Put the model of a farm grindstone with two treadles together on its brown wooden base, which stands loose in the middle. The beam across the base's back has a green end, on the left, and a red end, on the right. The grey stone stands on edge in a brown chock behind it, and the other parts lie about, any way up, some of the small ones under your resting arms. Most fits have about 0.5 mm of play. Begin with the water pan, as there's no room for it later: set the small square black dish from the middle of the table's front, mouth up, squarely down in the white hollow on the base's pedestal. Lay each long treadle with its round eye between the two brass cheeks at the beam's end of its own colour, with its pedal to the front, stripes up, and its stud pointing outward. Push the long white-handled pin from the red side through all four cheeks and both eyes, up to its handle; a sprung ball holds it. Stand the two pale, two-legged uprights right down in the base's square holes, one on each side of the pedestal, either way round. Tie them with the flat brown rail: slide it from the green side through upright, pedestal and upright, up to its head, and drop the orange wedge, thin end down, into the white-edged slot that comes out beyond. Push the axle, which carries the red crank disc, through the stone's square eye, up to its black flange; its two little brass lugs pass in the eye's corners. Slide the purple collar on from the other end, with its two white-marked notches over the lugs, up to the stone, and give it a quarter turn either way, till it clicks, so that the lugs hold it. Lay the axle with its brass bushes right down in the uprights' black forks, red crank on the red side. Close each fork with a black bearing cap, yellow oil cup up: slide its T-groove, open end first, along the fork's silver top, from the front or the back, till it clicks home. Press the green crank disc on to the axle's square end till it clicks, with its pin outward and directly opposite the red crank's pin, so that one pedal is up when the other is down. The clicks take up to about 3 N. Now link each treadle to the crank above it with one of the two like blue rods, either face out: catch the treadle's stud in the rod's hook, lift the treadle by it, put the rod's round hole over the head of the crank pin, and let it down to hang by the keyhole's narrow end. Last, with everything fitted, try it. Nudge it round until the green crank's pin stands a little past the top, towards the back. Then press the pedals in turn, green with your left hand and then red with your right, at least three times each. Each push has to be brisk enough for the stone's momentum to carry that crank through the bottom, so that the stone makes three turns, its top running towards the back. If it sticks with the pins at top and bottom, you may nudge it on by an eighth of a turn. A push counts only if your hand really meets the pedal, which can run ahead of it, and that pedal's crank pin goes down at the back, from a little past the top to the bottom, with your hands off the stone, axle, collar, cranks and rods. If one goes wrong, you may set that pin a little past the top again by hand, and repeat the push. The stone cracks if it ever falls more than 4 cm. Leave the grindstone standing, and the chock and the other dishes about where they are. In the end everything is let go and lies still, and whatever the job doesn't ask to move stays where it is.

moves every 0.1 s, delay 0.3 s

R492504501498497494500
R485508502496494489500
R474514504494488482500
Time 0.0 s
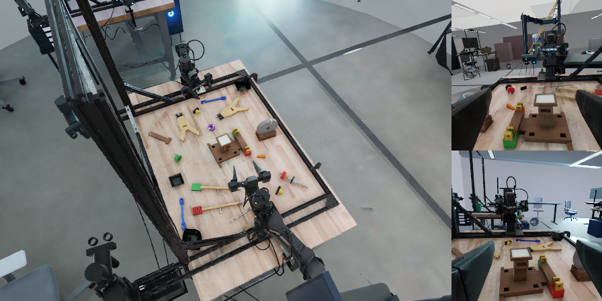C559 R521763395472491595596494528080 L478764494558492419419510442080

R466518505493485477500
R457520506492479472500
R452522507491476470500
R448526507489473472500
R447528507487472473500
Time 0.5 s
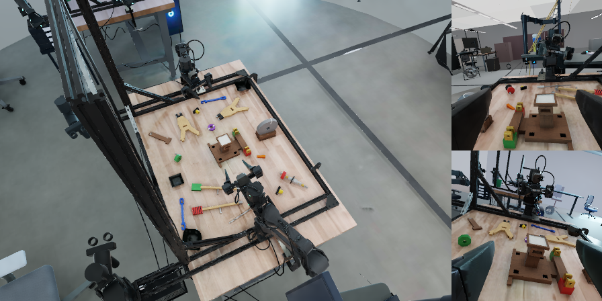C559 R508770397453513587581469549080 L478764494558492419419510442080

R447530507486470476500
R447529507485469478500
R445531507484467482500
R444531506483467486500
R444531506482468491500
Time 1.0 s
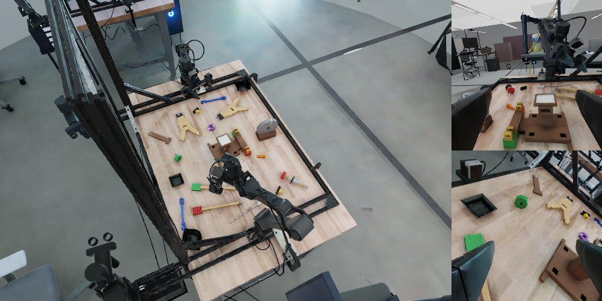C559 R481786400433557547527459587080 L478764494558492419419510442080

R445530506480469494500
R453525506482474497500
R461520504485480500500
R474515503490487501500
R482509502493492501500
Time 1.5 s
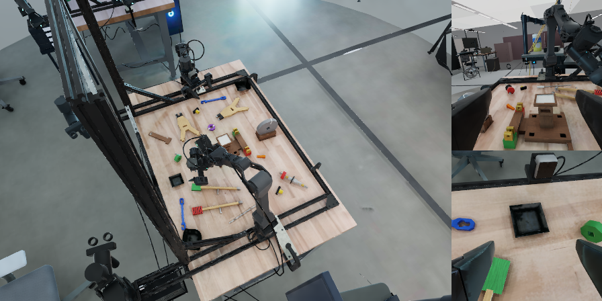C559 R453802402434573484468491594080 L478764494558492419419510442080

R492504501496496500500
R497501500
hold
hold
hold
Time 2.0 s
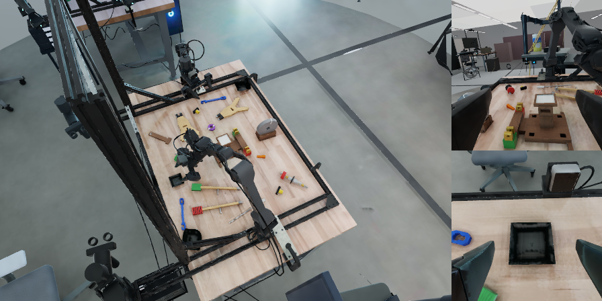C559 R446805403435571471459500591080 L478764494558492419419510442080

R496513499
R492524497501501500500
R490528495
R489525495
R490520496
R492517497
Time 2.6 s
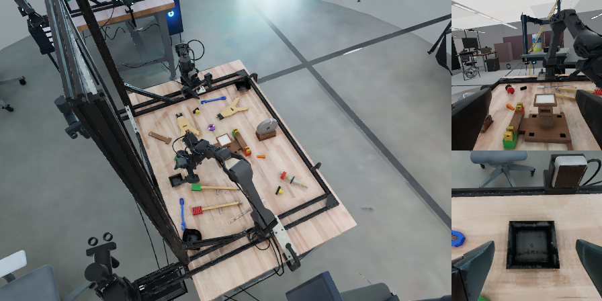C559 R443814401435571472459499591080 L478764494558492419419510442080

R496510499500500500468
R499503500500500500468
R500500500500500500480
R500500500500500500488
R500500500500500500488
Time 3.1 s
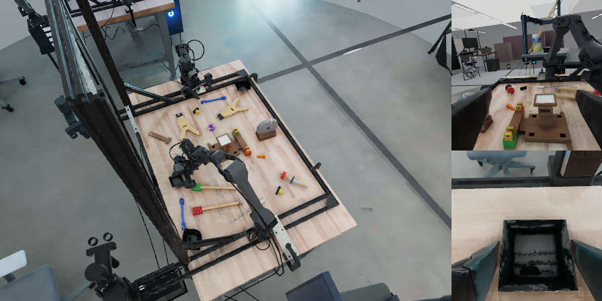C559 R441820400435571472459499591062 L478764494558491419419510442080

R500499500500500500488
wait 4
R501490501
R503481500
R510470505500503500490
R517466509500506499490
R532463522500518496490
R542462532500528493490
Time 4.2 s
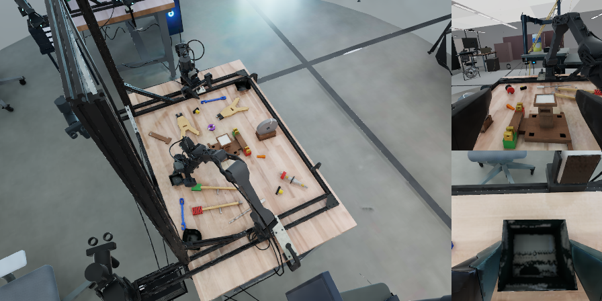C559 R443811402435571474462499592061 L478764494558491419419510442080

R549466538500535494490
R549469539501536495490
R550473539501538497490
R551475540501539498490
R552478541501541501490
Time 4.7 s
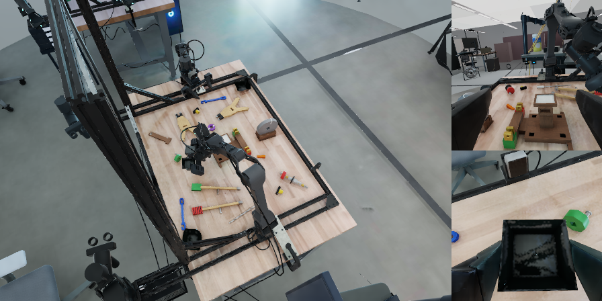C559 R462795417436577504506499600061 L478764494558491419419510442080

R554480542502542503490
R553485541503542506490
R552488540504541508490
R538502529503530506490
R526512520503520504490
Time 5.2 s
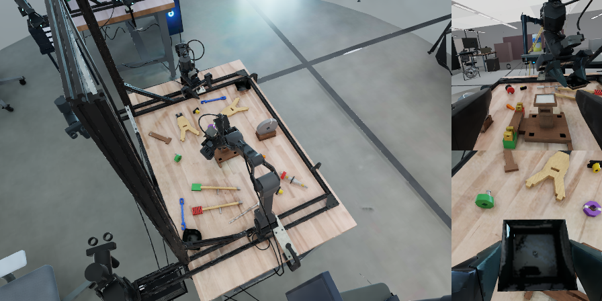C559 R488784438454575547570497572061 L478764494558491419419510442080

R511517509501509502490
R505516504500504501490
R501509500
R500505499
hold
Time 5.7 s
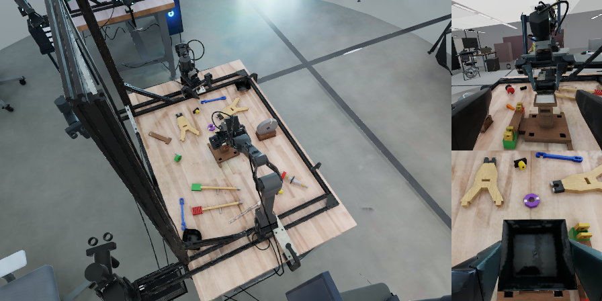C559 R499788448468570563589500545061 L478764494558491419419510442080

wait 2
R500502500
R501504500499500499490
R501505500
R501505500499500498490
R501504500
R502504500498500499490
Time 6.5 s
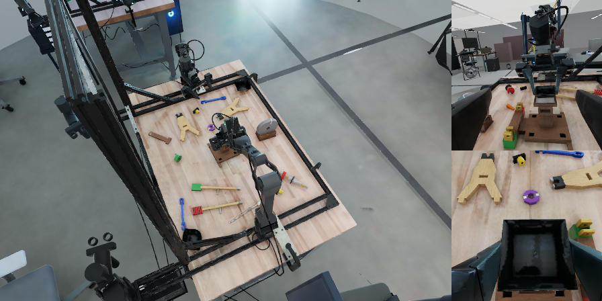C559 R499790447468571563589500545061 L478764494558491419419510442080

R501504500
R501502501
hold
R500501500
R500504500
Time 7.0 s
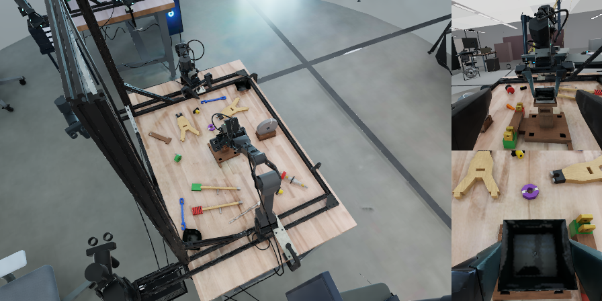C559 R500792447470573561589499545061 L478764494558491419419510442080

R500506500
R500505501
R500505501
R500503500
R500502499
R500502499
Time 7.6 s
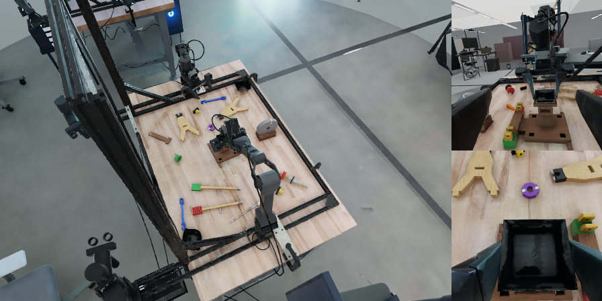C559 R500793448469573562589499545061 L478764494558491419419510442080

hold
hold
R500502499
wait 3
R501501500500500499518
R501501500500500499518
R500500500500500500514
R500498501
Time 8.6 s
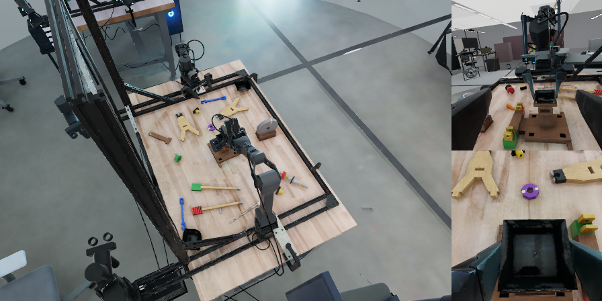C559 R500793448469573562589499545064 L478764494557491419419510442080

R500498501
hold
hold
R503492494
R506485486
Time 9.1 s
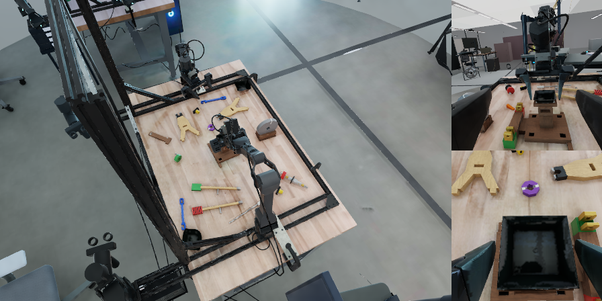C559 R500794447470573561589499545078 L478764494557491419419510442080

R507479477499497499472
R506478470498494497472
R493490453495479492483
R481504438492464488500
R475517434492458488500
R476525437493459490500
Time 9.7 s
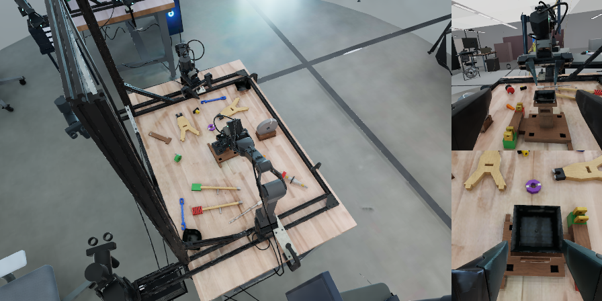C559 R502785435467576556583496555051 L478764494557491419419510442080

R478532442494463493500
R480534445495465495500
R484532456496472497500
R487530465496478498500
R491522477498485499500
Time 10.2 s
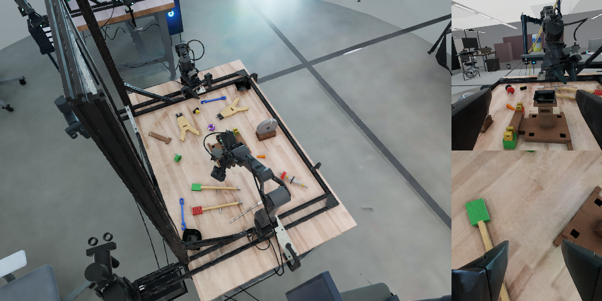C559 R491797403453587517527496596051 L478764494557491419419510442080

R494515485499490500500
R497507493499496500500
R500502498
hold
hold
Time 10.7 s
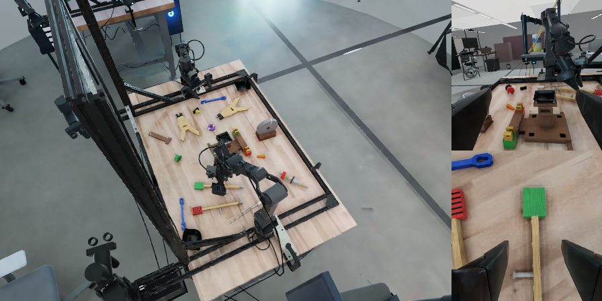C559 R487806392452588502502499600051 L478764494557491419419510442080

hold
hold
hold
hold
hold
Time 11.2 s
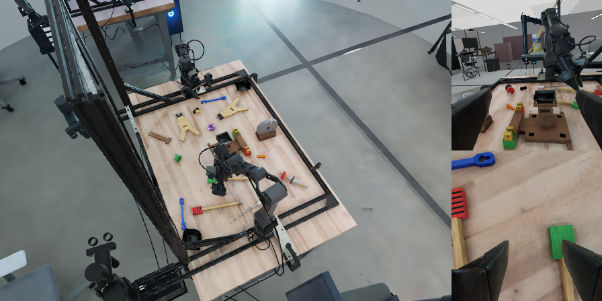C559 R487806392452588502503500600051 L478764494557491419419510442080

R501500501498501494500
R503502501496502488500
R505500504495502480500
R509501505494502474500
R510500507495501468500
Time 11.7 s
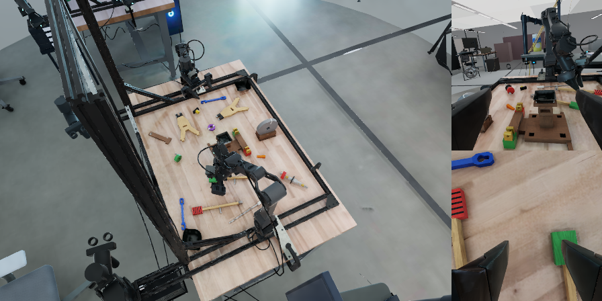C559 R487806392459591500504502600051 L478764494557491419419510442080

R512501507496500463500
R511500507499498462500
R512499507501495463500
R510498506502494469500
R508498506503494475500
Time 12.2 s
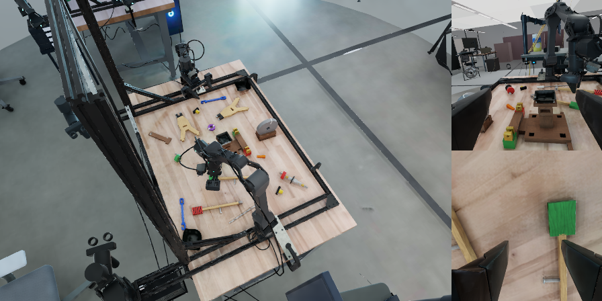C559 R492807396514599494506506600051 L478764494557491419419510442080

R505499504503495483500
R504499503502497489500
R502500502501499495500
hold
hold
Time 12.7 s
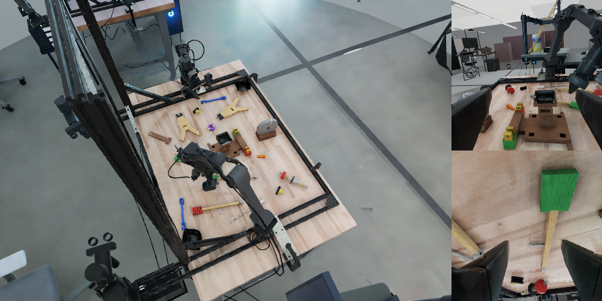C559 R495807398550586501498500600051 L478764494557491419419510442080

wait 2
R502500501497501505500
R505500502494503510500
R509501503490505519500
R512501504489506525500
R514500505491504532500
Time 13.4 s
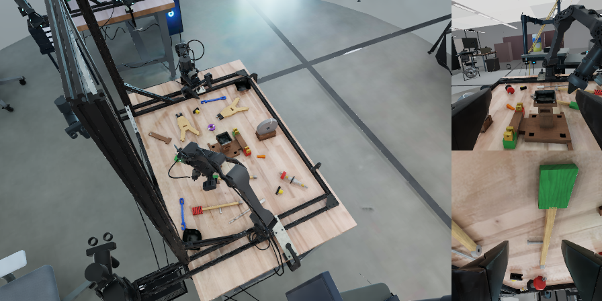C559 R497807399543590495501505600051 L478764494557491419419510442080

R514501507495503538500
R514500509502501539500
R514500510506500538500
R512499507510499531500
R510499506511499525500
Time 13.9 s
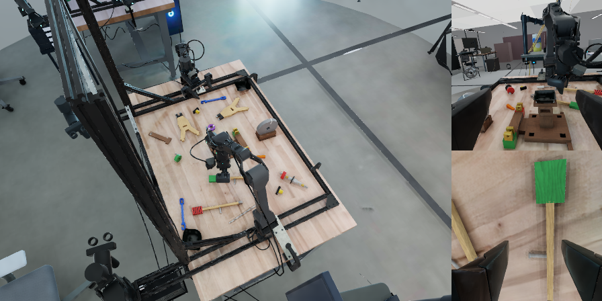C559 R503807402491598484501517599051 L478764494557491419419510442080

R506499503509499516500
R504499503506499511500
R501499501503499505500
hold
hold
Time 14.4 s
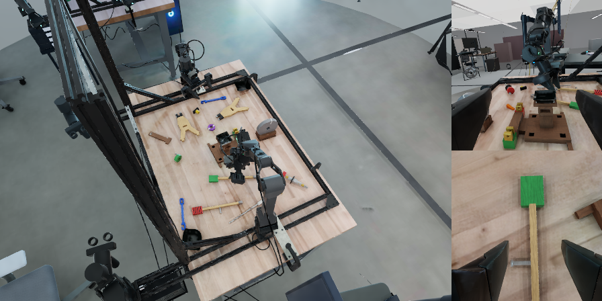C559 R508806405454589497496501600051 L478764494557491419419510442080

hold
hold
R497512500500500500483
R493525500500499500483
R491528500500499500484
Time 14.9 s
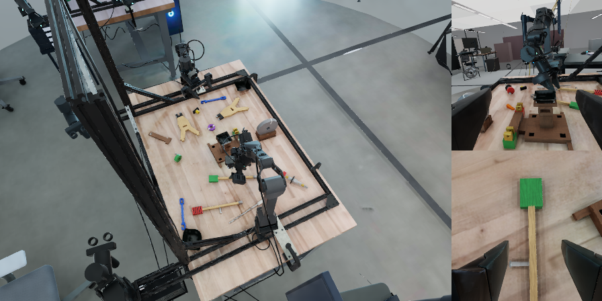C559 R508806405452588498496500600051 L478764494557491419419510442080

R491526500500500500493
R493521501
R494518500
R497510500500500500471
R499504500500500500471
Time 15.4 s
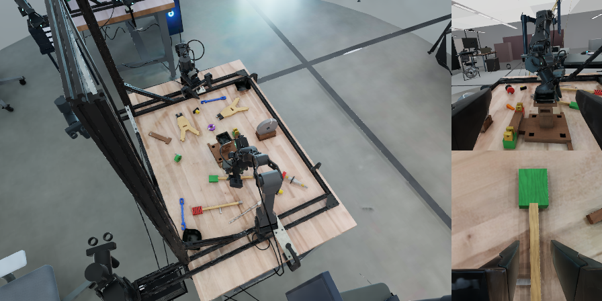C559 R504818405453588498495500600030 L478764494557491419419510442080

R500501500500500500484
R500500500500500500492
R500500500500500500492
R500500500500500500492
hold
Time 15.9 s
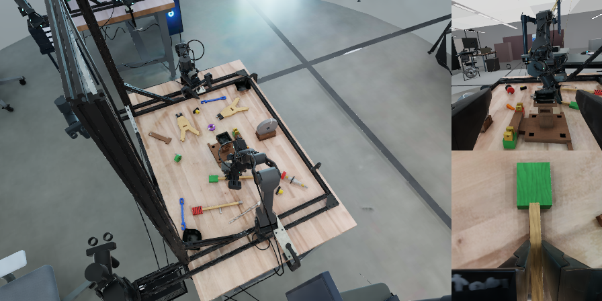C559 R503820405453588498495500600010 L478764494557491419419510442080

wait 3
R501490500
R502480499
R502469503505497500492
R503466505509494499492
R497464514523483496492
R492465521535475494492
R488465524540472492492 L504495490503503502470
R488466524540474491492 L509489481507506504470
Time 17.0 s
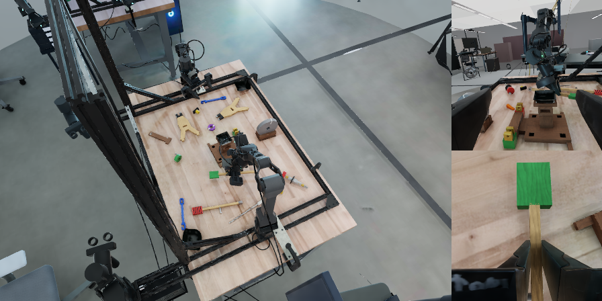C559 R504807407454589505486487598010 L478764494557491419419510442080

R488466524540476489492 L515477468510510508481
R488466524540477488492 L518472459513513512500
R487465524540479486492 L523468449515514519500
R487464524541481485492 L525468443517515524500
R488464525541484485492 L526468442516513530500
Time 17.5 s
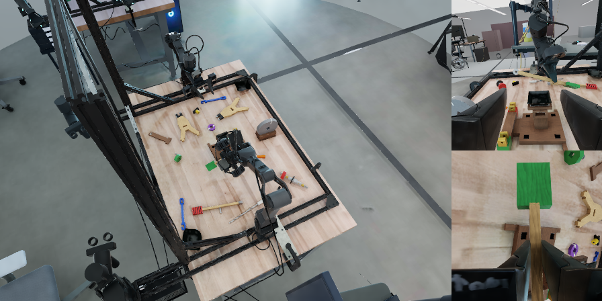C559 R498790420455578545441437551010 L484756482547508412412508453051

R488463525540486485492 L526469444514512533500
R489468520534490486492 L522473452510509531500
R491474517529493488492 L518478461507506528500
R495483512519496492492 L512486473505503520500
R496488508513498495492 L508490482503502514500
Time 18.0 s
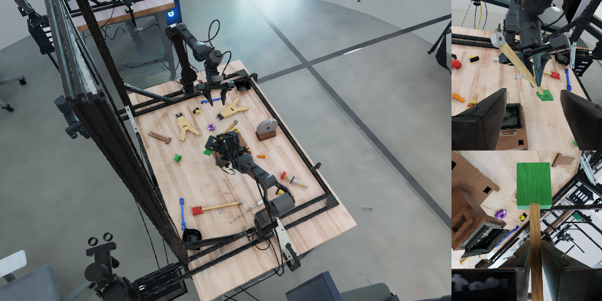C559 R490772433453544577419445482010 L497742453509549413410466472051

R498495503506499498492 L504496491501501506500
R499498501 L501499497
hold
hold
hold
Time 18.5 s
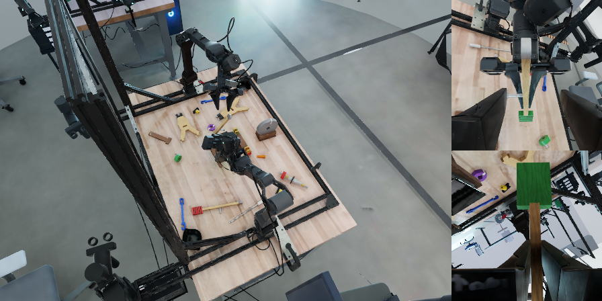C559 R489768436453534581416453471010 L500738446499552415417452472051

L501508492500500501479
L503516483500500501479
L503519478500500501487
L503517479
L502512482
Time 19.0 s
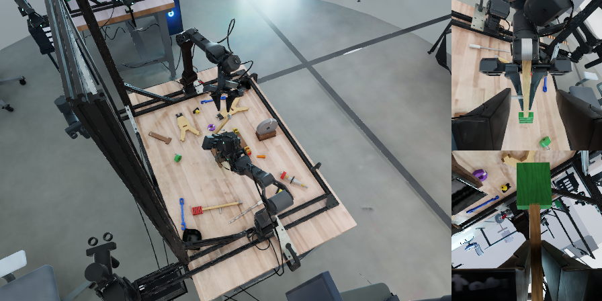C559 R489768436453534581416453471010 L501741443498552415417452473032

L501510484
L500505491500500500470
L500500497500500500470
L499500500500500500482
L500499500500500500491
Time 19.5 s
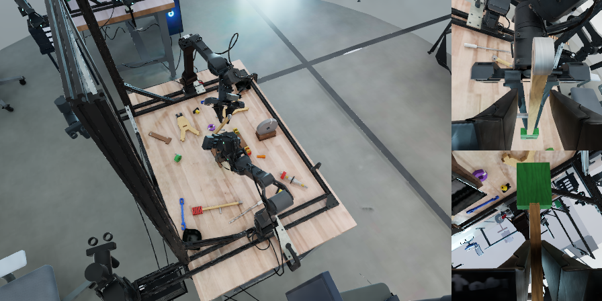C559 R489768436453534581416453471010 L501747435498552415417452472018

L500500500500500500491
L500499500500500500491
hold
hold
hold
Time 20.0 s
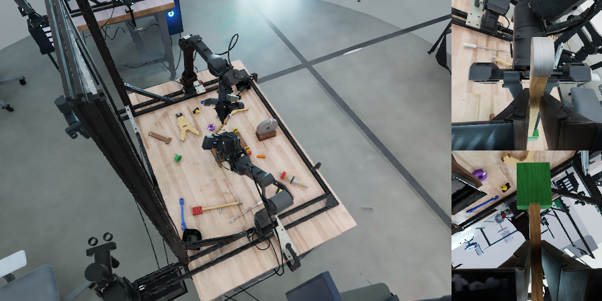C559 R489768436453534581416453471010 L501747435498552415417452472010

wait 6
R500499500500500500522
R500500500500500500522
R500500500500500500517
hold
hold
hold
hold
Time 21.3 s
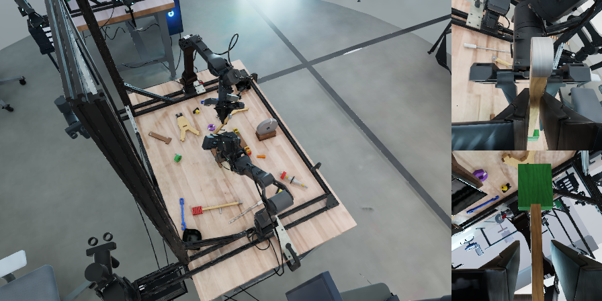C559 R489768436453534581416453472030 L501747435498552415417452472010

R505497492
R509494483
R514492476
R515491472
R513492478
R509495484
R504497493
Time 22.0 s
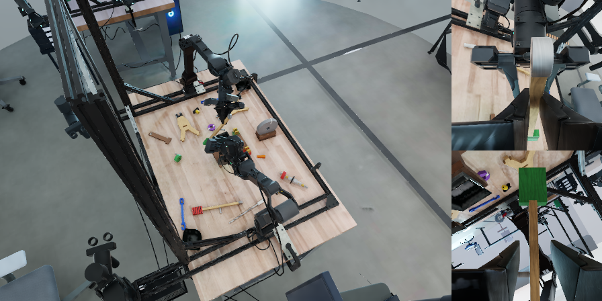C559 R494764427453534581417453471030 L501747435498552415417452472010

R501499498
hold
hold
hold
hold
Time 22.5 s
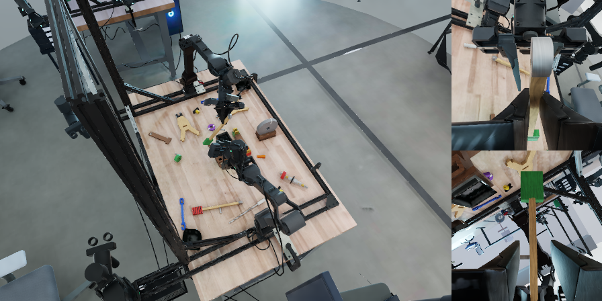C559 R496763423453534581417453471030 L501747435498552415417452472010

R502506493493501502520
R505512486486502504521
R508521476477504507513
R509528468471505510500
R512534461464509512500
R513538458459512513500
R514538456458516512500
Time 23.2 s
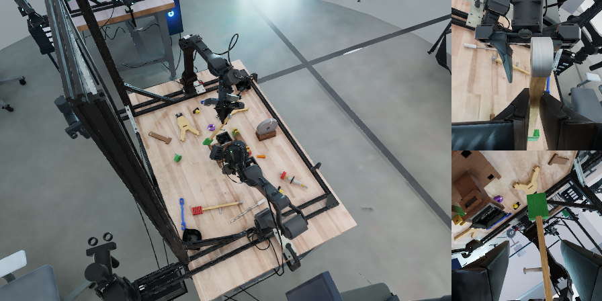C559 R499771414454553571420441491050 L501747435498552415417452472010

R513538456458518511500
R513536457458521510500
R514536458458522510500
R513535458460523508500
R512534459461524506500
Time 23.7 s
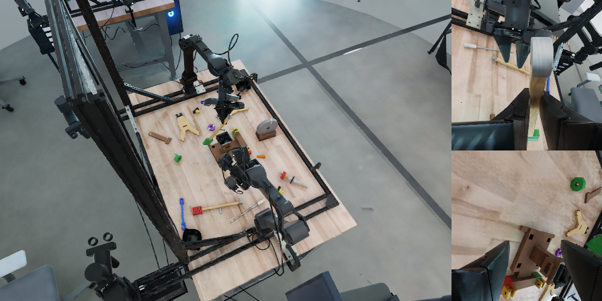C559 R506789393456583534439444557050 L501747435498552415417452472010

R510529465467520504500
R509524471472518503500
R506516481481512502500
R504510487487508501500
R502504494494504501500
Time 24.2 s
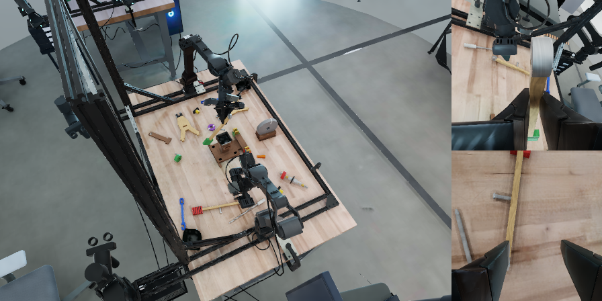C559 R512803374454589497473489596050 L501747435498552415417452472010

R500502498
hold
hold
hold
hold
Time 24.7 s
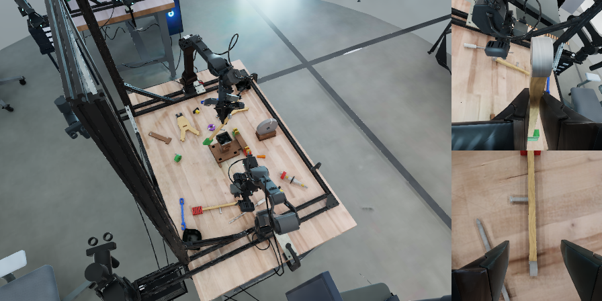C559 R513806371453588491480500598050 L501747435498552415417452472010

hold
R496512499500500500484
R492523499500500500484
R491527499500500500484
R492525500500501500493
R493521500
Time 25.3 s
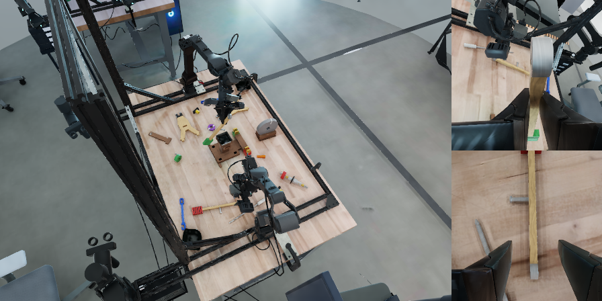C559 R511810371453588491480500598036 L501747435498552415417452472010

R494518500
R496510501501500500471
R499503500501500500471
R500500501500500500484
R500500500500500500492
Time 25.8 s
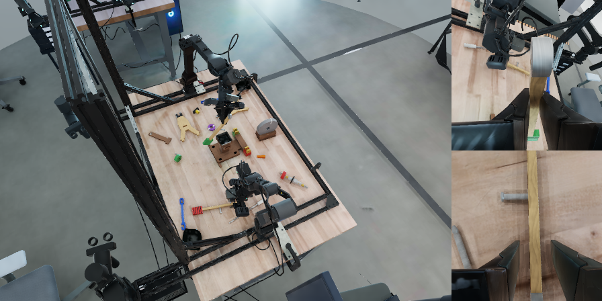C559 R508820371453588491481499598017 L501747435498552415417452472010

R500500500500499500492
R500500500500500500492
hold
hold
hold
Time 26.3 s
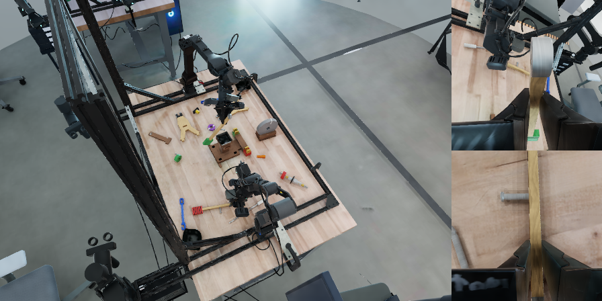C559 R508820371453588491481500598010 L501747435498552415417452472010

hold
R502489500 L499507510504496506491
R502478500 L498515519508491512491
R506472508500499499492 L495525534515485520491
R509472516501498498492 L494533544519480525491
R510477543503495497492 L493539553523475529491
R511485561502493496492 L492543558526472532491
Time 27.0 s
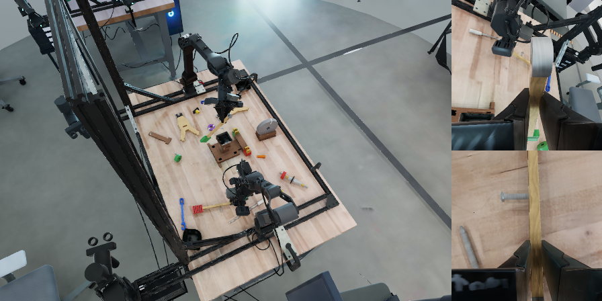C559 R509813371453588490481501598010 L500752442499561421429444458010

R512489572503492496492 L490544561527470532491
R511491569502492496492 L490543562527469531491
R511491569501492496492 L489543561527469529491
R511490569500492496492 L489542560527470528491
R511490568500492496492 L491536552524474524491
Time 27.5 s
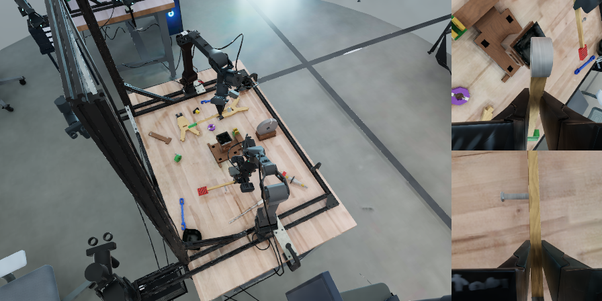C559 R514806400459591490470497595010 L495773471490587452493452413010

R510490565500492497492 L493530544521478520491
R507499549500493498492 L494521530515485513491
R505507534500495499492 L496514521510490509491
R503514517 L498506510505496504491
R501514507 L499502504
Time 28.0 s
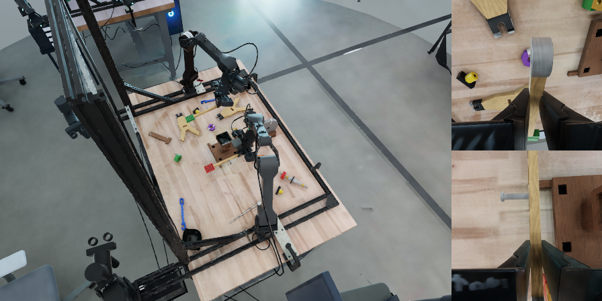C559 R519802432466593484457500590010 L490789496469593480543495410010

R501509501
R500503500
hold
hold
hold
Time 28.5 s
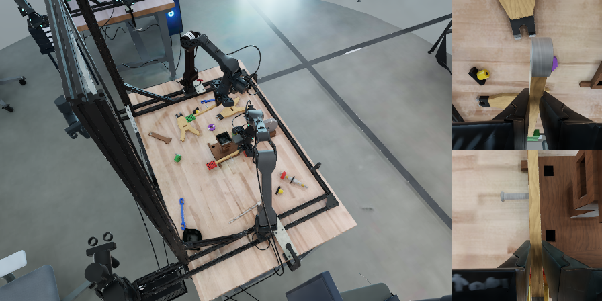C559 R520808437467593483455500589010 L490790498467593482545499411010

hold
R500502500
R500504501
R499504500
R500503500
R500503500
R500505500
R500505500
R499505499
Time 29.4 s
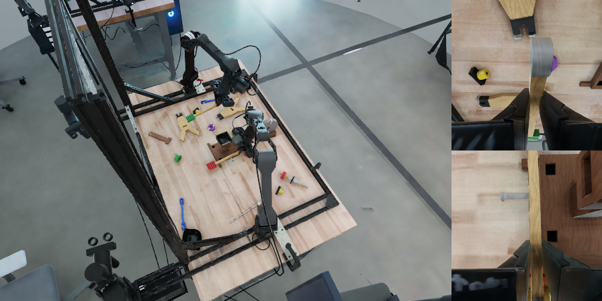C559 R520809436467593483455500589010 L490790498467593482545499411010

R499505499
R500505500
R500505500
R500506500
R500505500
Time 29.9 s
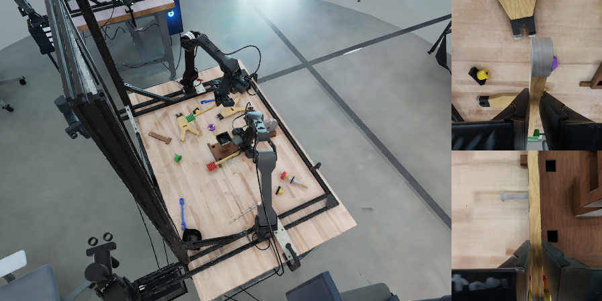C559 R520811437467593483455500589010 L490790498467593482545499411010

R500506500
R500505500
R499505500
R499503499
hold
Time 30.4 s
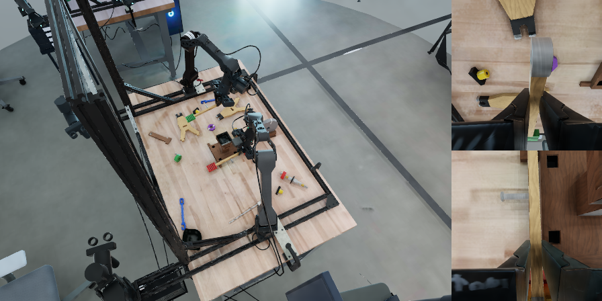C559 R520814437467593483455500589010 L490790498467593482545499411010

hold
hold
R500501500501500500514
R500501500501500500514
R500501499500500500511
hold
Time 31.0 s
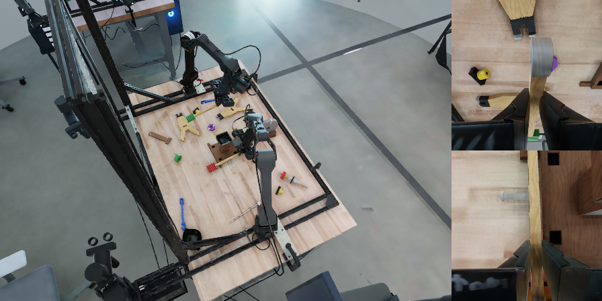C559 R520814436467593484455500589011 L490790498467593482545499411010

hold
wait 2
R503490501
R507481502
R512473500500500500531
R514471496499500500531
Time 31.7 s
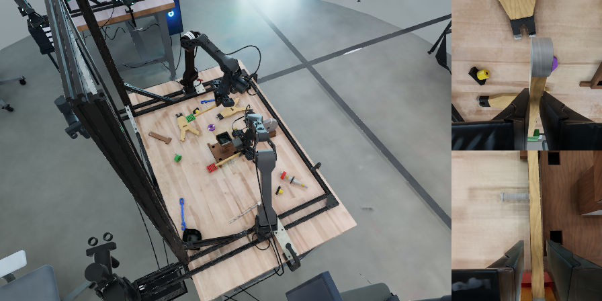C559 R520814437467593484455499590022 L490790498467593482545499411010

R519483472498499500520 L505503490
R524495449498497500500 L509506480
R526504437498497501500 L516511465
R526504438498497501500 L521514456
R525505438498497502500 L525517446
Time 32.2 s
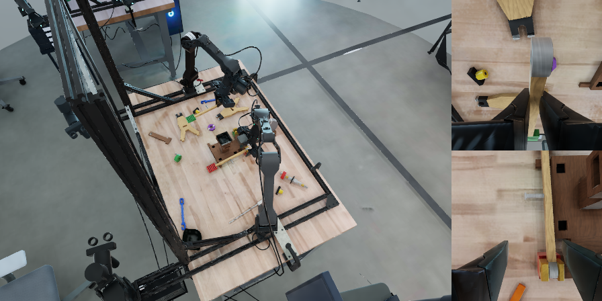C559 R528804427466592481454502589053 L492791495467593483545500411010

R525504438498497503500 L527519442499500500491
R524504439498497504500 L522521454
R524504441498497504500 L515523468
R520504450499498503500 L508521484
R516503458499498503500 L503517493
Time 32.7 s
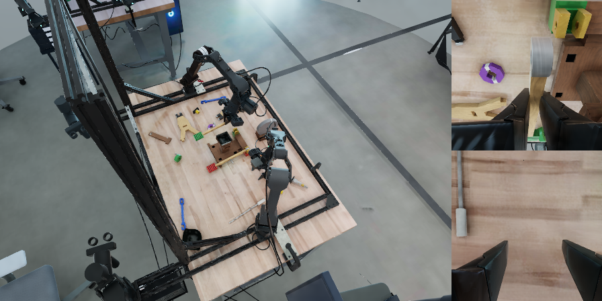C559 R542805396463590477450501586053 L503801470467593483545500411010

R510502472 L500509498
R507501481 L500503499
R504501492
R501500497
hold
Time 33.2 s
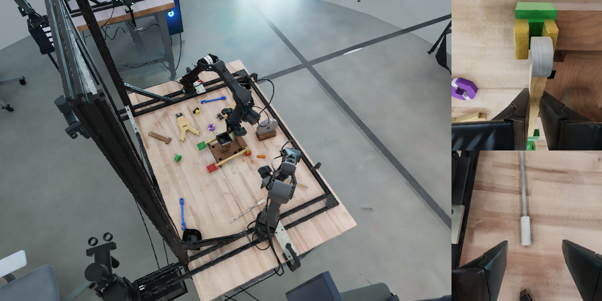C559 R549806378460588475447500585053 L506808466467593483545499411010

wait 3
L499501500
L498503500499500501491
L497504500
L498502500
hold
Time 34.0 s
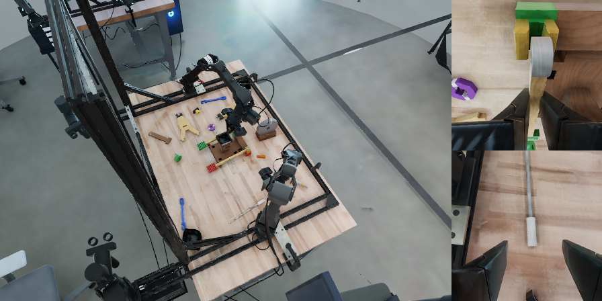C559 R549806377460588475447500585053 L505808466466592483546500411010

hold
L499502500
L500504499
L500505500
L500505500
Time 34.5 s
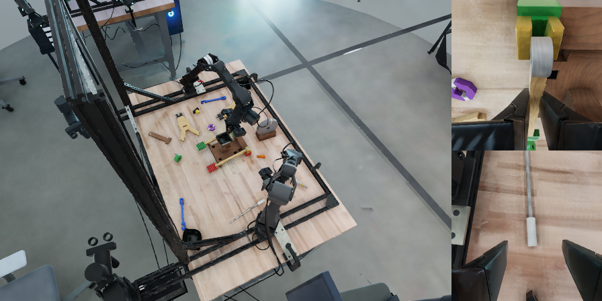C559 R549806377460588475447500585053 L505809466466592482546499411010

L499506501
L500505500
L500505500
L500505500
L500505500
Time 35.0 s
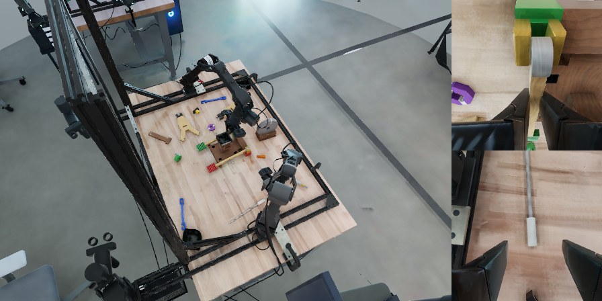C559 R549806377460588475447500585053 L505811466466592482545499411010

L500506500
L500505500
L500505500
L500503500
hold
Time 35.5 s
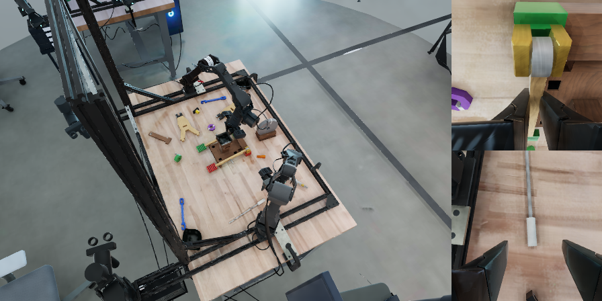C559 R549806377460588475447500585053 L505814466466592482545499411010

hold
hold
L500501500500501500514
L500501501500501500513
L500501500500500500510
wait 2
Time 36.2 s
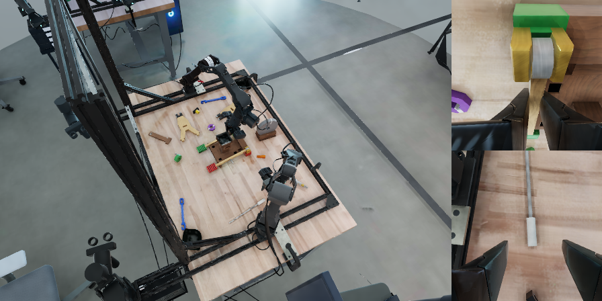C559 R549806377460588475447500585053 L505814466466592482545499411020

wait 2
L503491501
L505484504
L508477505
L509475505
L508480504
L506485503
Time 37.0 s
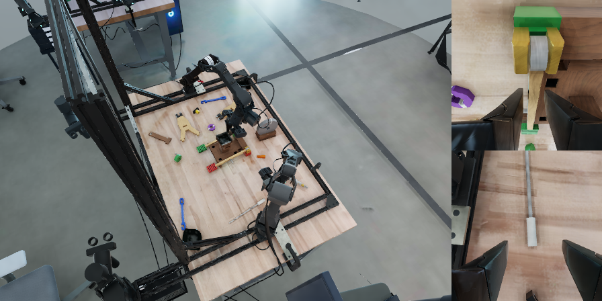C559 R549806377460588475447500585053 L507808467466592481545499411021

L503493502
L501498501
hold
hold
hold
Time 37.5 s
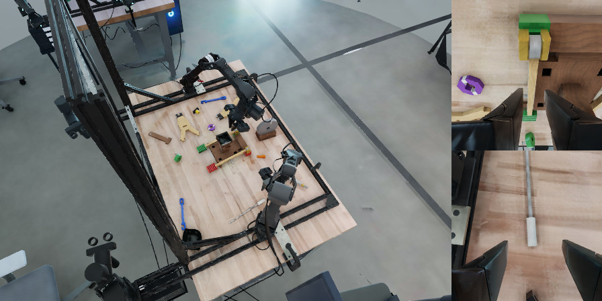C559 R549806377460588475447500585053 L509803468466592481545499411021

hold
R497512498500498501485
R493524496500497501485
R492528494499497501484
R492526495499498500492
R494522496
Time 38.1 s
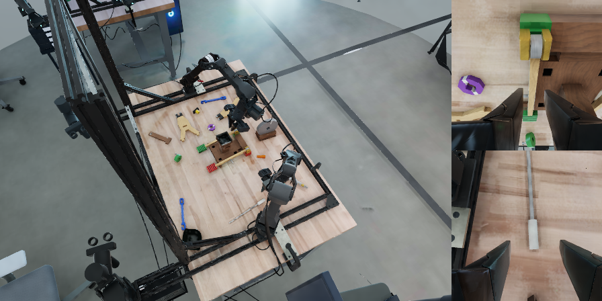C559 R548810376460588474445500584040 L509803468466592482545499411021

R495518497
R497510498500500500468
R499504499500500500468
R500500500500500500481
R500500499500500500489
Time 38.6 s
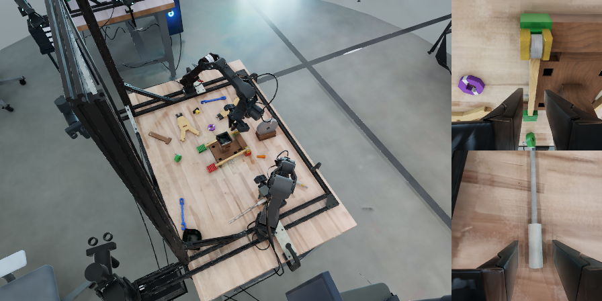C559 R545820374461588473444500583020 L509803468466592482545499411021

R500500500500500500489
R500500500500500500489
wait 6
R501489501 L500497501496505496493
R502478501 L501495503491510492493
R505469504501506498490 L502495506484517484495
R507466507501513497490 L503496508480522479500
R508472512501531493490 L503498510479527472500
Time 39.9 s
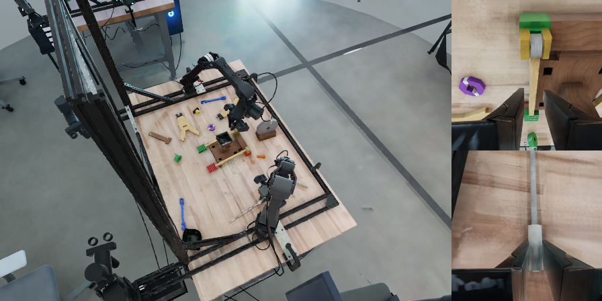C559 R546816375461588473444500583013 L509802469469593479539492408015

R508480515502545491490 L503500511479530468500
R508488518503551493490 L503504512481530464500
R509493519504550495490 L502507512483529463500
R510498518505551499490 L502511512486528460500
R510502518505551502490 L502513512489526458500
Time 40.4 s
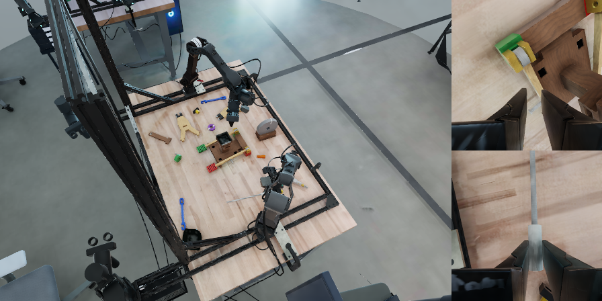C559 R549804381463593498497502600013 L510801474498588453481453414015

R509507518506549506490 L503516512492524457500
R509510518507547508490 L503518512494522456500
R505514518507538509490 L503520508496517464500
R502516518506528508490 L502520503498512471500
R498512516504514504490 L505516495499506485500
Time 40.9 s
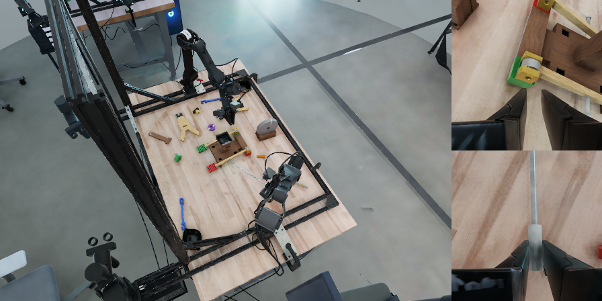C559 R554807390475590536579498561013 L512810480531565430416483448015

R496508513501505502490 L505512490499502494500
R497503507 L504506493
R499501502 L501502498
hold
hold
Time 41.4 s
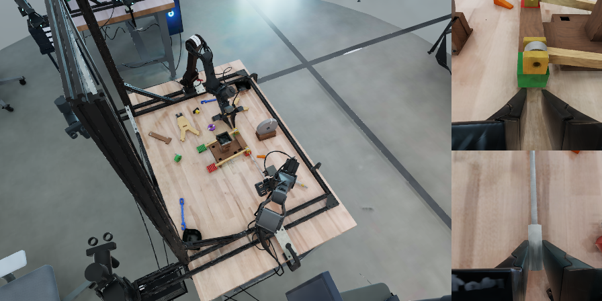C559 R553811396477587544589500546013 L513816478537556426411500455015

hold
R500500502
R499501503
R499500504
R498500504
R499500503
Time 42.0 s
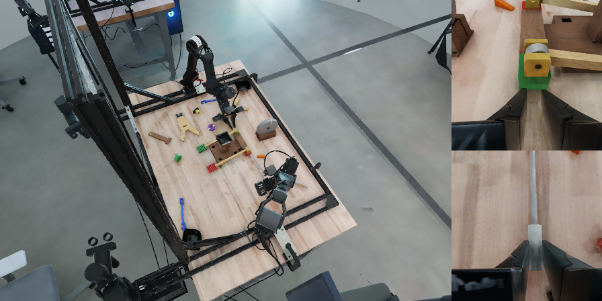C559 R553812397477587544589500546013 L513816478537557426411499455015

R499500503
R498500503
R498500504
R498500504
R498499504
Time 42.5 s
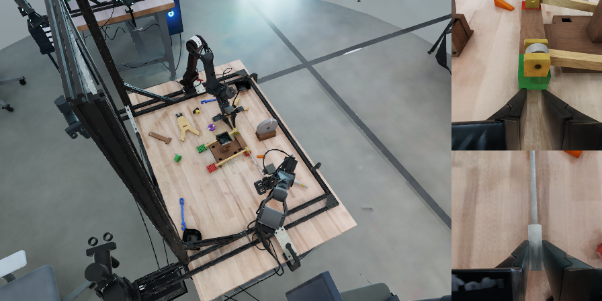C559 R552812399478587544589500545013 L513816478537557426411499455015

R498499504501501500490
R498500504
R498500504
R498500505
R498500505
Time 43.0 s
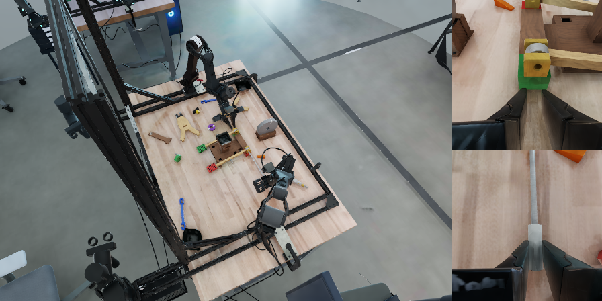C559 R551812400478587545589500545013 L513816478537557426411499455015

R499499505
R498499504
R498499505
R498499505
R498499504
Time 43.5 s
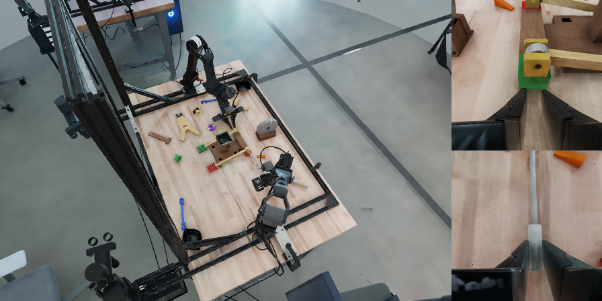C559 R550812402478587545589500545013 L513816478537557426411499455015

R499499504
R500500502
hold
hold
hold
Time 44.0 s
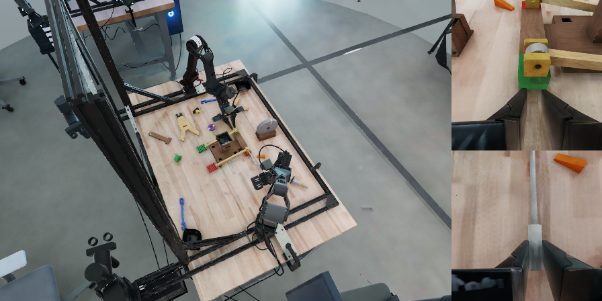C559 R550812404478587545589499545013 L513816478537557426411499455015

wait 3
R495499510 L501501497
R491499519 L502502494500501501500
R488499523 L502502493
R489500523 L503502494
R488499523 L502502497
R488499523 L501500499
R488499523
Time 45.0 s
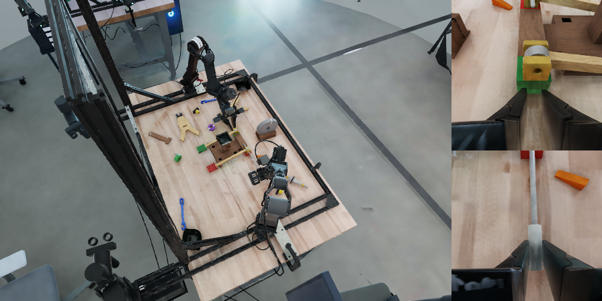C559 R545811412478587545589499545013 L514817476536557426410499456015

R488500523
R490500520
R491500517500500501490
R495500510
R499500503
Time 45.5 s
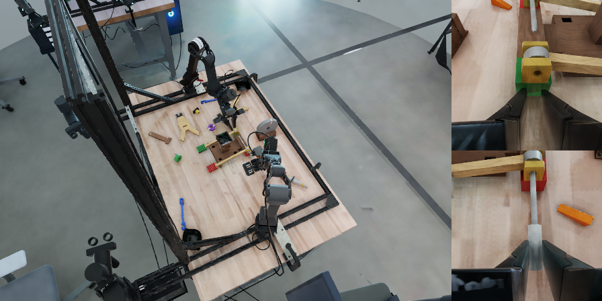C559 R540811424479587545589499545013 L514817476536557426410499456015

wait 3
R499500501
R498501503
R498501503
R498500503
R498501503
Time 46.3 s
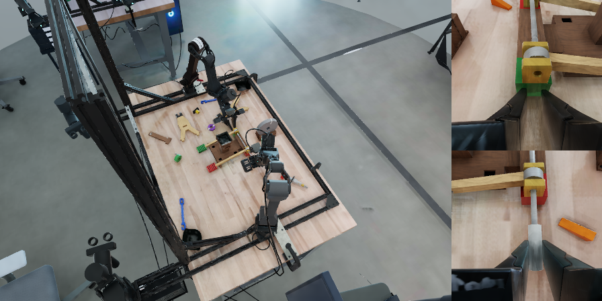C559 R538811427478587545590500545013 L514817476536557426410499456015

R498500504
R498500504
R498500504
R498500504
R498500504
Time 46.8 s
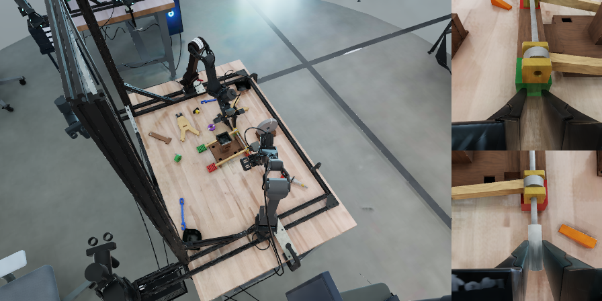C559 R537811428478587545589500545013 L514817476536557426410499456015

R498501503
R498500504
R498500504
R498501503
R498501504
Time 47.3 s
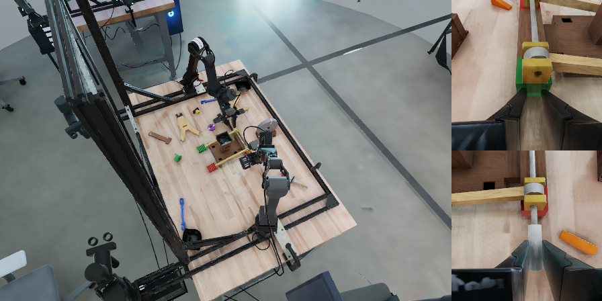C559 R536811430478587545589500545013 L514817476536557426410499456015

R498501504
R498501503
R498501503
R498500504
R498500504
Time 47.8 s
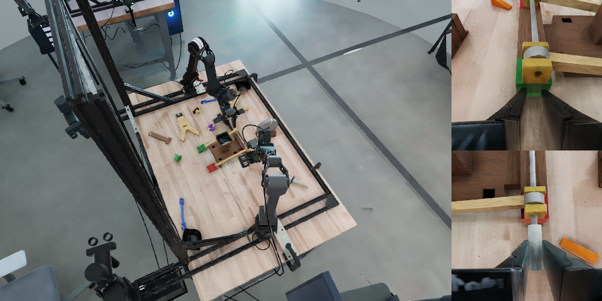C559 R535811432478587545589500545013 L514817476536557426410499456015

R498500504
R498500503
R498501503
R499501502
hold
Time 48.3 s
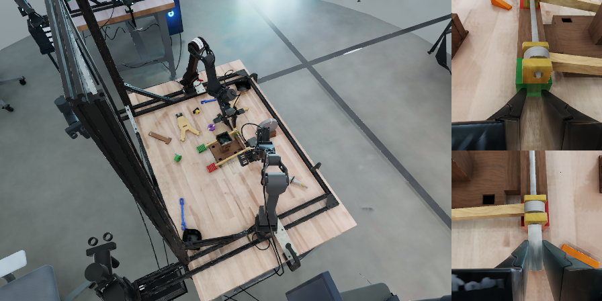C559 R534811434478587545589500545013 L514817476536557426410499456015

hold
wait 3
R499500500500500500518 L496493508501500501500
R499500500500500500518 L491486515
R501493496500500500515 L471487517505502510540
R504487491 L455489514509504519540
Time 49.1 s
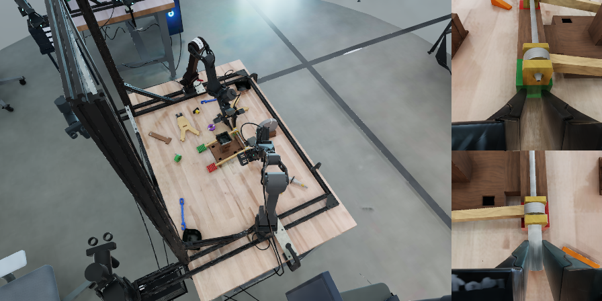C559 R534811435478587545590499545021 L513815478536557426411498455015

R506480488 L437493511516505526540
R506477486 L428494509521504527534
R505481489 L425493508526503522522
R503487493 L425494509529503518510
R502493497 L426493508530503510500
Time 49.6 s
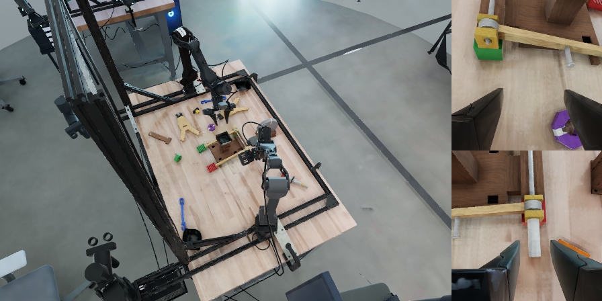C559 R536804431478587545590500544029 L490810483510578439412479458070

R500497499 L427493509530503505500
L438493508526502500500
L449494507521502497500
L466496504514502495500
L477498503509501496500
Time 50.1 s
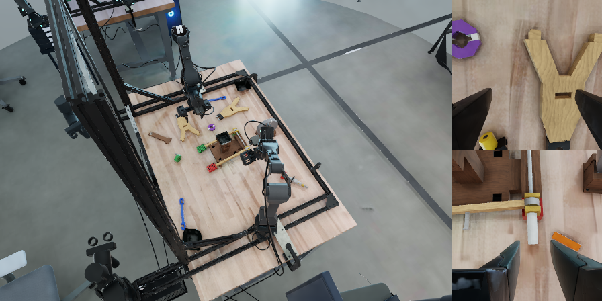C559 R537801429478587545590500544029 L454807487494599485413487453079

L490499502505500498500
L497500501
hold
hold
hold
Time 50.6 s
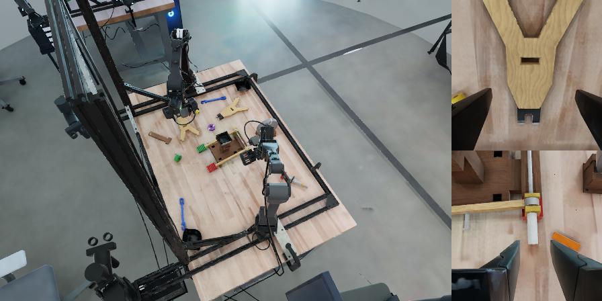C559 R537801429478587545590500544029 L443806489499600500412499453079

L500512499
L500524498
L500530500
L500528500
L501523500
L500519500
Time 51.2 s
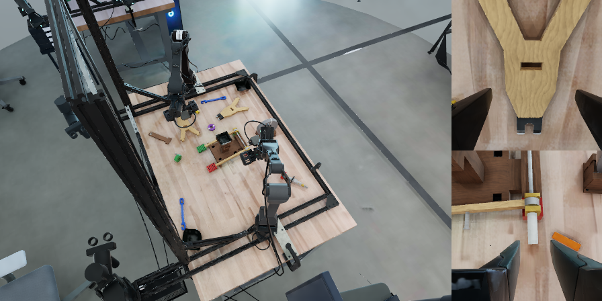C559 R537801429478587545590500544029 L444813488499600500412499453079

L500510500500501500469
L500504501500501500469
L500501501500500500480
L500501501500500500487
L500501501500500500487
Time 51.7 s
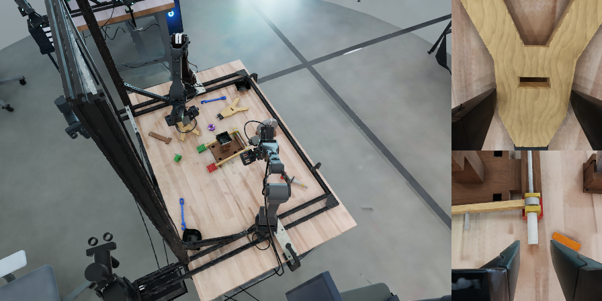C559 R537801429478587545590500544029 L444820488499600500411499454062

L500501502501500500487
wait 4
R495492502502504506540 L500489500
R489483503505507511540 L500478500
R481471506508512520534 L504468496496506500490
R476463508509515526515 L507464492491511499490
R469453510508516535506 L516466480481525496490
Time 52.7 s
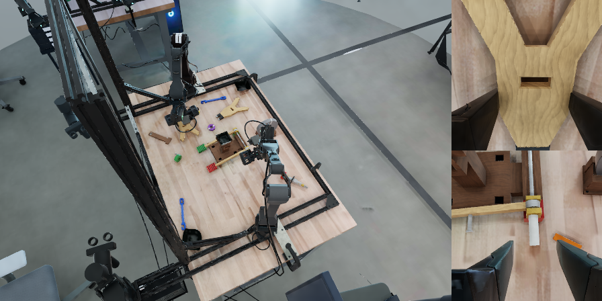C559 R534796430473582550592507538066 L444815488499600500411499455062

R465446511507514541500 L524470472474535493490
R464443511505510543500 L527472469472539487490
R464443510502506543500 L526472469473537483490
R469451508500502536500 L525472470474535477490
R474459507499499529500 L527472470474533473490
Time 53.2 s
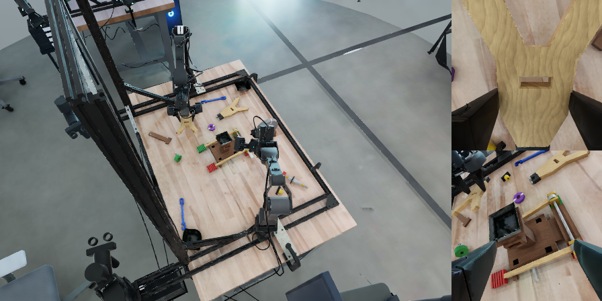C559 R520774435448553567581555519076 L453801479500595468400500498062

R483472505499498519500 L526472470476530469490
R489481504499497513500 L526472471477526466490
R495491502499498506500 L525472471479523462490
R498498501 L526472472479520459490
L526472472481515457490
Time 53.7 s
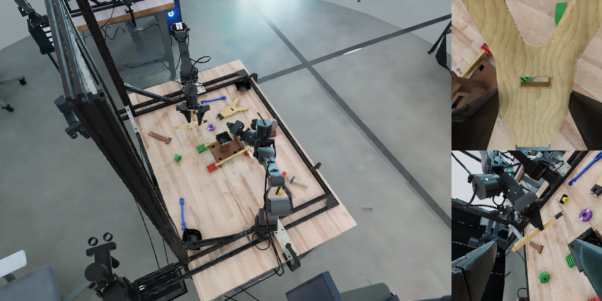C559 R508756439431526567549586517076 L465788463510570429425552540062

L525472473483512455490
L524473474485507454490
L524473475486504454490
L520477479490500460490
L517481483492498466490
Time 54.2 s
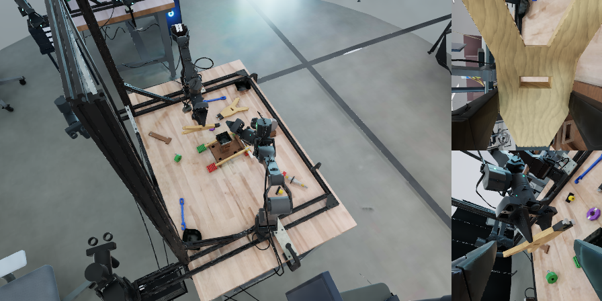C559 R508755439430525567547587517076 L478775449525529408495596529062

L511486488494498477490
L508491492496499484490
L504495496498499493490
L501498498
hold
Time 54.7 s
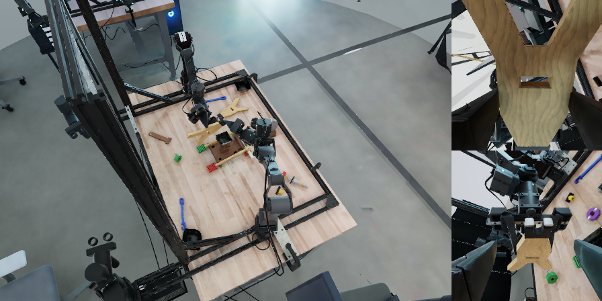C559 R508755439430525567547587517076 L486767441534502406544588517062

L500498499
hold
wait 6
R492503506500501500480
R484506512501501500480
R482507515501501500488
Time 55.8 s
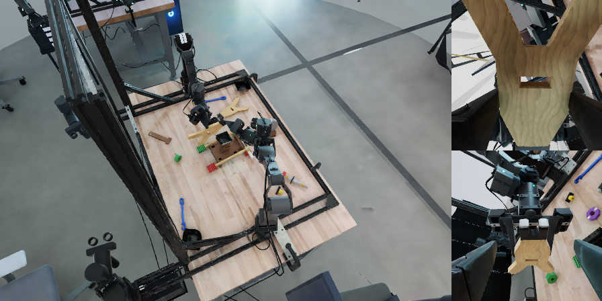C559 R508755439430525567547587517076 L486767440534501406546587517062

R484505516
R486503514
R489503512
R494501507500500500465
R498500502500500500465
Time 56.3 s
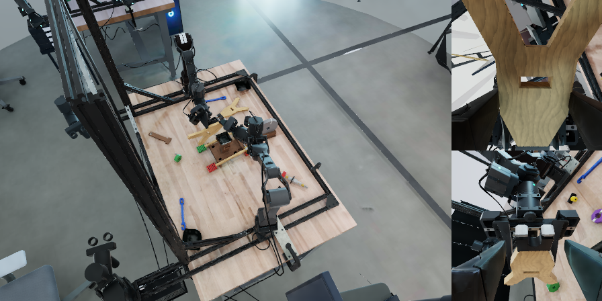C559 R500759445431525568548586517057 L486767440534501406546587517062

R500499500500500501478
R501500500500500501488
R500500500500500500487
R500500500500500500487
hold
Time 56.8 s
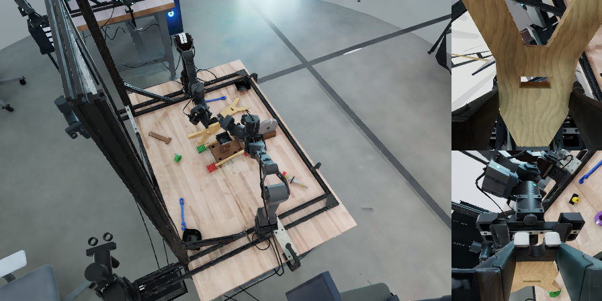C559 R498760447431525568547586517036 L486767440534501406546587517062

hold
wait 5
L500500500500500500519
L500500500500500500519
L500499500500500500515
hold
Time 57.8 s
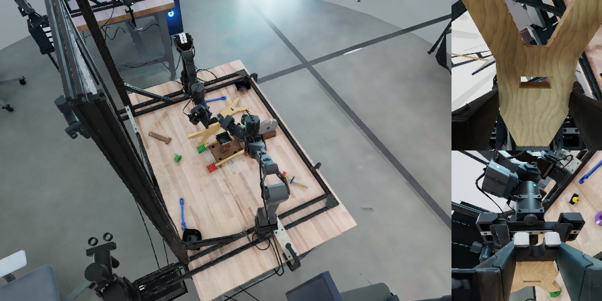C559 R498759447431525568547586517036 L486767440534501406546587517064

hold
hold
hold
L497501509
L493501519
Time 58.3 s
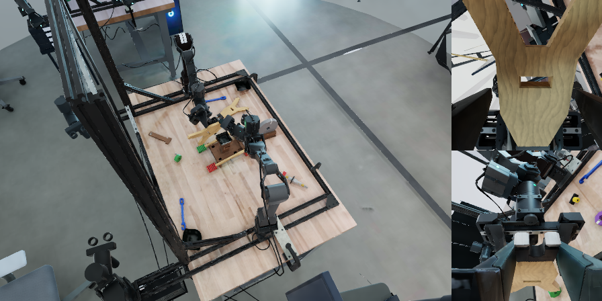C559 R498759447431525568547586517036 L486767440534501406546587517079

L490501528
L489501532
L491501525
L494501517
L498499508
L500500503
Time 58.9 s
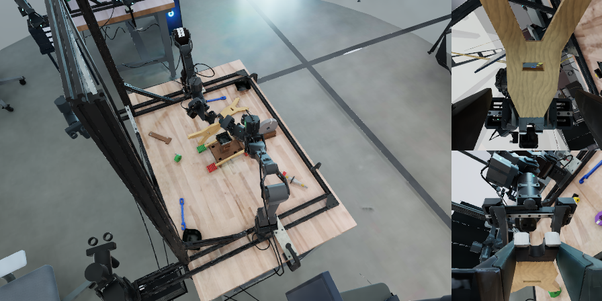C559 R498759447431525568547586517036 L482767452534500406546587517079

hold
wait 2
L504506507505497504500
L507511513509494507500
L512519523516489512500
L514523530520486516500
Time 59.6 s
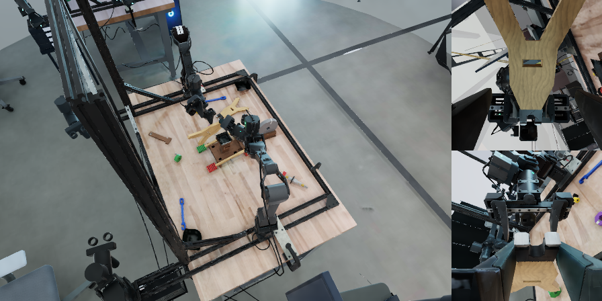C559 R498759447431525568547586517036 L481766455535501406545587518079

L518528538525481519500
L519532542528478519500
L521532545529476518500
L520533546529476518500
L520533547529476516500
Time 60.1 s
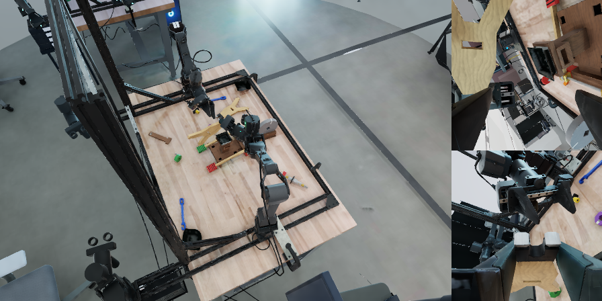C559 R498759447431525568547586517036 L489780471552547428510580559079

L519533547530476515500
L519533547531477513500
L519532546531477512500
L517527540527481509500
L514522534523485507500
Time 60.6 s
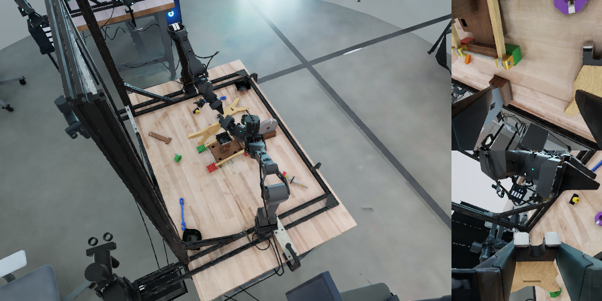C559 R498759447431525568547586517036 L498796495552585487462537585079

L509515523516490505500
L506510516510493503500
L503505507505497501500
L501502502
hold
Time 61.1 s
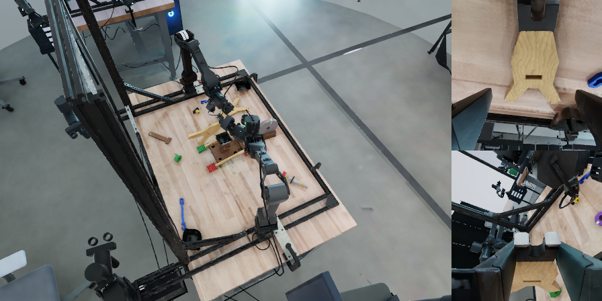C559 R498759447431525568547586517036 L504806510540587528440502580079

hold
hold
L504511502
L508523505
L509527505
L508526505
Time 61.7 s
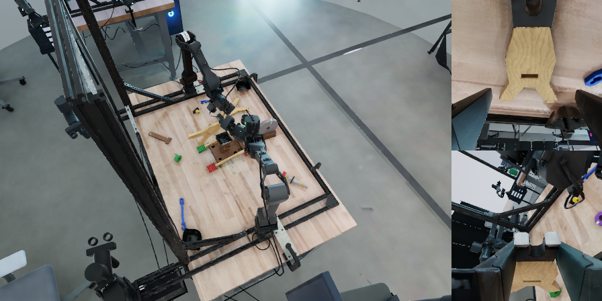C559 R498759447431525568547586517036 L505807511539587530439500579079

L506522504
L505518504
L503510502500500500469
L501503501500500500469
L500500500500500500480
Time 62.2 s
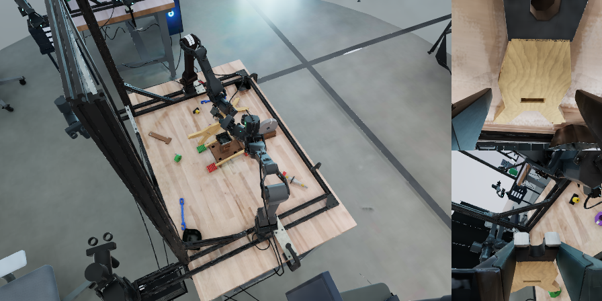C559 R498759447431525568547586517036 L509819513539587530439500579079

L499501500500500500487
L499501500500500500487
L500500501500500500487
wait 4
R504498490502500496490 L499490499
R509495481505501491490 L498480499
R515494469510501481490 L496469493496498499490
R519494461513501473490 L494463487491495497490
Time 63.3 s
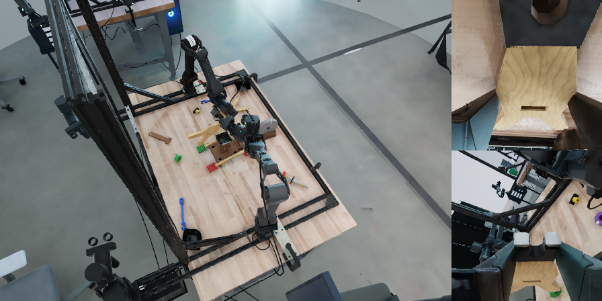C559 R499759446431525568548586517036 L509819513540587530439501579062

R518500467516499462490 L492460472477486493490
R514506477517498456490 L491461462465478491490
R505516500516496455490 L491465456459474493490
R498522517514495456490 L492468456458476495490
R495530520508496471490 L492471456458478499490
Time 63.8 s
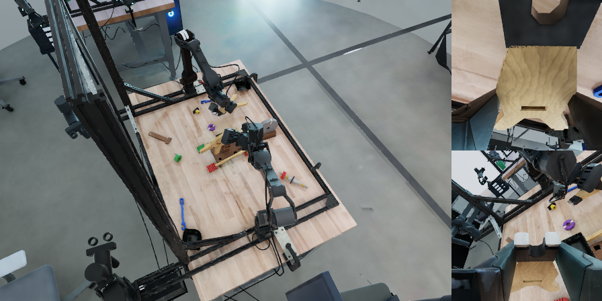C559 R507759431449542575585536538036 L505800502543590509425531558062

R496534515504498485490 L491474456457479502490
R498529508501499496490 L490476456457481507490
R499520503 L490478456458483509490
R500510501 L491481455458485513490
R500504500 L490483455458487515490
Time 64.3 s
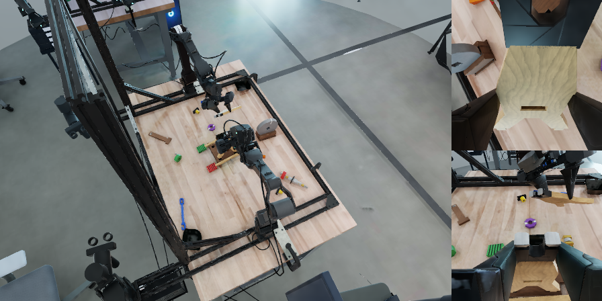C559 R505772437461550577589500545036 L501788482548582468414550500062

L490489456460490518490
L490493458463493519490
L494510472476497513490
L498523485487499507490
L500525494496500502490
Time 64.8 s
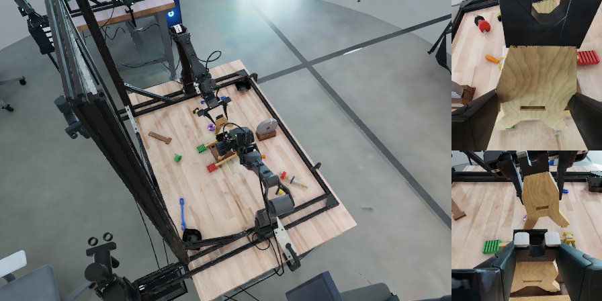C559 R505774437461550577589500545036 L497782459541556428411509456062

L500519497
L501509499
L500503500
hold
hold
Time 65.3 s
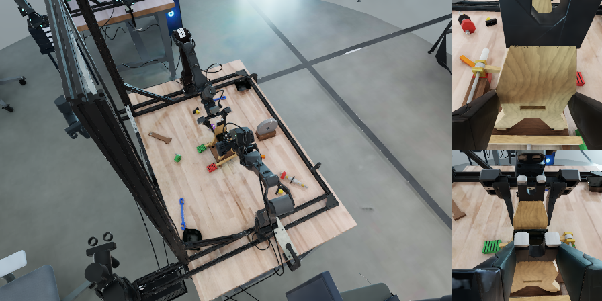C559 R505774437461550577589500545036 L496791455538550423411498455062

hold
R499500501 L501500499
R498502502499501499490 L501500498
R498503503 L501501498
R499502502
hold
R500501500 L500502500
R500503500 L500503500
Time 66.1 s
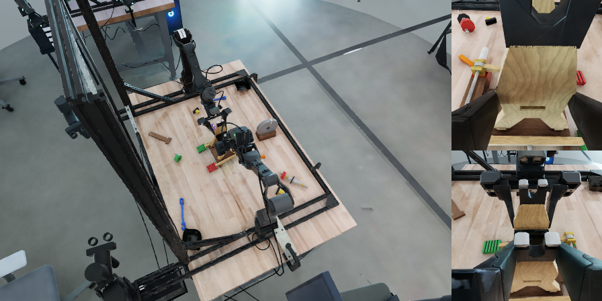C559 R505775438462551577589499545036 L496791455538550423411498455062

R500504501 L501505500
R500506500 L501505500
R499506500 L500505500
R499505500 L500505500
R500504500 L500505500
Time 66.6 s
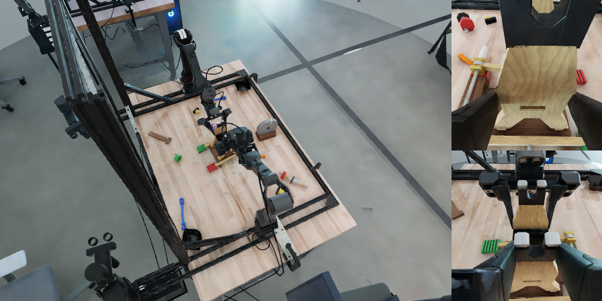C559 R505776438462551577589499545036 L496793455538550422411498455062

R500506500 L501506500
R500507500 L501506500
R500500500500500500490 L500500500
R500500500 L500500500
hold
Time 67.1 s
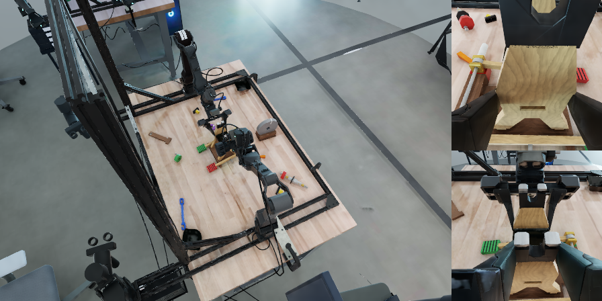C559 R504777438461549578589499545036 L497795455539550422411499455062

hold
R500502500
R500502500
R500504500 L500501500
R500505500 L500502500
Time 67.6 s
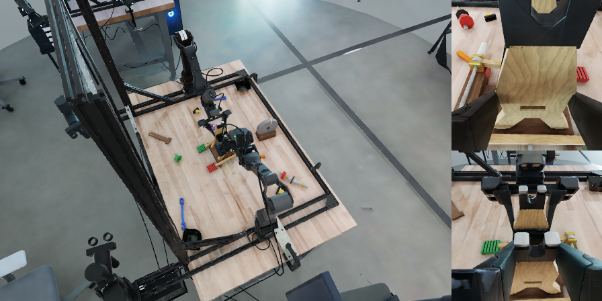C559 R504777438461549578589499545036 L497795455539550423411499455062

R500507499 L500502500
R500509499 L500502500
R500509499500500500490 L500502500
R500508499 L500502500
R500500500500500500490 L500500500
hold
R500503500
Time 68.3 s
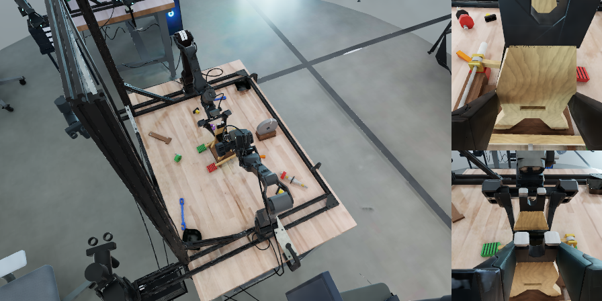C559 R504777438460546579589499545036 L497795455539550422411499455062

R500504500
R500504500
R500506500
R500507499
R500508499498500500490
R499510498497500500490
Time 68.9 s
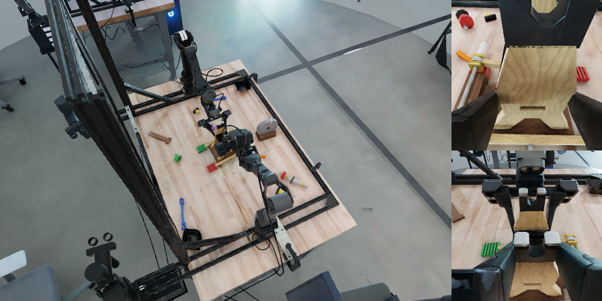C559 R504777438460547579589500545036 L497795455539550422411499455062

R499510498496500499490
R499511498496500499490
R499510499
R500511498
R500512498
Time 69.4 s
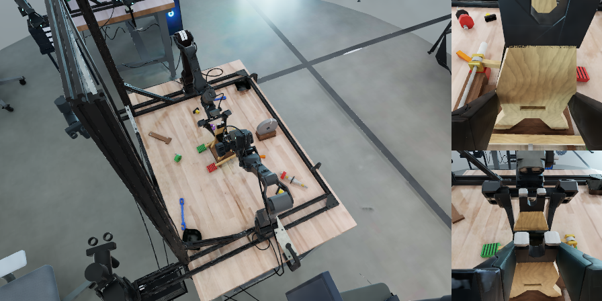C559 R504777438461547579589500545036 L497795455539550422411499455062

R500512498
R500512498
R500511498
R500511498
R500510498
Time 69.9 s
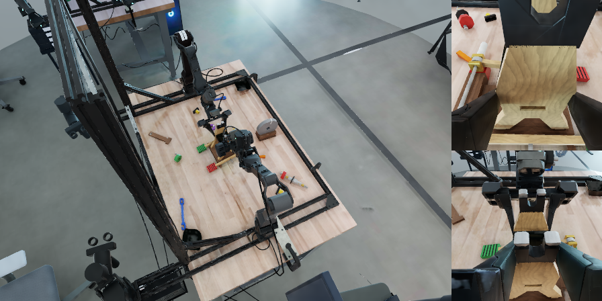C559 R504777438460545580589500545036 L497795455539550422411499455062

R500510498
R500510498
R500509498
R500510498
R500510498
R501498499502500500490
R502487499505500502490
R501492499503500501490
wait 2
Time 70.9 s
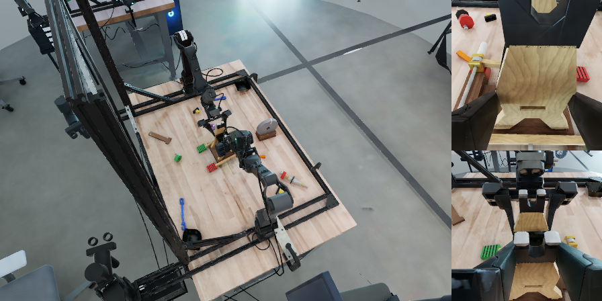C559 R504777438460544580589500545036 L497795455539550422411499455062

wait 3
R500501500
R500504500
R500506500
R499505500
R500504499
R500503500
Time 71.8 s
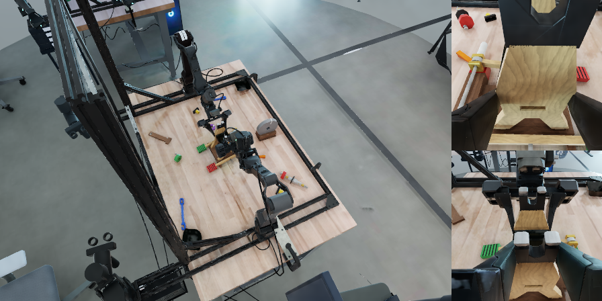C559 R505778438460544580589500545036 L497795455539550422411499455062

R500503499
R500502500
hold
R500501500500500500517 L500500500500500500517
R500502499500500500517 L500500500500500500517
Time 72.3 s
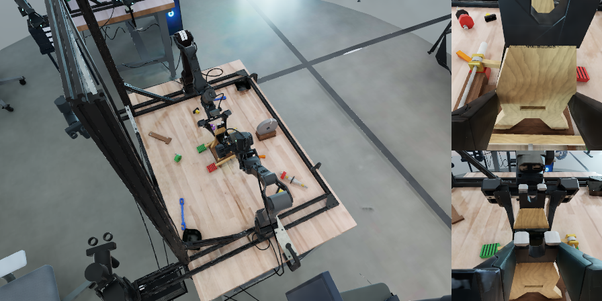C559 R504779438460543581589500545036 L497795455539550422411499455062

R500502499499500500514 L500500500500500500513
hold
hold
hold
hold
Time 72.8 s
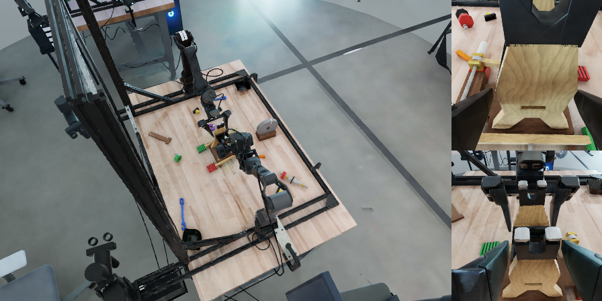C559 R505779438460544580589500545052 L497795455539550423411499455077

R505496491 L496495508
R508491482 L492489517
R515490477497502502500 L485487523503503499500
R519492476494504503500 L481485525506506498500
R528506487480512511500 L473491514517519494500
R533519498467519518500 L467496503526531490500
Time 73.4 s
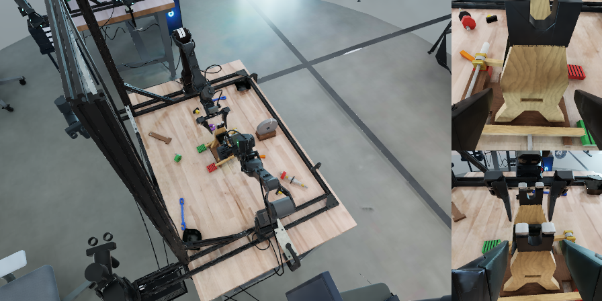C559 R508776432460545580590501544052 L494791460538550422410499456077

R536525504462524522500 L463499497528538489500
R534525505464526522500 L464502497526539490500
R534524506465528521500 L464506497523541492500
R534524505466530521500 L464507497521542494500
R533523505467531521500 L463509497518543497500
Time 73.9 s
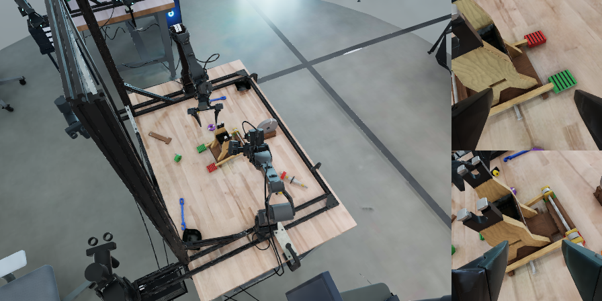C559 R524784431468571563592539502052 L478789463510575435402520509077

R532523505467532521500 L463509497516544499500
R532522505467533520500 L463511497513545502500
R532522504467534519500 L463512497511546504500
R531520504468534518500 L462514497509545508500
R530520505469534518500 L461515497508545511500
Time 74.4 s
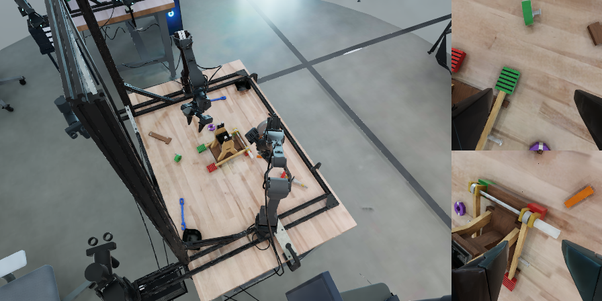C559 R541795433467589531556546431052 L459793461473591467439511578077

R525517505474529515500 L461517497506543515500
R520514504479524512500 L461518498504541517500
R513509502485516508500 L466518498502534517500
R509506501489511506500 L471517497501528516500
R504502500495505503500 L480514498501518512500
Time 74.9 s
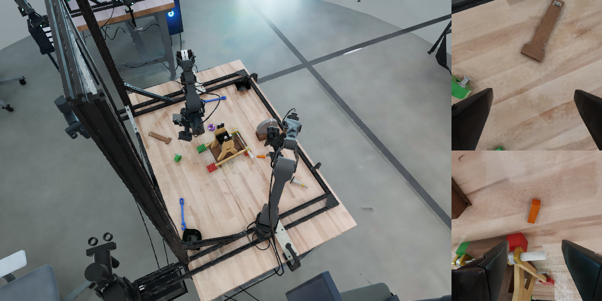C559 R554805436454588508500509400052 L440800459444583509510496599077

L487510499500511509500
L494505500500505504500
L498502500
hold
hold
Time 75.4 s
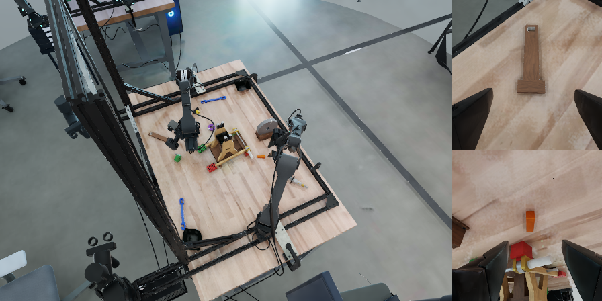C559 R557806436450586505490500400052 L430806458435571528540501592077

hold
R496512502500500499484 L496511502501500500487
R491523504500500499484 L490522505501500500487
R490527503500500500484 L488526506501500500485
R492525502500500500493 L488525506501500500492
R493521502 L491520505
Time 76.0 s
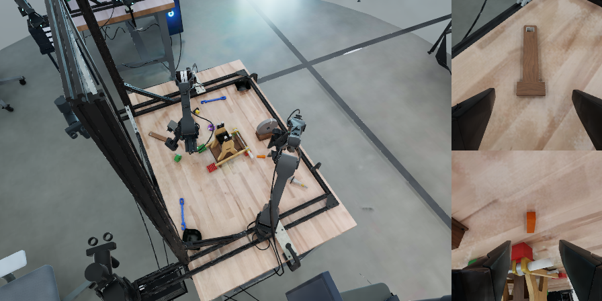C559 R555810437450587505491500400038 L429810460435571529540499592066

R494518501 L492517504
R497510501500500500469 L495509502500500500467
R499504501500500500469 L498503501500500500467
R500500500500500500482 L500500500500500500479
R500500500500500500490 L500500501500500500488
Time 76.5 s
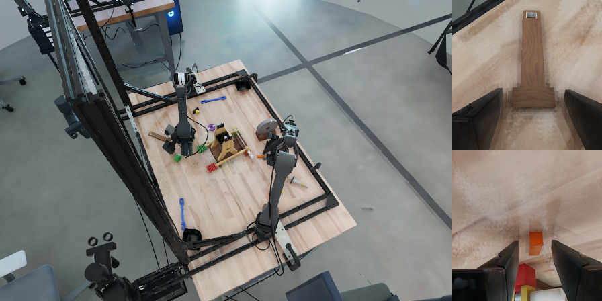C559 R551820437451587505491501400019 L424820461436571529540499591047

R500501500499500500490 L500500500500500500488
R500500500500500500490 L500500501500500500488
hold
hold
hold
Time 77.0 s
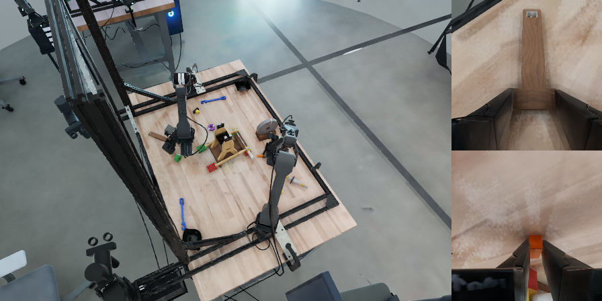C559 R551820437451587505491501400011 L424820461436571529540499591039

hold
R502489500 L502490499
R503479500 L503480499
R501469499504496498490 L510473499501495497490
R498464498508492496490 L518472501501490494490
R486464496519478490490 L529480510502475486490
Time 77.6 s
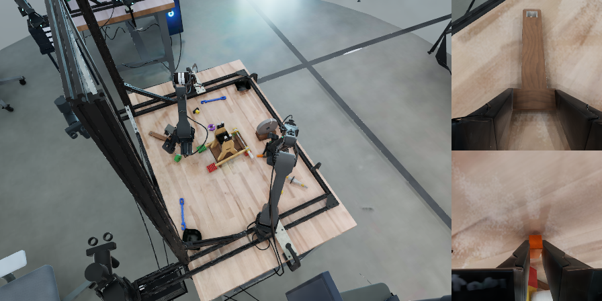C559 R552816437451587505491500400011 L425816461436571529540499592039

R474468495528467485490 L535488518503464479490
R469473495533462482490 L537493519503457479490
R470475496533464482490 L536492517500456482490
R470478495532465481490 L534492517498455486490
R468479495533465480490 L534492517497454488490
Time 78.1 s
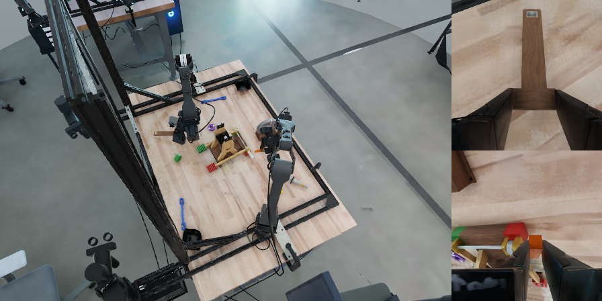C559 R543799436461590519534533412011 L439807466449586505494491599039

R468482495533466480490 L534492517495453492490
R468483496533466479490 L534492517493453494490
R467485495533468479490 L533492517490454496490
R467486495534470478490 L532492516488454498490
R467489495535472479490 L531492517486454501490
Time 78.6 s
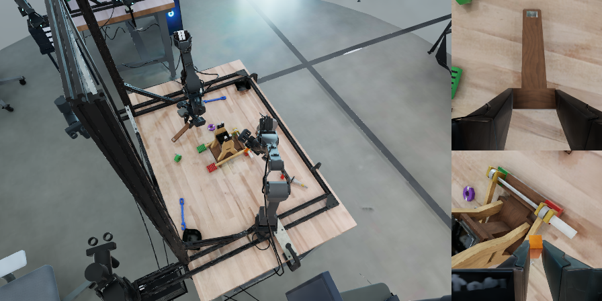C559 R526789433469580552588545484011 L458802476481592466419505558039

R468491495535474479490 L532491517484454502490
R473497499529480483490 L531492517482457504490
R477503502522486487490 L530492516480459505490
R485506506512493493490 L526495509483468505490
R492506509505497497490 L521498502487477504490
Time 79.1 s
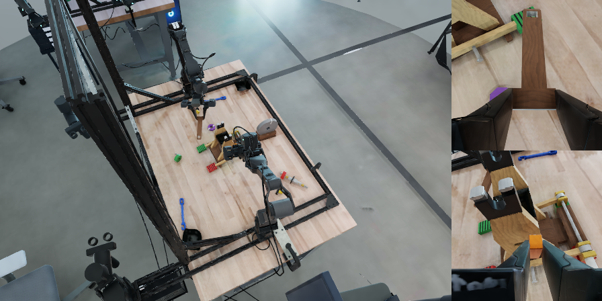C559 R510785431462555575591507541011 L473798485517579442402508482039

R497504506 L514501495493489502490
R499501502 L508505491497496500490
L504503494
L501501498
hold
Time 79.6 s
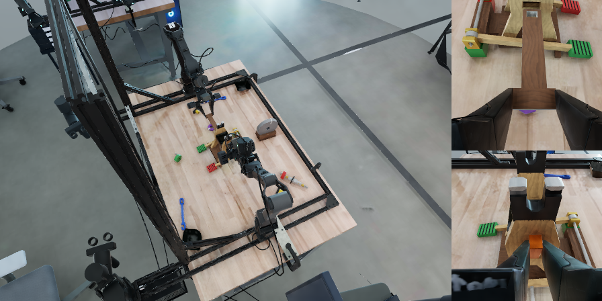C559 R507787434461550577589499545011 L481798485531571437411499455039

hold
hold
L501500498
L502500497
L502501496
L502500496
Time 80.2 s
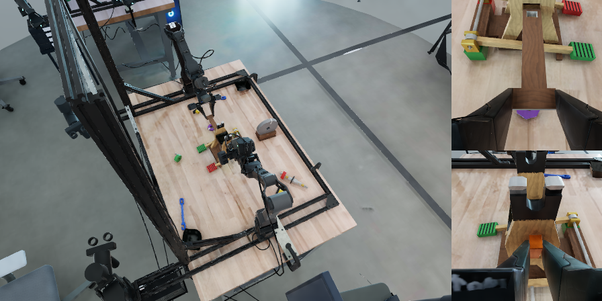C559 R507788433461550577589499545011 L482799484532571437411499454039

L502500496
L502500496
L502499495
L502499495
L501500497
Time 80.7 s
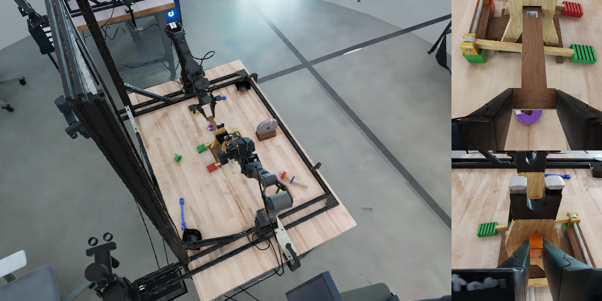C559 R507788433461550577589499545011 L483799482532571437411499454039

L501500497
L502501497
L502500496
L502500496
L502500496
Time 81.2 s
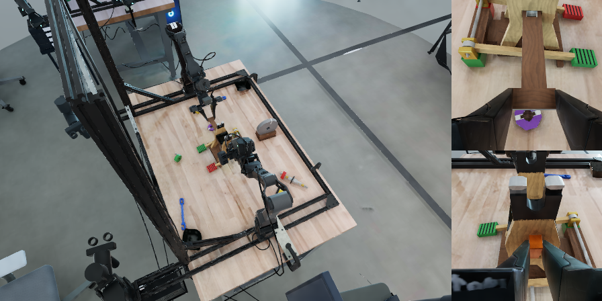C559 R507788433461550577589499545011 L483799480532571437411499454039

L502500496
L502499496
L501500498
hold
hold
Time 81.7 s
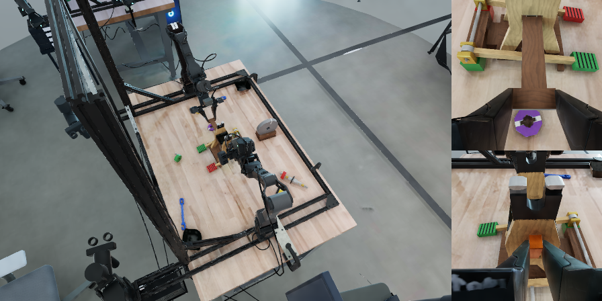C559 R507788433461550577589499545012 L484798479532571437411499454039

hold
R498499502502500501490 L503500493
R498500502503500501490 L507500487
R498500501 L509499483
L509499483
L509499483
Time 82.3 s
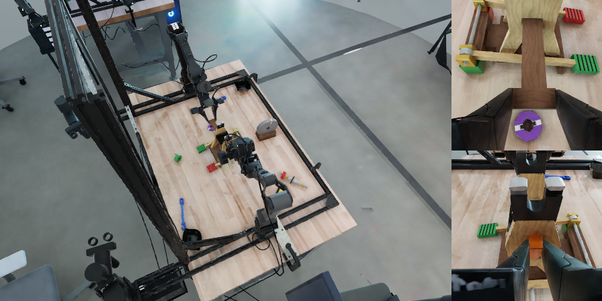C559 R507787434460548578589499546012 L486799476532571437411499455039

L509500482
L509500482
L508500482
L509499483
L509499483
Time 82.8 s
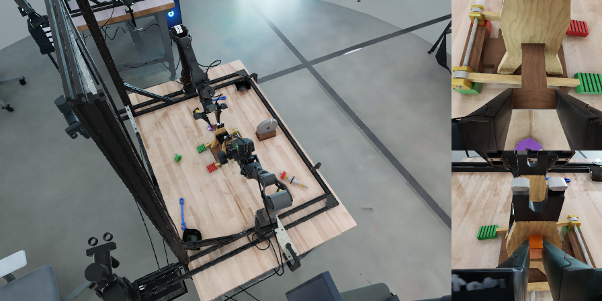C559 R507788434461548578589499545012 L490799467532571437411499455039

L508500485
L507500487
L504500493
L501500498
hold
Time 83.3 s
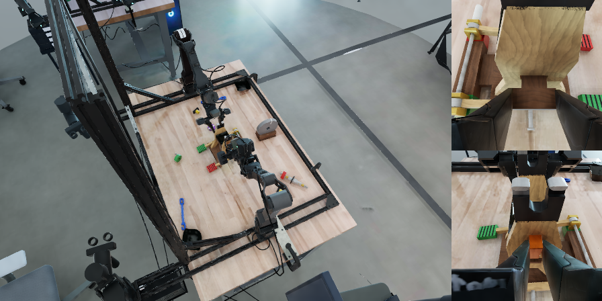C559 R507788434461548578589499545012 L494798459532571437411499455039

hold
L501500499
L502500497
L502500495
L502501495
L501500497
L500500500
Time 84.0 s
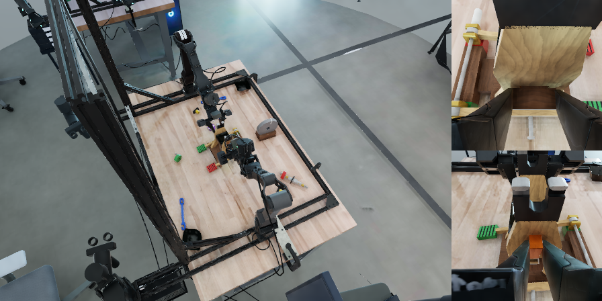C559 R507788434461548578589499545012 L495798458531571437411499455039

L500500500
hold
hold
hold
L500500499496500498490
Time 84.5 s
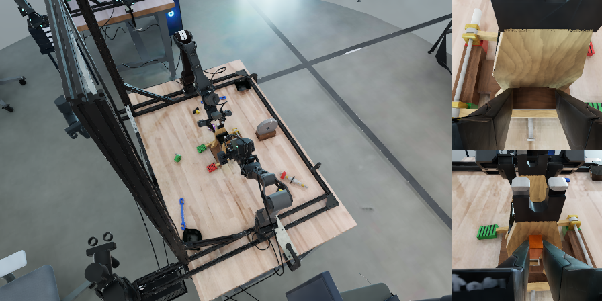C559 R507788434461548578589499545012 L495799458531571437411499455039

L501499499491500496490
L501500500489500495490
L500499499489500494490
L501499499489500494490
L500499499489500494490
L500499499489500495490
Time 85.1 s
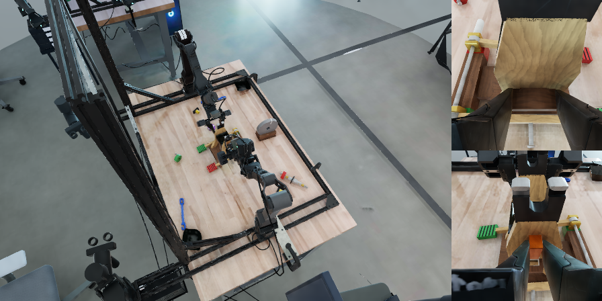C559 R507788434461548578589499545012 L495798457536560429411499455040

L500499499489500495490
L501498499489500494490
L500498499489500494490
L500499499489500495490
L501499499489500495490
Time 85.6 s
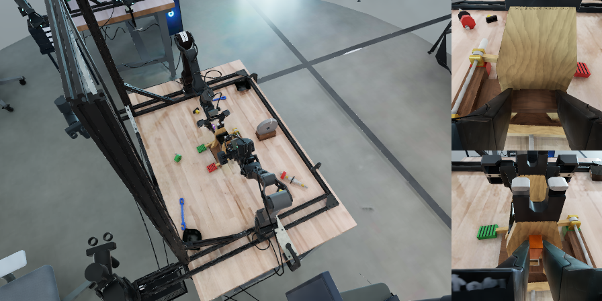C559 R507788434461548578589499545012 L495798457541542419411499455040

L501498499489500494490
L501498499489500494490
L500498499489500494490
L500498499493500497490
L500498499
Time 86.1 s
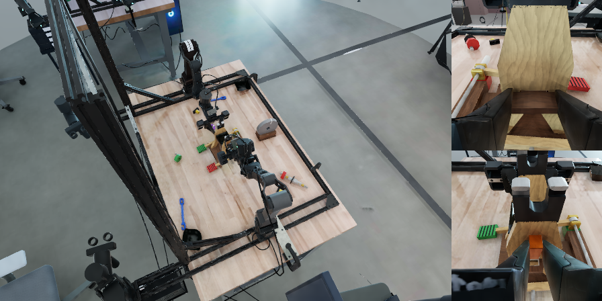C559 R507788434461548578589499545012 L495798457544522413411500455040

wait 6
L501499498
L502499496
L502498496
L500500500
L500500500
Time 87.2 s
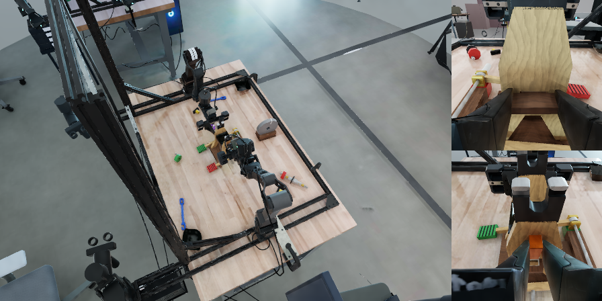C559 R507788434461548578589499545012 L496797457545516412411499455040

hold
hold
hold
L501500500501500500517
L501500500501500500517
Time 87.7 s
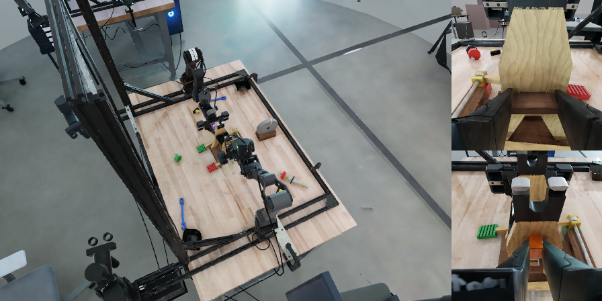C559 R507788434461548578589499545012 L496797457545515412411499455040

L500500499500500500513
hold
hold
hold
hold
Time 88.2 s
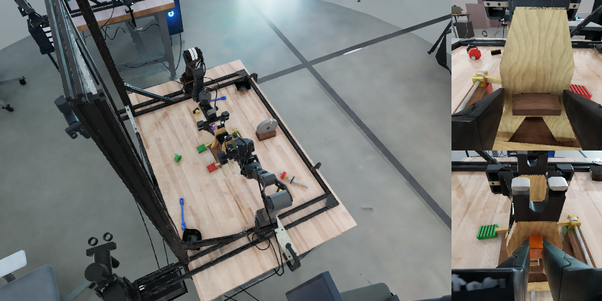C559 R507788434461548578589499545012 L496797457545515412411499455055

L496499508
L492497515
L489497522
L488496524
L490498520
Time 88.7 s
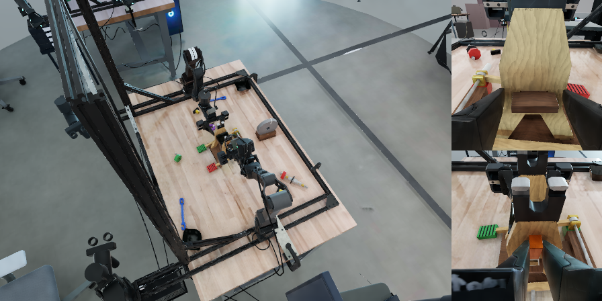C559 R507788434461548578589499545012 L494797459545516412411499455055

L494499514
L497500507
L499501503
hold
hold
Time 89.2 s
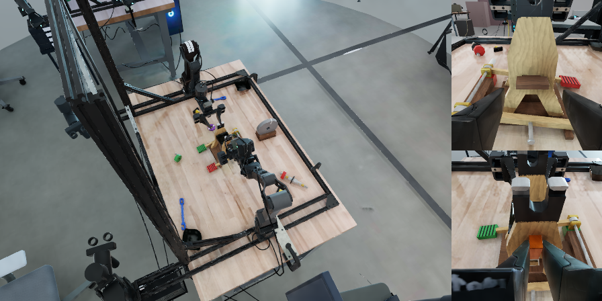C559 R507788434461548578589499545012 L490795467545517412411499454055

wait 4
R501501500501500501490 L500500500500500500500
R501502500502500501490
R501504499502500501490
R501503499
hold
R501502499
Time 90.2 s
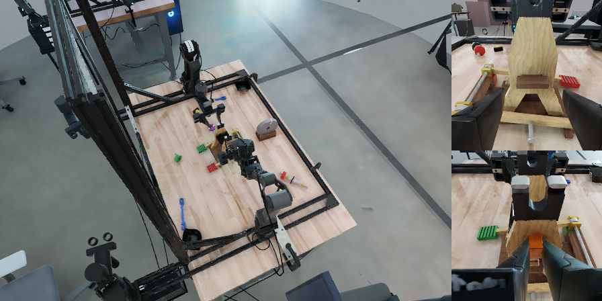C559 R507788434460546579589499545012 L490795467545517412411499454055

R501504500
R500505500
R499506500
R500505500
R500505500
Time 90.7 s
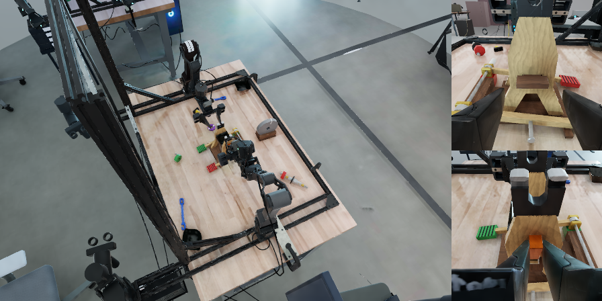C559 R507789434460546580589499545012 L490795467545517412411499454055

R500505500
R500505500
R500504500
R500503500
hold
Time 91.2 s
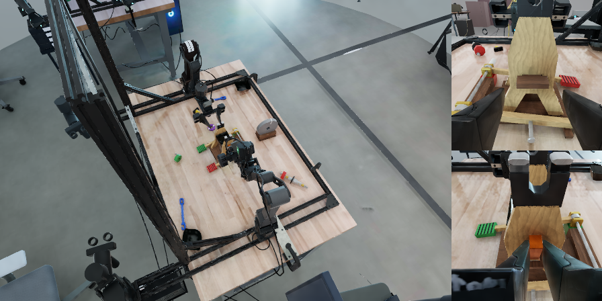C559 R507792434460546579589499545012 L490795467545517412411499454055

hold
hold
R500501500500500500518 L500501502502499507525
R500501500500500500518 L499503504504499514525
R505496490500500500514 L498507507508497526515
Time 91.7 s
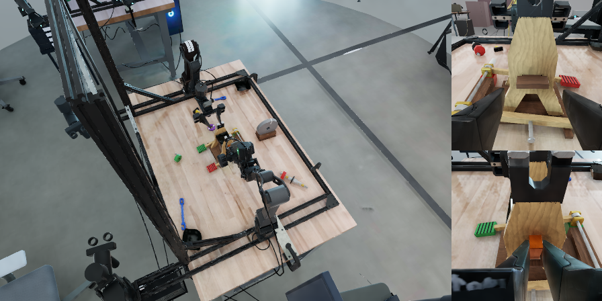C559 R507792434460545580589499545012 L490795467545517412411499454055

R510490480 L498507509510495533500
R516489474496504502540 L498508511511491540500
R519490473491507504540 L497508513512488543500
R526499481480520510540 L497508513512484544500
R532507490470531515520 L496508513513482544500
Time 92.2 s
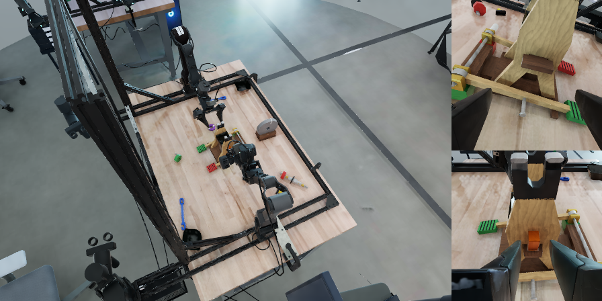C559 R510789428460546579590500545040 L489798471537548420423467445079

R534511493468538516509 L497508513513479543500
R533511493471540514500 L497507513513477543500
R532512493474541511500 L496508514514475542500
R534511493475543509500 L496507513515474541500
R534511492478545505500 L497507513516472539500
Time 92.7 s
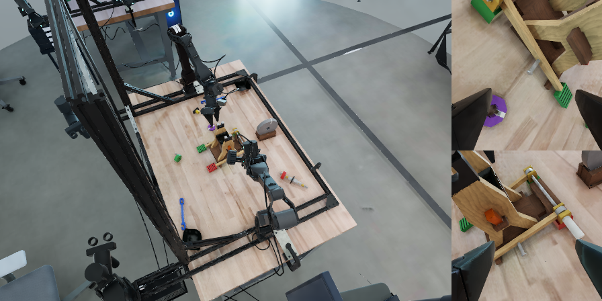C559 R525791421487575565595528487079 L488802478509582443485445418079

R534511492480546502500 L497506512517472537500
R535511492482546499500 L497504510515475532500
R535510492484547496500 L497503508513479526500
R536510491487547491500 L498503506510486518500
R537510492489546487500 L499502504507491512500
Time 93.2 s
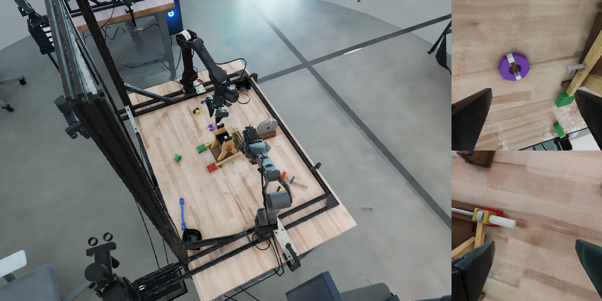C559 R542797418521593529552515416079 L485805485474589463553481417079

R537510491491544483500 L500501501503495505500
R538509491492543480500
R533508492494535479500
R529506494496528480500
R520505495497518485500
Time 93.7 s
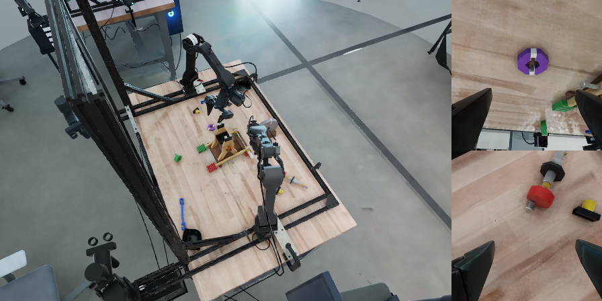C559 R563802413552583479470494405079 L485806486463587467567500426079

R514503497499512490500
R506502499500506495500
hold
hold
hold
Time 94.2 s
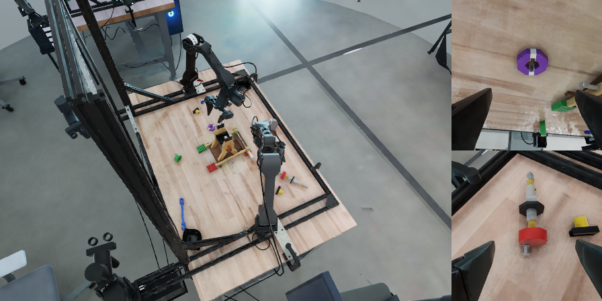C559 R570804412560571462447500415079 L485806486463587467567500426079

hold
R504511497500499500485 L497511497500501500485
R508522494500498500485 L494523494499501500485
R511526493500499500484 L494528493499501500484
R510525495500499500492 L495526494500501500492
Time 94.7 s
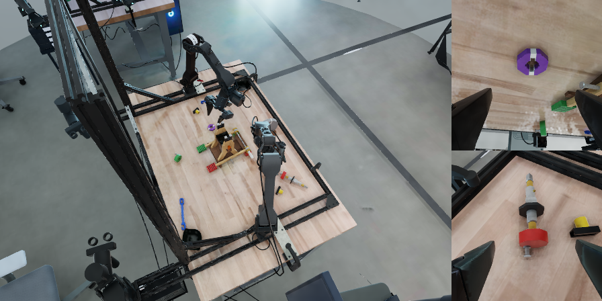C559 R571805411560570462447499415074 L484807486462587467566500425074

R508520494 L495521495
R508517495 L495518496
R505508498501500500468 L498510497499499500467
R502503499500500500468 L499503499500499500467
R500500500500500500480 L500499500500500500479
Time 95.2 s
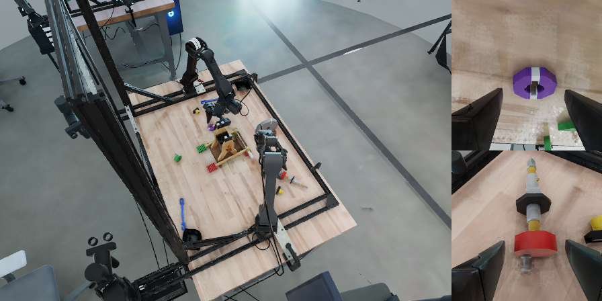C559 R575817408560571463449500414059 L481819483462587467565500424059

R500500501500500500487 L500499500500500500487
R500500500500500500487 L501500499499500500487
R500500500500500500487 L501500499499500500487
hold
hold
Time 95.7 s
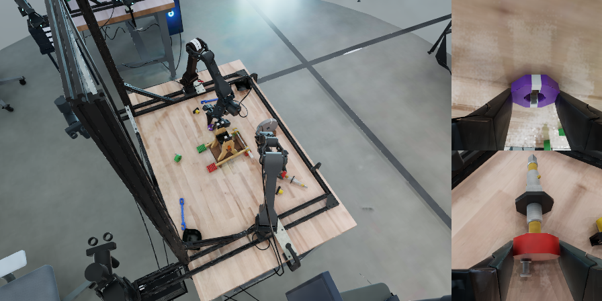C559 R576818408560571464449500414040 L481820483462587467566500425039

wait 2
R499489501 L501488501
R497479501 L502477502
R495469505499496504490 L513472503495504495490
R492464508499492508490 L523473505490509490490
R495464513497478517490 L540481504480519478490
R498468516496467525490 L550490503473527470490
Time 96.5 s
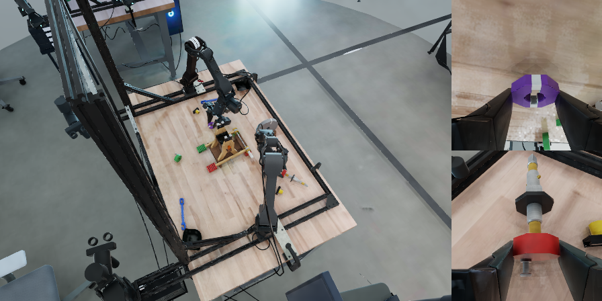C559 R575811409560572464450499414040 L483813484463586466565497424039

R500475519498458524490 L555496502473530464490
R500481521502456520490 L555496502476528461490
R500486518503454513490 L554496502481526458490
R501489518504452509490 L553495502483526456490
R501493517506452502490 L553495503488525454490
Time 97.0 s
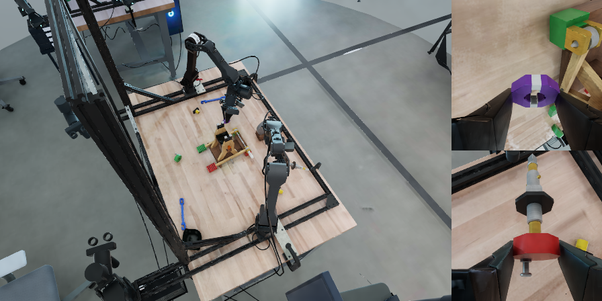C559 R573796417543590490507486401040 L507808485486580441513443419039

R500494517508452498490 L553495503491523453490
R500497517509453492490 L552495503495521452490
R501498517510453488490 L552494502497520451490
R501501516511455482490 L544495501500516457490
R501503516511457479490 L537496502501512463490
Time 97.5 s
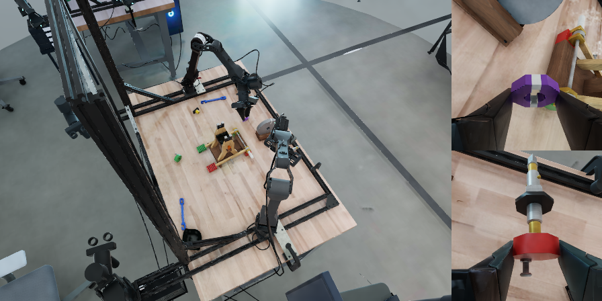C559 R573793425529591531579496439040 L534805487516564425434450443039

R499506515511460474490 L525498502502508475490
R501508515512462471490 L517498500502506483490
R500511515512465468490 L508499500501502492490
R501512514512469466490
R498514515510476472490
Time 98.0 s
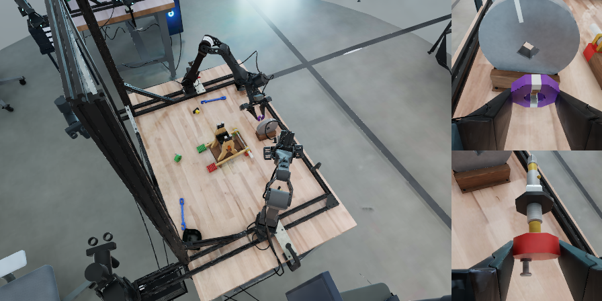C559 R573796433522571567594466504040 L551804487533551421408497460039

R498515516508484478490
R496511515504492489490
R495507513502497495490
R497501508
R499500503
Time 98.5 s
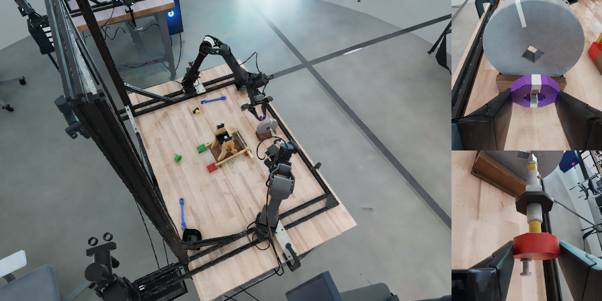C559 R572803440518550585565429528040 L552804487534550420408499460039

hold
R501498501
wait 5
R502497493 L496497507499501502490
R506493487499500501490 L493494514499501503490
R504495487496501510490 L498497506496502511490
R500499490493502518490 L504503494493503519490
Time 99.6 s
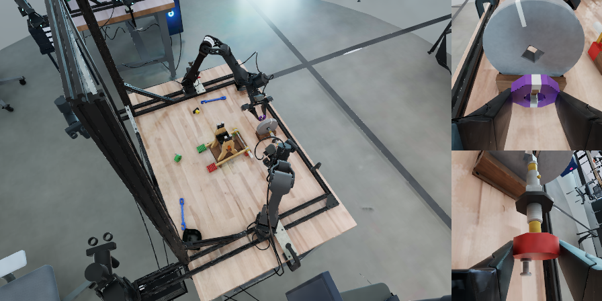C559 R572804441518550585565429527040 L551803488533550420408498460039

R495503499493502519490 L505505490493503518490
R493506506494502515490 L504505492495502514490
R493505510497501508490 L502502496497501506490
R494505509499500503490
R497502506
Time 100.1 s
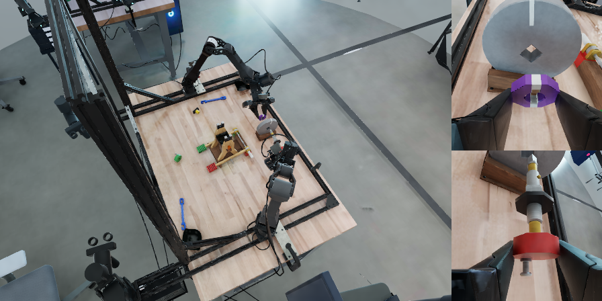C559 R572803438508561579580449531040 L552804487519549415410474465039

R500501502
hold
hold
hold
hold
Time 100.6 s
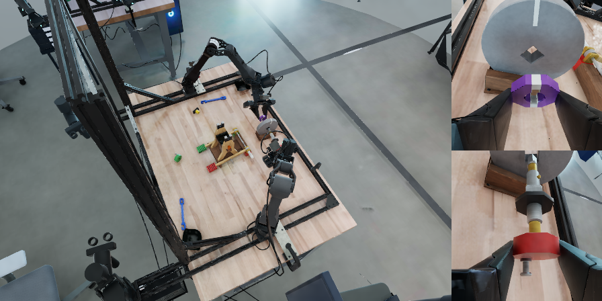C559 R570805441507562578582451531040 L552804487518548414411471465039

R499499501499500499490 L501500498
R498499502499500498490 L502500497500501499490
R497497504499500498490 L502500497500501498490
R499498502 L502500496
L501500495
L502500495
L502500496
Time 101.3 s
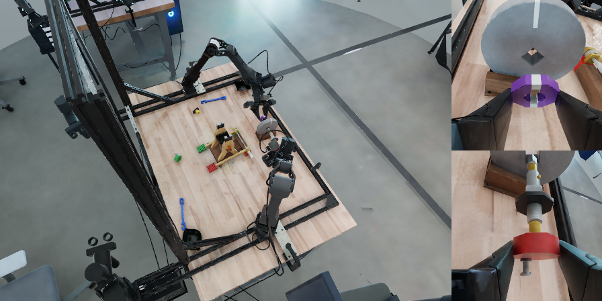C559 R570804441508563577581450532040 L552804485518548414410473467039

L502500496
L502501496
L502500496
L502499497
R499500502 L502500497
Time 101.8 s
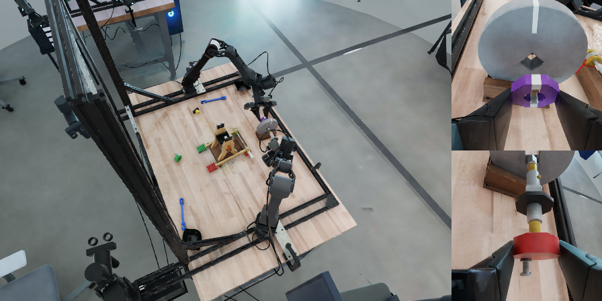C559 R570804441508563577581450532040 L553804483518548414410473467039

R499500504 L502500496
R498500505 L502500496
R499501504 L501500497
R498500504 L502500497
R499500504 L502500496
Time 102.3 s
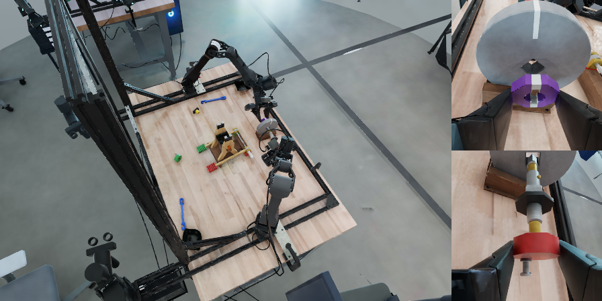C559 R569804443508563577580450532040 L554804482518548414410473467039

R498500504 L502500497
R499500504 L501500497
R498501504 L502499497
R499500504 L501501497
R499501503 L501500497
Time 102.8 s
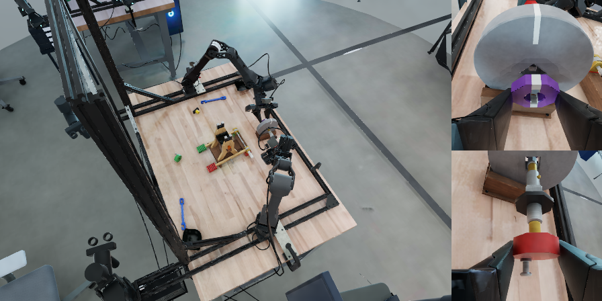C559 R568804445508563578580450532040 L554804480518548414410473467039

R499500504 L502500497
R499500504 L502500496
R499500504 L502500497
R499500504 L502500497
R499500504 L502500497
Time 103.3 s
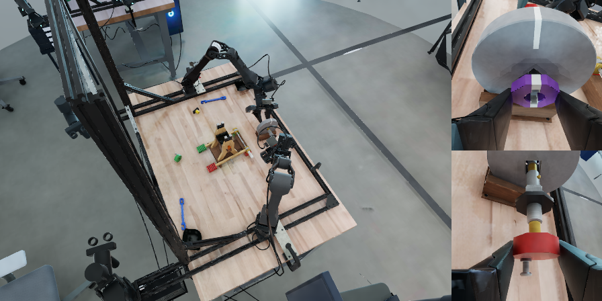C559 R568804447508563578580450532040 L555804478518548414410473467039

R499500504 L501501497
R499500504 L501500497
R498500504 L502500497
R499500504 L501500497
R499501504 L501500498
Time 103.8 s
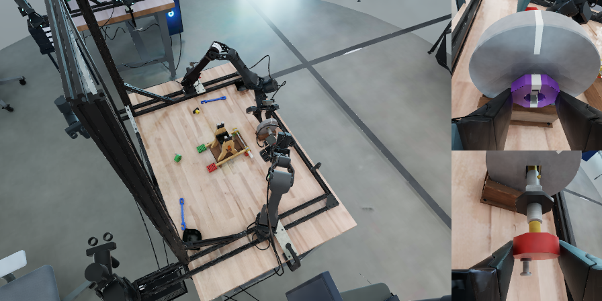C559 R567804449508563577580450532040 L556804477518548414410473467039

R498500504
R499500504
R498500504
R498501504
R499501504
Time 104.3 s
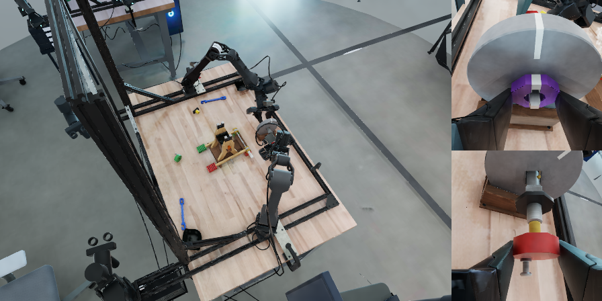C559 R566804451508563577580450532040 L556804476518548414410473467039

R499500504
R498500504
R498501504
R499501503
hold
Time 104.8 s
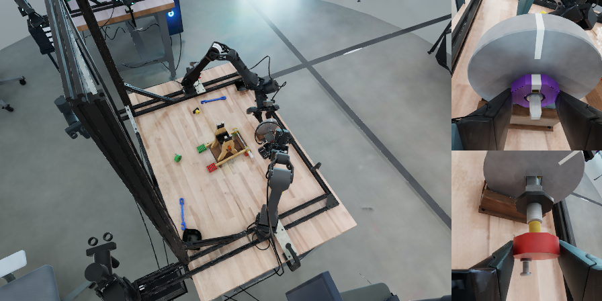C559 R565804453508563577580450532040 L556804476518548414410473466039

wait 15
R500500501
R499500503501500500490
R498500504 L500501499
R498500504
R498499504
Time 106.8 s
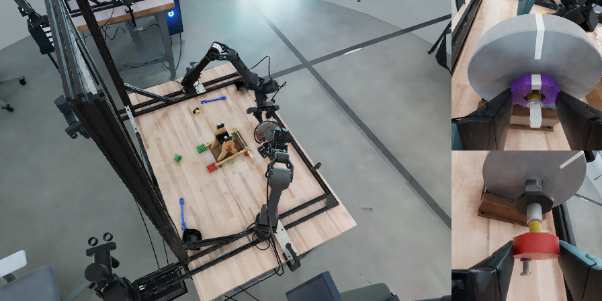C559 R565804454508563578580450532040 L556804476518548414410473466039

R498500504
R499499505
R498499505
R498500504
R499500503
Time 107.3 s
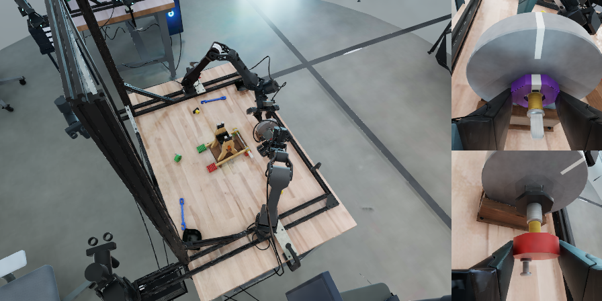C559 R564804456508562578580449532040 L556804476518548414410473466039

R499499504
R499499504
R499499505
R498500505
R498499505
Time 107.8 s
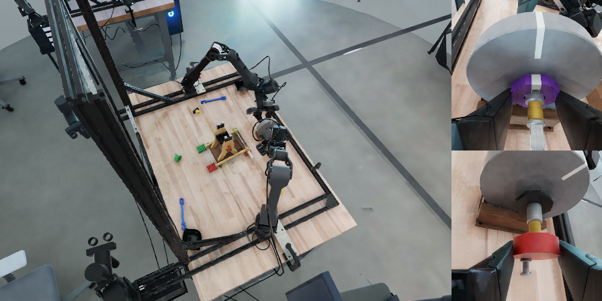C559 R564804458508562578580449532040 L556804476518548414410473466039

R498499504
R499499503
hold
hold
hold
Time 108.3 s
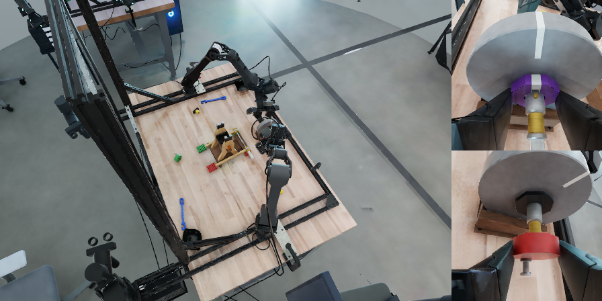C559 R563804460509562578580449532040 L556805476518548414410473466039

hold
R499494501 L500494500
R499488501 L500488501
R499479500500500501490 L499479500
R498472500500500502490 L499472499
R489467496497499510490 L490468495500500498490
R481466491494499518490 L481466492500499497490
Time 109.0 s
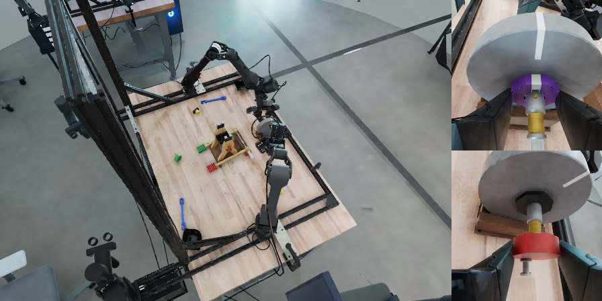C559 R563801460508563577580450532040 L556801476518548414410473466039

R472466487491498525490 L473465487501499495490
R467467485490497529490 L469466485501498495490
R465467483489497531490 L466467484502498494490
R464468483489497531490 L465469484502498494490
R461471482489497530490 L462472482502498494490
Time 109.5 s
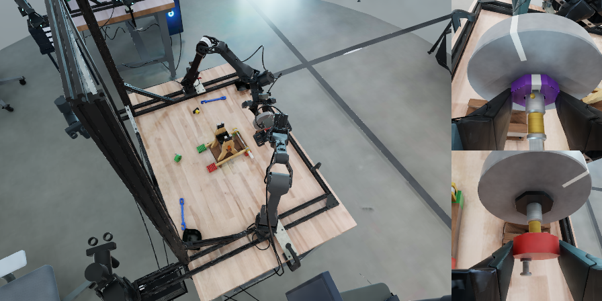C559 R551783454482572567592488538040 L544783471522549416409479464039

R458475481488497529490 L460476482501498494490
R457477480488497529490 L458478481501497495490
R458477480488497529490 L459478481502497495490
R457481480490496525490 L458482481502497496490
R456485480491497521490 L457486480501498496490
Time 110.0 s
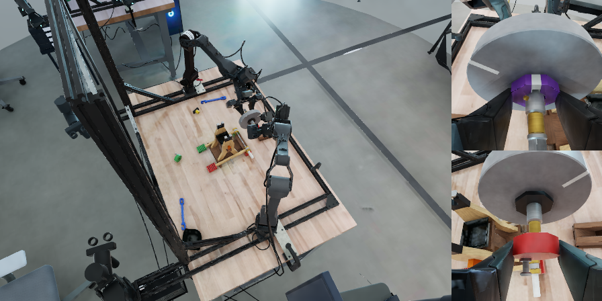C559 R533771446447567553585537538040 L527771462530549418409490461039

R458493481494497515490 L459493481501497497490
R461497481496498510490 L461497482501497498490
R469503486498498507490 L470504485
R476508490498498505490 L477509488
R488512495499499503490 L489513494500499500490
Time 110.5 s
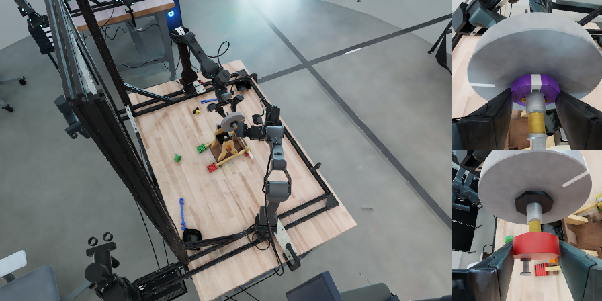C559 R512765436426553542566567533040 L506766452536550421410497457039

R495513498 L495513497
R499507500 L500507500
L500502500
R500498500
hold
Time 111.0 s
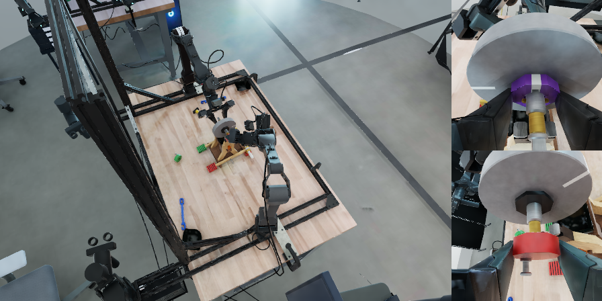C559 R506771433423550540563571532040 L499771449537550422410498456040

hold
R500501500 L501501500
R500503501 L501503500
R500504501 L500504500
R500504501 L500505500
R500502500 L500504500501499500490
R500503500 L500503500
R500504501 L500503499
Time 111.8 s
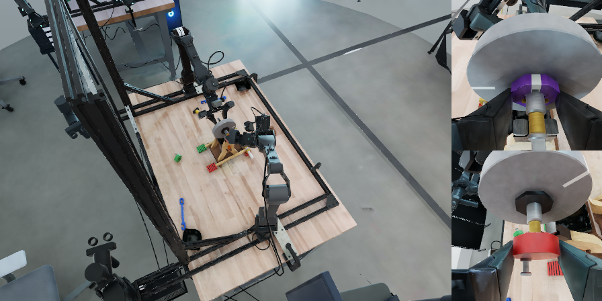C559 R506772433423550540563571532040 L499772449537550422410498456040

R500504501 L501504500
R500504500 L501505500
R500504500 L501505500
R500504501 L500504500
R500503501 L500503500
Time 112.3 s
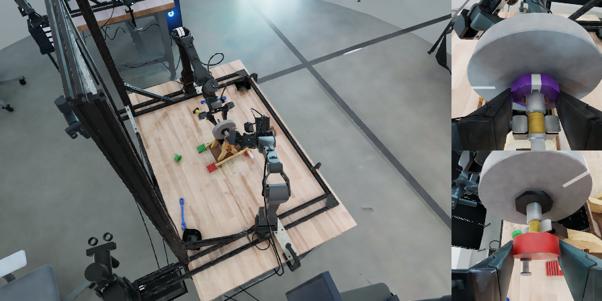C559 R506774433423550540563571532040 L499774449538551423411498455040

R501503501 L500503499
R500503500 L501504500
R500504500 L501504500
R500504501 L501504500
R500503501 L500504500
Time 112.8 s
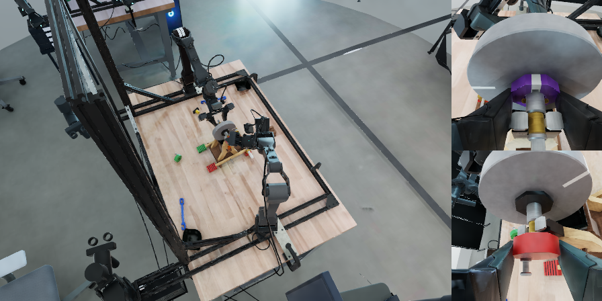C559 R506776433423550540563571532040 L499776449538551422411498455040

L500502500
hold
hold
hold
R500500501501500500517 L501500500500500500514
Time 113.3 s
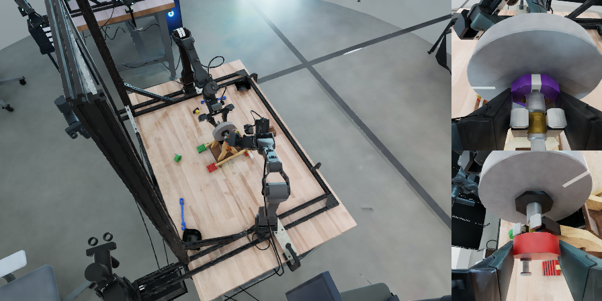C559 R506777433423550540563571532040 L499777449538551422411498455040

R500500501501500500517 L501501500500501500513
R500500500501500500514 L500500500500500500510
hold
hold
hold
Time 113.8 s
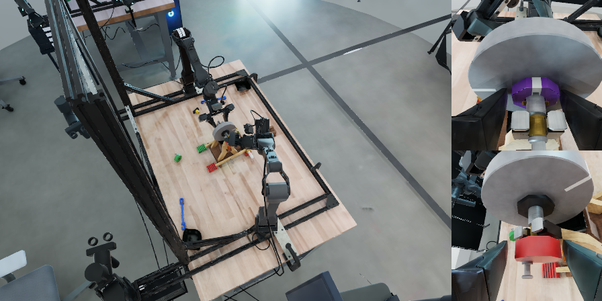C559 R506777433423549540563570534056 L500777449538550422410498456051

hold
R510494496 L496495509
R519489490 L492490517
R531490485496504500500 L486484528501500501500
R537493481491508499500 L483481535
R549510477478521498500 L479497541509497512507
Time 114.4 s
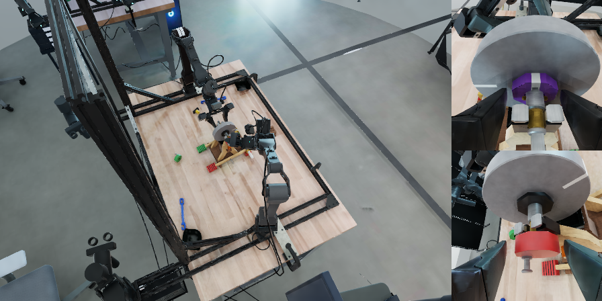C559 R511774430423550541563571533056 L497774454538550422411498455051

R558526475467532497500 L477515544517494522507
R563536473462538496500 L477528544523490530500
R563535473463538496500 L478533542525487532500
R562534472464538498500 L477534541525485532500
R562534472463538498500 L477534542526484532500
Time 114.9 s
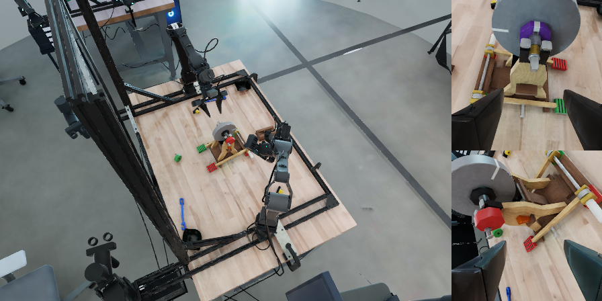C559 R535781420443570543568570477056 L488776473527573438417486447057

R562533471464537498500 L477533542526483532500
R561533471465536498500 L477533541526482531500
R553528475470531498500 L477532541526481530500
R544523479475525498500 L477530541526480529500
R531516485483517499500 L480526535523483524500
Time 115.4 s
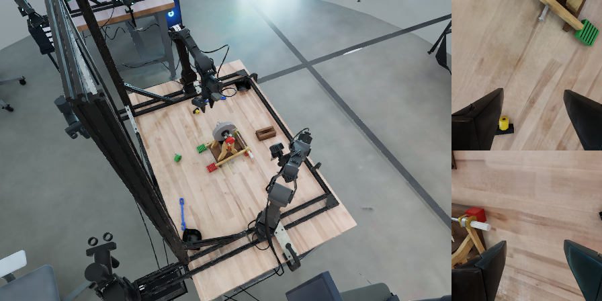C559 R566798406469593518532528410056 L476793494490598481449478417057

R521511490488511499500 L483521528519486520500
R509505495494505500500 L489514519513491514500
R503502498 L493509512509493509500
L496504506504497504500
L499502502
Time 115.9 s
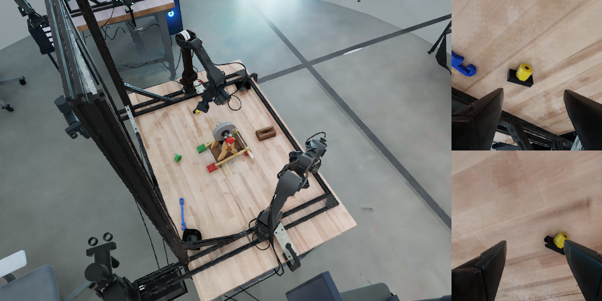C559 R581805400474597499506500400056 L467805509454589506479496402057

hold
hold
hold
hold
R494500492500510499500
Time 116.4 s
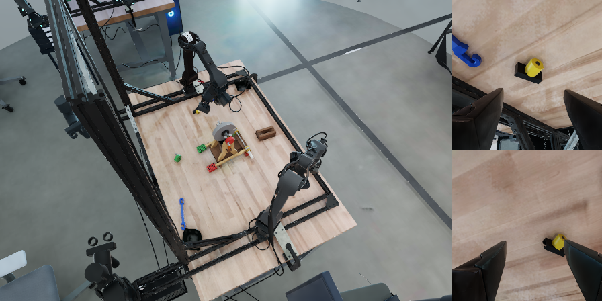C559 R581805399474597499505500400056 L466806511451587508482499402057

R488501484500519499500
R482501476500529500500
R479501472501534501500
R483501476501528501500
R488501484501519501500
R494500493501508500500
R498501497
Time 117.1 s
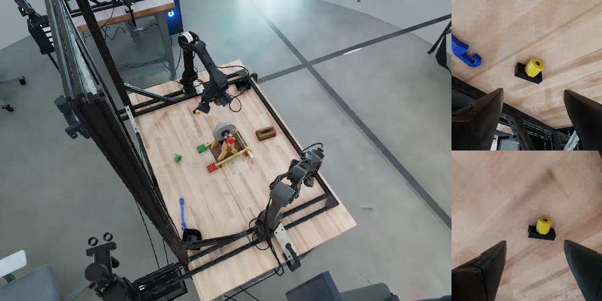C559 R573805388476597510461500408056 L466806511451587508482499402057

hold
hold
hold
hold
R498512502499500500486 L498504499500507500485
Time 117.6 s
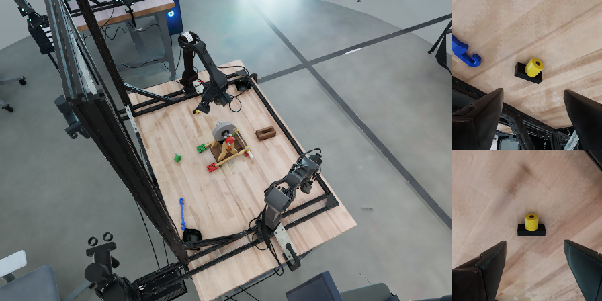C559 R571805386477597512455501411056 L466806511451587508482499402057

R497524504500501500486 L496507499501513500485
R496529503500501500485 L494512498500523500490
R497527503500501500493 L493516498500528500500
R498522503 L493517498500528499500
R498519501 L494515498500524499500
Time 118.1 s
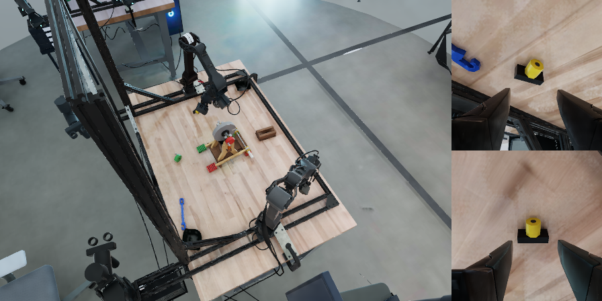C559 R571813387477597512454501411041 L465809510453587517466500406043

R499510501500500500470 L495515501500514500493
R499504500500500500470 L495516503500506500493
R500500500500500500482 L496515503
R500500500500500500491 L496514503
R500500500500500500491 L498508502500500500470
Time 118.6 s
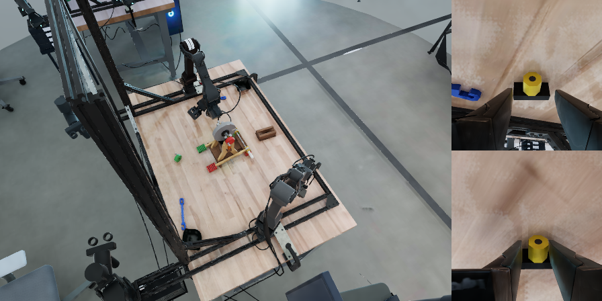C559 R570820388478597513454501411018 L462817510461587531437499423037

R500500500500500500491 L499503501500501500470
L500500500500500500482
L500500500500500500490
L500500500500500500490
L500500500500500500490
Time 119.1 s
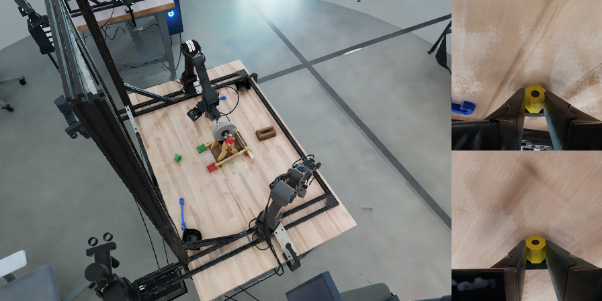C559 R570820388478597513454501411018 L461820511462587531436500423017

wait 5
R500489499 L501489500
R500479499 L502479500
R497470503503495498490 L505470492497502498490
R495467507506490496490 L508466485494503495490
R484468520515476489490 L513463468483508486490
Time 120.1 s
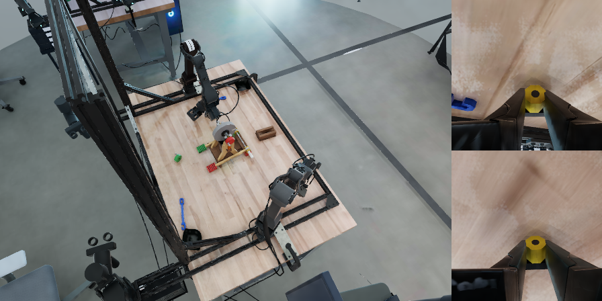C559 R570816388478597513454501411018 L461816511462587531436500423017

R473470531523465484490 L516463455474512479490
R467473536526460481490 L517463448470513475490
R468473536525461480490 L517464447469511475490
R469473535525462479490 L517463447469510476490
R469473535526463478490 L517461447469509476490
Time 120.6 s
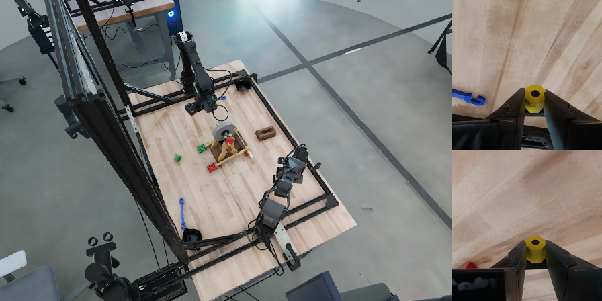C559 R559799401487593535507537407018 L469797491493600500423495436017

R468473535526463477490 L517461448468508477490
R468473535526464477490 L516461448467507477490
R468472535527466477490 L515461449468505479490
R468473534528467476490 L515461451468504480490
R468472534530469476490 L516471462474503485490
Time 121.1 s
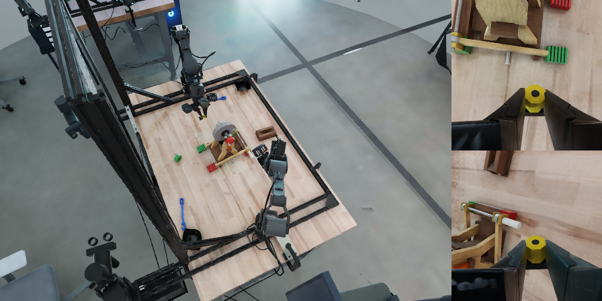C559 R544788417486576563568554450018 L477781467525584451414496449017

R468472534531470476490 L517480471480502489490
R468473534531472477490 L516493484490501495490
R468473533531474477490 L513501493496500498490
R471479526526481482490 L507503499
R474486520521486487490 L502501500
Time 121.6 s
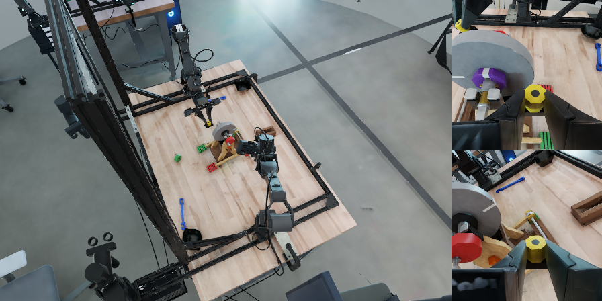C559 R528774434469545584594527521018 L485768449539550423411499454017

R479496511511492494490
R485502505504497498490
R493503501
R498502500
hold
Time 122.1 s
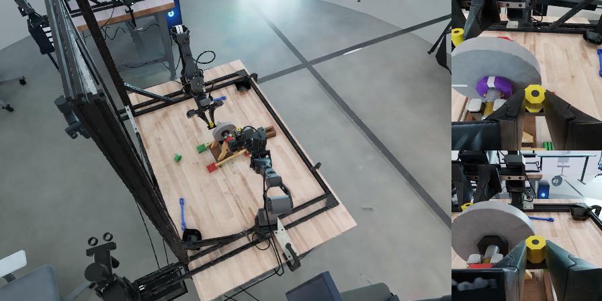C559 R515769443456526586589500546018 L487769449539550423411498454017

hold
hold
hold
R499500499 L502500500
R498500499498501500490 L503500501499501499490
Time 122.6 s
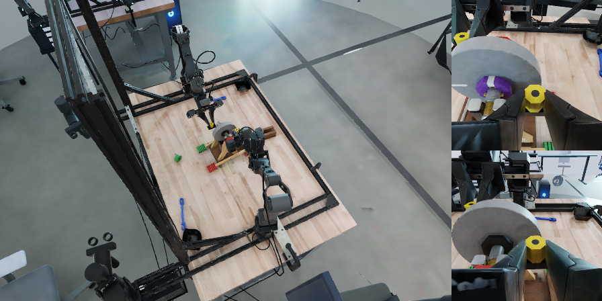C559 R515770443456526586589500546018 L487769449539550423411499454017

R498500499 L503500501
L503500501
L504500502
L504500502
L504500502
L504501502
L504500502
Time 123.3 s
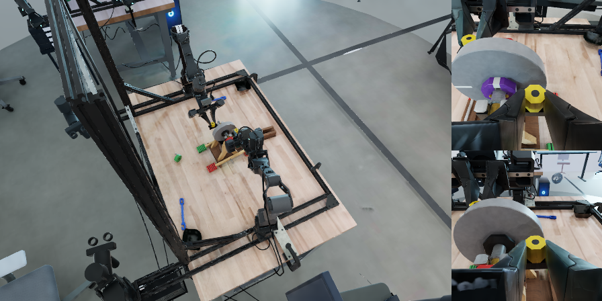C559 R514770442457528586589500545018 L489769450539549422411499455017

L505499503
L506500503
L505501502
R498500499 L505500503
R497500498 L506500503
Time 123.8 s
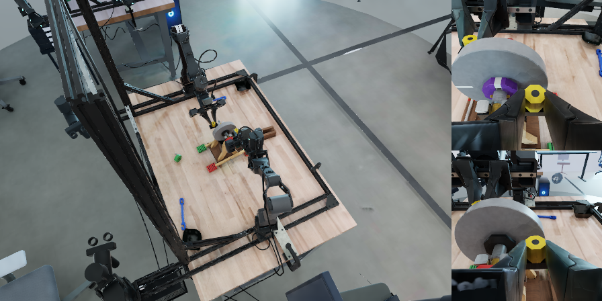C559 R514770442457528586589500545018 L489769450537549421410498457017

R496501498 L507501503
R497501498 L507501503
R496501498 L507500503
R496501498 L507500503
R496501498 L507501504
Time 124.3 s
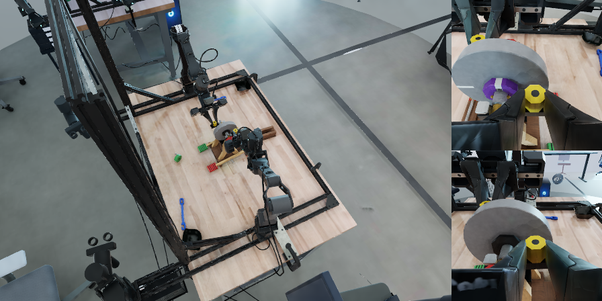C559 R513769442456527586589500545018 L491769451537549421410498457017

R496501497 L508500504
R498500498 L506501503
R497501498 L506501503
R496501498 L506500503
R496501498 L507500504
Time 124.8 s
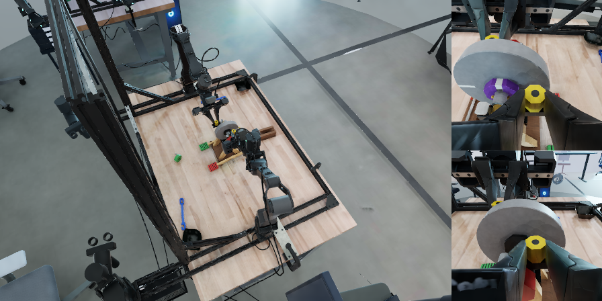C559 R511769441457527586590500545018 L493769452537549421410498457018

R496501497 L508501504
R495501497 L508501504
R500500500 L500500500500500500490
R500500500500500500490 L500500500
L502501501
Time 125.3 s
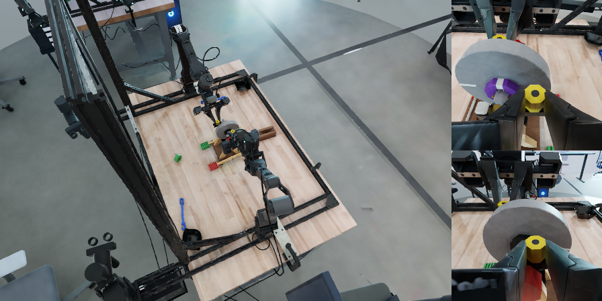C559 R510769440459527587590499543018 L494769453536548420409497458018

L502501501
L502501501
L502501501
L500501502501501500490
L498501502501502500490
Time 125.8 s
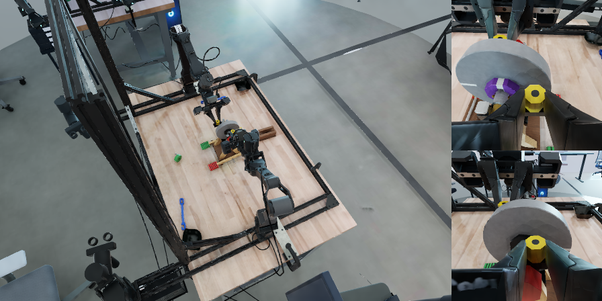C559 R510769440459527587590499543018 L494769453536549420409497458018

L497501501500503500490
L497501501500504500490
L496501501500504500490
L496500501500503500490
L498500500
hold
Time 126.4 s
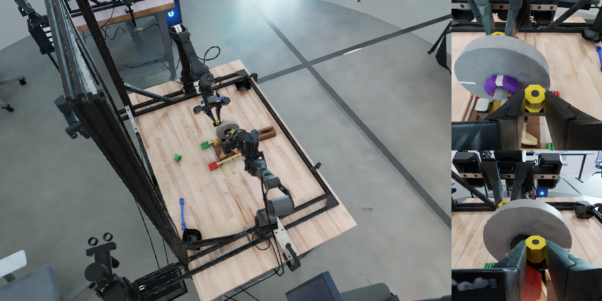C559 R510769440459527587590499543018 L493769454532549419408498462018

hold
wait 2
R498500499500501500490
R497500499500503501490 L499500500
R497500499500504501490 L500500500500501499490
R495501498500503501490
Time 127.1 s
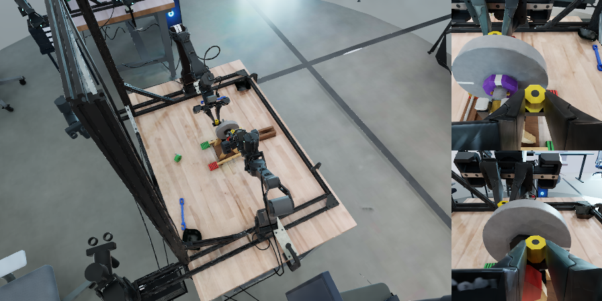C559 R510769440459527587590499543018 L492769454531549419407498463018

R495501498500503501490
R495501498501503501490 L500501500
R496501498 L500501499
L501501500
L503500501
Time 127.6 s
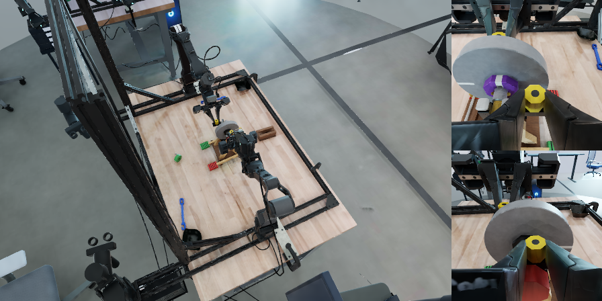C559 R508769439464526589593501538018 L492770454531549418407499464018

L504500502
L505499502
L506500502
L506500502
L506500502
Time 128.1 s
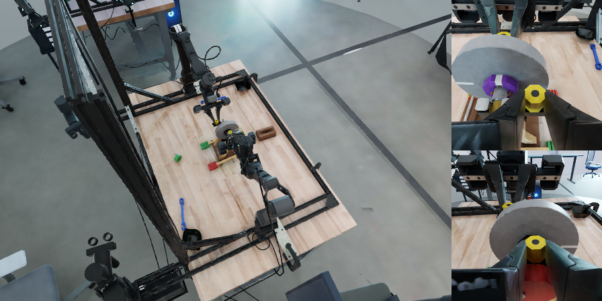C559 R507769439464525590593500537018 L493770454529549418406498465018

L508500502
L506500502
L507500502501499498490
L508500503
L508501503
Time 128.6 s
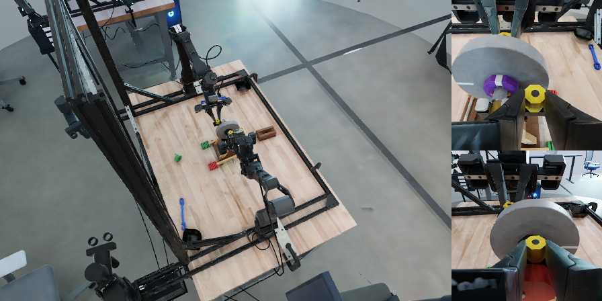C559 R508769439465526590593500536018 L494770454528549417406497467018

L509500503
L510500504
L510500504
R500500500 L500500500500500500490
L500500500
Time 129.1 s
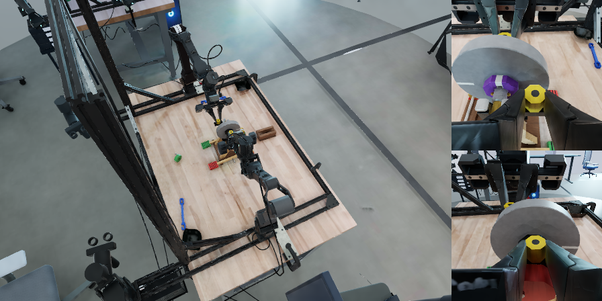C559 R509769439466526590594500535018 L495770454527549417405498468018

L503500501
L503500501
L503500501
L502500501
L501499501
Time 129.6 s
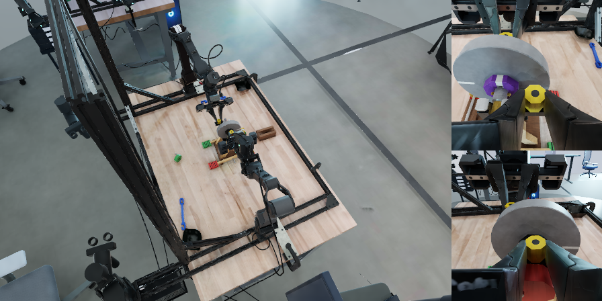C559 R509769440466525590594500535018 L495770455527549417405498468018

L499499500500501500490
L498499500
L497499500500502499490
L498499499
hold
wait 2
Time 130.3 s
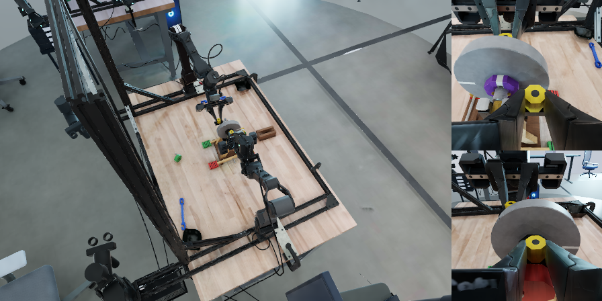C559 R509769440466525590594500535018 L495769455527549417405499469018

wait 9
R501499501500502500490
R502500502499504500490
R503499502499505500490 L499500500500500499490
R505499502500504500490
R504499502 L502500500
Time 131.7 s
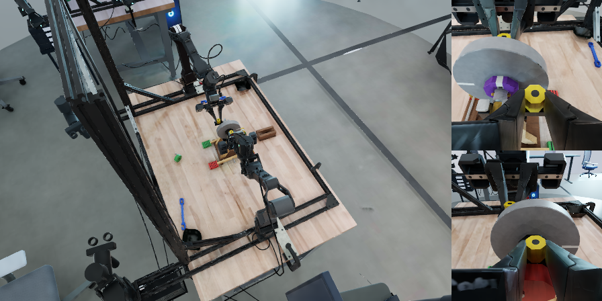C559 R509769440467526591594500534018 L495769455527549417405499469018

R502499501 L503500501
R502498501 L504499501
R502499501 L505500501
R502499501 L505499502
L505499502
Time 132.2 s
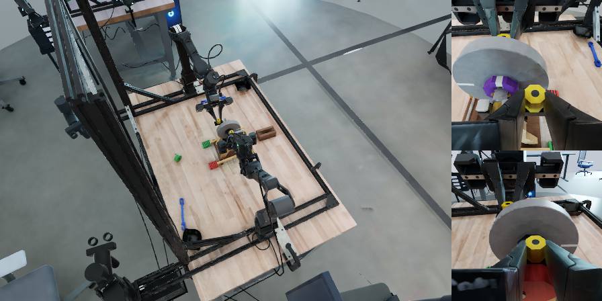C559 R509769440469526591595501532018 L495769455526548417405499470018

L507499502
L507499502
L506500502
L506500502
L507500502
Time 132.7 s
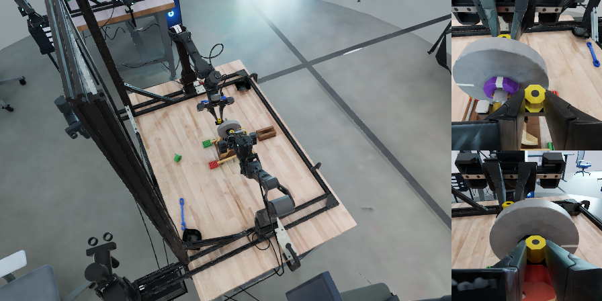C559 R510769440470526592595500531018 L496769455525548416404498471018

L508500502
L508500503
L508501503
L508500503
R500500500 L500500500500500500490
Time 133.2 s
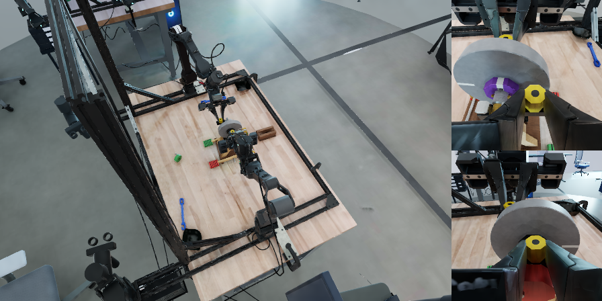C559 R510769440471526592595500530018 L497769456524548416404498472018

hold
L502500501
L502500501
L503500501
L500500500
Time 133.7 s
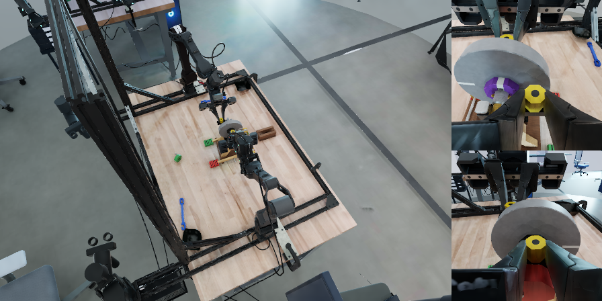C559 R510769440471526592595500530018 L498769456524548416404498472018

L499500500500500499490
L498500500
L496500500
L495501500500501500490
L495500500
L497500500
L496500500
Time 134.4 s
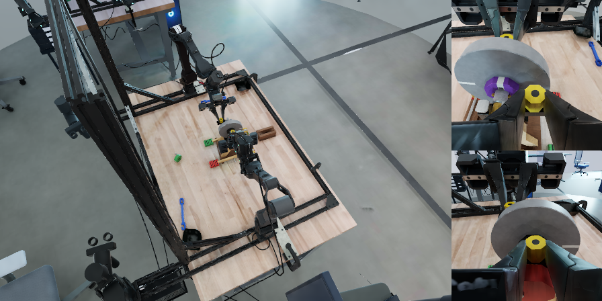C559 R510769440471526592595500530018 L497769456525548416404499472018

L496500500
L495500499500501499490
L495500500
L494500499
L495500500500501500490
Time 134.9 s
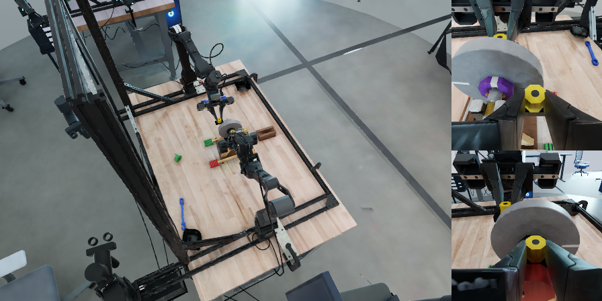C559 R510769440471526592595500530018 L495769456524548416404499472018

L497501500
hold
hold
hold
hold
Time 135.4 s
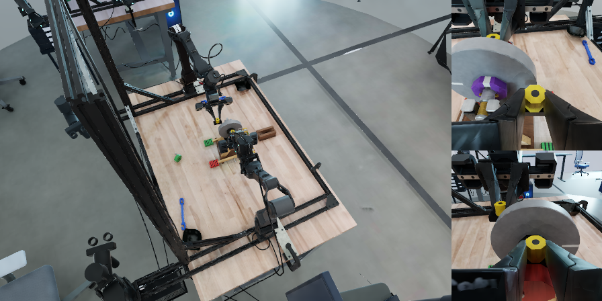C559 R510769440471526592595500530018 L493769455523548415403500474018

R499500500500502500490 L500500501500501500490
R497501500500503500490 L500501502501502500490
R495501500499504500490 L500500503501503500490
R495501500499504500490 L501500503501503499490
R496500500500503500490 L501499502
R498500500
hold
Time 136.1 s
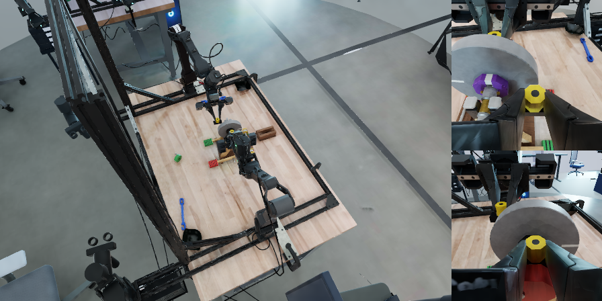C559 R509769440475527593597500526018 L493770456520549415403500477018

L501500500
L503500501
L505499501
L505499501
L505500501
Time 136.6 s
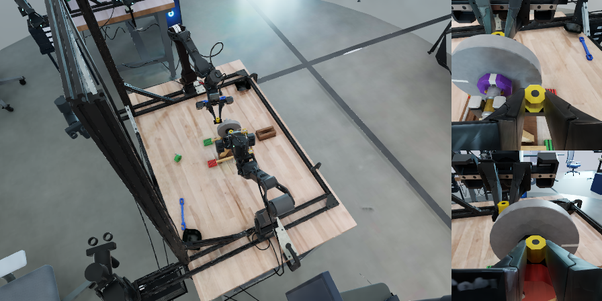C559 R509769440476526594597500525018 L494769457520549415403500477018

L504500501
L504500501
L505499501
L504500501
L504500501
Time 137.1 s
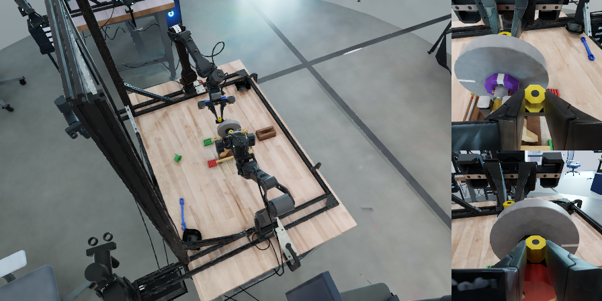C559 R509769440476526594597500525018 L496769457519549415402500478018

L506500501
L507500501
L507499501
L508500502
L509499502
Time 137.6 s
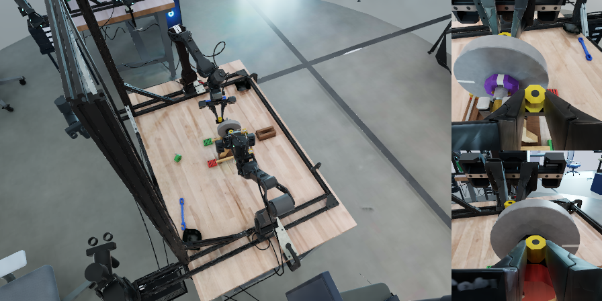C559 R509769440476526594597500525018 L496769457517549414402499480018

R500500500 L500500500500500500490
L500500500
L503500501
L503500501
L502500501
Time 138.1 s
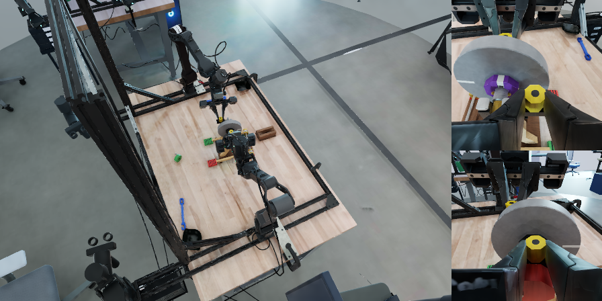C559 R509769440477526594597500524018 L497769457516549414402499481018

L503500501
L501500500
L499500500
L497500500
L497500500
L496500499
L495499499
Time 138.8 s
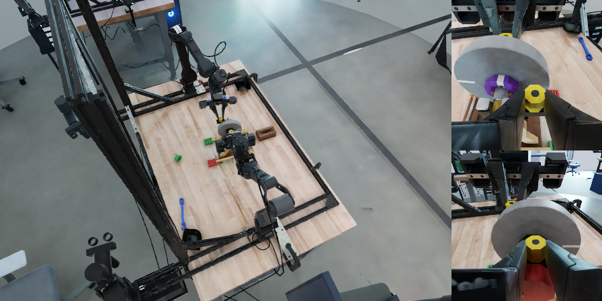C559 R509769440477526594597500524018 L497769457518549414402499479018

L495500499500501500490
L496500499
L495501499
L495500499
L494500499500501500490
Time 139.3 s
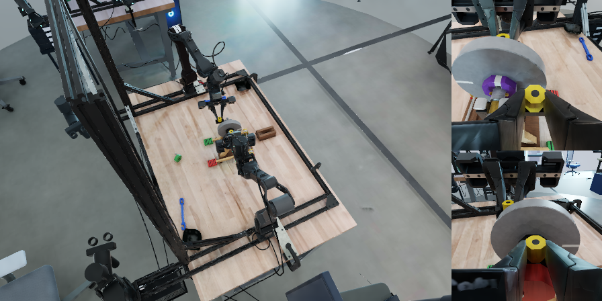C559 R509769440477526594597500524018 L496769457518549415402500479018

L495500499
L495501500
L496500500
L498500500
hold
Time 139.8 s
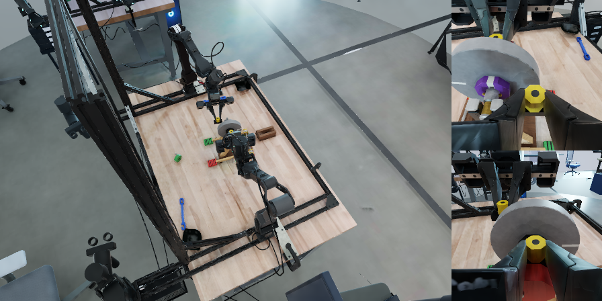C559 R509769440477526594597500524018 L493769457518549414402500480018

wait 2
R499500500500501500490 L500500500
R498500501500502500490 L503501500
R497499501500503500490 L504501500
R497499501500503501490 L505501500
R498500501500503501490 L505500500500501500490
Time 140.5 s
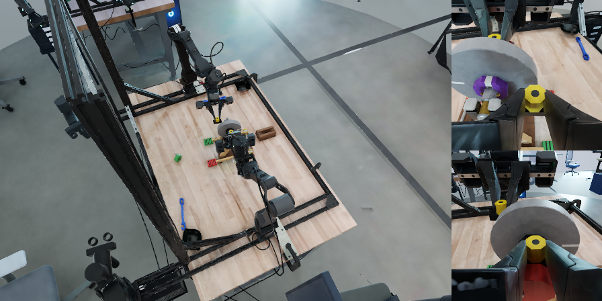C559 R508769440478526594597499523018 L493769457518549414402500480018

R498500501499503500490 L504500501
R498499502499503500490 L505500501
R499499502 L504500500
L502500500
hold
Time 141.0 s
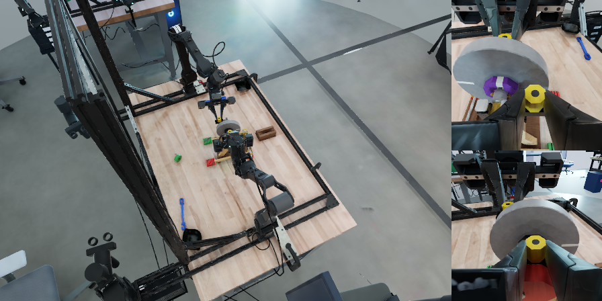C559 R507769440482527594598500519018 L495769457516549414402499481018

L503500501
L505500501
L506500501
L506500501
L507500502
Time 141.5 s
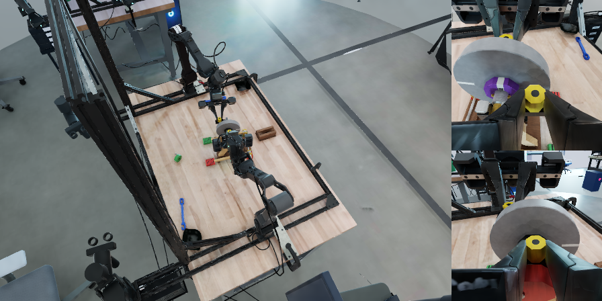C559 R507769441482527595598500518018 L496769457515548414402499482018

L508500502
L509500502
L509500502
L508500502
R500500500 L500500500500500500490
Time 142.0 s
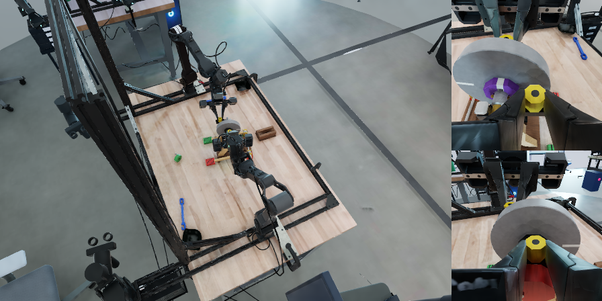C559 R507769441483527595598500518018 L497769457513548413401498484018

L500500500
L502501501
L503501501
L502500500
L501501502500500500490
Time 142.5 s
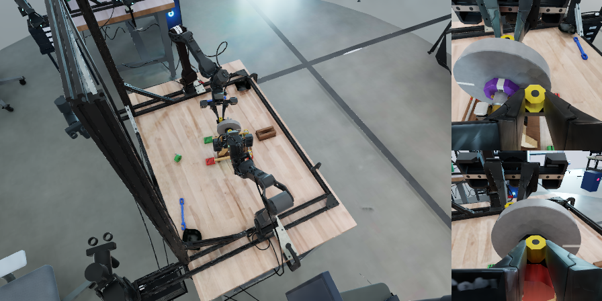C559 R507769441483527595598500517018 L497769457513548413401498484018

L499500503501501499490
L498500503501502499490
L498500503
L497500503500502499490
L497500502
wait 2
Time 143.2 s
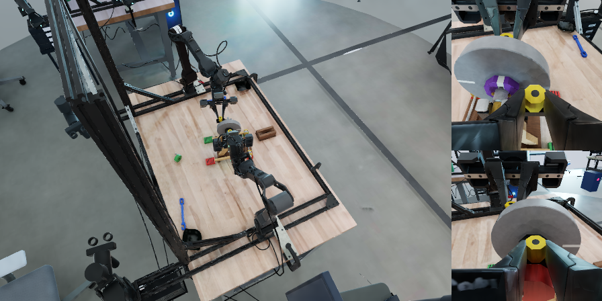C559 R507769441483527595598500517018 L496769458512549414401499486018

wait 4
R502500501500501500490
R504499501500503500490 L500500500
R504499502500504500490 L499499500499501500490
R505499502500504500490
R507499502501504500490 L500500499
R506500502501503500490
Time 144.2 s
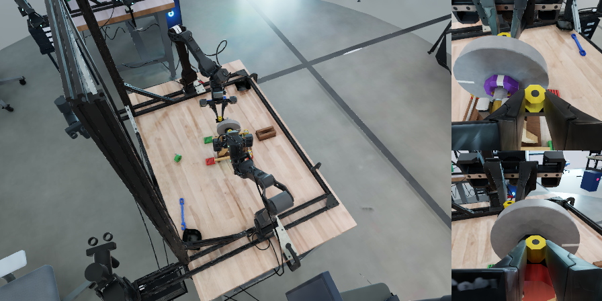C559 R507769441485527595599500516018 L496769459511549413401500487018

R504499502 L502500499
R504499501 L504499500
R504499501 L504499500
R504500502 L504500500
R504500502 L505500501
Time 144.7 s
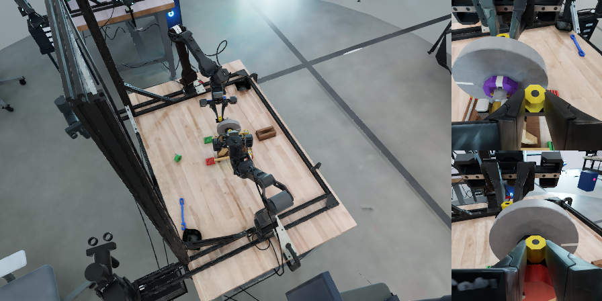C559 R508769441486527595599500515018 L496769458511548413401499487018

R502499501 L506500501
R502499500 L506500501
L507500501
L505500501
L506500501
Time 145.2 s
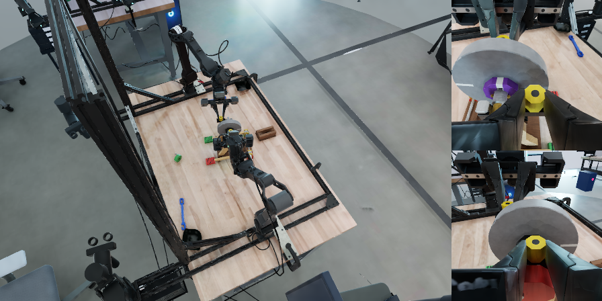C559 R508769441487527596599500513018 L497769458509548413401498489018

L507500501
L507499501
L507500501
L508500501
L508500501
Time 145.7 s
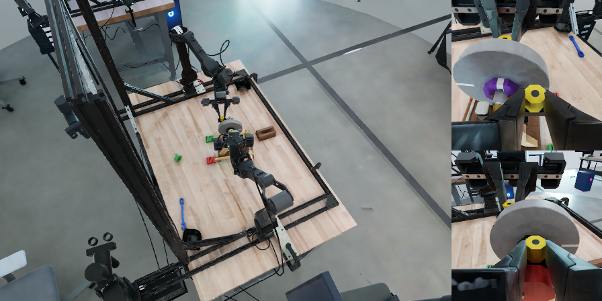C559 R509769441488527596599500512018 L499769458508548413401498489018

L508500502
L508500502
L508500501500499498490
R500500500 L500500500500500500490
L500500500
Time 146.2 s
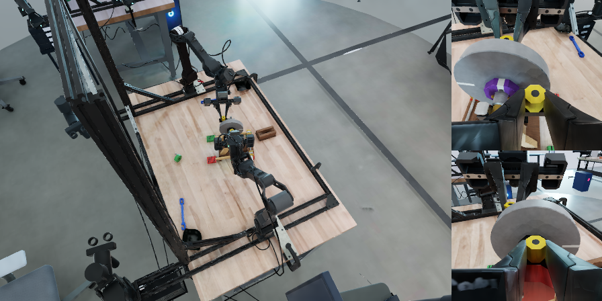C559 R510769442489526596599500511018 L500769459507548412400497491018

L503500500
L503500501
L503499501
L503500500
L498494502500504498490
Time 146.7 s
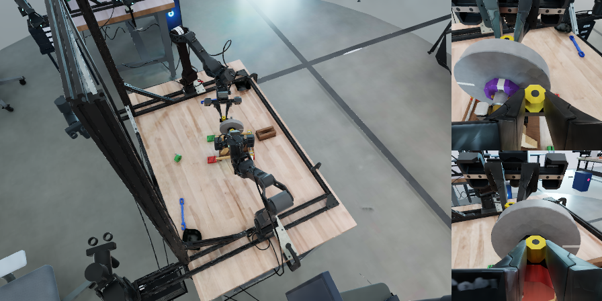C559 R510769442489526596599500511018 L501769458507548412400498491018

L494489505501508497490
L519488505501506497490
L545491503
L554497503
L548502501
L529509500
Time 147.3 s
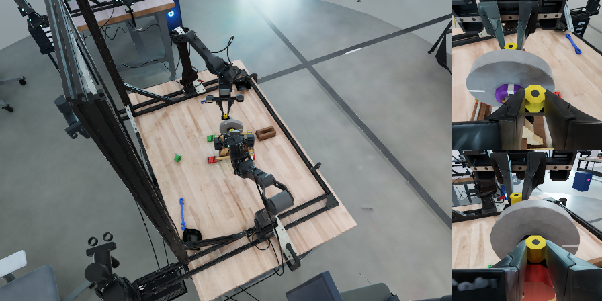C559 R510769442489526596599500511018 L509765460504549413400501496018

L513513499
L502510499
L500504500
hold
hold
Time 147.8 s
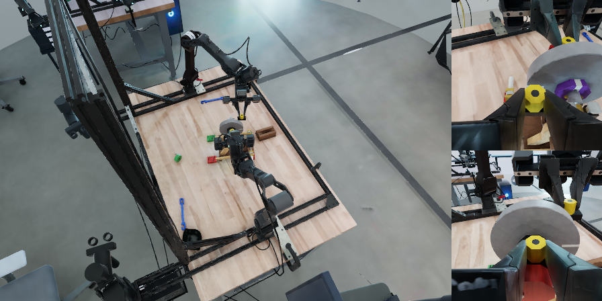C559 R510769442489526596599500512018 L522769461504549413400501496018

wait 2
R501500500500502500490 L499500500
R503500500500503500490 L497500501499499499490
R503500500500504500490 L496500502
R503500501500503500490 L496500502499498500490
R502499500 L498501501
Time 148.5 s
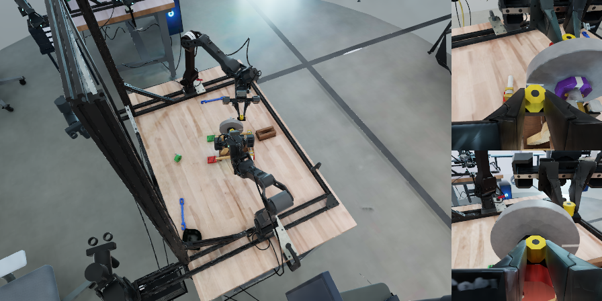C559 R510769441490526596599500510018 L521769461504548412400501496018

R502500500
R502500501 L499500500
R502500500 L497500500
R502500500 L496500500
L495500499
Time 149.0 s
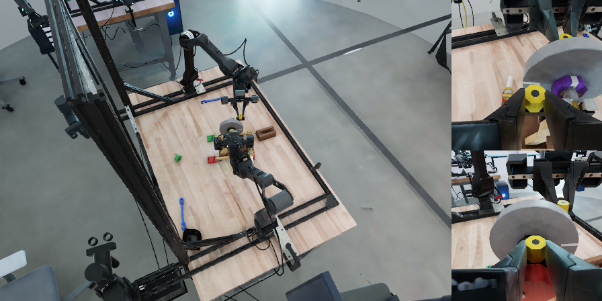C559 R510769441492526596600500509018 L520769461505547412400501494018

L495500499
L495500500
L495500500
L495500500
L496501500
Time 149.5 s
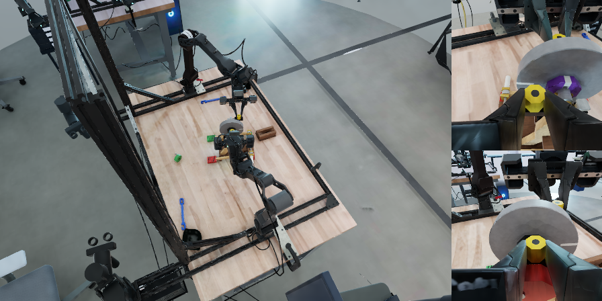C559 R510769441492526596600500508018 L518769461506547412400502494018

L496501500
L494501500
L493501499
L500500500500500500490
L500500500
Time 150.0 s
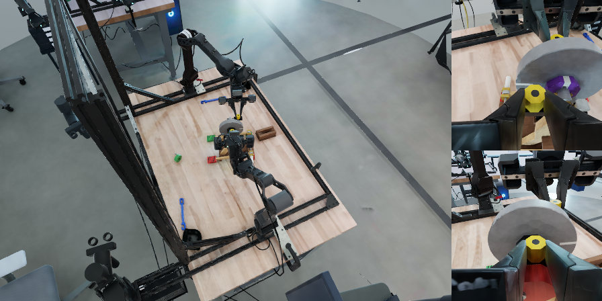C559 R510769441491526596600500509018 L517769461507547412400503493018

hold
hold
hold
L498500500
L496500499
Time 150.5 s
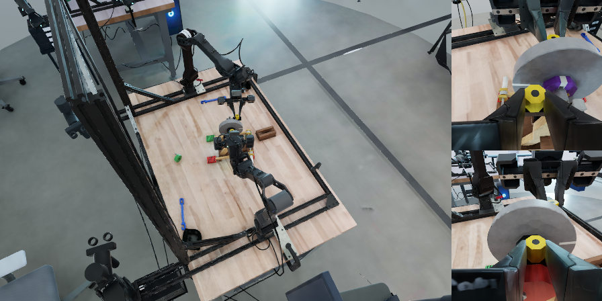C559 R510769441491526596600500509018 L516769461506547412400502494018

L495500500
L495500500
L495500500
L495501500
L495500500500499501490
L495500499
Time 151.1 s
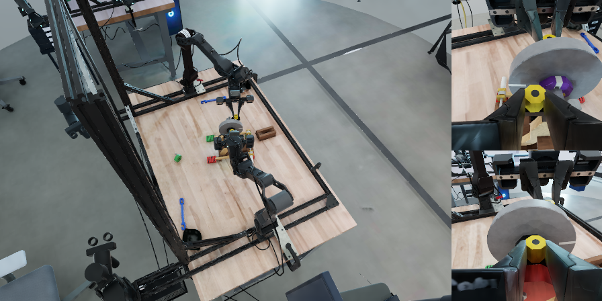C559 R510769441491526596600500509018 L515769461507547412400503494018

L495500499
L495500500
L496500500
L496500500
L495500500
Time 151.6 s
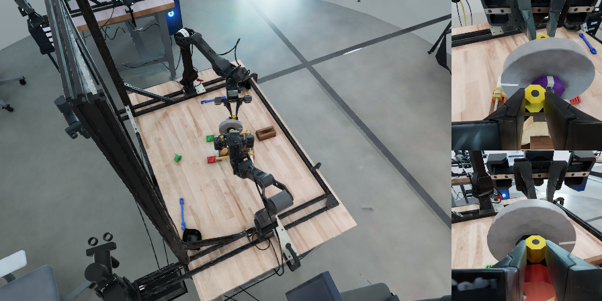C559 R510769441491526596600500509018 L512769461507548412400502493018

L495500500
L494501499
L495501499
L494500500
L495500500500500501490
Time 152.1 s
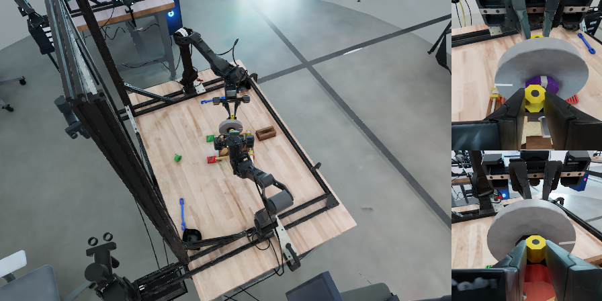C559 R510769441491526596600500509018 L510769461507548412400502493018

L495500499
L496501500
L498501500
hold
hold
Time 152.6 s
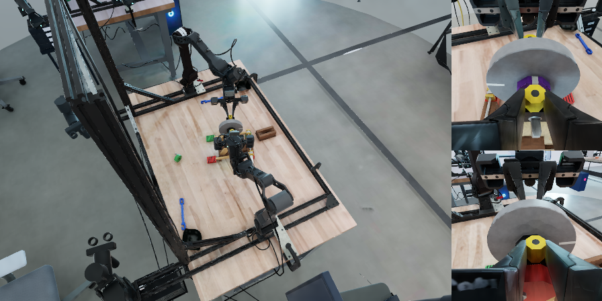C559 R510769441491526596600500509018 L508769460507548412400501492018

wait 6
R499500499500498500490 L497500499500498500490
R498500499500497500490 L496500498499497500490
R497500498500495500490 L495500498499496500490
R498500498500495500490 L495500498500495501490
R497501498500494500490 L493500497500494501490
R496500498500494500490 L493499497500493500490
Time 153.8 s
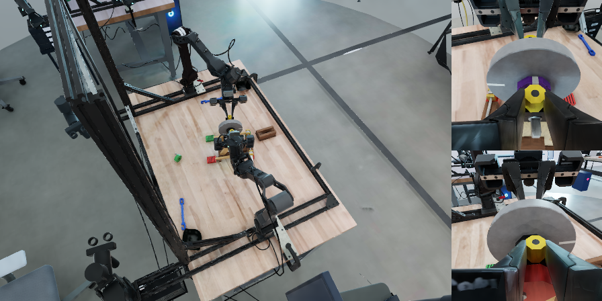C559 R510769441488526596599500512018 L507769460511547412401502488018

R496500497500493499490 L492500496500493500490
R497499497500493499490 L492499496500493500490
R498500499500495500490 L495500498499496500490
R498500499500495500490 L496500498499496500490
R497500498500495500490 L495499498500496501490
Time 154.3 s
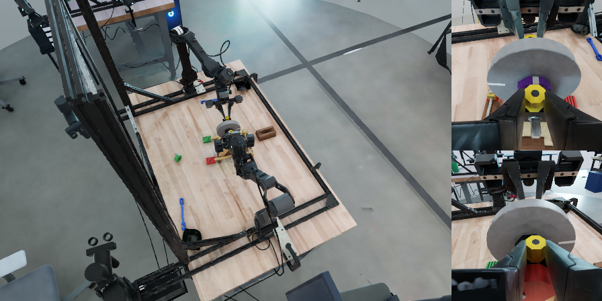C559 R508769440478527594597500523018 L504769458521547414403502477018

R497500498501495500490 L495500498500495501490
R498500499501496500490 L496500498500495500490
R497500499500495500490 L495500498500496500490
R497500498500495500490 L495500498500496501490
R498500499500497500490 L496500498500497500490
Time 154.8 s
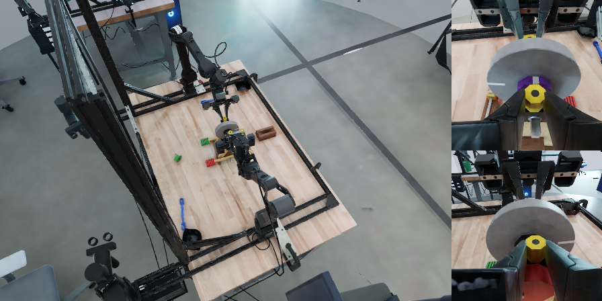C559 R507769439471526592595500530018 L502769457527547416405501470017

R498501499500497499490 L497500498500497500490
R497499499500496500490 L497500499500496500490
R497499499500496500490 L496500498500496500490
R498501499500497500490 L497500498500497500490
R499500499500496499490 L497500499500497501490
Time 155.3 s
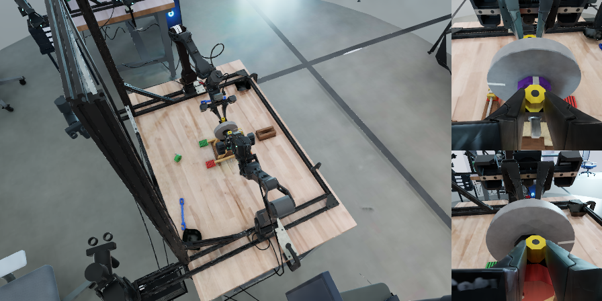C559 R507769438465526590593500536018 L500769456532547418407502464017

R498500499500496500490 L496500498499497500490
R497500499500496500490 L497500498499496500490
R497500499500496500490 L496500498500496500490
R497500499500496500490 L496500498500496500490
R498500499 L498500499
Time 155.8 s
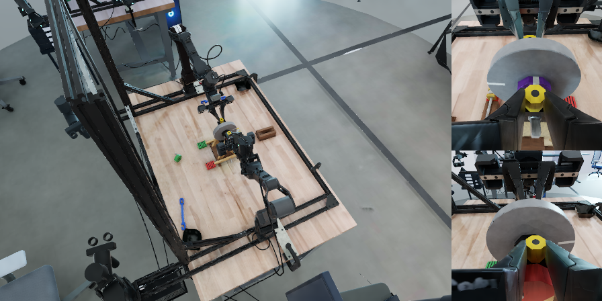C559 R506769438460526588591500542018 L498769455537547420409501458017

hold
hold
hold
hold
R498500500
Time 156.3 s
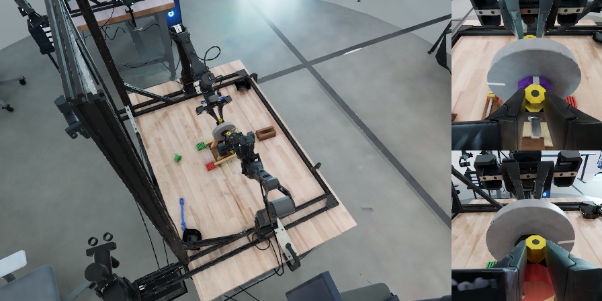C559 R505769438457526587590501544018 L497769455540547421410502456017

R496500499
R495499498
R496499499
R497500499
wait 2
R498501499
R500501500 L500499500500500500521
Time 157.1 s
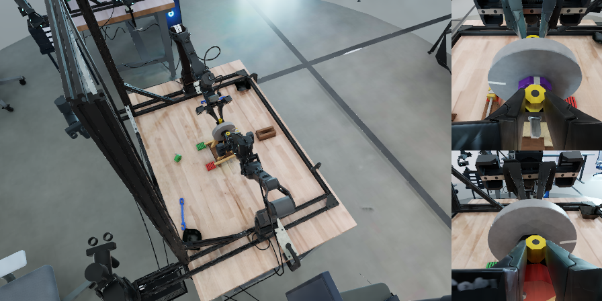C559 R505769437458526587590500543018 L497769455540547421410501456017

R501500500 L500499500500500500521
L496494509500500500516
L492488518
L484490521501498503540
L477494520503497506540
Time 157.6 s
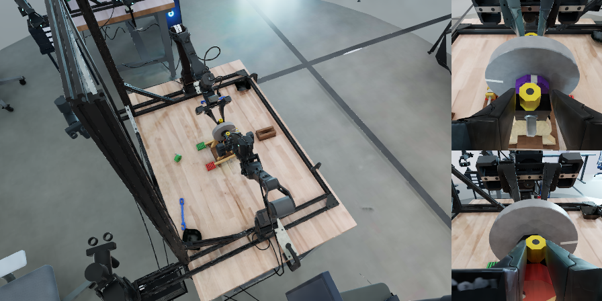C559 R505769437458526587590500544018 L496768456539547421410501456036

L462515501507490512530
L450532483510484516511
L445541475511481514500
L446540474510481509500
L447539473506483502500
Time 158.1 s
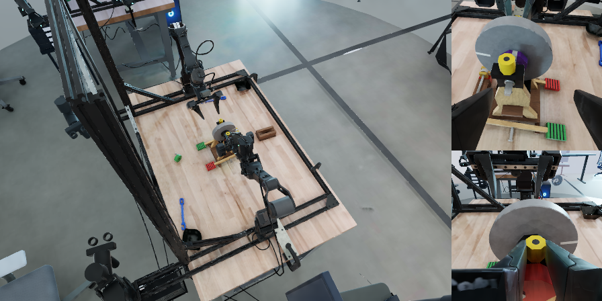C559 R505769437458526587590500544018 L480772459540560431416493446078

L446538473504484497500
L447538474500486492500
L447536473496489489500
L454531476492493489500
L462525480491496489500
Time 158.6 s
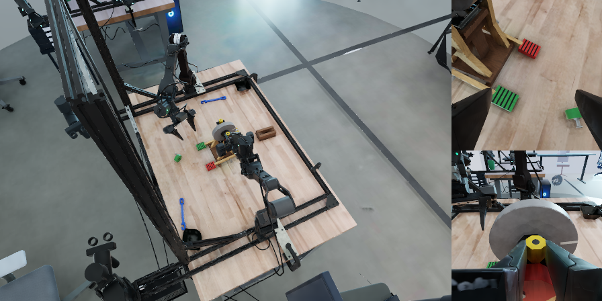C559 R505769437458526587590500544018 L453793446556567452436498423079

L475517486493498492500
L483511490495499495500
L493504494497499498500
L498501497
hold
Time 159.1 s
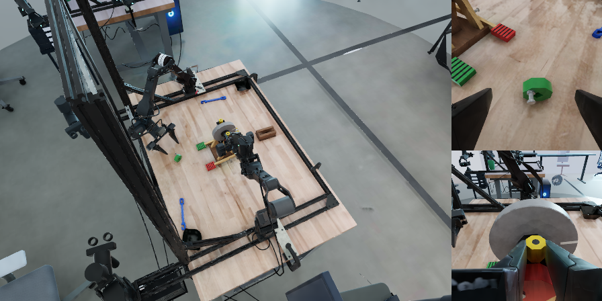C559 R505769437458526587590500544018 L436805437569552449441499420079

hold
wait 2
L502498499503500503500
L502498498506500507500
L503497497508500512500
L504497497510500513500
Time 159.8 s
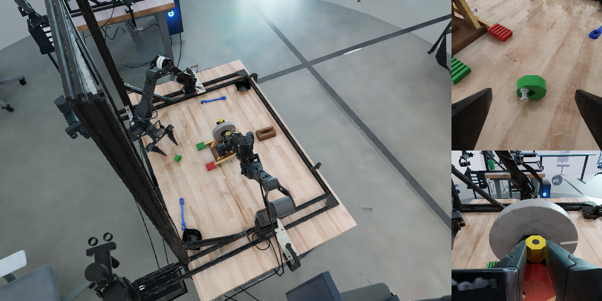C559 R505769437458526587590500544018 L435805437569552449441499419079

L503497498508500511500
L502499499505500508500
L500499499502500504500
hold
hold
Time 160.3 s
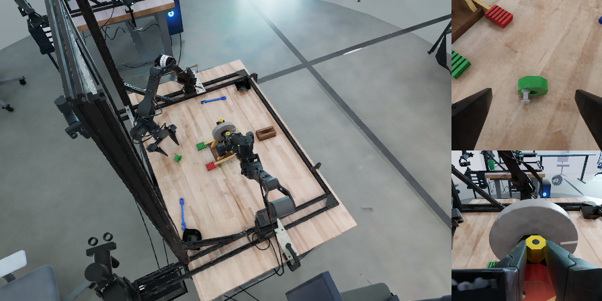C559 R505769437458526587590500544018 L437804436558570458442499418079

hold
hold
L505512497500501500485
L509522493500501500485
L511527492500500499484
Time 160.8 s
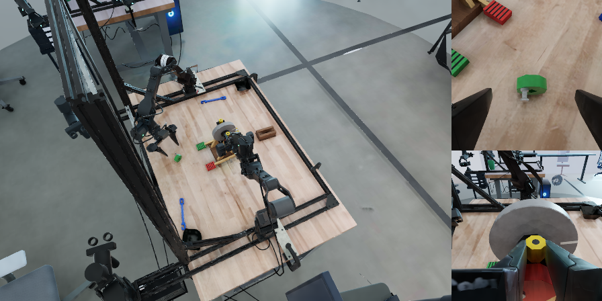C559 R505769437458526587590500544018 L437804436557571458442499418079

L509524492500500500492
L508520494
L508516494
L504510497501500500467
L501504500500500500468
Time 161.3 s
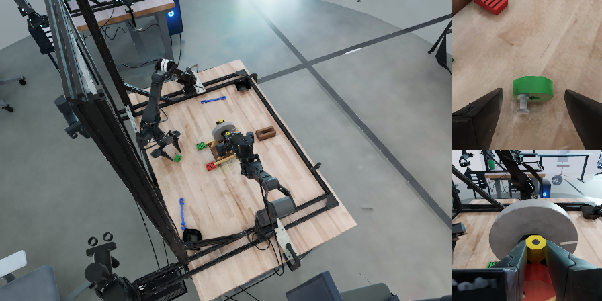C559 R505769437458526587590500544018 L441815432557571458441498419058

L500500500500500500479
L500500500500500500487
L500499500500500500487
L500500500500500500487
hold
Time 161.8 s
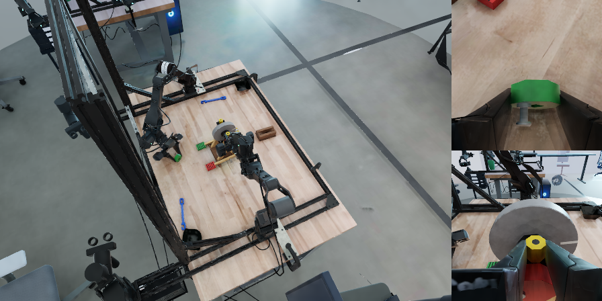C559 R505769437458526587590500544018 L442817431557571458441499419040

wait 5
L499489502
L497478504
L499466513504501501490
L503462522507502502490
L518459536515505507490
L529460547521507511490
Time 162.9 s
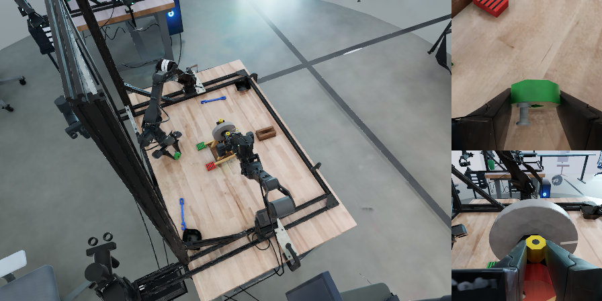C559 R505769437458526587590500544018 L441810433556572458441499419040

L536461551522510516490
L537464551521512519490
L539465549515515524490
L541466547511517528490
L544469541499520531490
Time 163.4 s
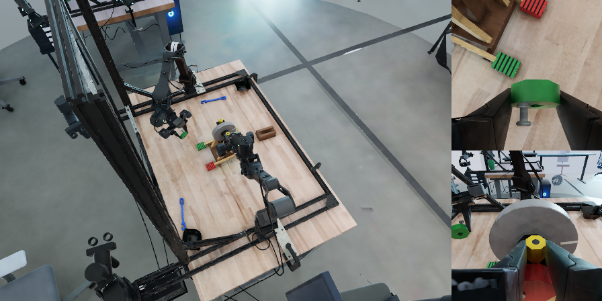C559 R505769437458526587590500544018 L455789455533592479430509429040

L547472536489521532490
L552480527477518527490
L554487520470515522490
L558497510464510513490
L561502504460505506490
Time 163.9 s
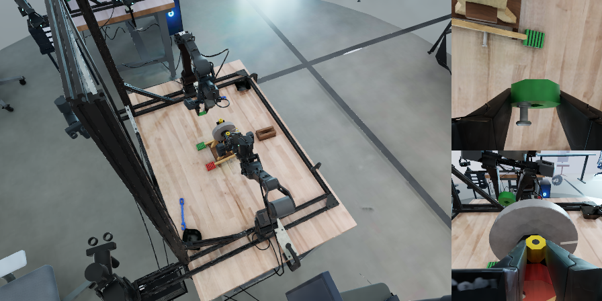C559 R505769437458526587590500544018 L481774476472590465418459460040

L551508494468501501490
L540510487477499499490
L520507483489500499490
L509502484496500500490
L503500490
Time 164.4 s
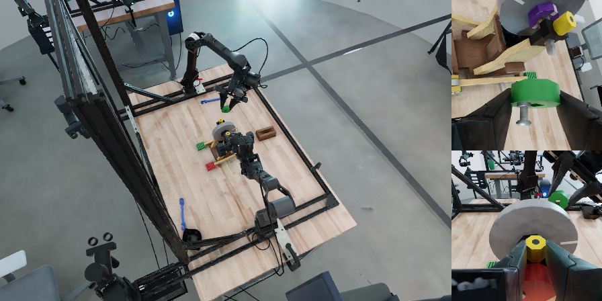C559 R505769437458526587590500544018 L505777474464558427420441492040

L500500497
hold
hold
hold
L494500507501499500490
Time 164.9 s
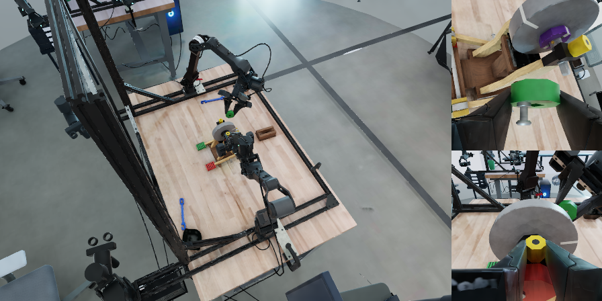C559 R505769437458526587590500544018 L506777471464557426420440493040

L489501514501498499490
L474501504502487499490
L462501491504477498490
L466499481500475501490
L477499479494479502490
L490500482495489502490
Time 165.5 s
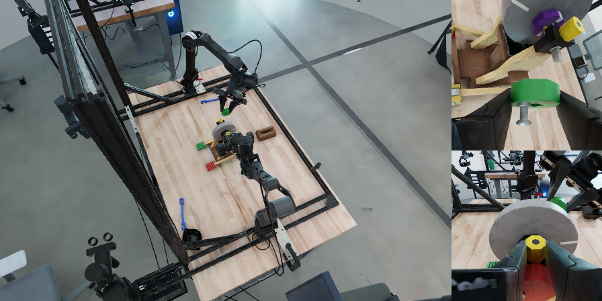C559 R505769437458526587590500544018 L495777471480561423422442475040

L499499485498495501490
L503499494
L501500498
hold
hold
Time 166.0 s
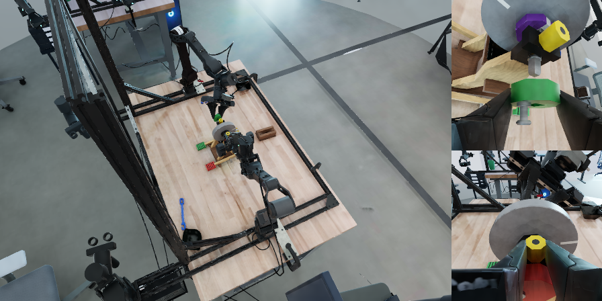C559 R505769437458526587590500544018 L491777464491557418427440466040

hold
L500500498499500501490
L501500496498500502490
L501501497
L501500497
L501500497
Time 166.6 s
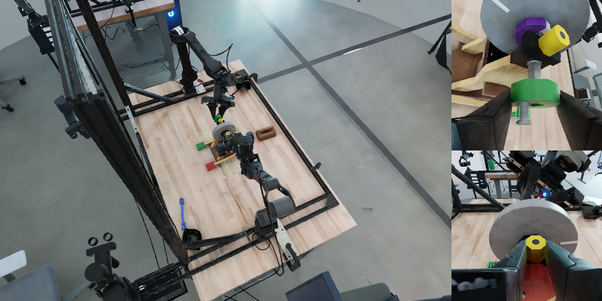C559 R505769437458526587590500544018 L492777464491556418428439467040

L503499496
L503500496
L503500495
L502500495
L502500497
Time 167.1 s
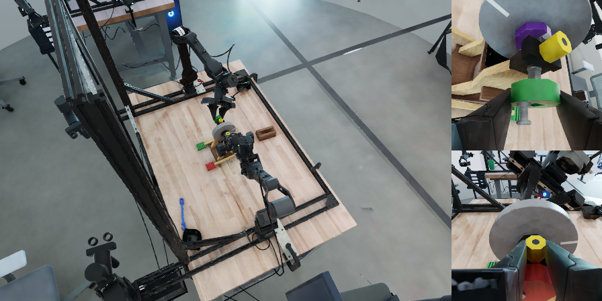C559 R505769437458526587590500544018 L493777462490556417428438467040

L502500498
L502499496
L502499495
L502500496
L503500496
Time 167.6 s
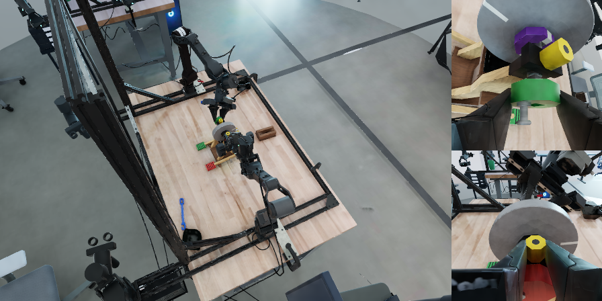C559 R505769437458526587590500544018 L493778460490556417428438467040

L502499495
L502499497
hold
hold
hold
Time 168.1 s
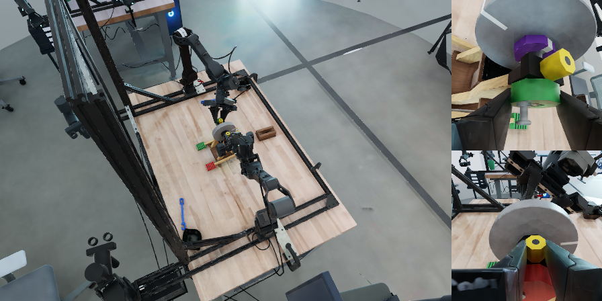C559 R505769437458526587590500544018 L494777458490556418429438467040

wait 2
R500501500500500500522 L501500500502500494490
R500500500500500500522 L502500501505500488490
R505497490500500500516 L502500500508499481490
R510495481 L502500501510499477490
R509498470499498495513 L503500501512499474490
R505500464499495490513 L503500501512499473490
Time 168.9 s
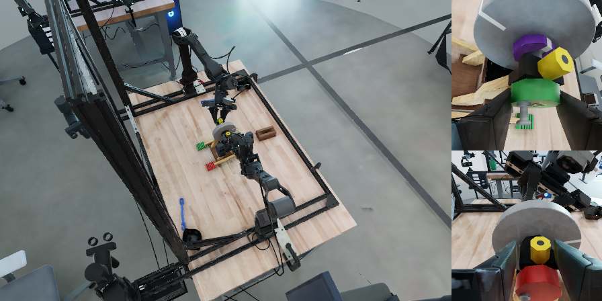C559 R505768436457526586589500545038 L494778459498561421421451464040

R486512460498485476508 L502500502513499473490
R469524458497477464500 L503500502512498474490
R461527458498471458500 L503499501511498475490
R463527460500470459500 L503500501510499477490
R464525461502467461500 L502500501508499484490
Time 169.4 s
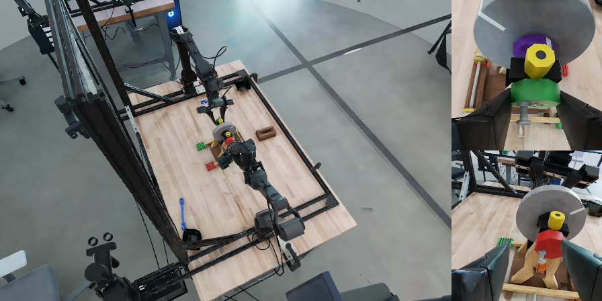C559 R500772417450542576575477562050 L495778459529571436409500458040

R464526462503466462500 L501500502505499489490
R465525463504464464500 L501499501502499495490
R466525463505463465500
R467524464506461466500 L501500500500500500521
R467524464506460467500 L500500500500500500521
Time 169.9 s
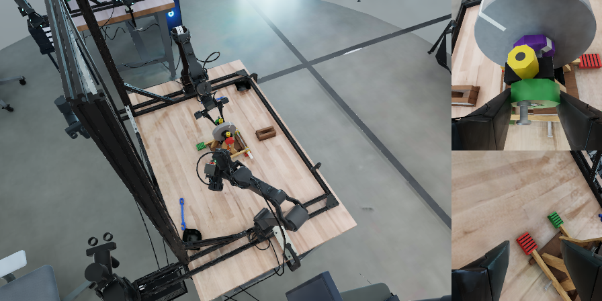C559 R482785397453574548501446584050 L496777459548567444413528460040

R468523466506459468500 L497495506500500500516
R467522466507458469500 L492489510
R468521466507457470500 L488484514
R469520467506457471500 L486482515
R474517472504463476500 L490485513
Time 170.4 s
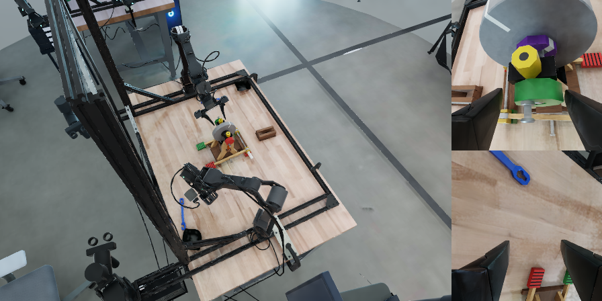C559 R466796378473592528421462548050 L495775461548567444413528459059

R478515478504469480500 L492490509
R485510485503479486500 L496495504
R490506490502486491500 L499498501
R496503496501494496500
hold
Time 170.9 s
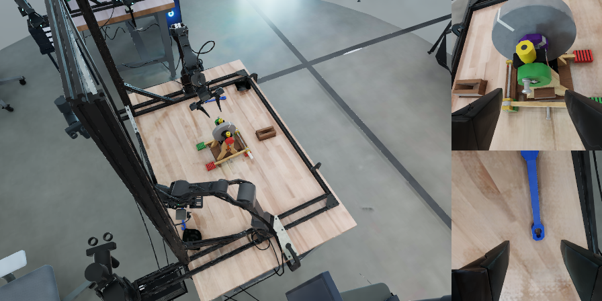C559 R454805364494597525401497489050 L490769466548567444413529460059

hold
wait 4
R501501501497509501500 L500506510504495504491
R500501502495517502500 L502512521507490508491
R500500502492531503500 L503520535511483515494
R500500502489539504500 L503525545513478520500
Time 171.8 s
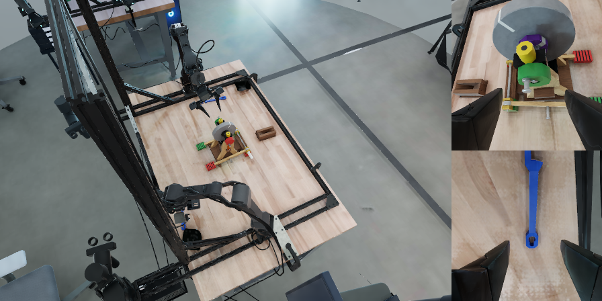C559 R453806364496597525401500487050 L490769467548569446413528458056

R500500503488549503500 L503530554514472526500
R500501502487553502500 L503532558514468529500
R500500502488555499500 L502532559512466531500
R499500502488555498500 L501532559510466531500
R499500502489555496500 L501531558507465531500
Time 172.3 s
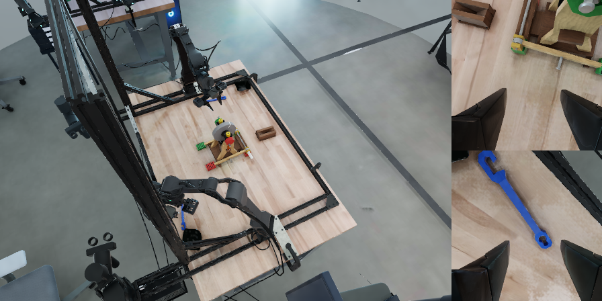C559 R453806365504600509417498556050 L491782491532593482430511429051

R500500502489555494500 L501531557506464531500
R500500502490555491500 L500529555504463532500
R501500502490555489500 L499528554503463531500
R500500502490554487500 L499523546501469526500
R500499502490554485500 L500519537500474522500
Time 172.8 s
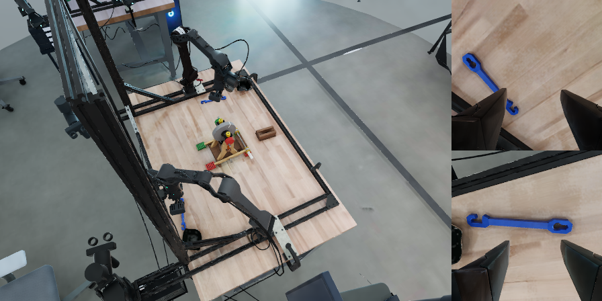C559 R452806367510598484500516599050 L492797520483598500485497401051

R499500502491553483500 L501513525500483515500
R499500502491552482500 L501509516499488509500
R499499502492544484500 L501504506500495504500
R499500502493537485500 L501501502
R499500502495525489500
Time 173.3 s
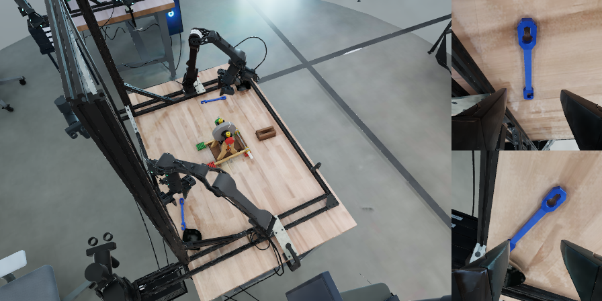C559 R452806368510591461583514554050 L492806537453588487526500404051

R499500501497516493500
R499500500499507497500
R500500499499503499500
R500500500
hold
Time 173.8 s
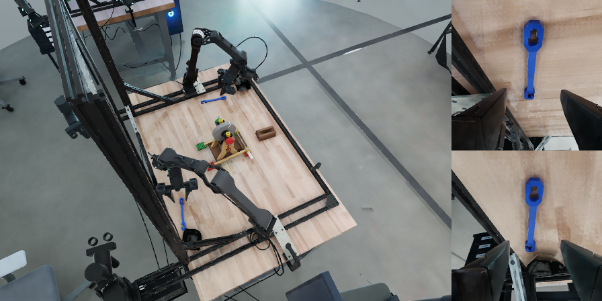C559 R452806369508587451599500515050 L492806537452587486528500404051

hold
hold
R500511496500500500484 L496512498499500500483
R502523492500500500484 L492524497499500500483
R502529490500500500484 L490528498500500500483
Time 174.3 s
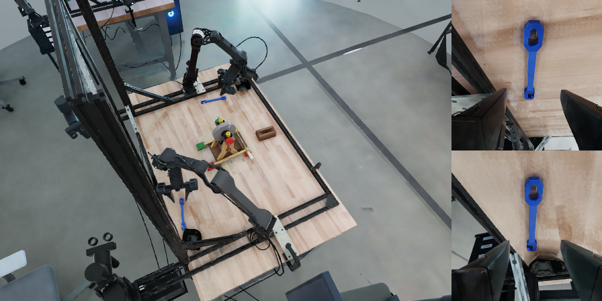C559 R451806369507587451599500515050 L492806537452587486528500404051

R501526490500500500493 L491525497500500500492
R501521492 L493521498
R500518494 L495518498
R500509497500500500471 L497510499500500500471
R500503499500499500471 L498504500500500500471
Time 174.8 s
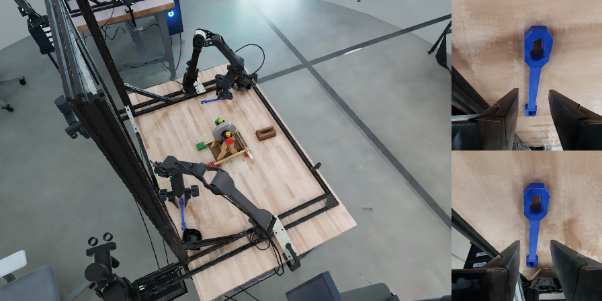C559 R452818364507587451599500515029 L488818536453587486528499404029

R500500499500500500484 L500500500500500500484
R499500500500500500492 L500500500500500500491
R500500500500500500492 L500500499500500500491
R500500500500500500492 L499500500500500500491
hold
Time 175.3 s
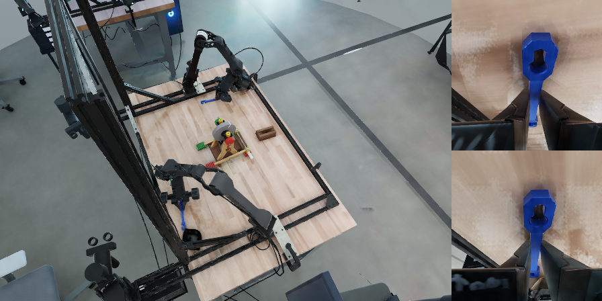C559 R452820364508587451599500515010 L487820536453587486528499404010

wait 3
R500489501 L501488500
R500477502 L502477501
R506466511504499506492 L506465492498504494491
R513462520508498510492 L508460483497509487491
R529465535519495520492 L509463464492519474491
R540469545529493527492 L508468450489526464491
R546475550535493527492 L507473443486529461491
R546477549537495523492 L507475444485529462491
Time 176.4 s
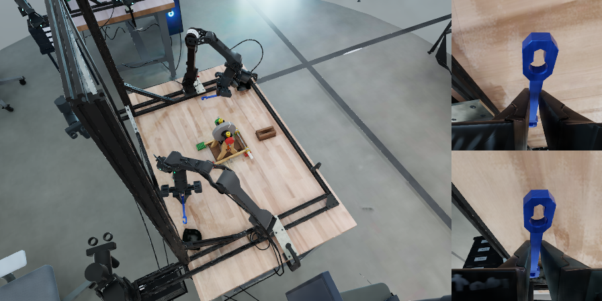C559 R458804371496592460597512519010 L490804529466593487515492401010

R546481548539497518492 L506479445484528464491
R547483548541499514492 L506481444483528464491
R547486548542501509492 L505484445481528464491
R547488548543504506492 L505485445480528464491
R547491546542507502492 L504490446480527466491
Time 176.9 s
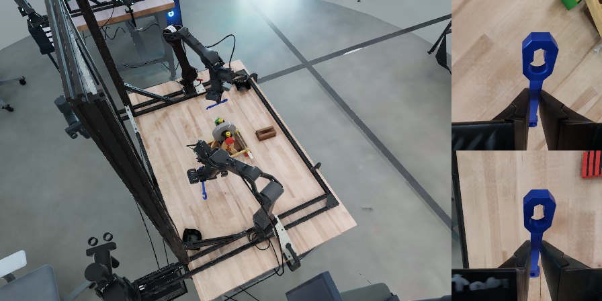C559 R481793396460590520586528543010 L493794501519591464454476415009

R546493545541509499492 L504492446479526467491
R534504536531508497492 L504502456482520475491
R523512529522507497492 L503511465486514482491
R509515518511504499492 L504516480493507491491
R502516510504501500492 L503516489498503496491
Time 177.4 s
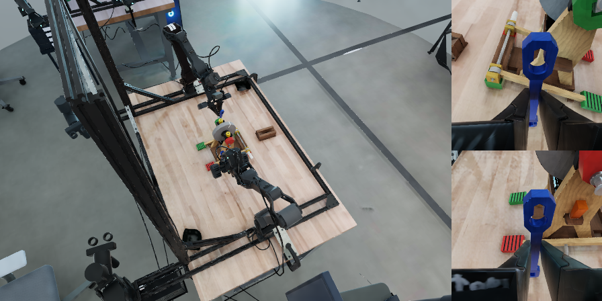C559 R503792420463552577590498544010 L496791473536552423412493454010

R498509504 L502510495
R499502501 L501503498
hold
hold
hold
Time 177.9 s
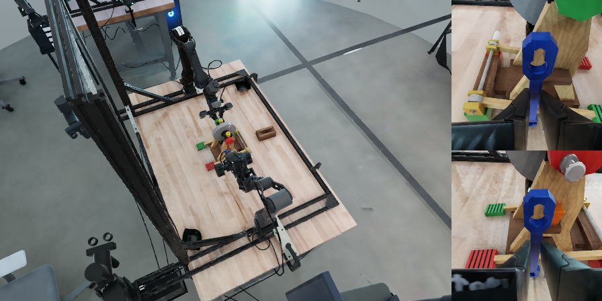C559 R505797424465547581591495542010 L497796468535547419409496458010

hold
R506499502 L495498497
R511499504 L489499495499500500491
R512499504500501500492 L487500495
R512498504 L488500496499499499491
R508498503 L493499498
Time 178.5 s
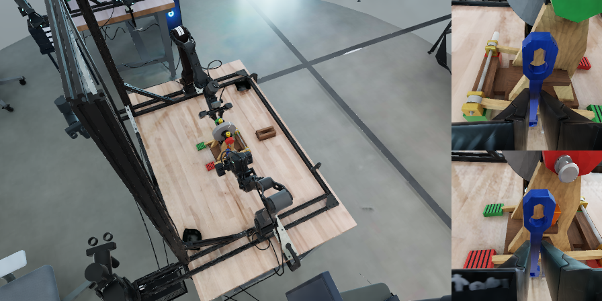C559 R507796425465547581591496542010 L495796467535547419409497459010

R504499502 L497501500
R501496501 L500496501
R500492500 L500493501
R501489500502501500492 L500488501
R501487500 L500486501
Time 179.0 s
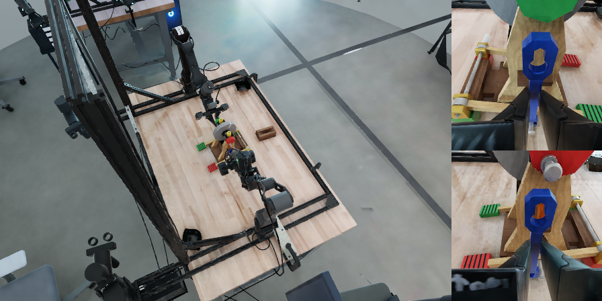C559 R509796425464547581590497542009 L493795467537546419409498458010

R501486499502500501492 L500482501498500500491
R502487499502501501492 L500477502498500499491
R502492500 L500478502
R501497500 L499484502499500499491
L500492501
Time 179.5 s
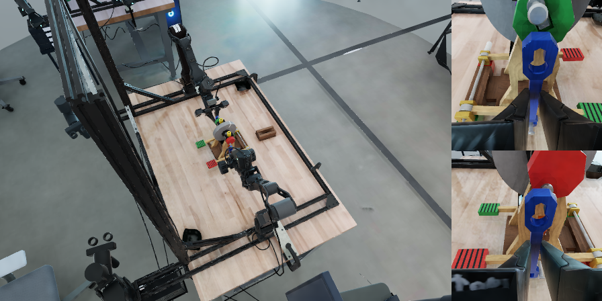C559 R509790424464544582591496542009 L492787467537544418409497458010

L501497500
hold
hold
hold
hold
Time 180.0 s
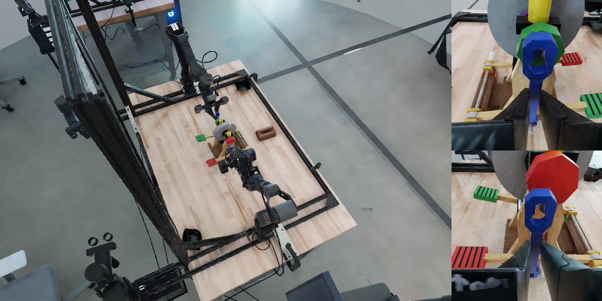C559 R509789424464544582591496542009 L493783468537543418410497457010

R500510501
R500520501
R494513498499498499492
R489500495499496498492
R503486500500496499492
R520479505
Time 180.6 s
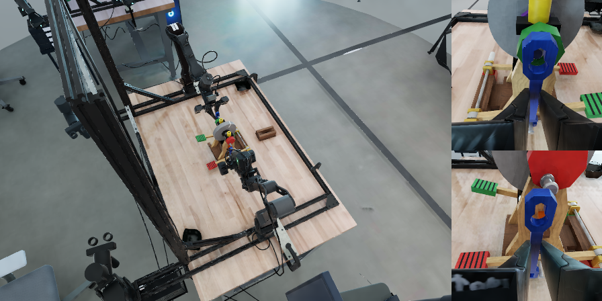C559 R508794424464544582591496542009 L493783468537543418410497457010

R523493511
R515512512498499499492
R506518509
R500517505498499499492
R498509502
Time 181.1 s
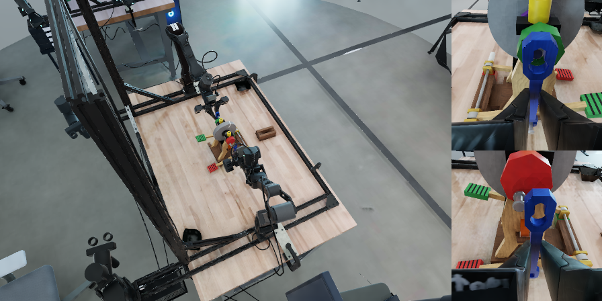C559 R515791428463545581590495544009 L493783468537543418410497457010

R498503500
R497500500
R498500500
R499500500
hold
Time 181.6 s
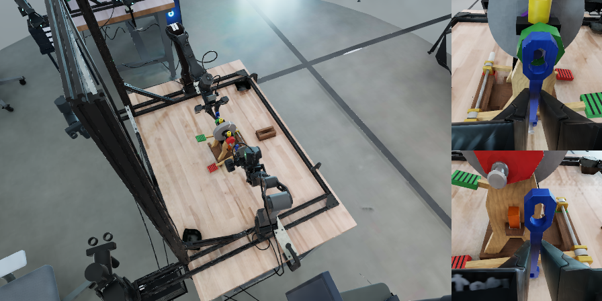C559 R516795429464547580590494544009 L493783467537543418410497457010

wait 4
R494501497
R489501494502500500492
R488501493
R489501494502500500492
R493500497
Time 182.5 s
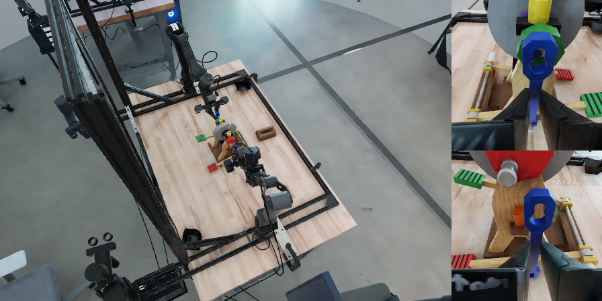C559 R513796428463547580589494545009 L493783467537543418410497457010

R498500499
R501497500
R500493499
R500489499
R500487499501500501492
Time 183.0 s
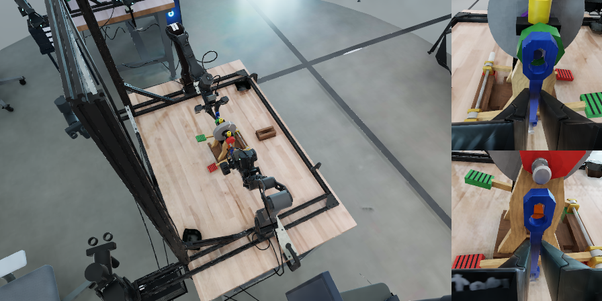C559 R511796426463545581589493545009 L493783467537543418410497457010

R500486499502501502492
R500486498503500502492
R500492499
R500497500
hold
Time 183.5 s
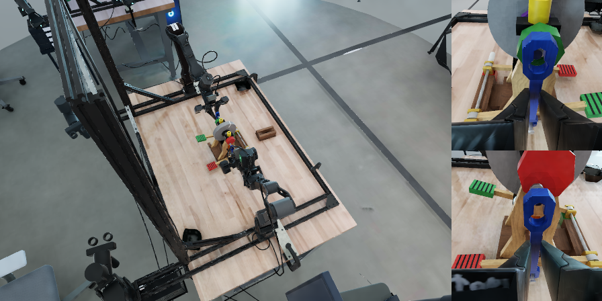C559 R510790426462543582590494544009 L493783467537543418410497457010

hold
L500500501
L499499501499499500491
hold
hold
hold
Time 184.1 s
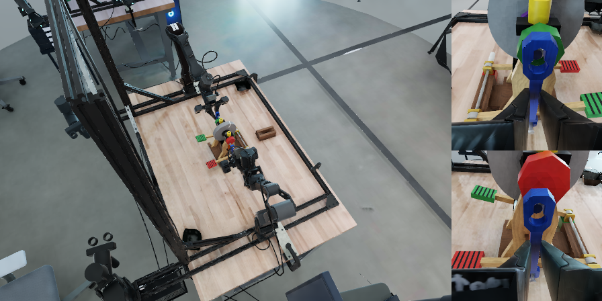C559 R510789426462542582589494544009 L492783468537543418410497457010

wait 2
R500500501499500500492 L500500499500500501491
R499500502 L501499498501500501491
R499499503498500500492 L502500497502500501491
R498500504497500499492 L502500496502500502491
R498501504497500499492 L502500496503500502491
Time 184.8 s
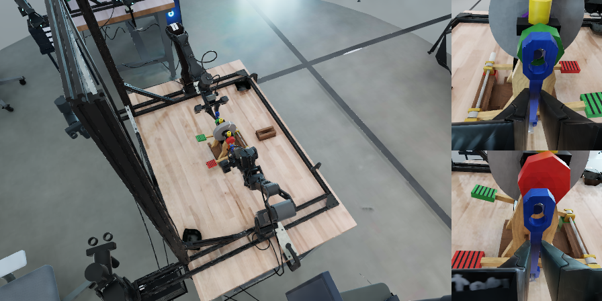C559 R510789426462543582589494545009 L493783467538544418410497457010

R498500504497501499492 L502500496503500501491
R498499504497501499492 L502500495503500501491
R498500505497500498492 L503500495503500501491
R499500504 L502500497
hold
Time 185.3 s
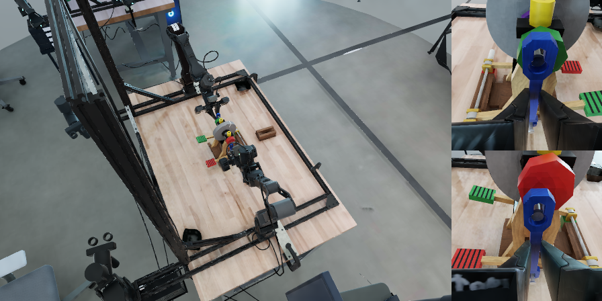C559 R509789428463547580589495544009 L493783466537548420410496457010

hold
hold
hold
hold
R500502500 L500501500
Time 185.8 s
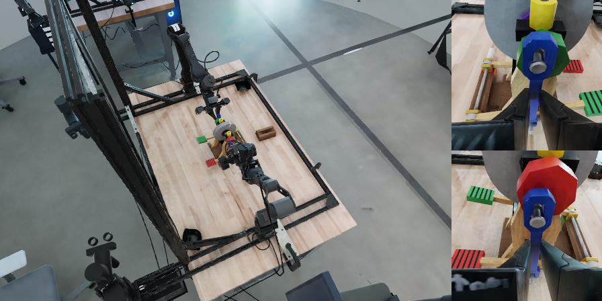C559 R509789429463549579589495545009 L494783465536550421410497457010

R500504500 L500503499
R500505499499501500492 L500504499500500501491
R501504499 L499505500
R501505500 L499506500
R501506500499500500492 L500506500
R501504500 L500504500
R500502500 L500502500
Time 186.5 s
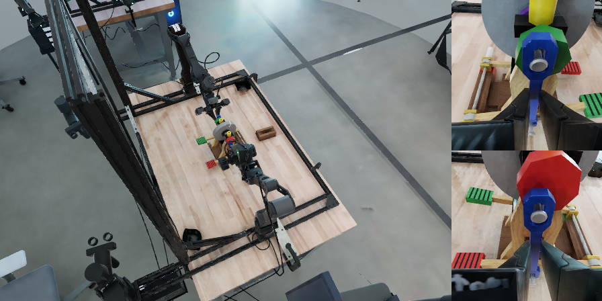C559 R509791428464549579589494544010 L494785465536550421410496457010

hold
hold
hold
hold
R501501499499500500522 L499501500499500501521
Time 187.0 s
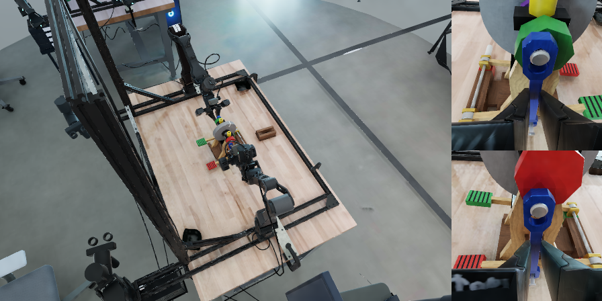C559 R509792429464550579589495544010 L494786464536550421410496457010

R501500500499500500522 L500500500499500501521
R500499500500500500517 L500500500500500500517
hold
hold
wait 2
R504494491 L497495508
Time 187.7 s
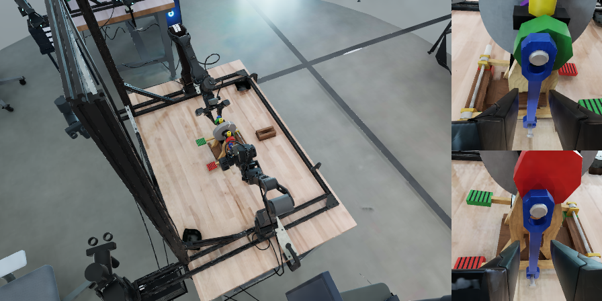C559 R509792428464550579589495544030 L494786464535550421410495457029

R508489481 L493491516
R502489476502505499477 L488489520500499500477
R494489477505510498477 L485488520500497499477
R469500488513522500487 L478500496499486492486
R448508500521531503500 L471513472497475487500
R446507503524530508500 L468518461490470485500
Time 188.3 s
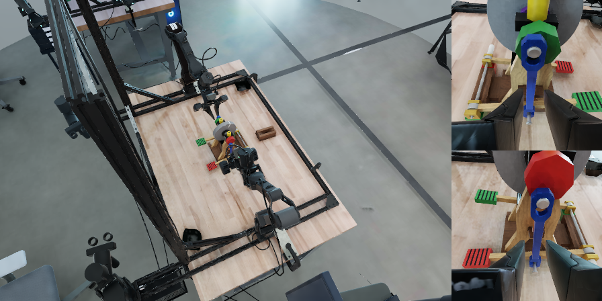C559 R509787420469548582592492539006 L489781471537549421410496456006

R456506504521525511500 L471517461485471486500
R470507503514516509500 L475515467484477488500
R480504501509510507500 L480512474485482491500
R492502501504505504500 L487508483489489494500
R496501500 L490506488492493496500
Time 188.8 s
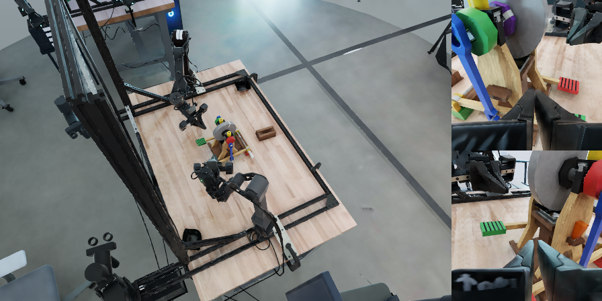C559 R487791421507515599600497493004 L475789454577524441438504421002

L496503494496496499500
L498501498
hold
hold
hold
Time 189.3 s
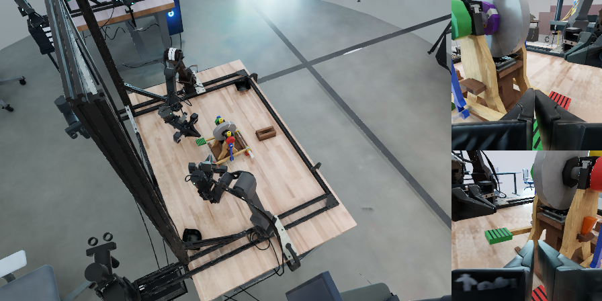C559 R485791421510512599600500490004 L471791449585512448448499415002

hold
L500514499507501509500
L500528498513501519500
L500537499510500515500
L499535499502500506500
L499534499
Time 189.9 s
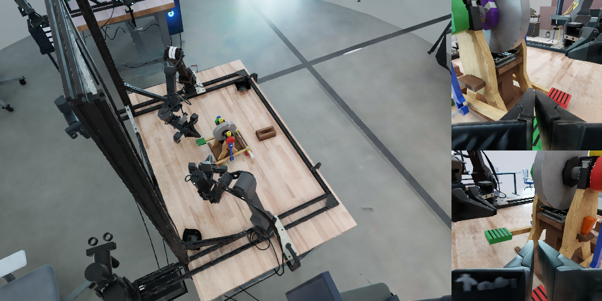C559 R485791421510512599600500490004 L471797449582528450448500415002

L500536500
L500521499
L500507500
hold
hold
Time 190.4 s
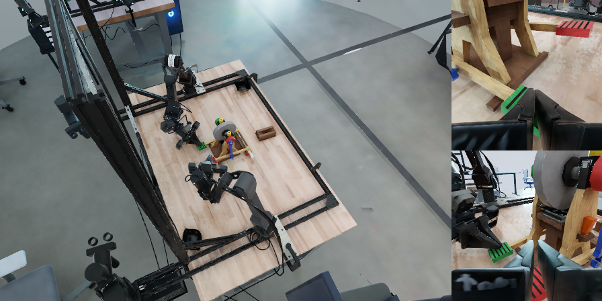C559 R485791421510512599600500490004 L471813448581532450448499415002

L500459502494500490500
L499417504488499480500
L499437503491499485500
L500479502497499495500
hold
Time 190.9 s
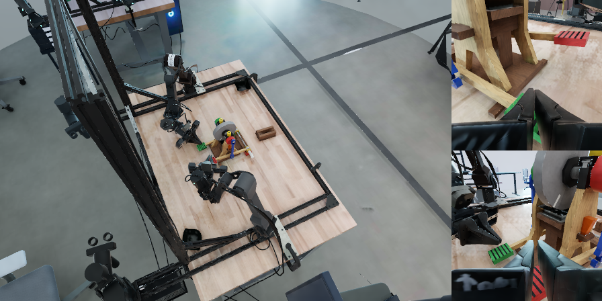C559 R485792421510512599600500490004 L471797449584517448447499415002

hold
hold
hold
R500515500489500501500
R499530500477499502500
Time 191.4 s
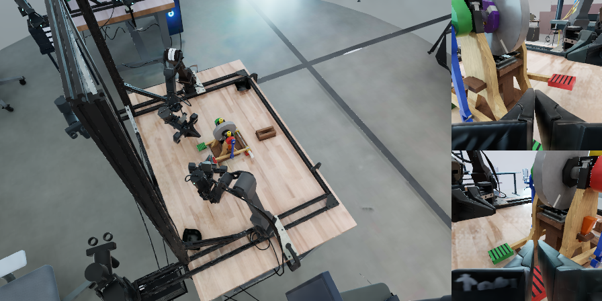C559 R485791421510512599600500490004 L471792449585512448448499415002

R500539499482499501500
R500536500494500500500
R499532501
R500534500
R500520500
R501507499
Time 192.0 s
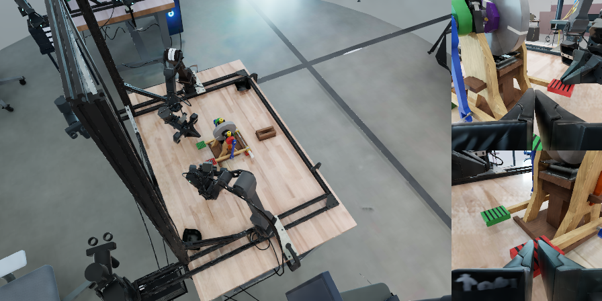C559 R484808421510532594600499490004 L471792449585512448448499415002

hold
hold
R501459499511500499500
R502418497523500498500
R502438497518501498500
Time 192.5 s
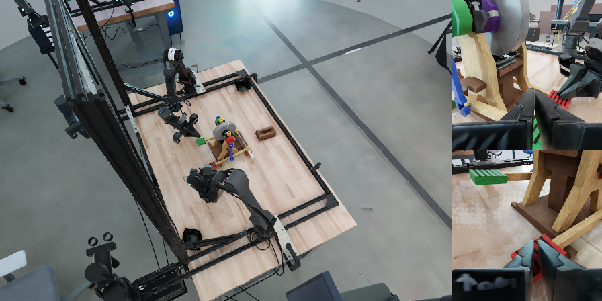C559 R485813421510532594600499490004 L471792449585512448448499415002

R501480498506501499500
R501502500
hold
hold
hold
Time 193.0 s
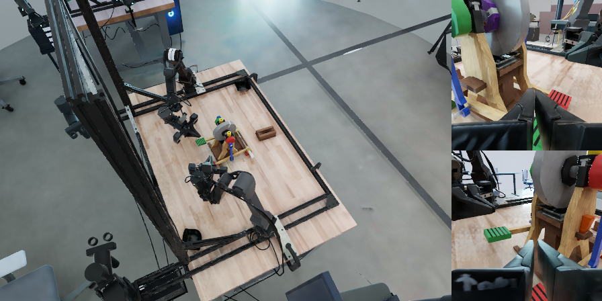C559 R485792421510512599600500490004 L471792449585512448448499415002

hold
L501514499506500510500
L502528498513501520500
L502537500510500515500
L500535499503500505500
L499533499
L500535500
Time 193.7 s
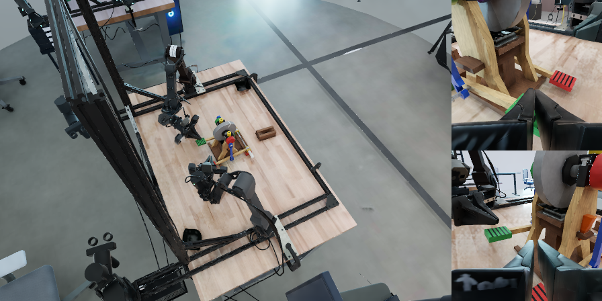C559 R485792421510512599599500490004 L472801449581533451448499414002

L500521500
L500507500
hold
hold
L499459501494500490500
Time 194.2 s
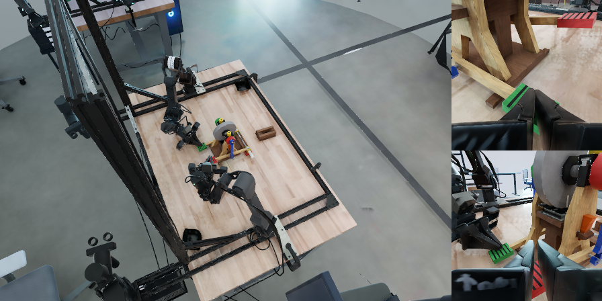C559 R485792421510512599600500490004 L471813449581532451448499415002

L499416503487499480500
L499436503491499485500
L500479502497499495500
L500502500
hold
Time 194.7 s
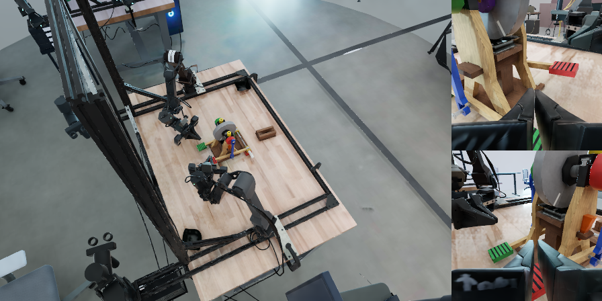C559 R485792421510512599599500490004 L471790449585510449449499414002

hold
hold
R499513501488499501500
R499528502476499502500
R500536501481500502500
R500534500494500501500
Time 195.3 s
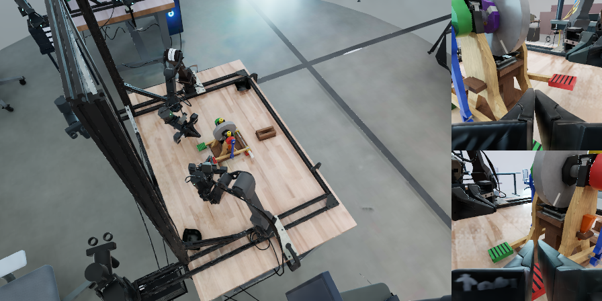C559 R485792421510515598599500490004 L471792449585512448448499415002

R499532501
R500534500
R499519500
R500506500
hold
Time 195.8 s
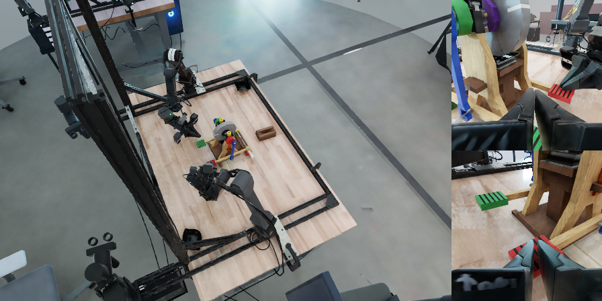C559 R485811421509533594600499491004 L471792449585512448448499415002

hold
R500459499512500499500
R502418498524501498500
R502438498518501498500
R502480499505501499500
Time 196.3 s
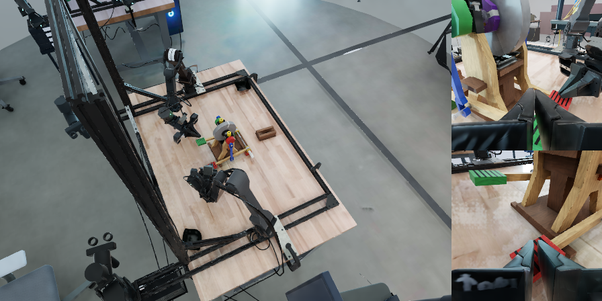C559 R485808421509529595600500491004 L471792449585512448448499415002

R500502500
hold
hold
hold
hold
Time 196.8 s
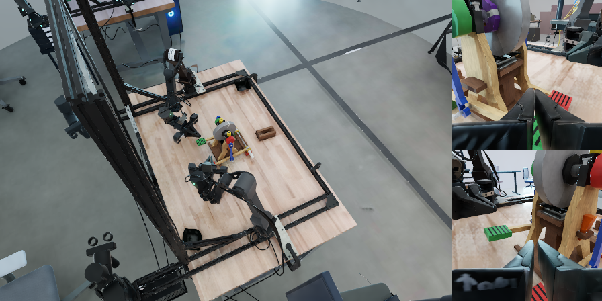C559 R485792421510513599600499490004 L471792449585512448448499415002

hold
L501514499506501510500
L501528498512501520500
L500536499510500516500
L499534499503500505500
L500533499
L500536500
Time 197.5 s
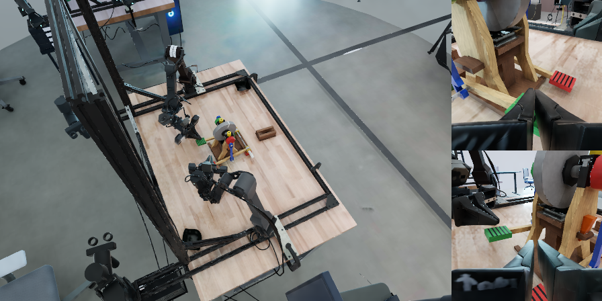C559 R485792421510513599600499490004 L472801449581533451449499414002

L500521499
L499506499
L499500499
hold
L499458502494500490500
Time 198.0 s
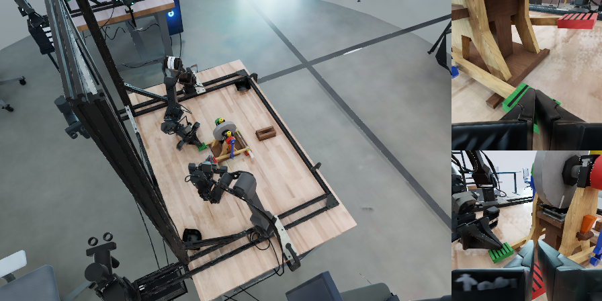C559 R485792421510513599600499490004 L472813449581532451448499414002

L499416503488500480500
L499437502491499485500
L500480502497499495500
hold
hold
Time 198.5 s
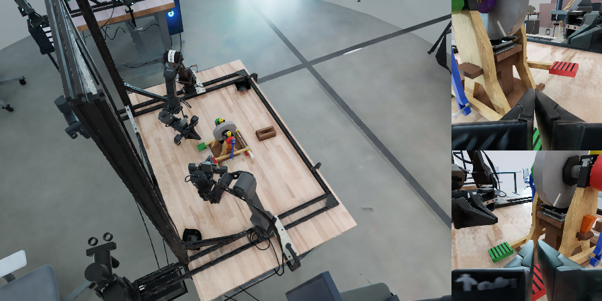C559 R485792421510513599600499490004 L471790449585510448448499414002

hold
hold
R499514501489500501500
R499529502477499502500
R500537501482500502500
R500535500494500501500
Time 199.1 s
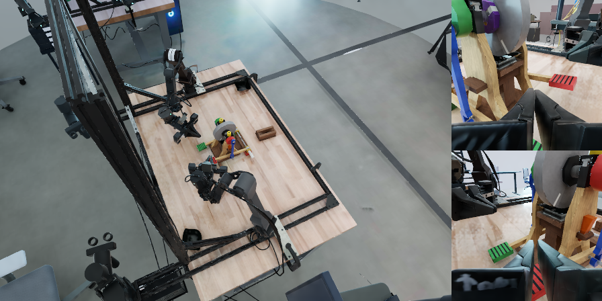C559 R484792421510516598599499490004 L471792449585512448448499415002

R500531500
R501533500
R500519500
R500506500
hold
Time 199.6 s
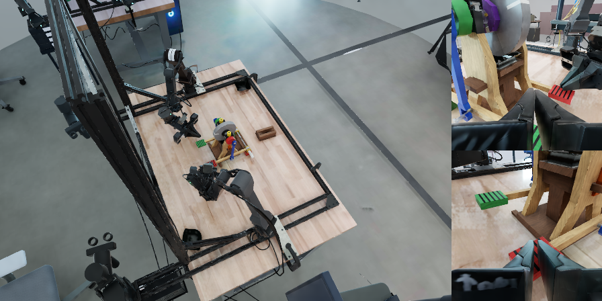C559 R485811421509532594600499490004 L471792449585512448448499415002

hold
R500460499512500499500
R501419498524501498500
R501439497517501498500
R502480499505501499500
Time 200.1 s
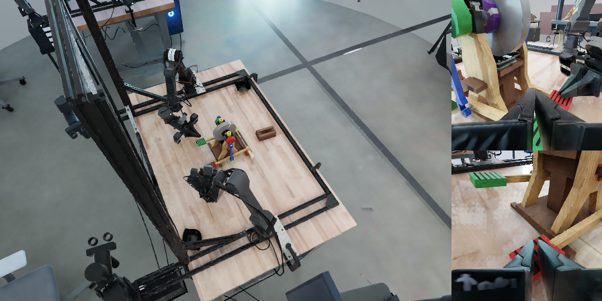C559 R485808421509528596600499491004 L471792449585512448448499415002

R501503500
hold
hold
hold
L500513499506501510500
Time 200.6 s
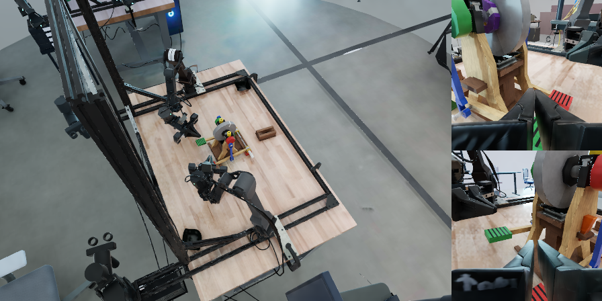C559 R485792421510512599600499490004 L471792449585512448448499415002

L500527497512501521500
L500536499509500516500
L499534498502500505500
L500533499
L501535500
L500520500
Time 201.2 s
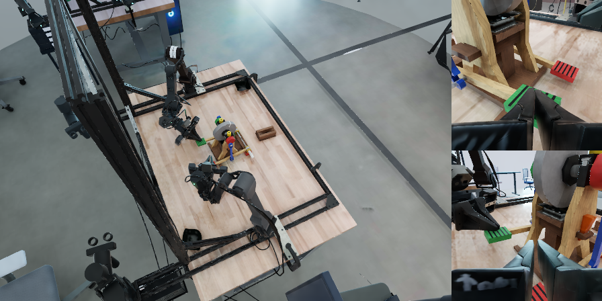C559 R485792421510512599599499490004 L471804448581531451449498414002

L500507500
hold
hold
L500458502494500490500
L499416503488500480500
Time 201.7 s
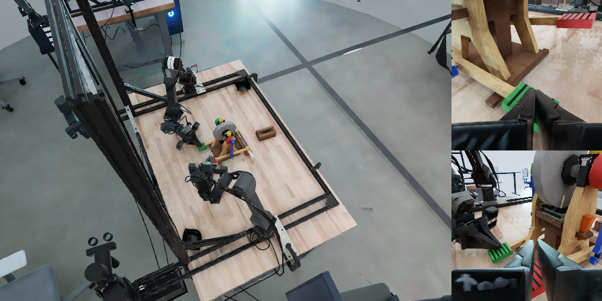C559 R485792421510512599599499490004 L471813449581532450448499415002

L499436502491499485500
L500479501497499496500
L501502501
hold
hold
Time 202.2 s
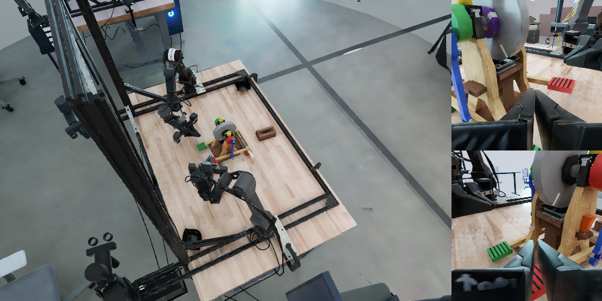C559 R485792421510512599599499490004 L471792449585512448448500415002

hold
hold
R499514501489499501500
R498528502477499502500
R499536501482500502500
R500534500494500502500
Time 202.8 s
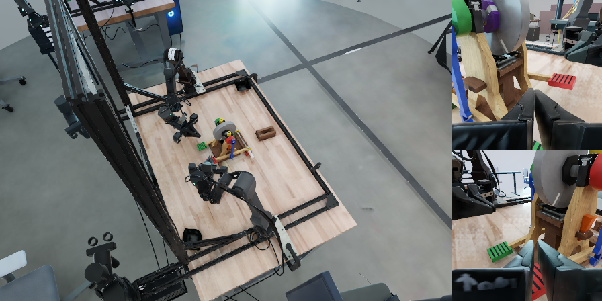C559 R485793421510515598599499490004 L471792449585512448448499415002

R500531500
R500532500
R500519501
R500506500
hold
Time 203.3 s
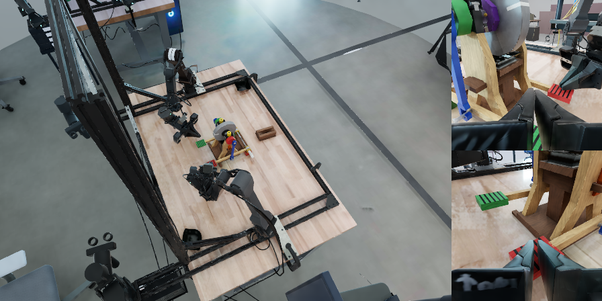C559 R485812421509532594600499491004 L471792449585512448448499415002

hold
R501460499512501498500
R501420498524501497500
R502439498518501498500
R502480498505500499500
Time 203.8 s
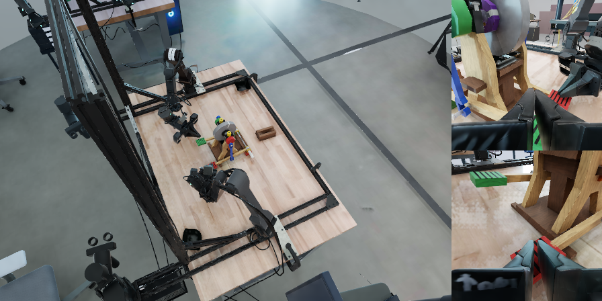C559 R484803421509522597600499490004 L471792449585512448448499415002

R500502500
hold
hold
hold
hold
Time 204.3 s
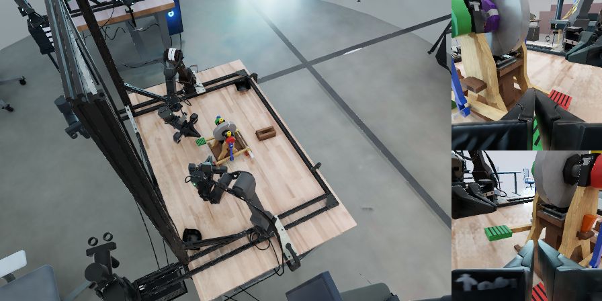C559 R484792421509512599600499491004 L471792449585512448448499415002

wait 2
R500495491500500500540 L492494504500500500540
R499489483500500500540 L486488508500500500540
R498484476500500500540 L480483513500500500540
R497481473500500500540 L477481515500500500540
R498485478500500500532 L481485513500500500534
R499490484500501500517 L487489508500500500519
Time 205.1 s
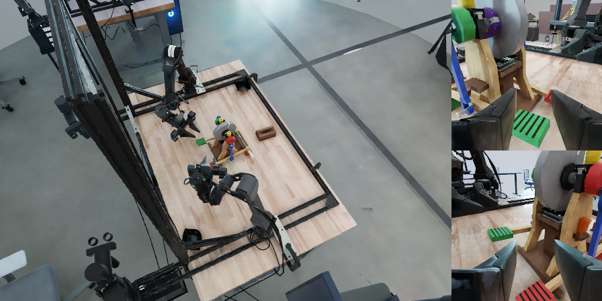C559 R484788415509512599600499491048 L466787452584512448448499415045

R500495493500500500505 L495495504500500500506
R500498497 L499498501
hold
hold
hold
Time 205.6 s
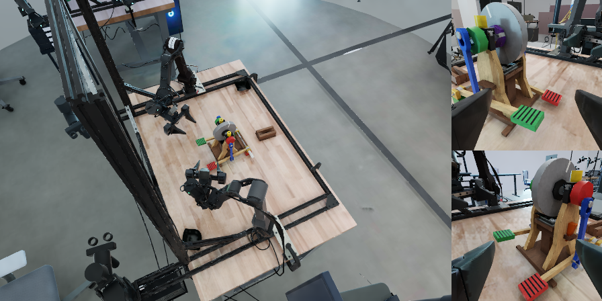C559 R483783409509512599600499491079 L460783455584512448447499415079

hold
hold
hold
hold
hold
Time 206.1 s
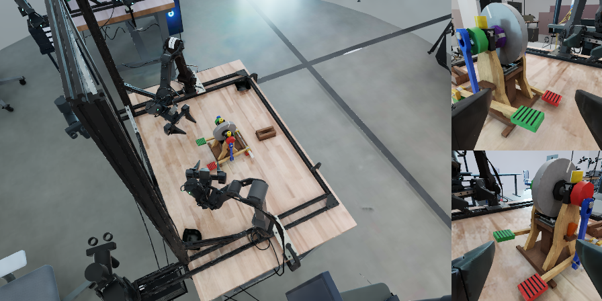C559 R483783408509512599600499491079 L460783455584512448447499415079

hold
hold
hold
hold
hold
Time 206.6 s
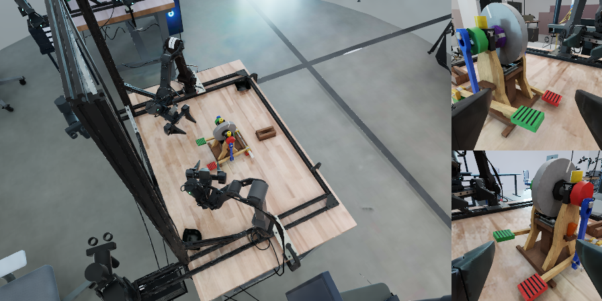C559 R484783408509512599600499491079 L460783455584512448447499415079

hold
hold
hold
hold
hold
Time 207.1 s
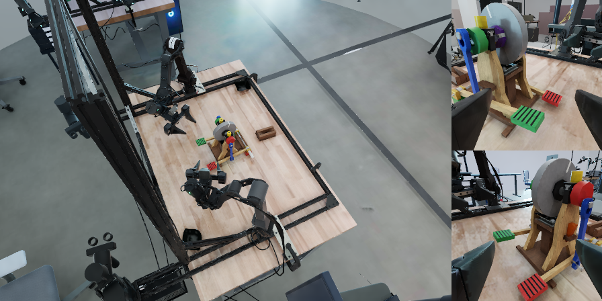C559 R484783408509512599600499491079 L460783455584512448447499415079

done
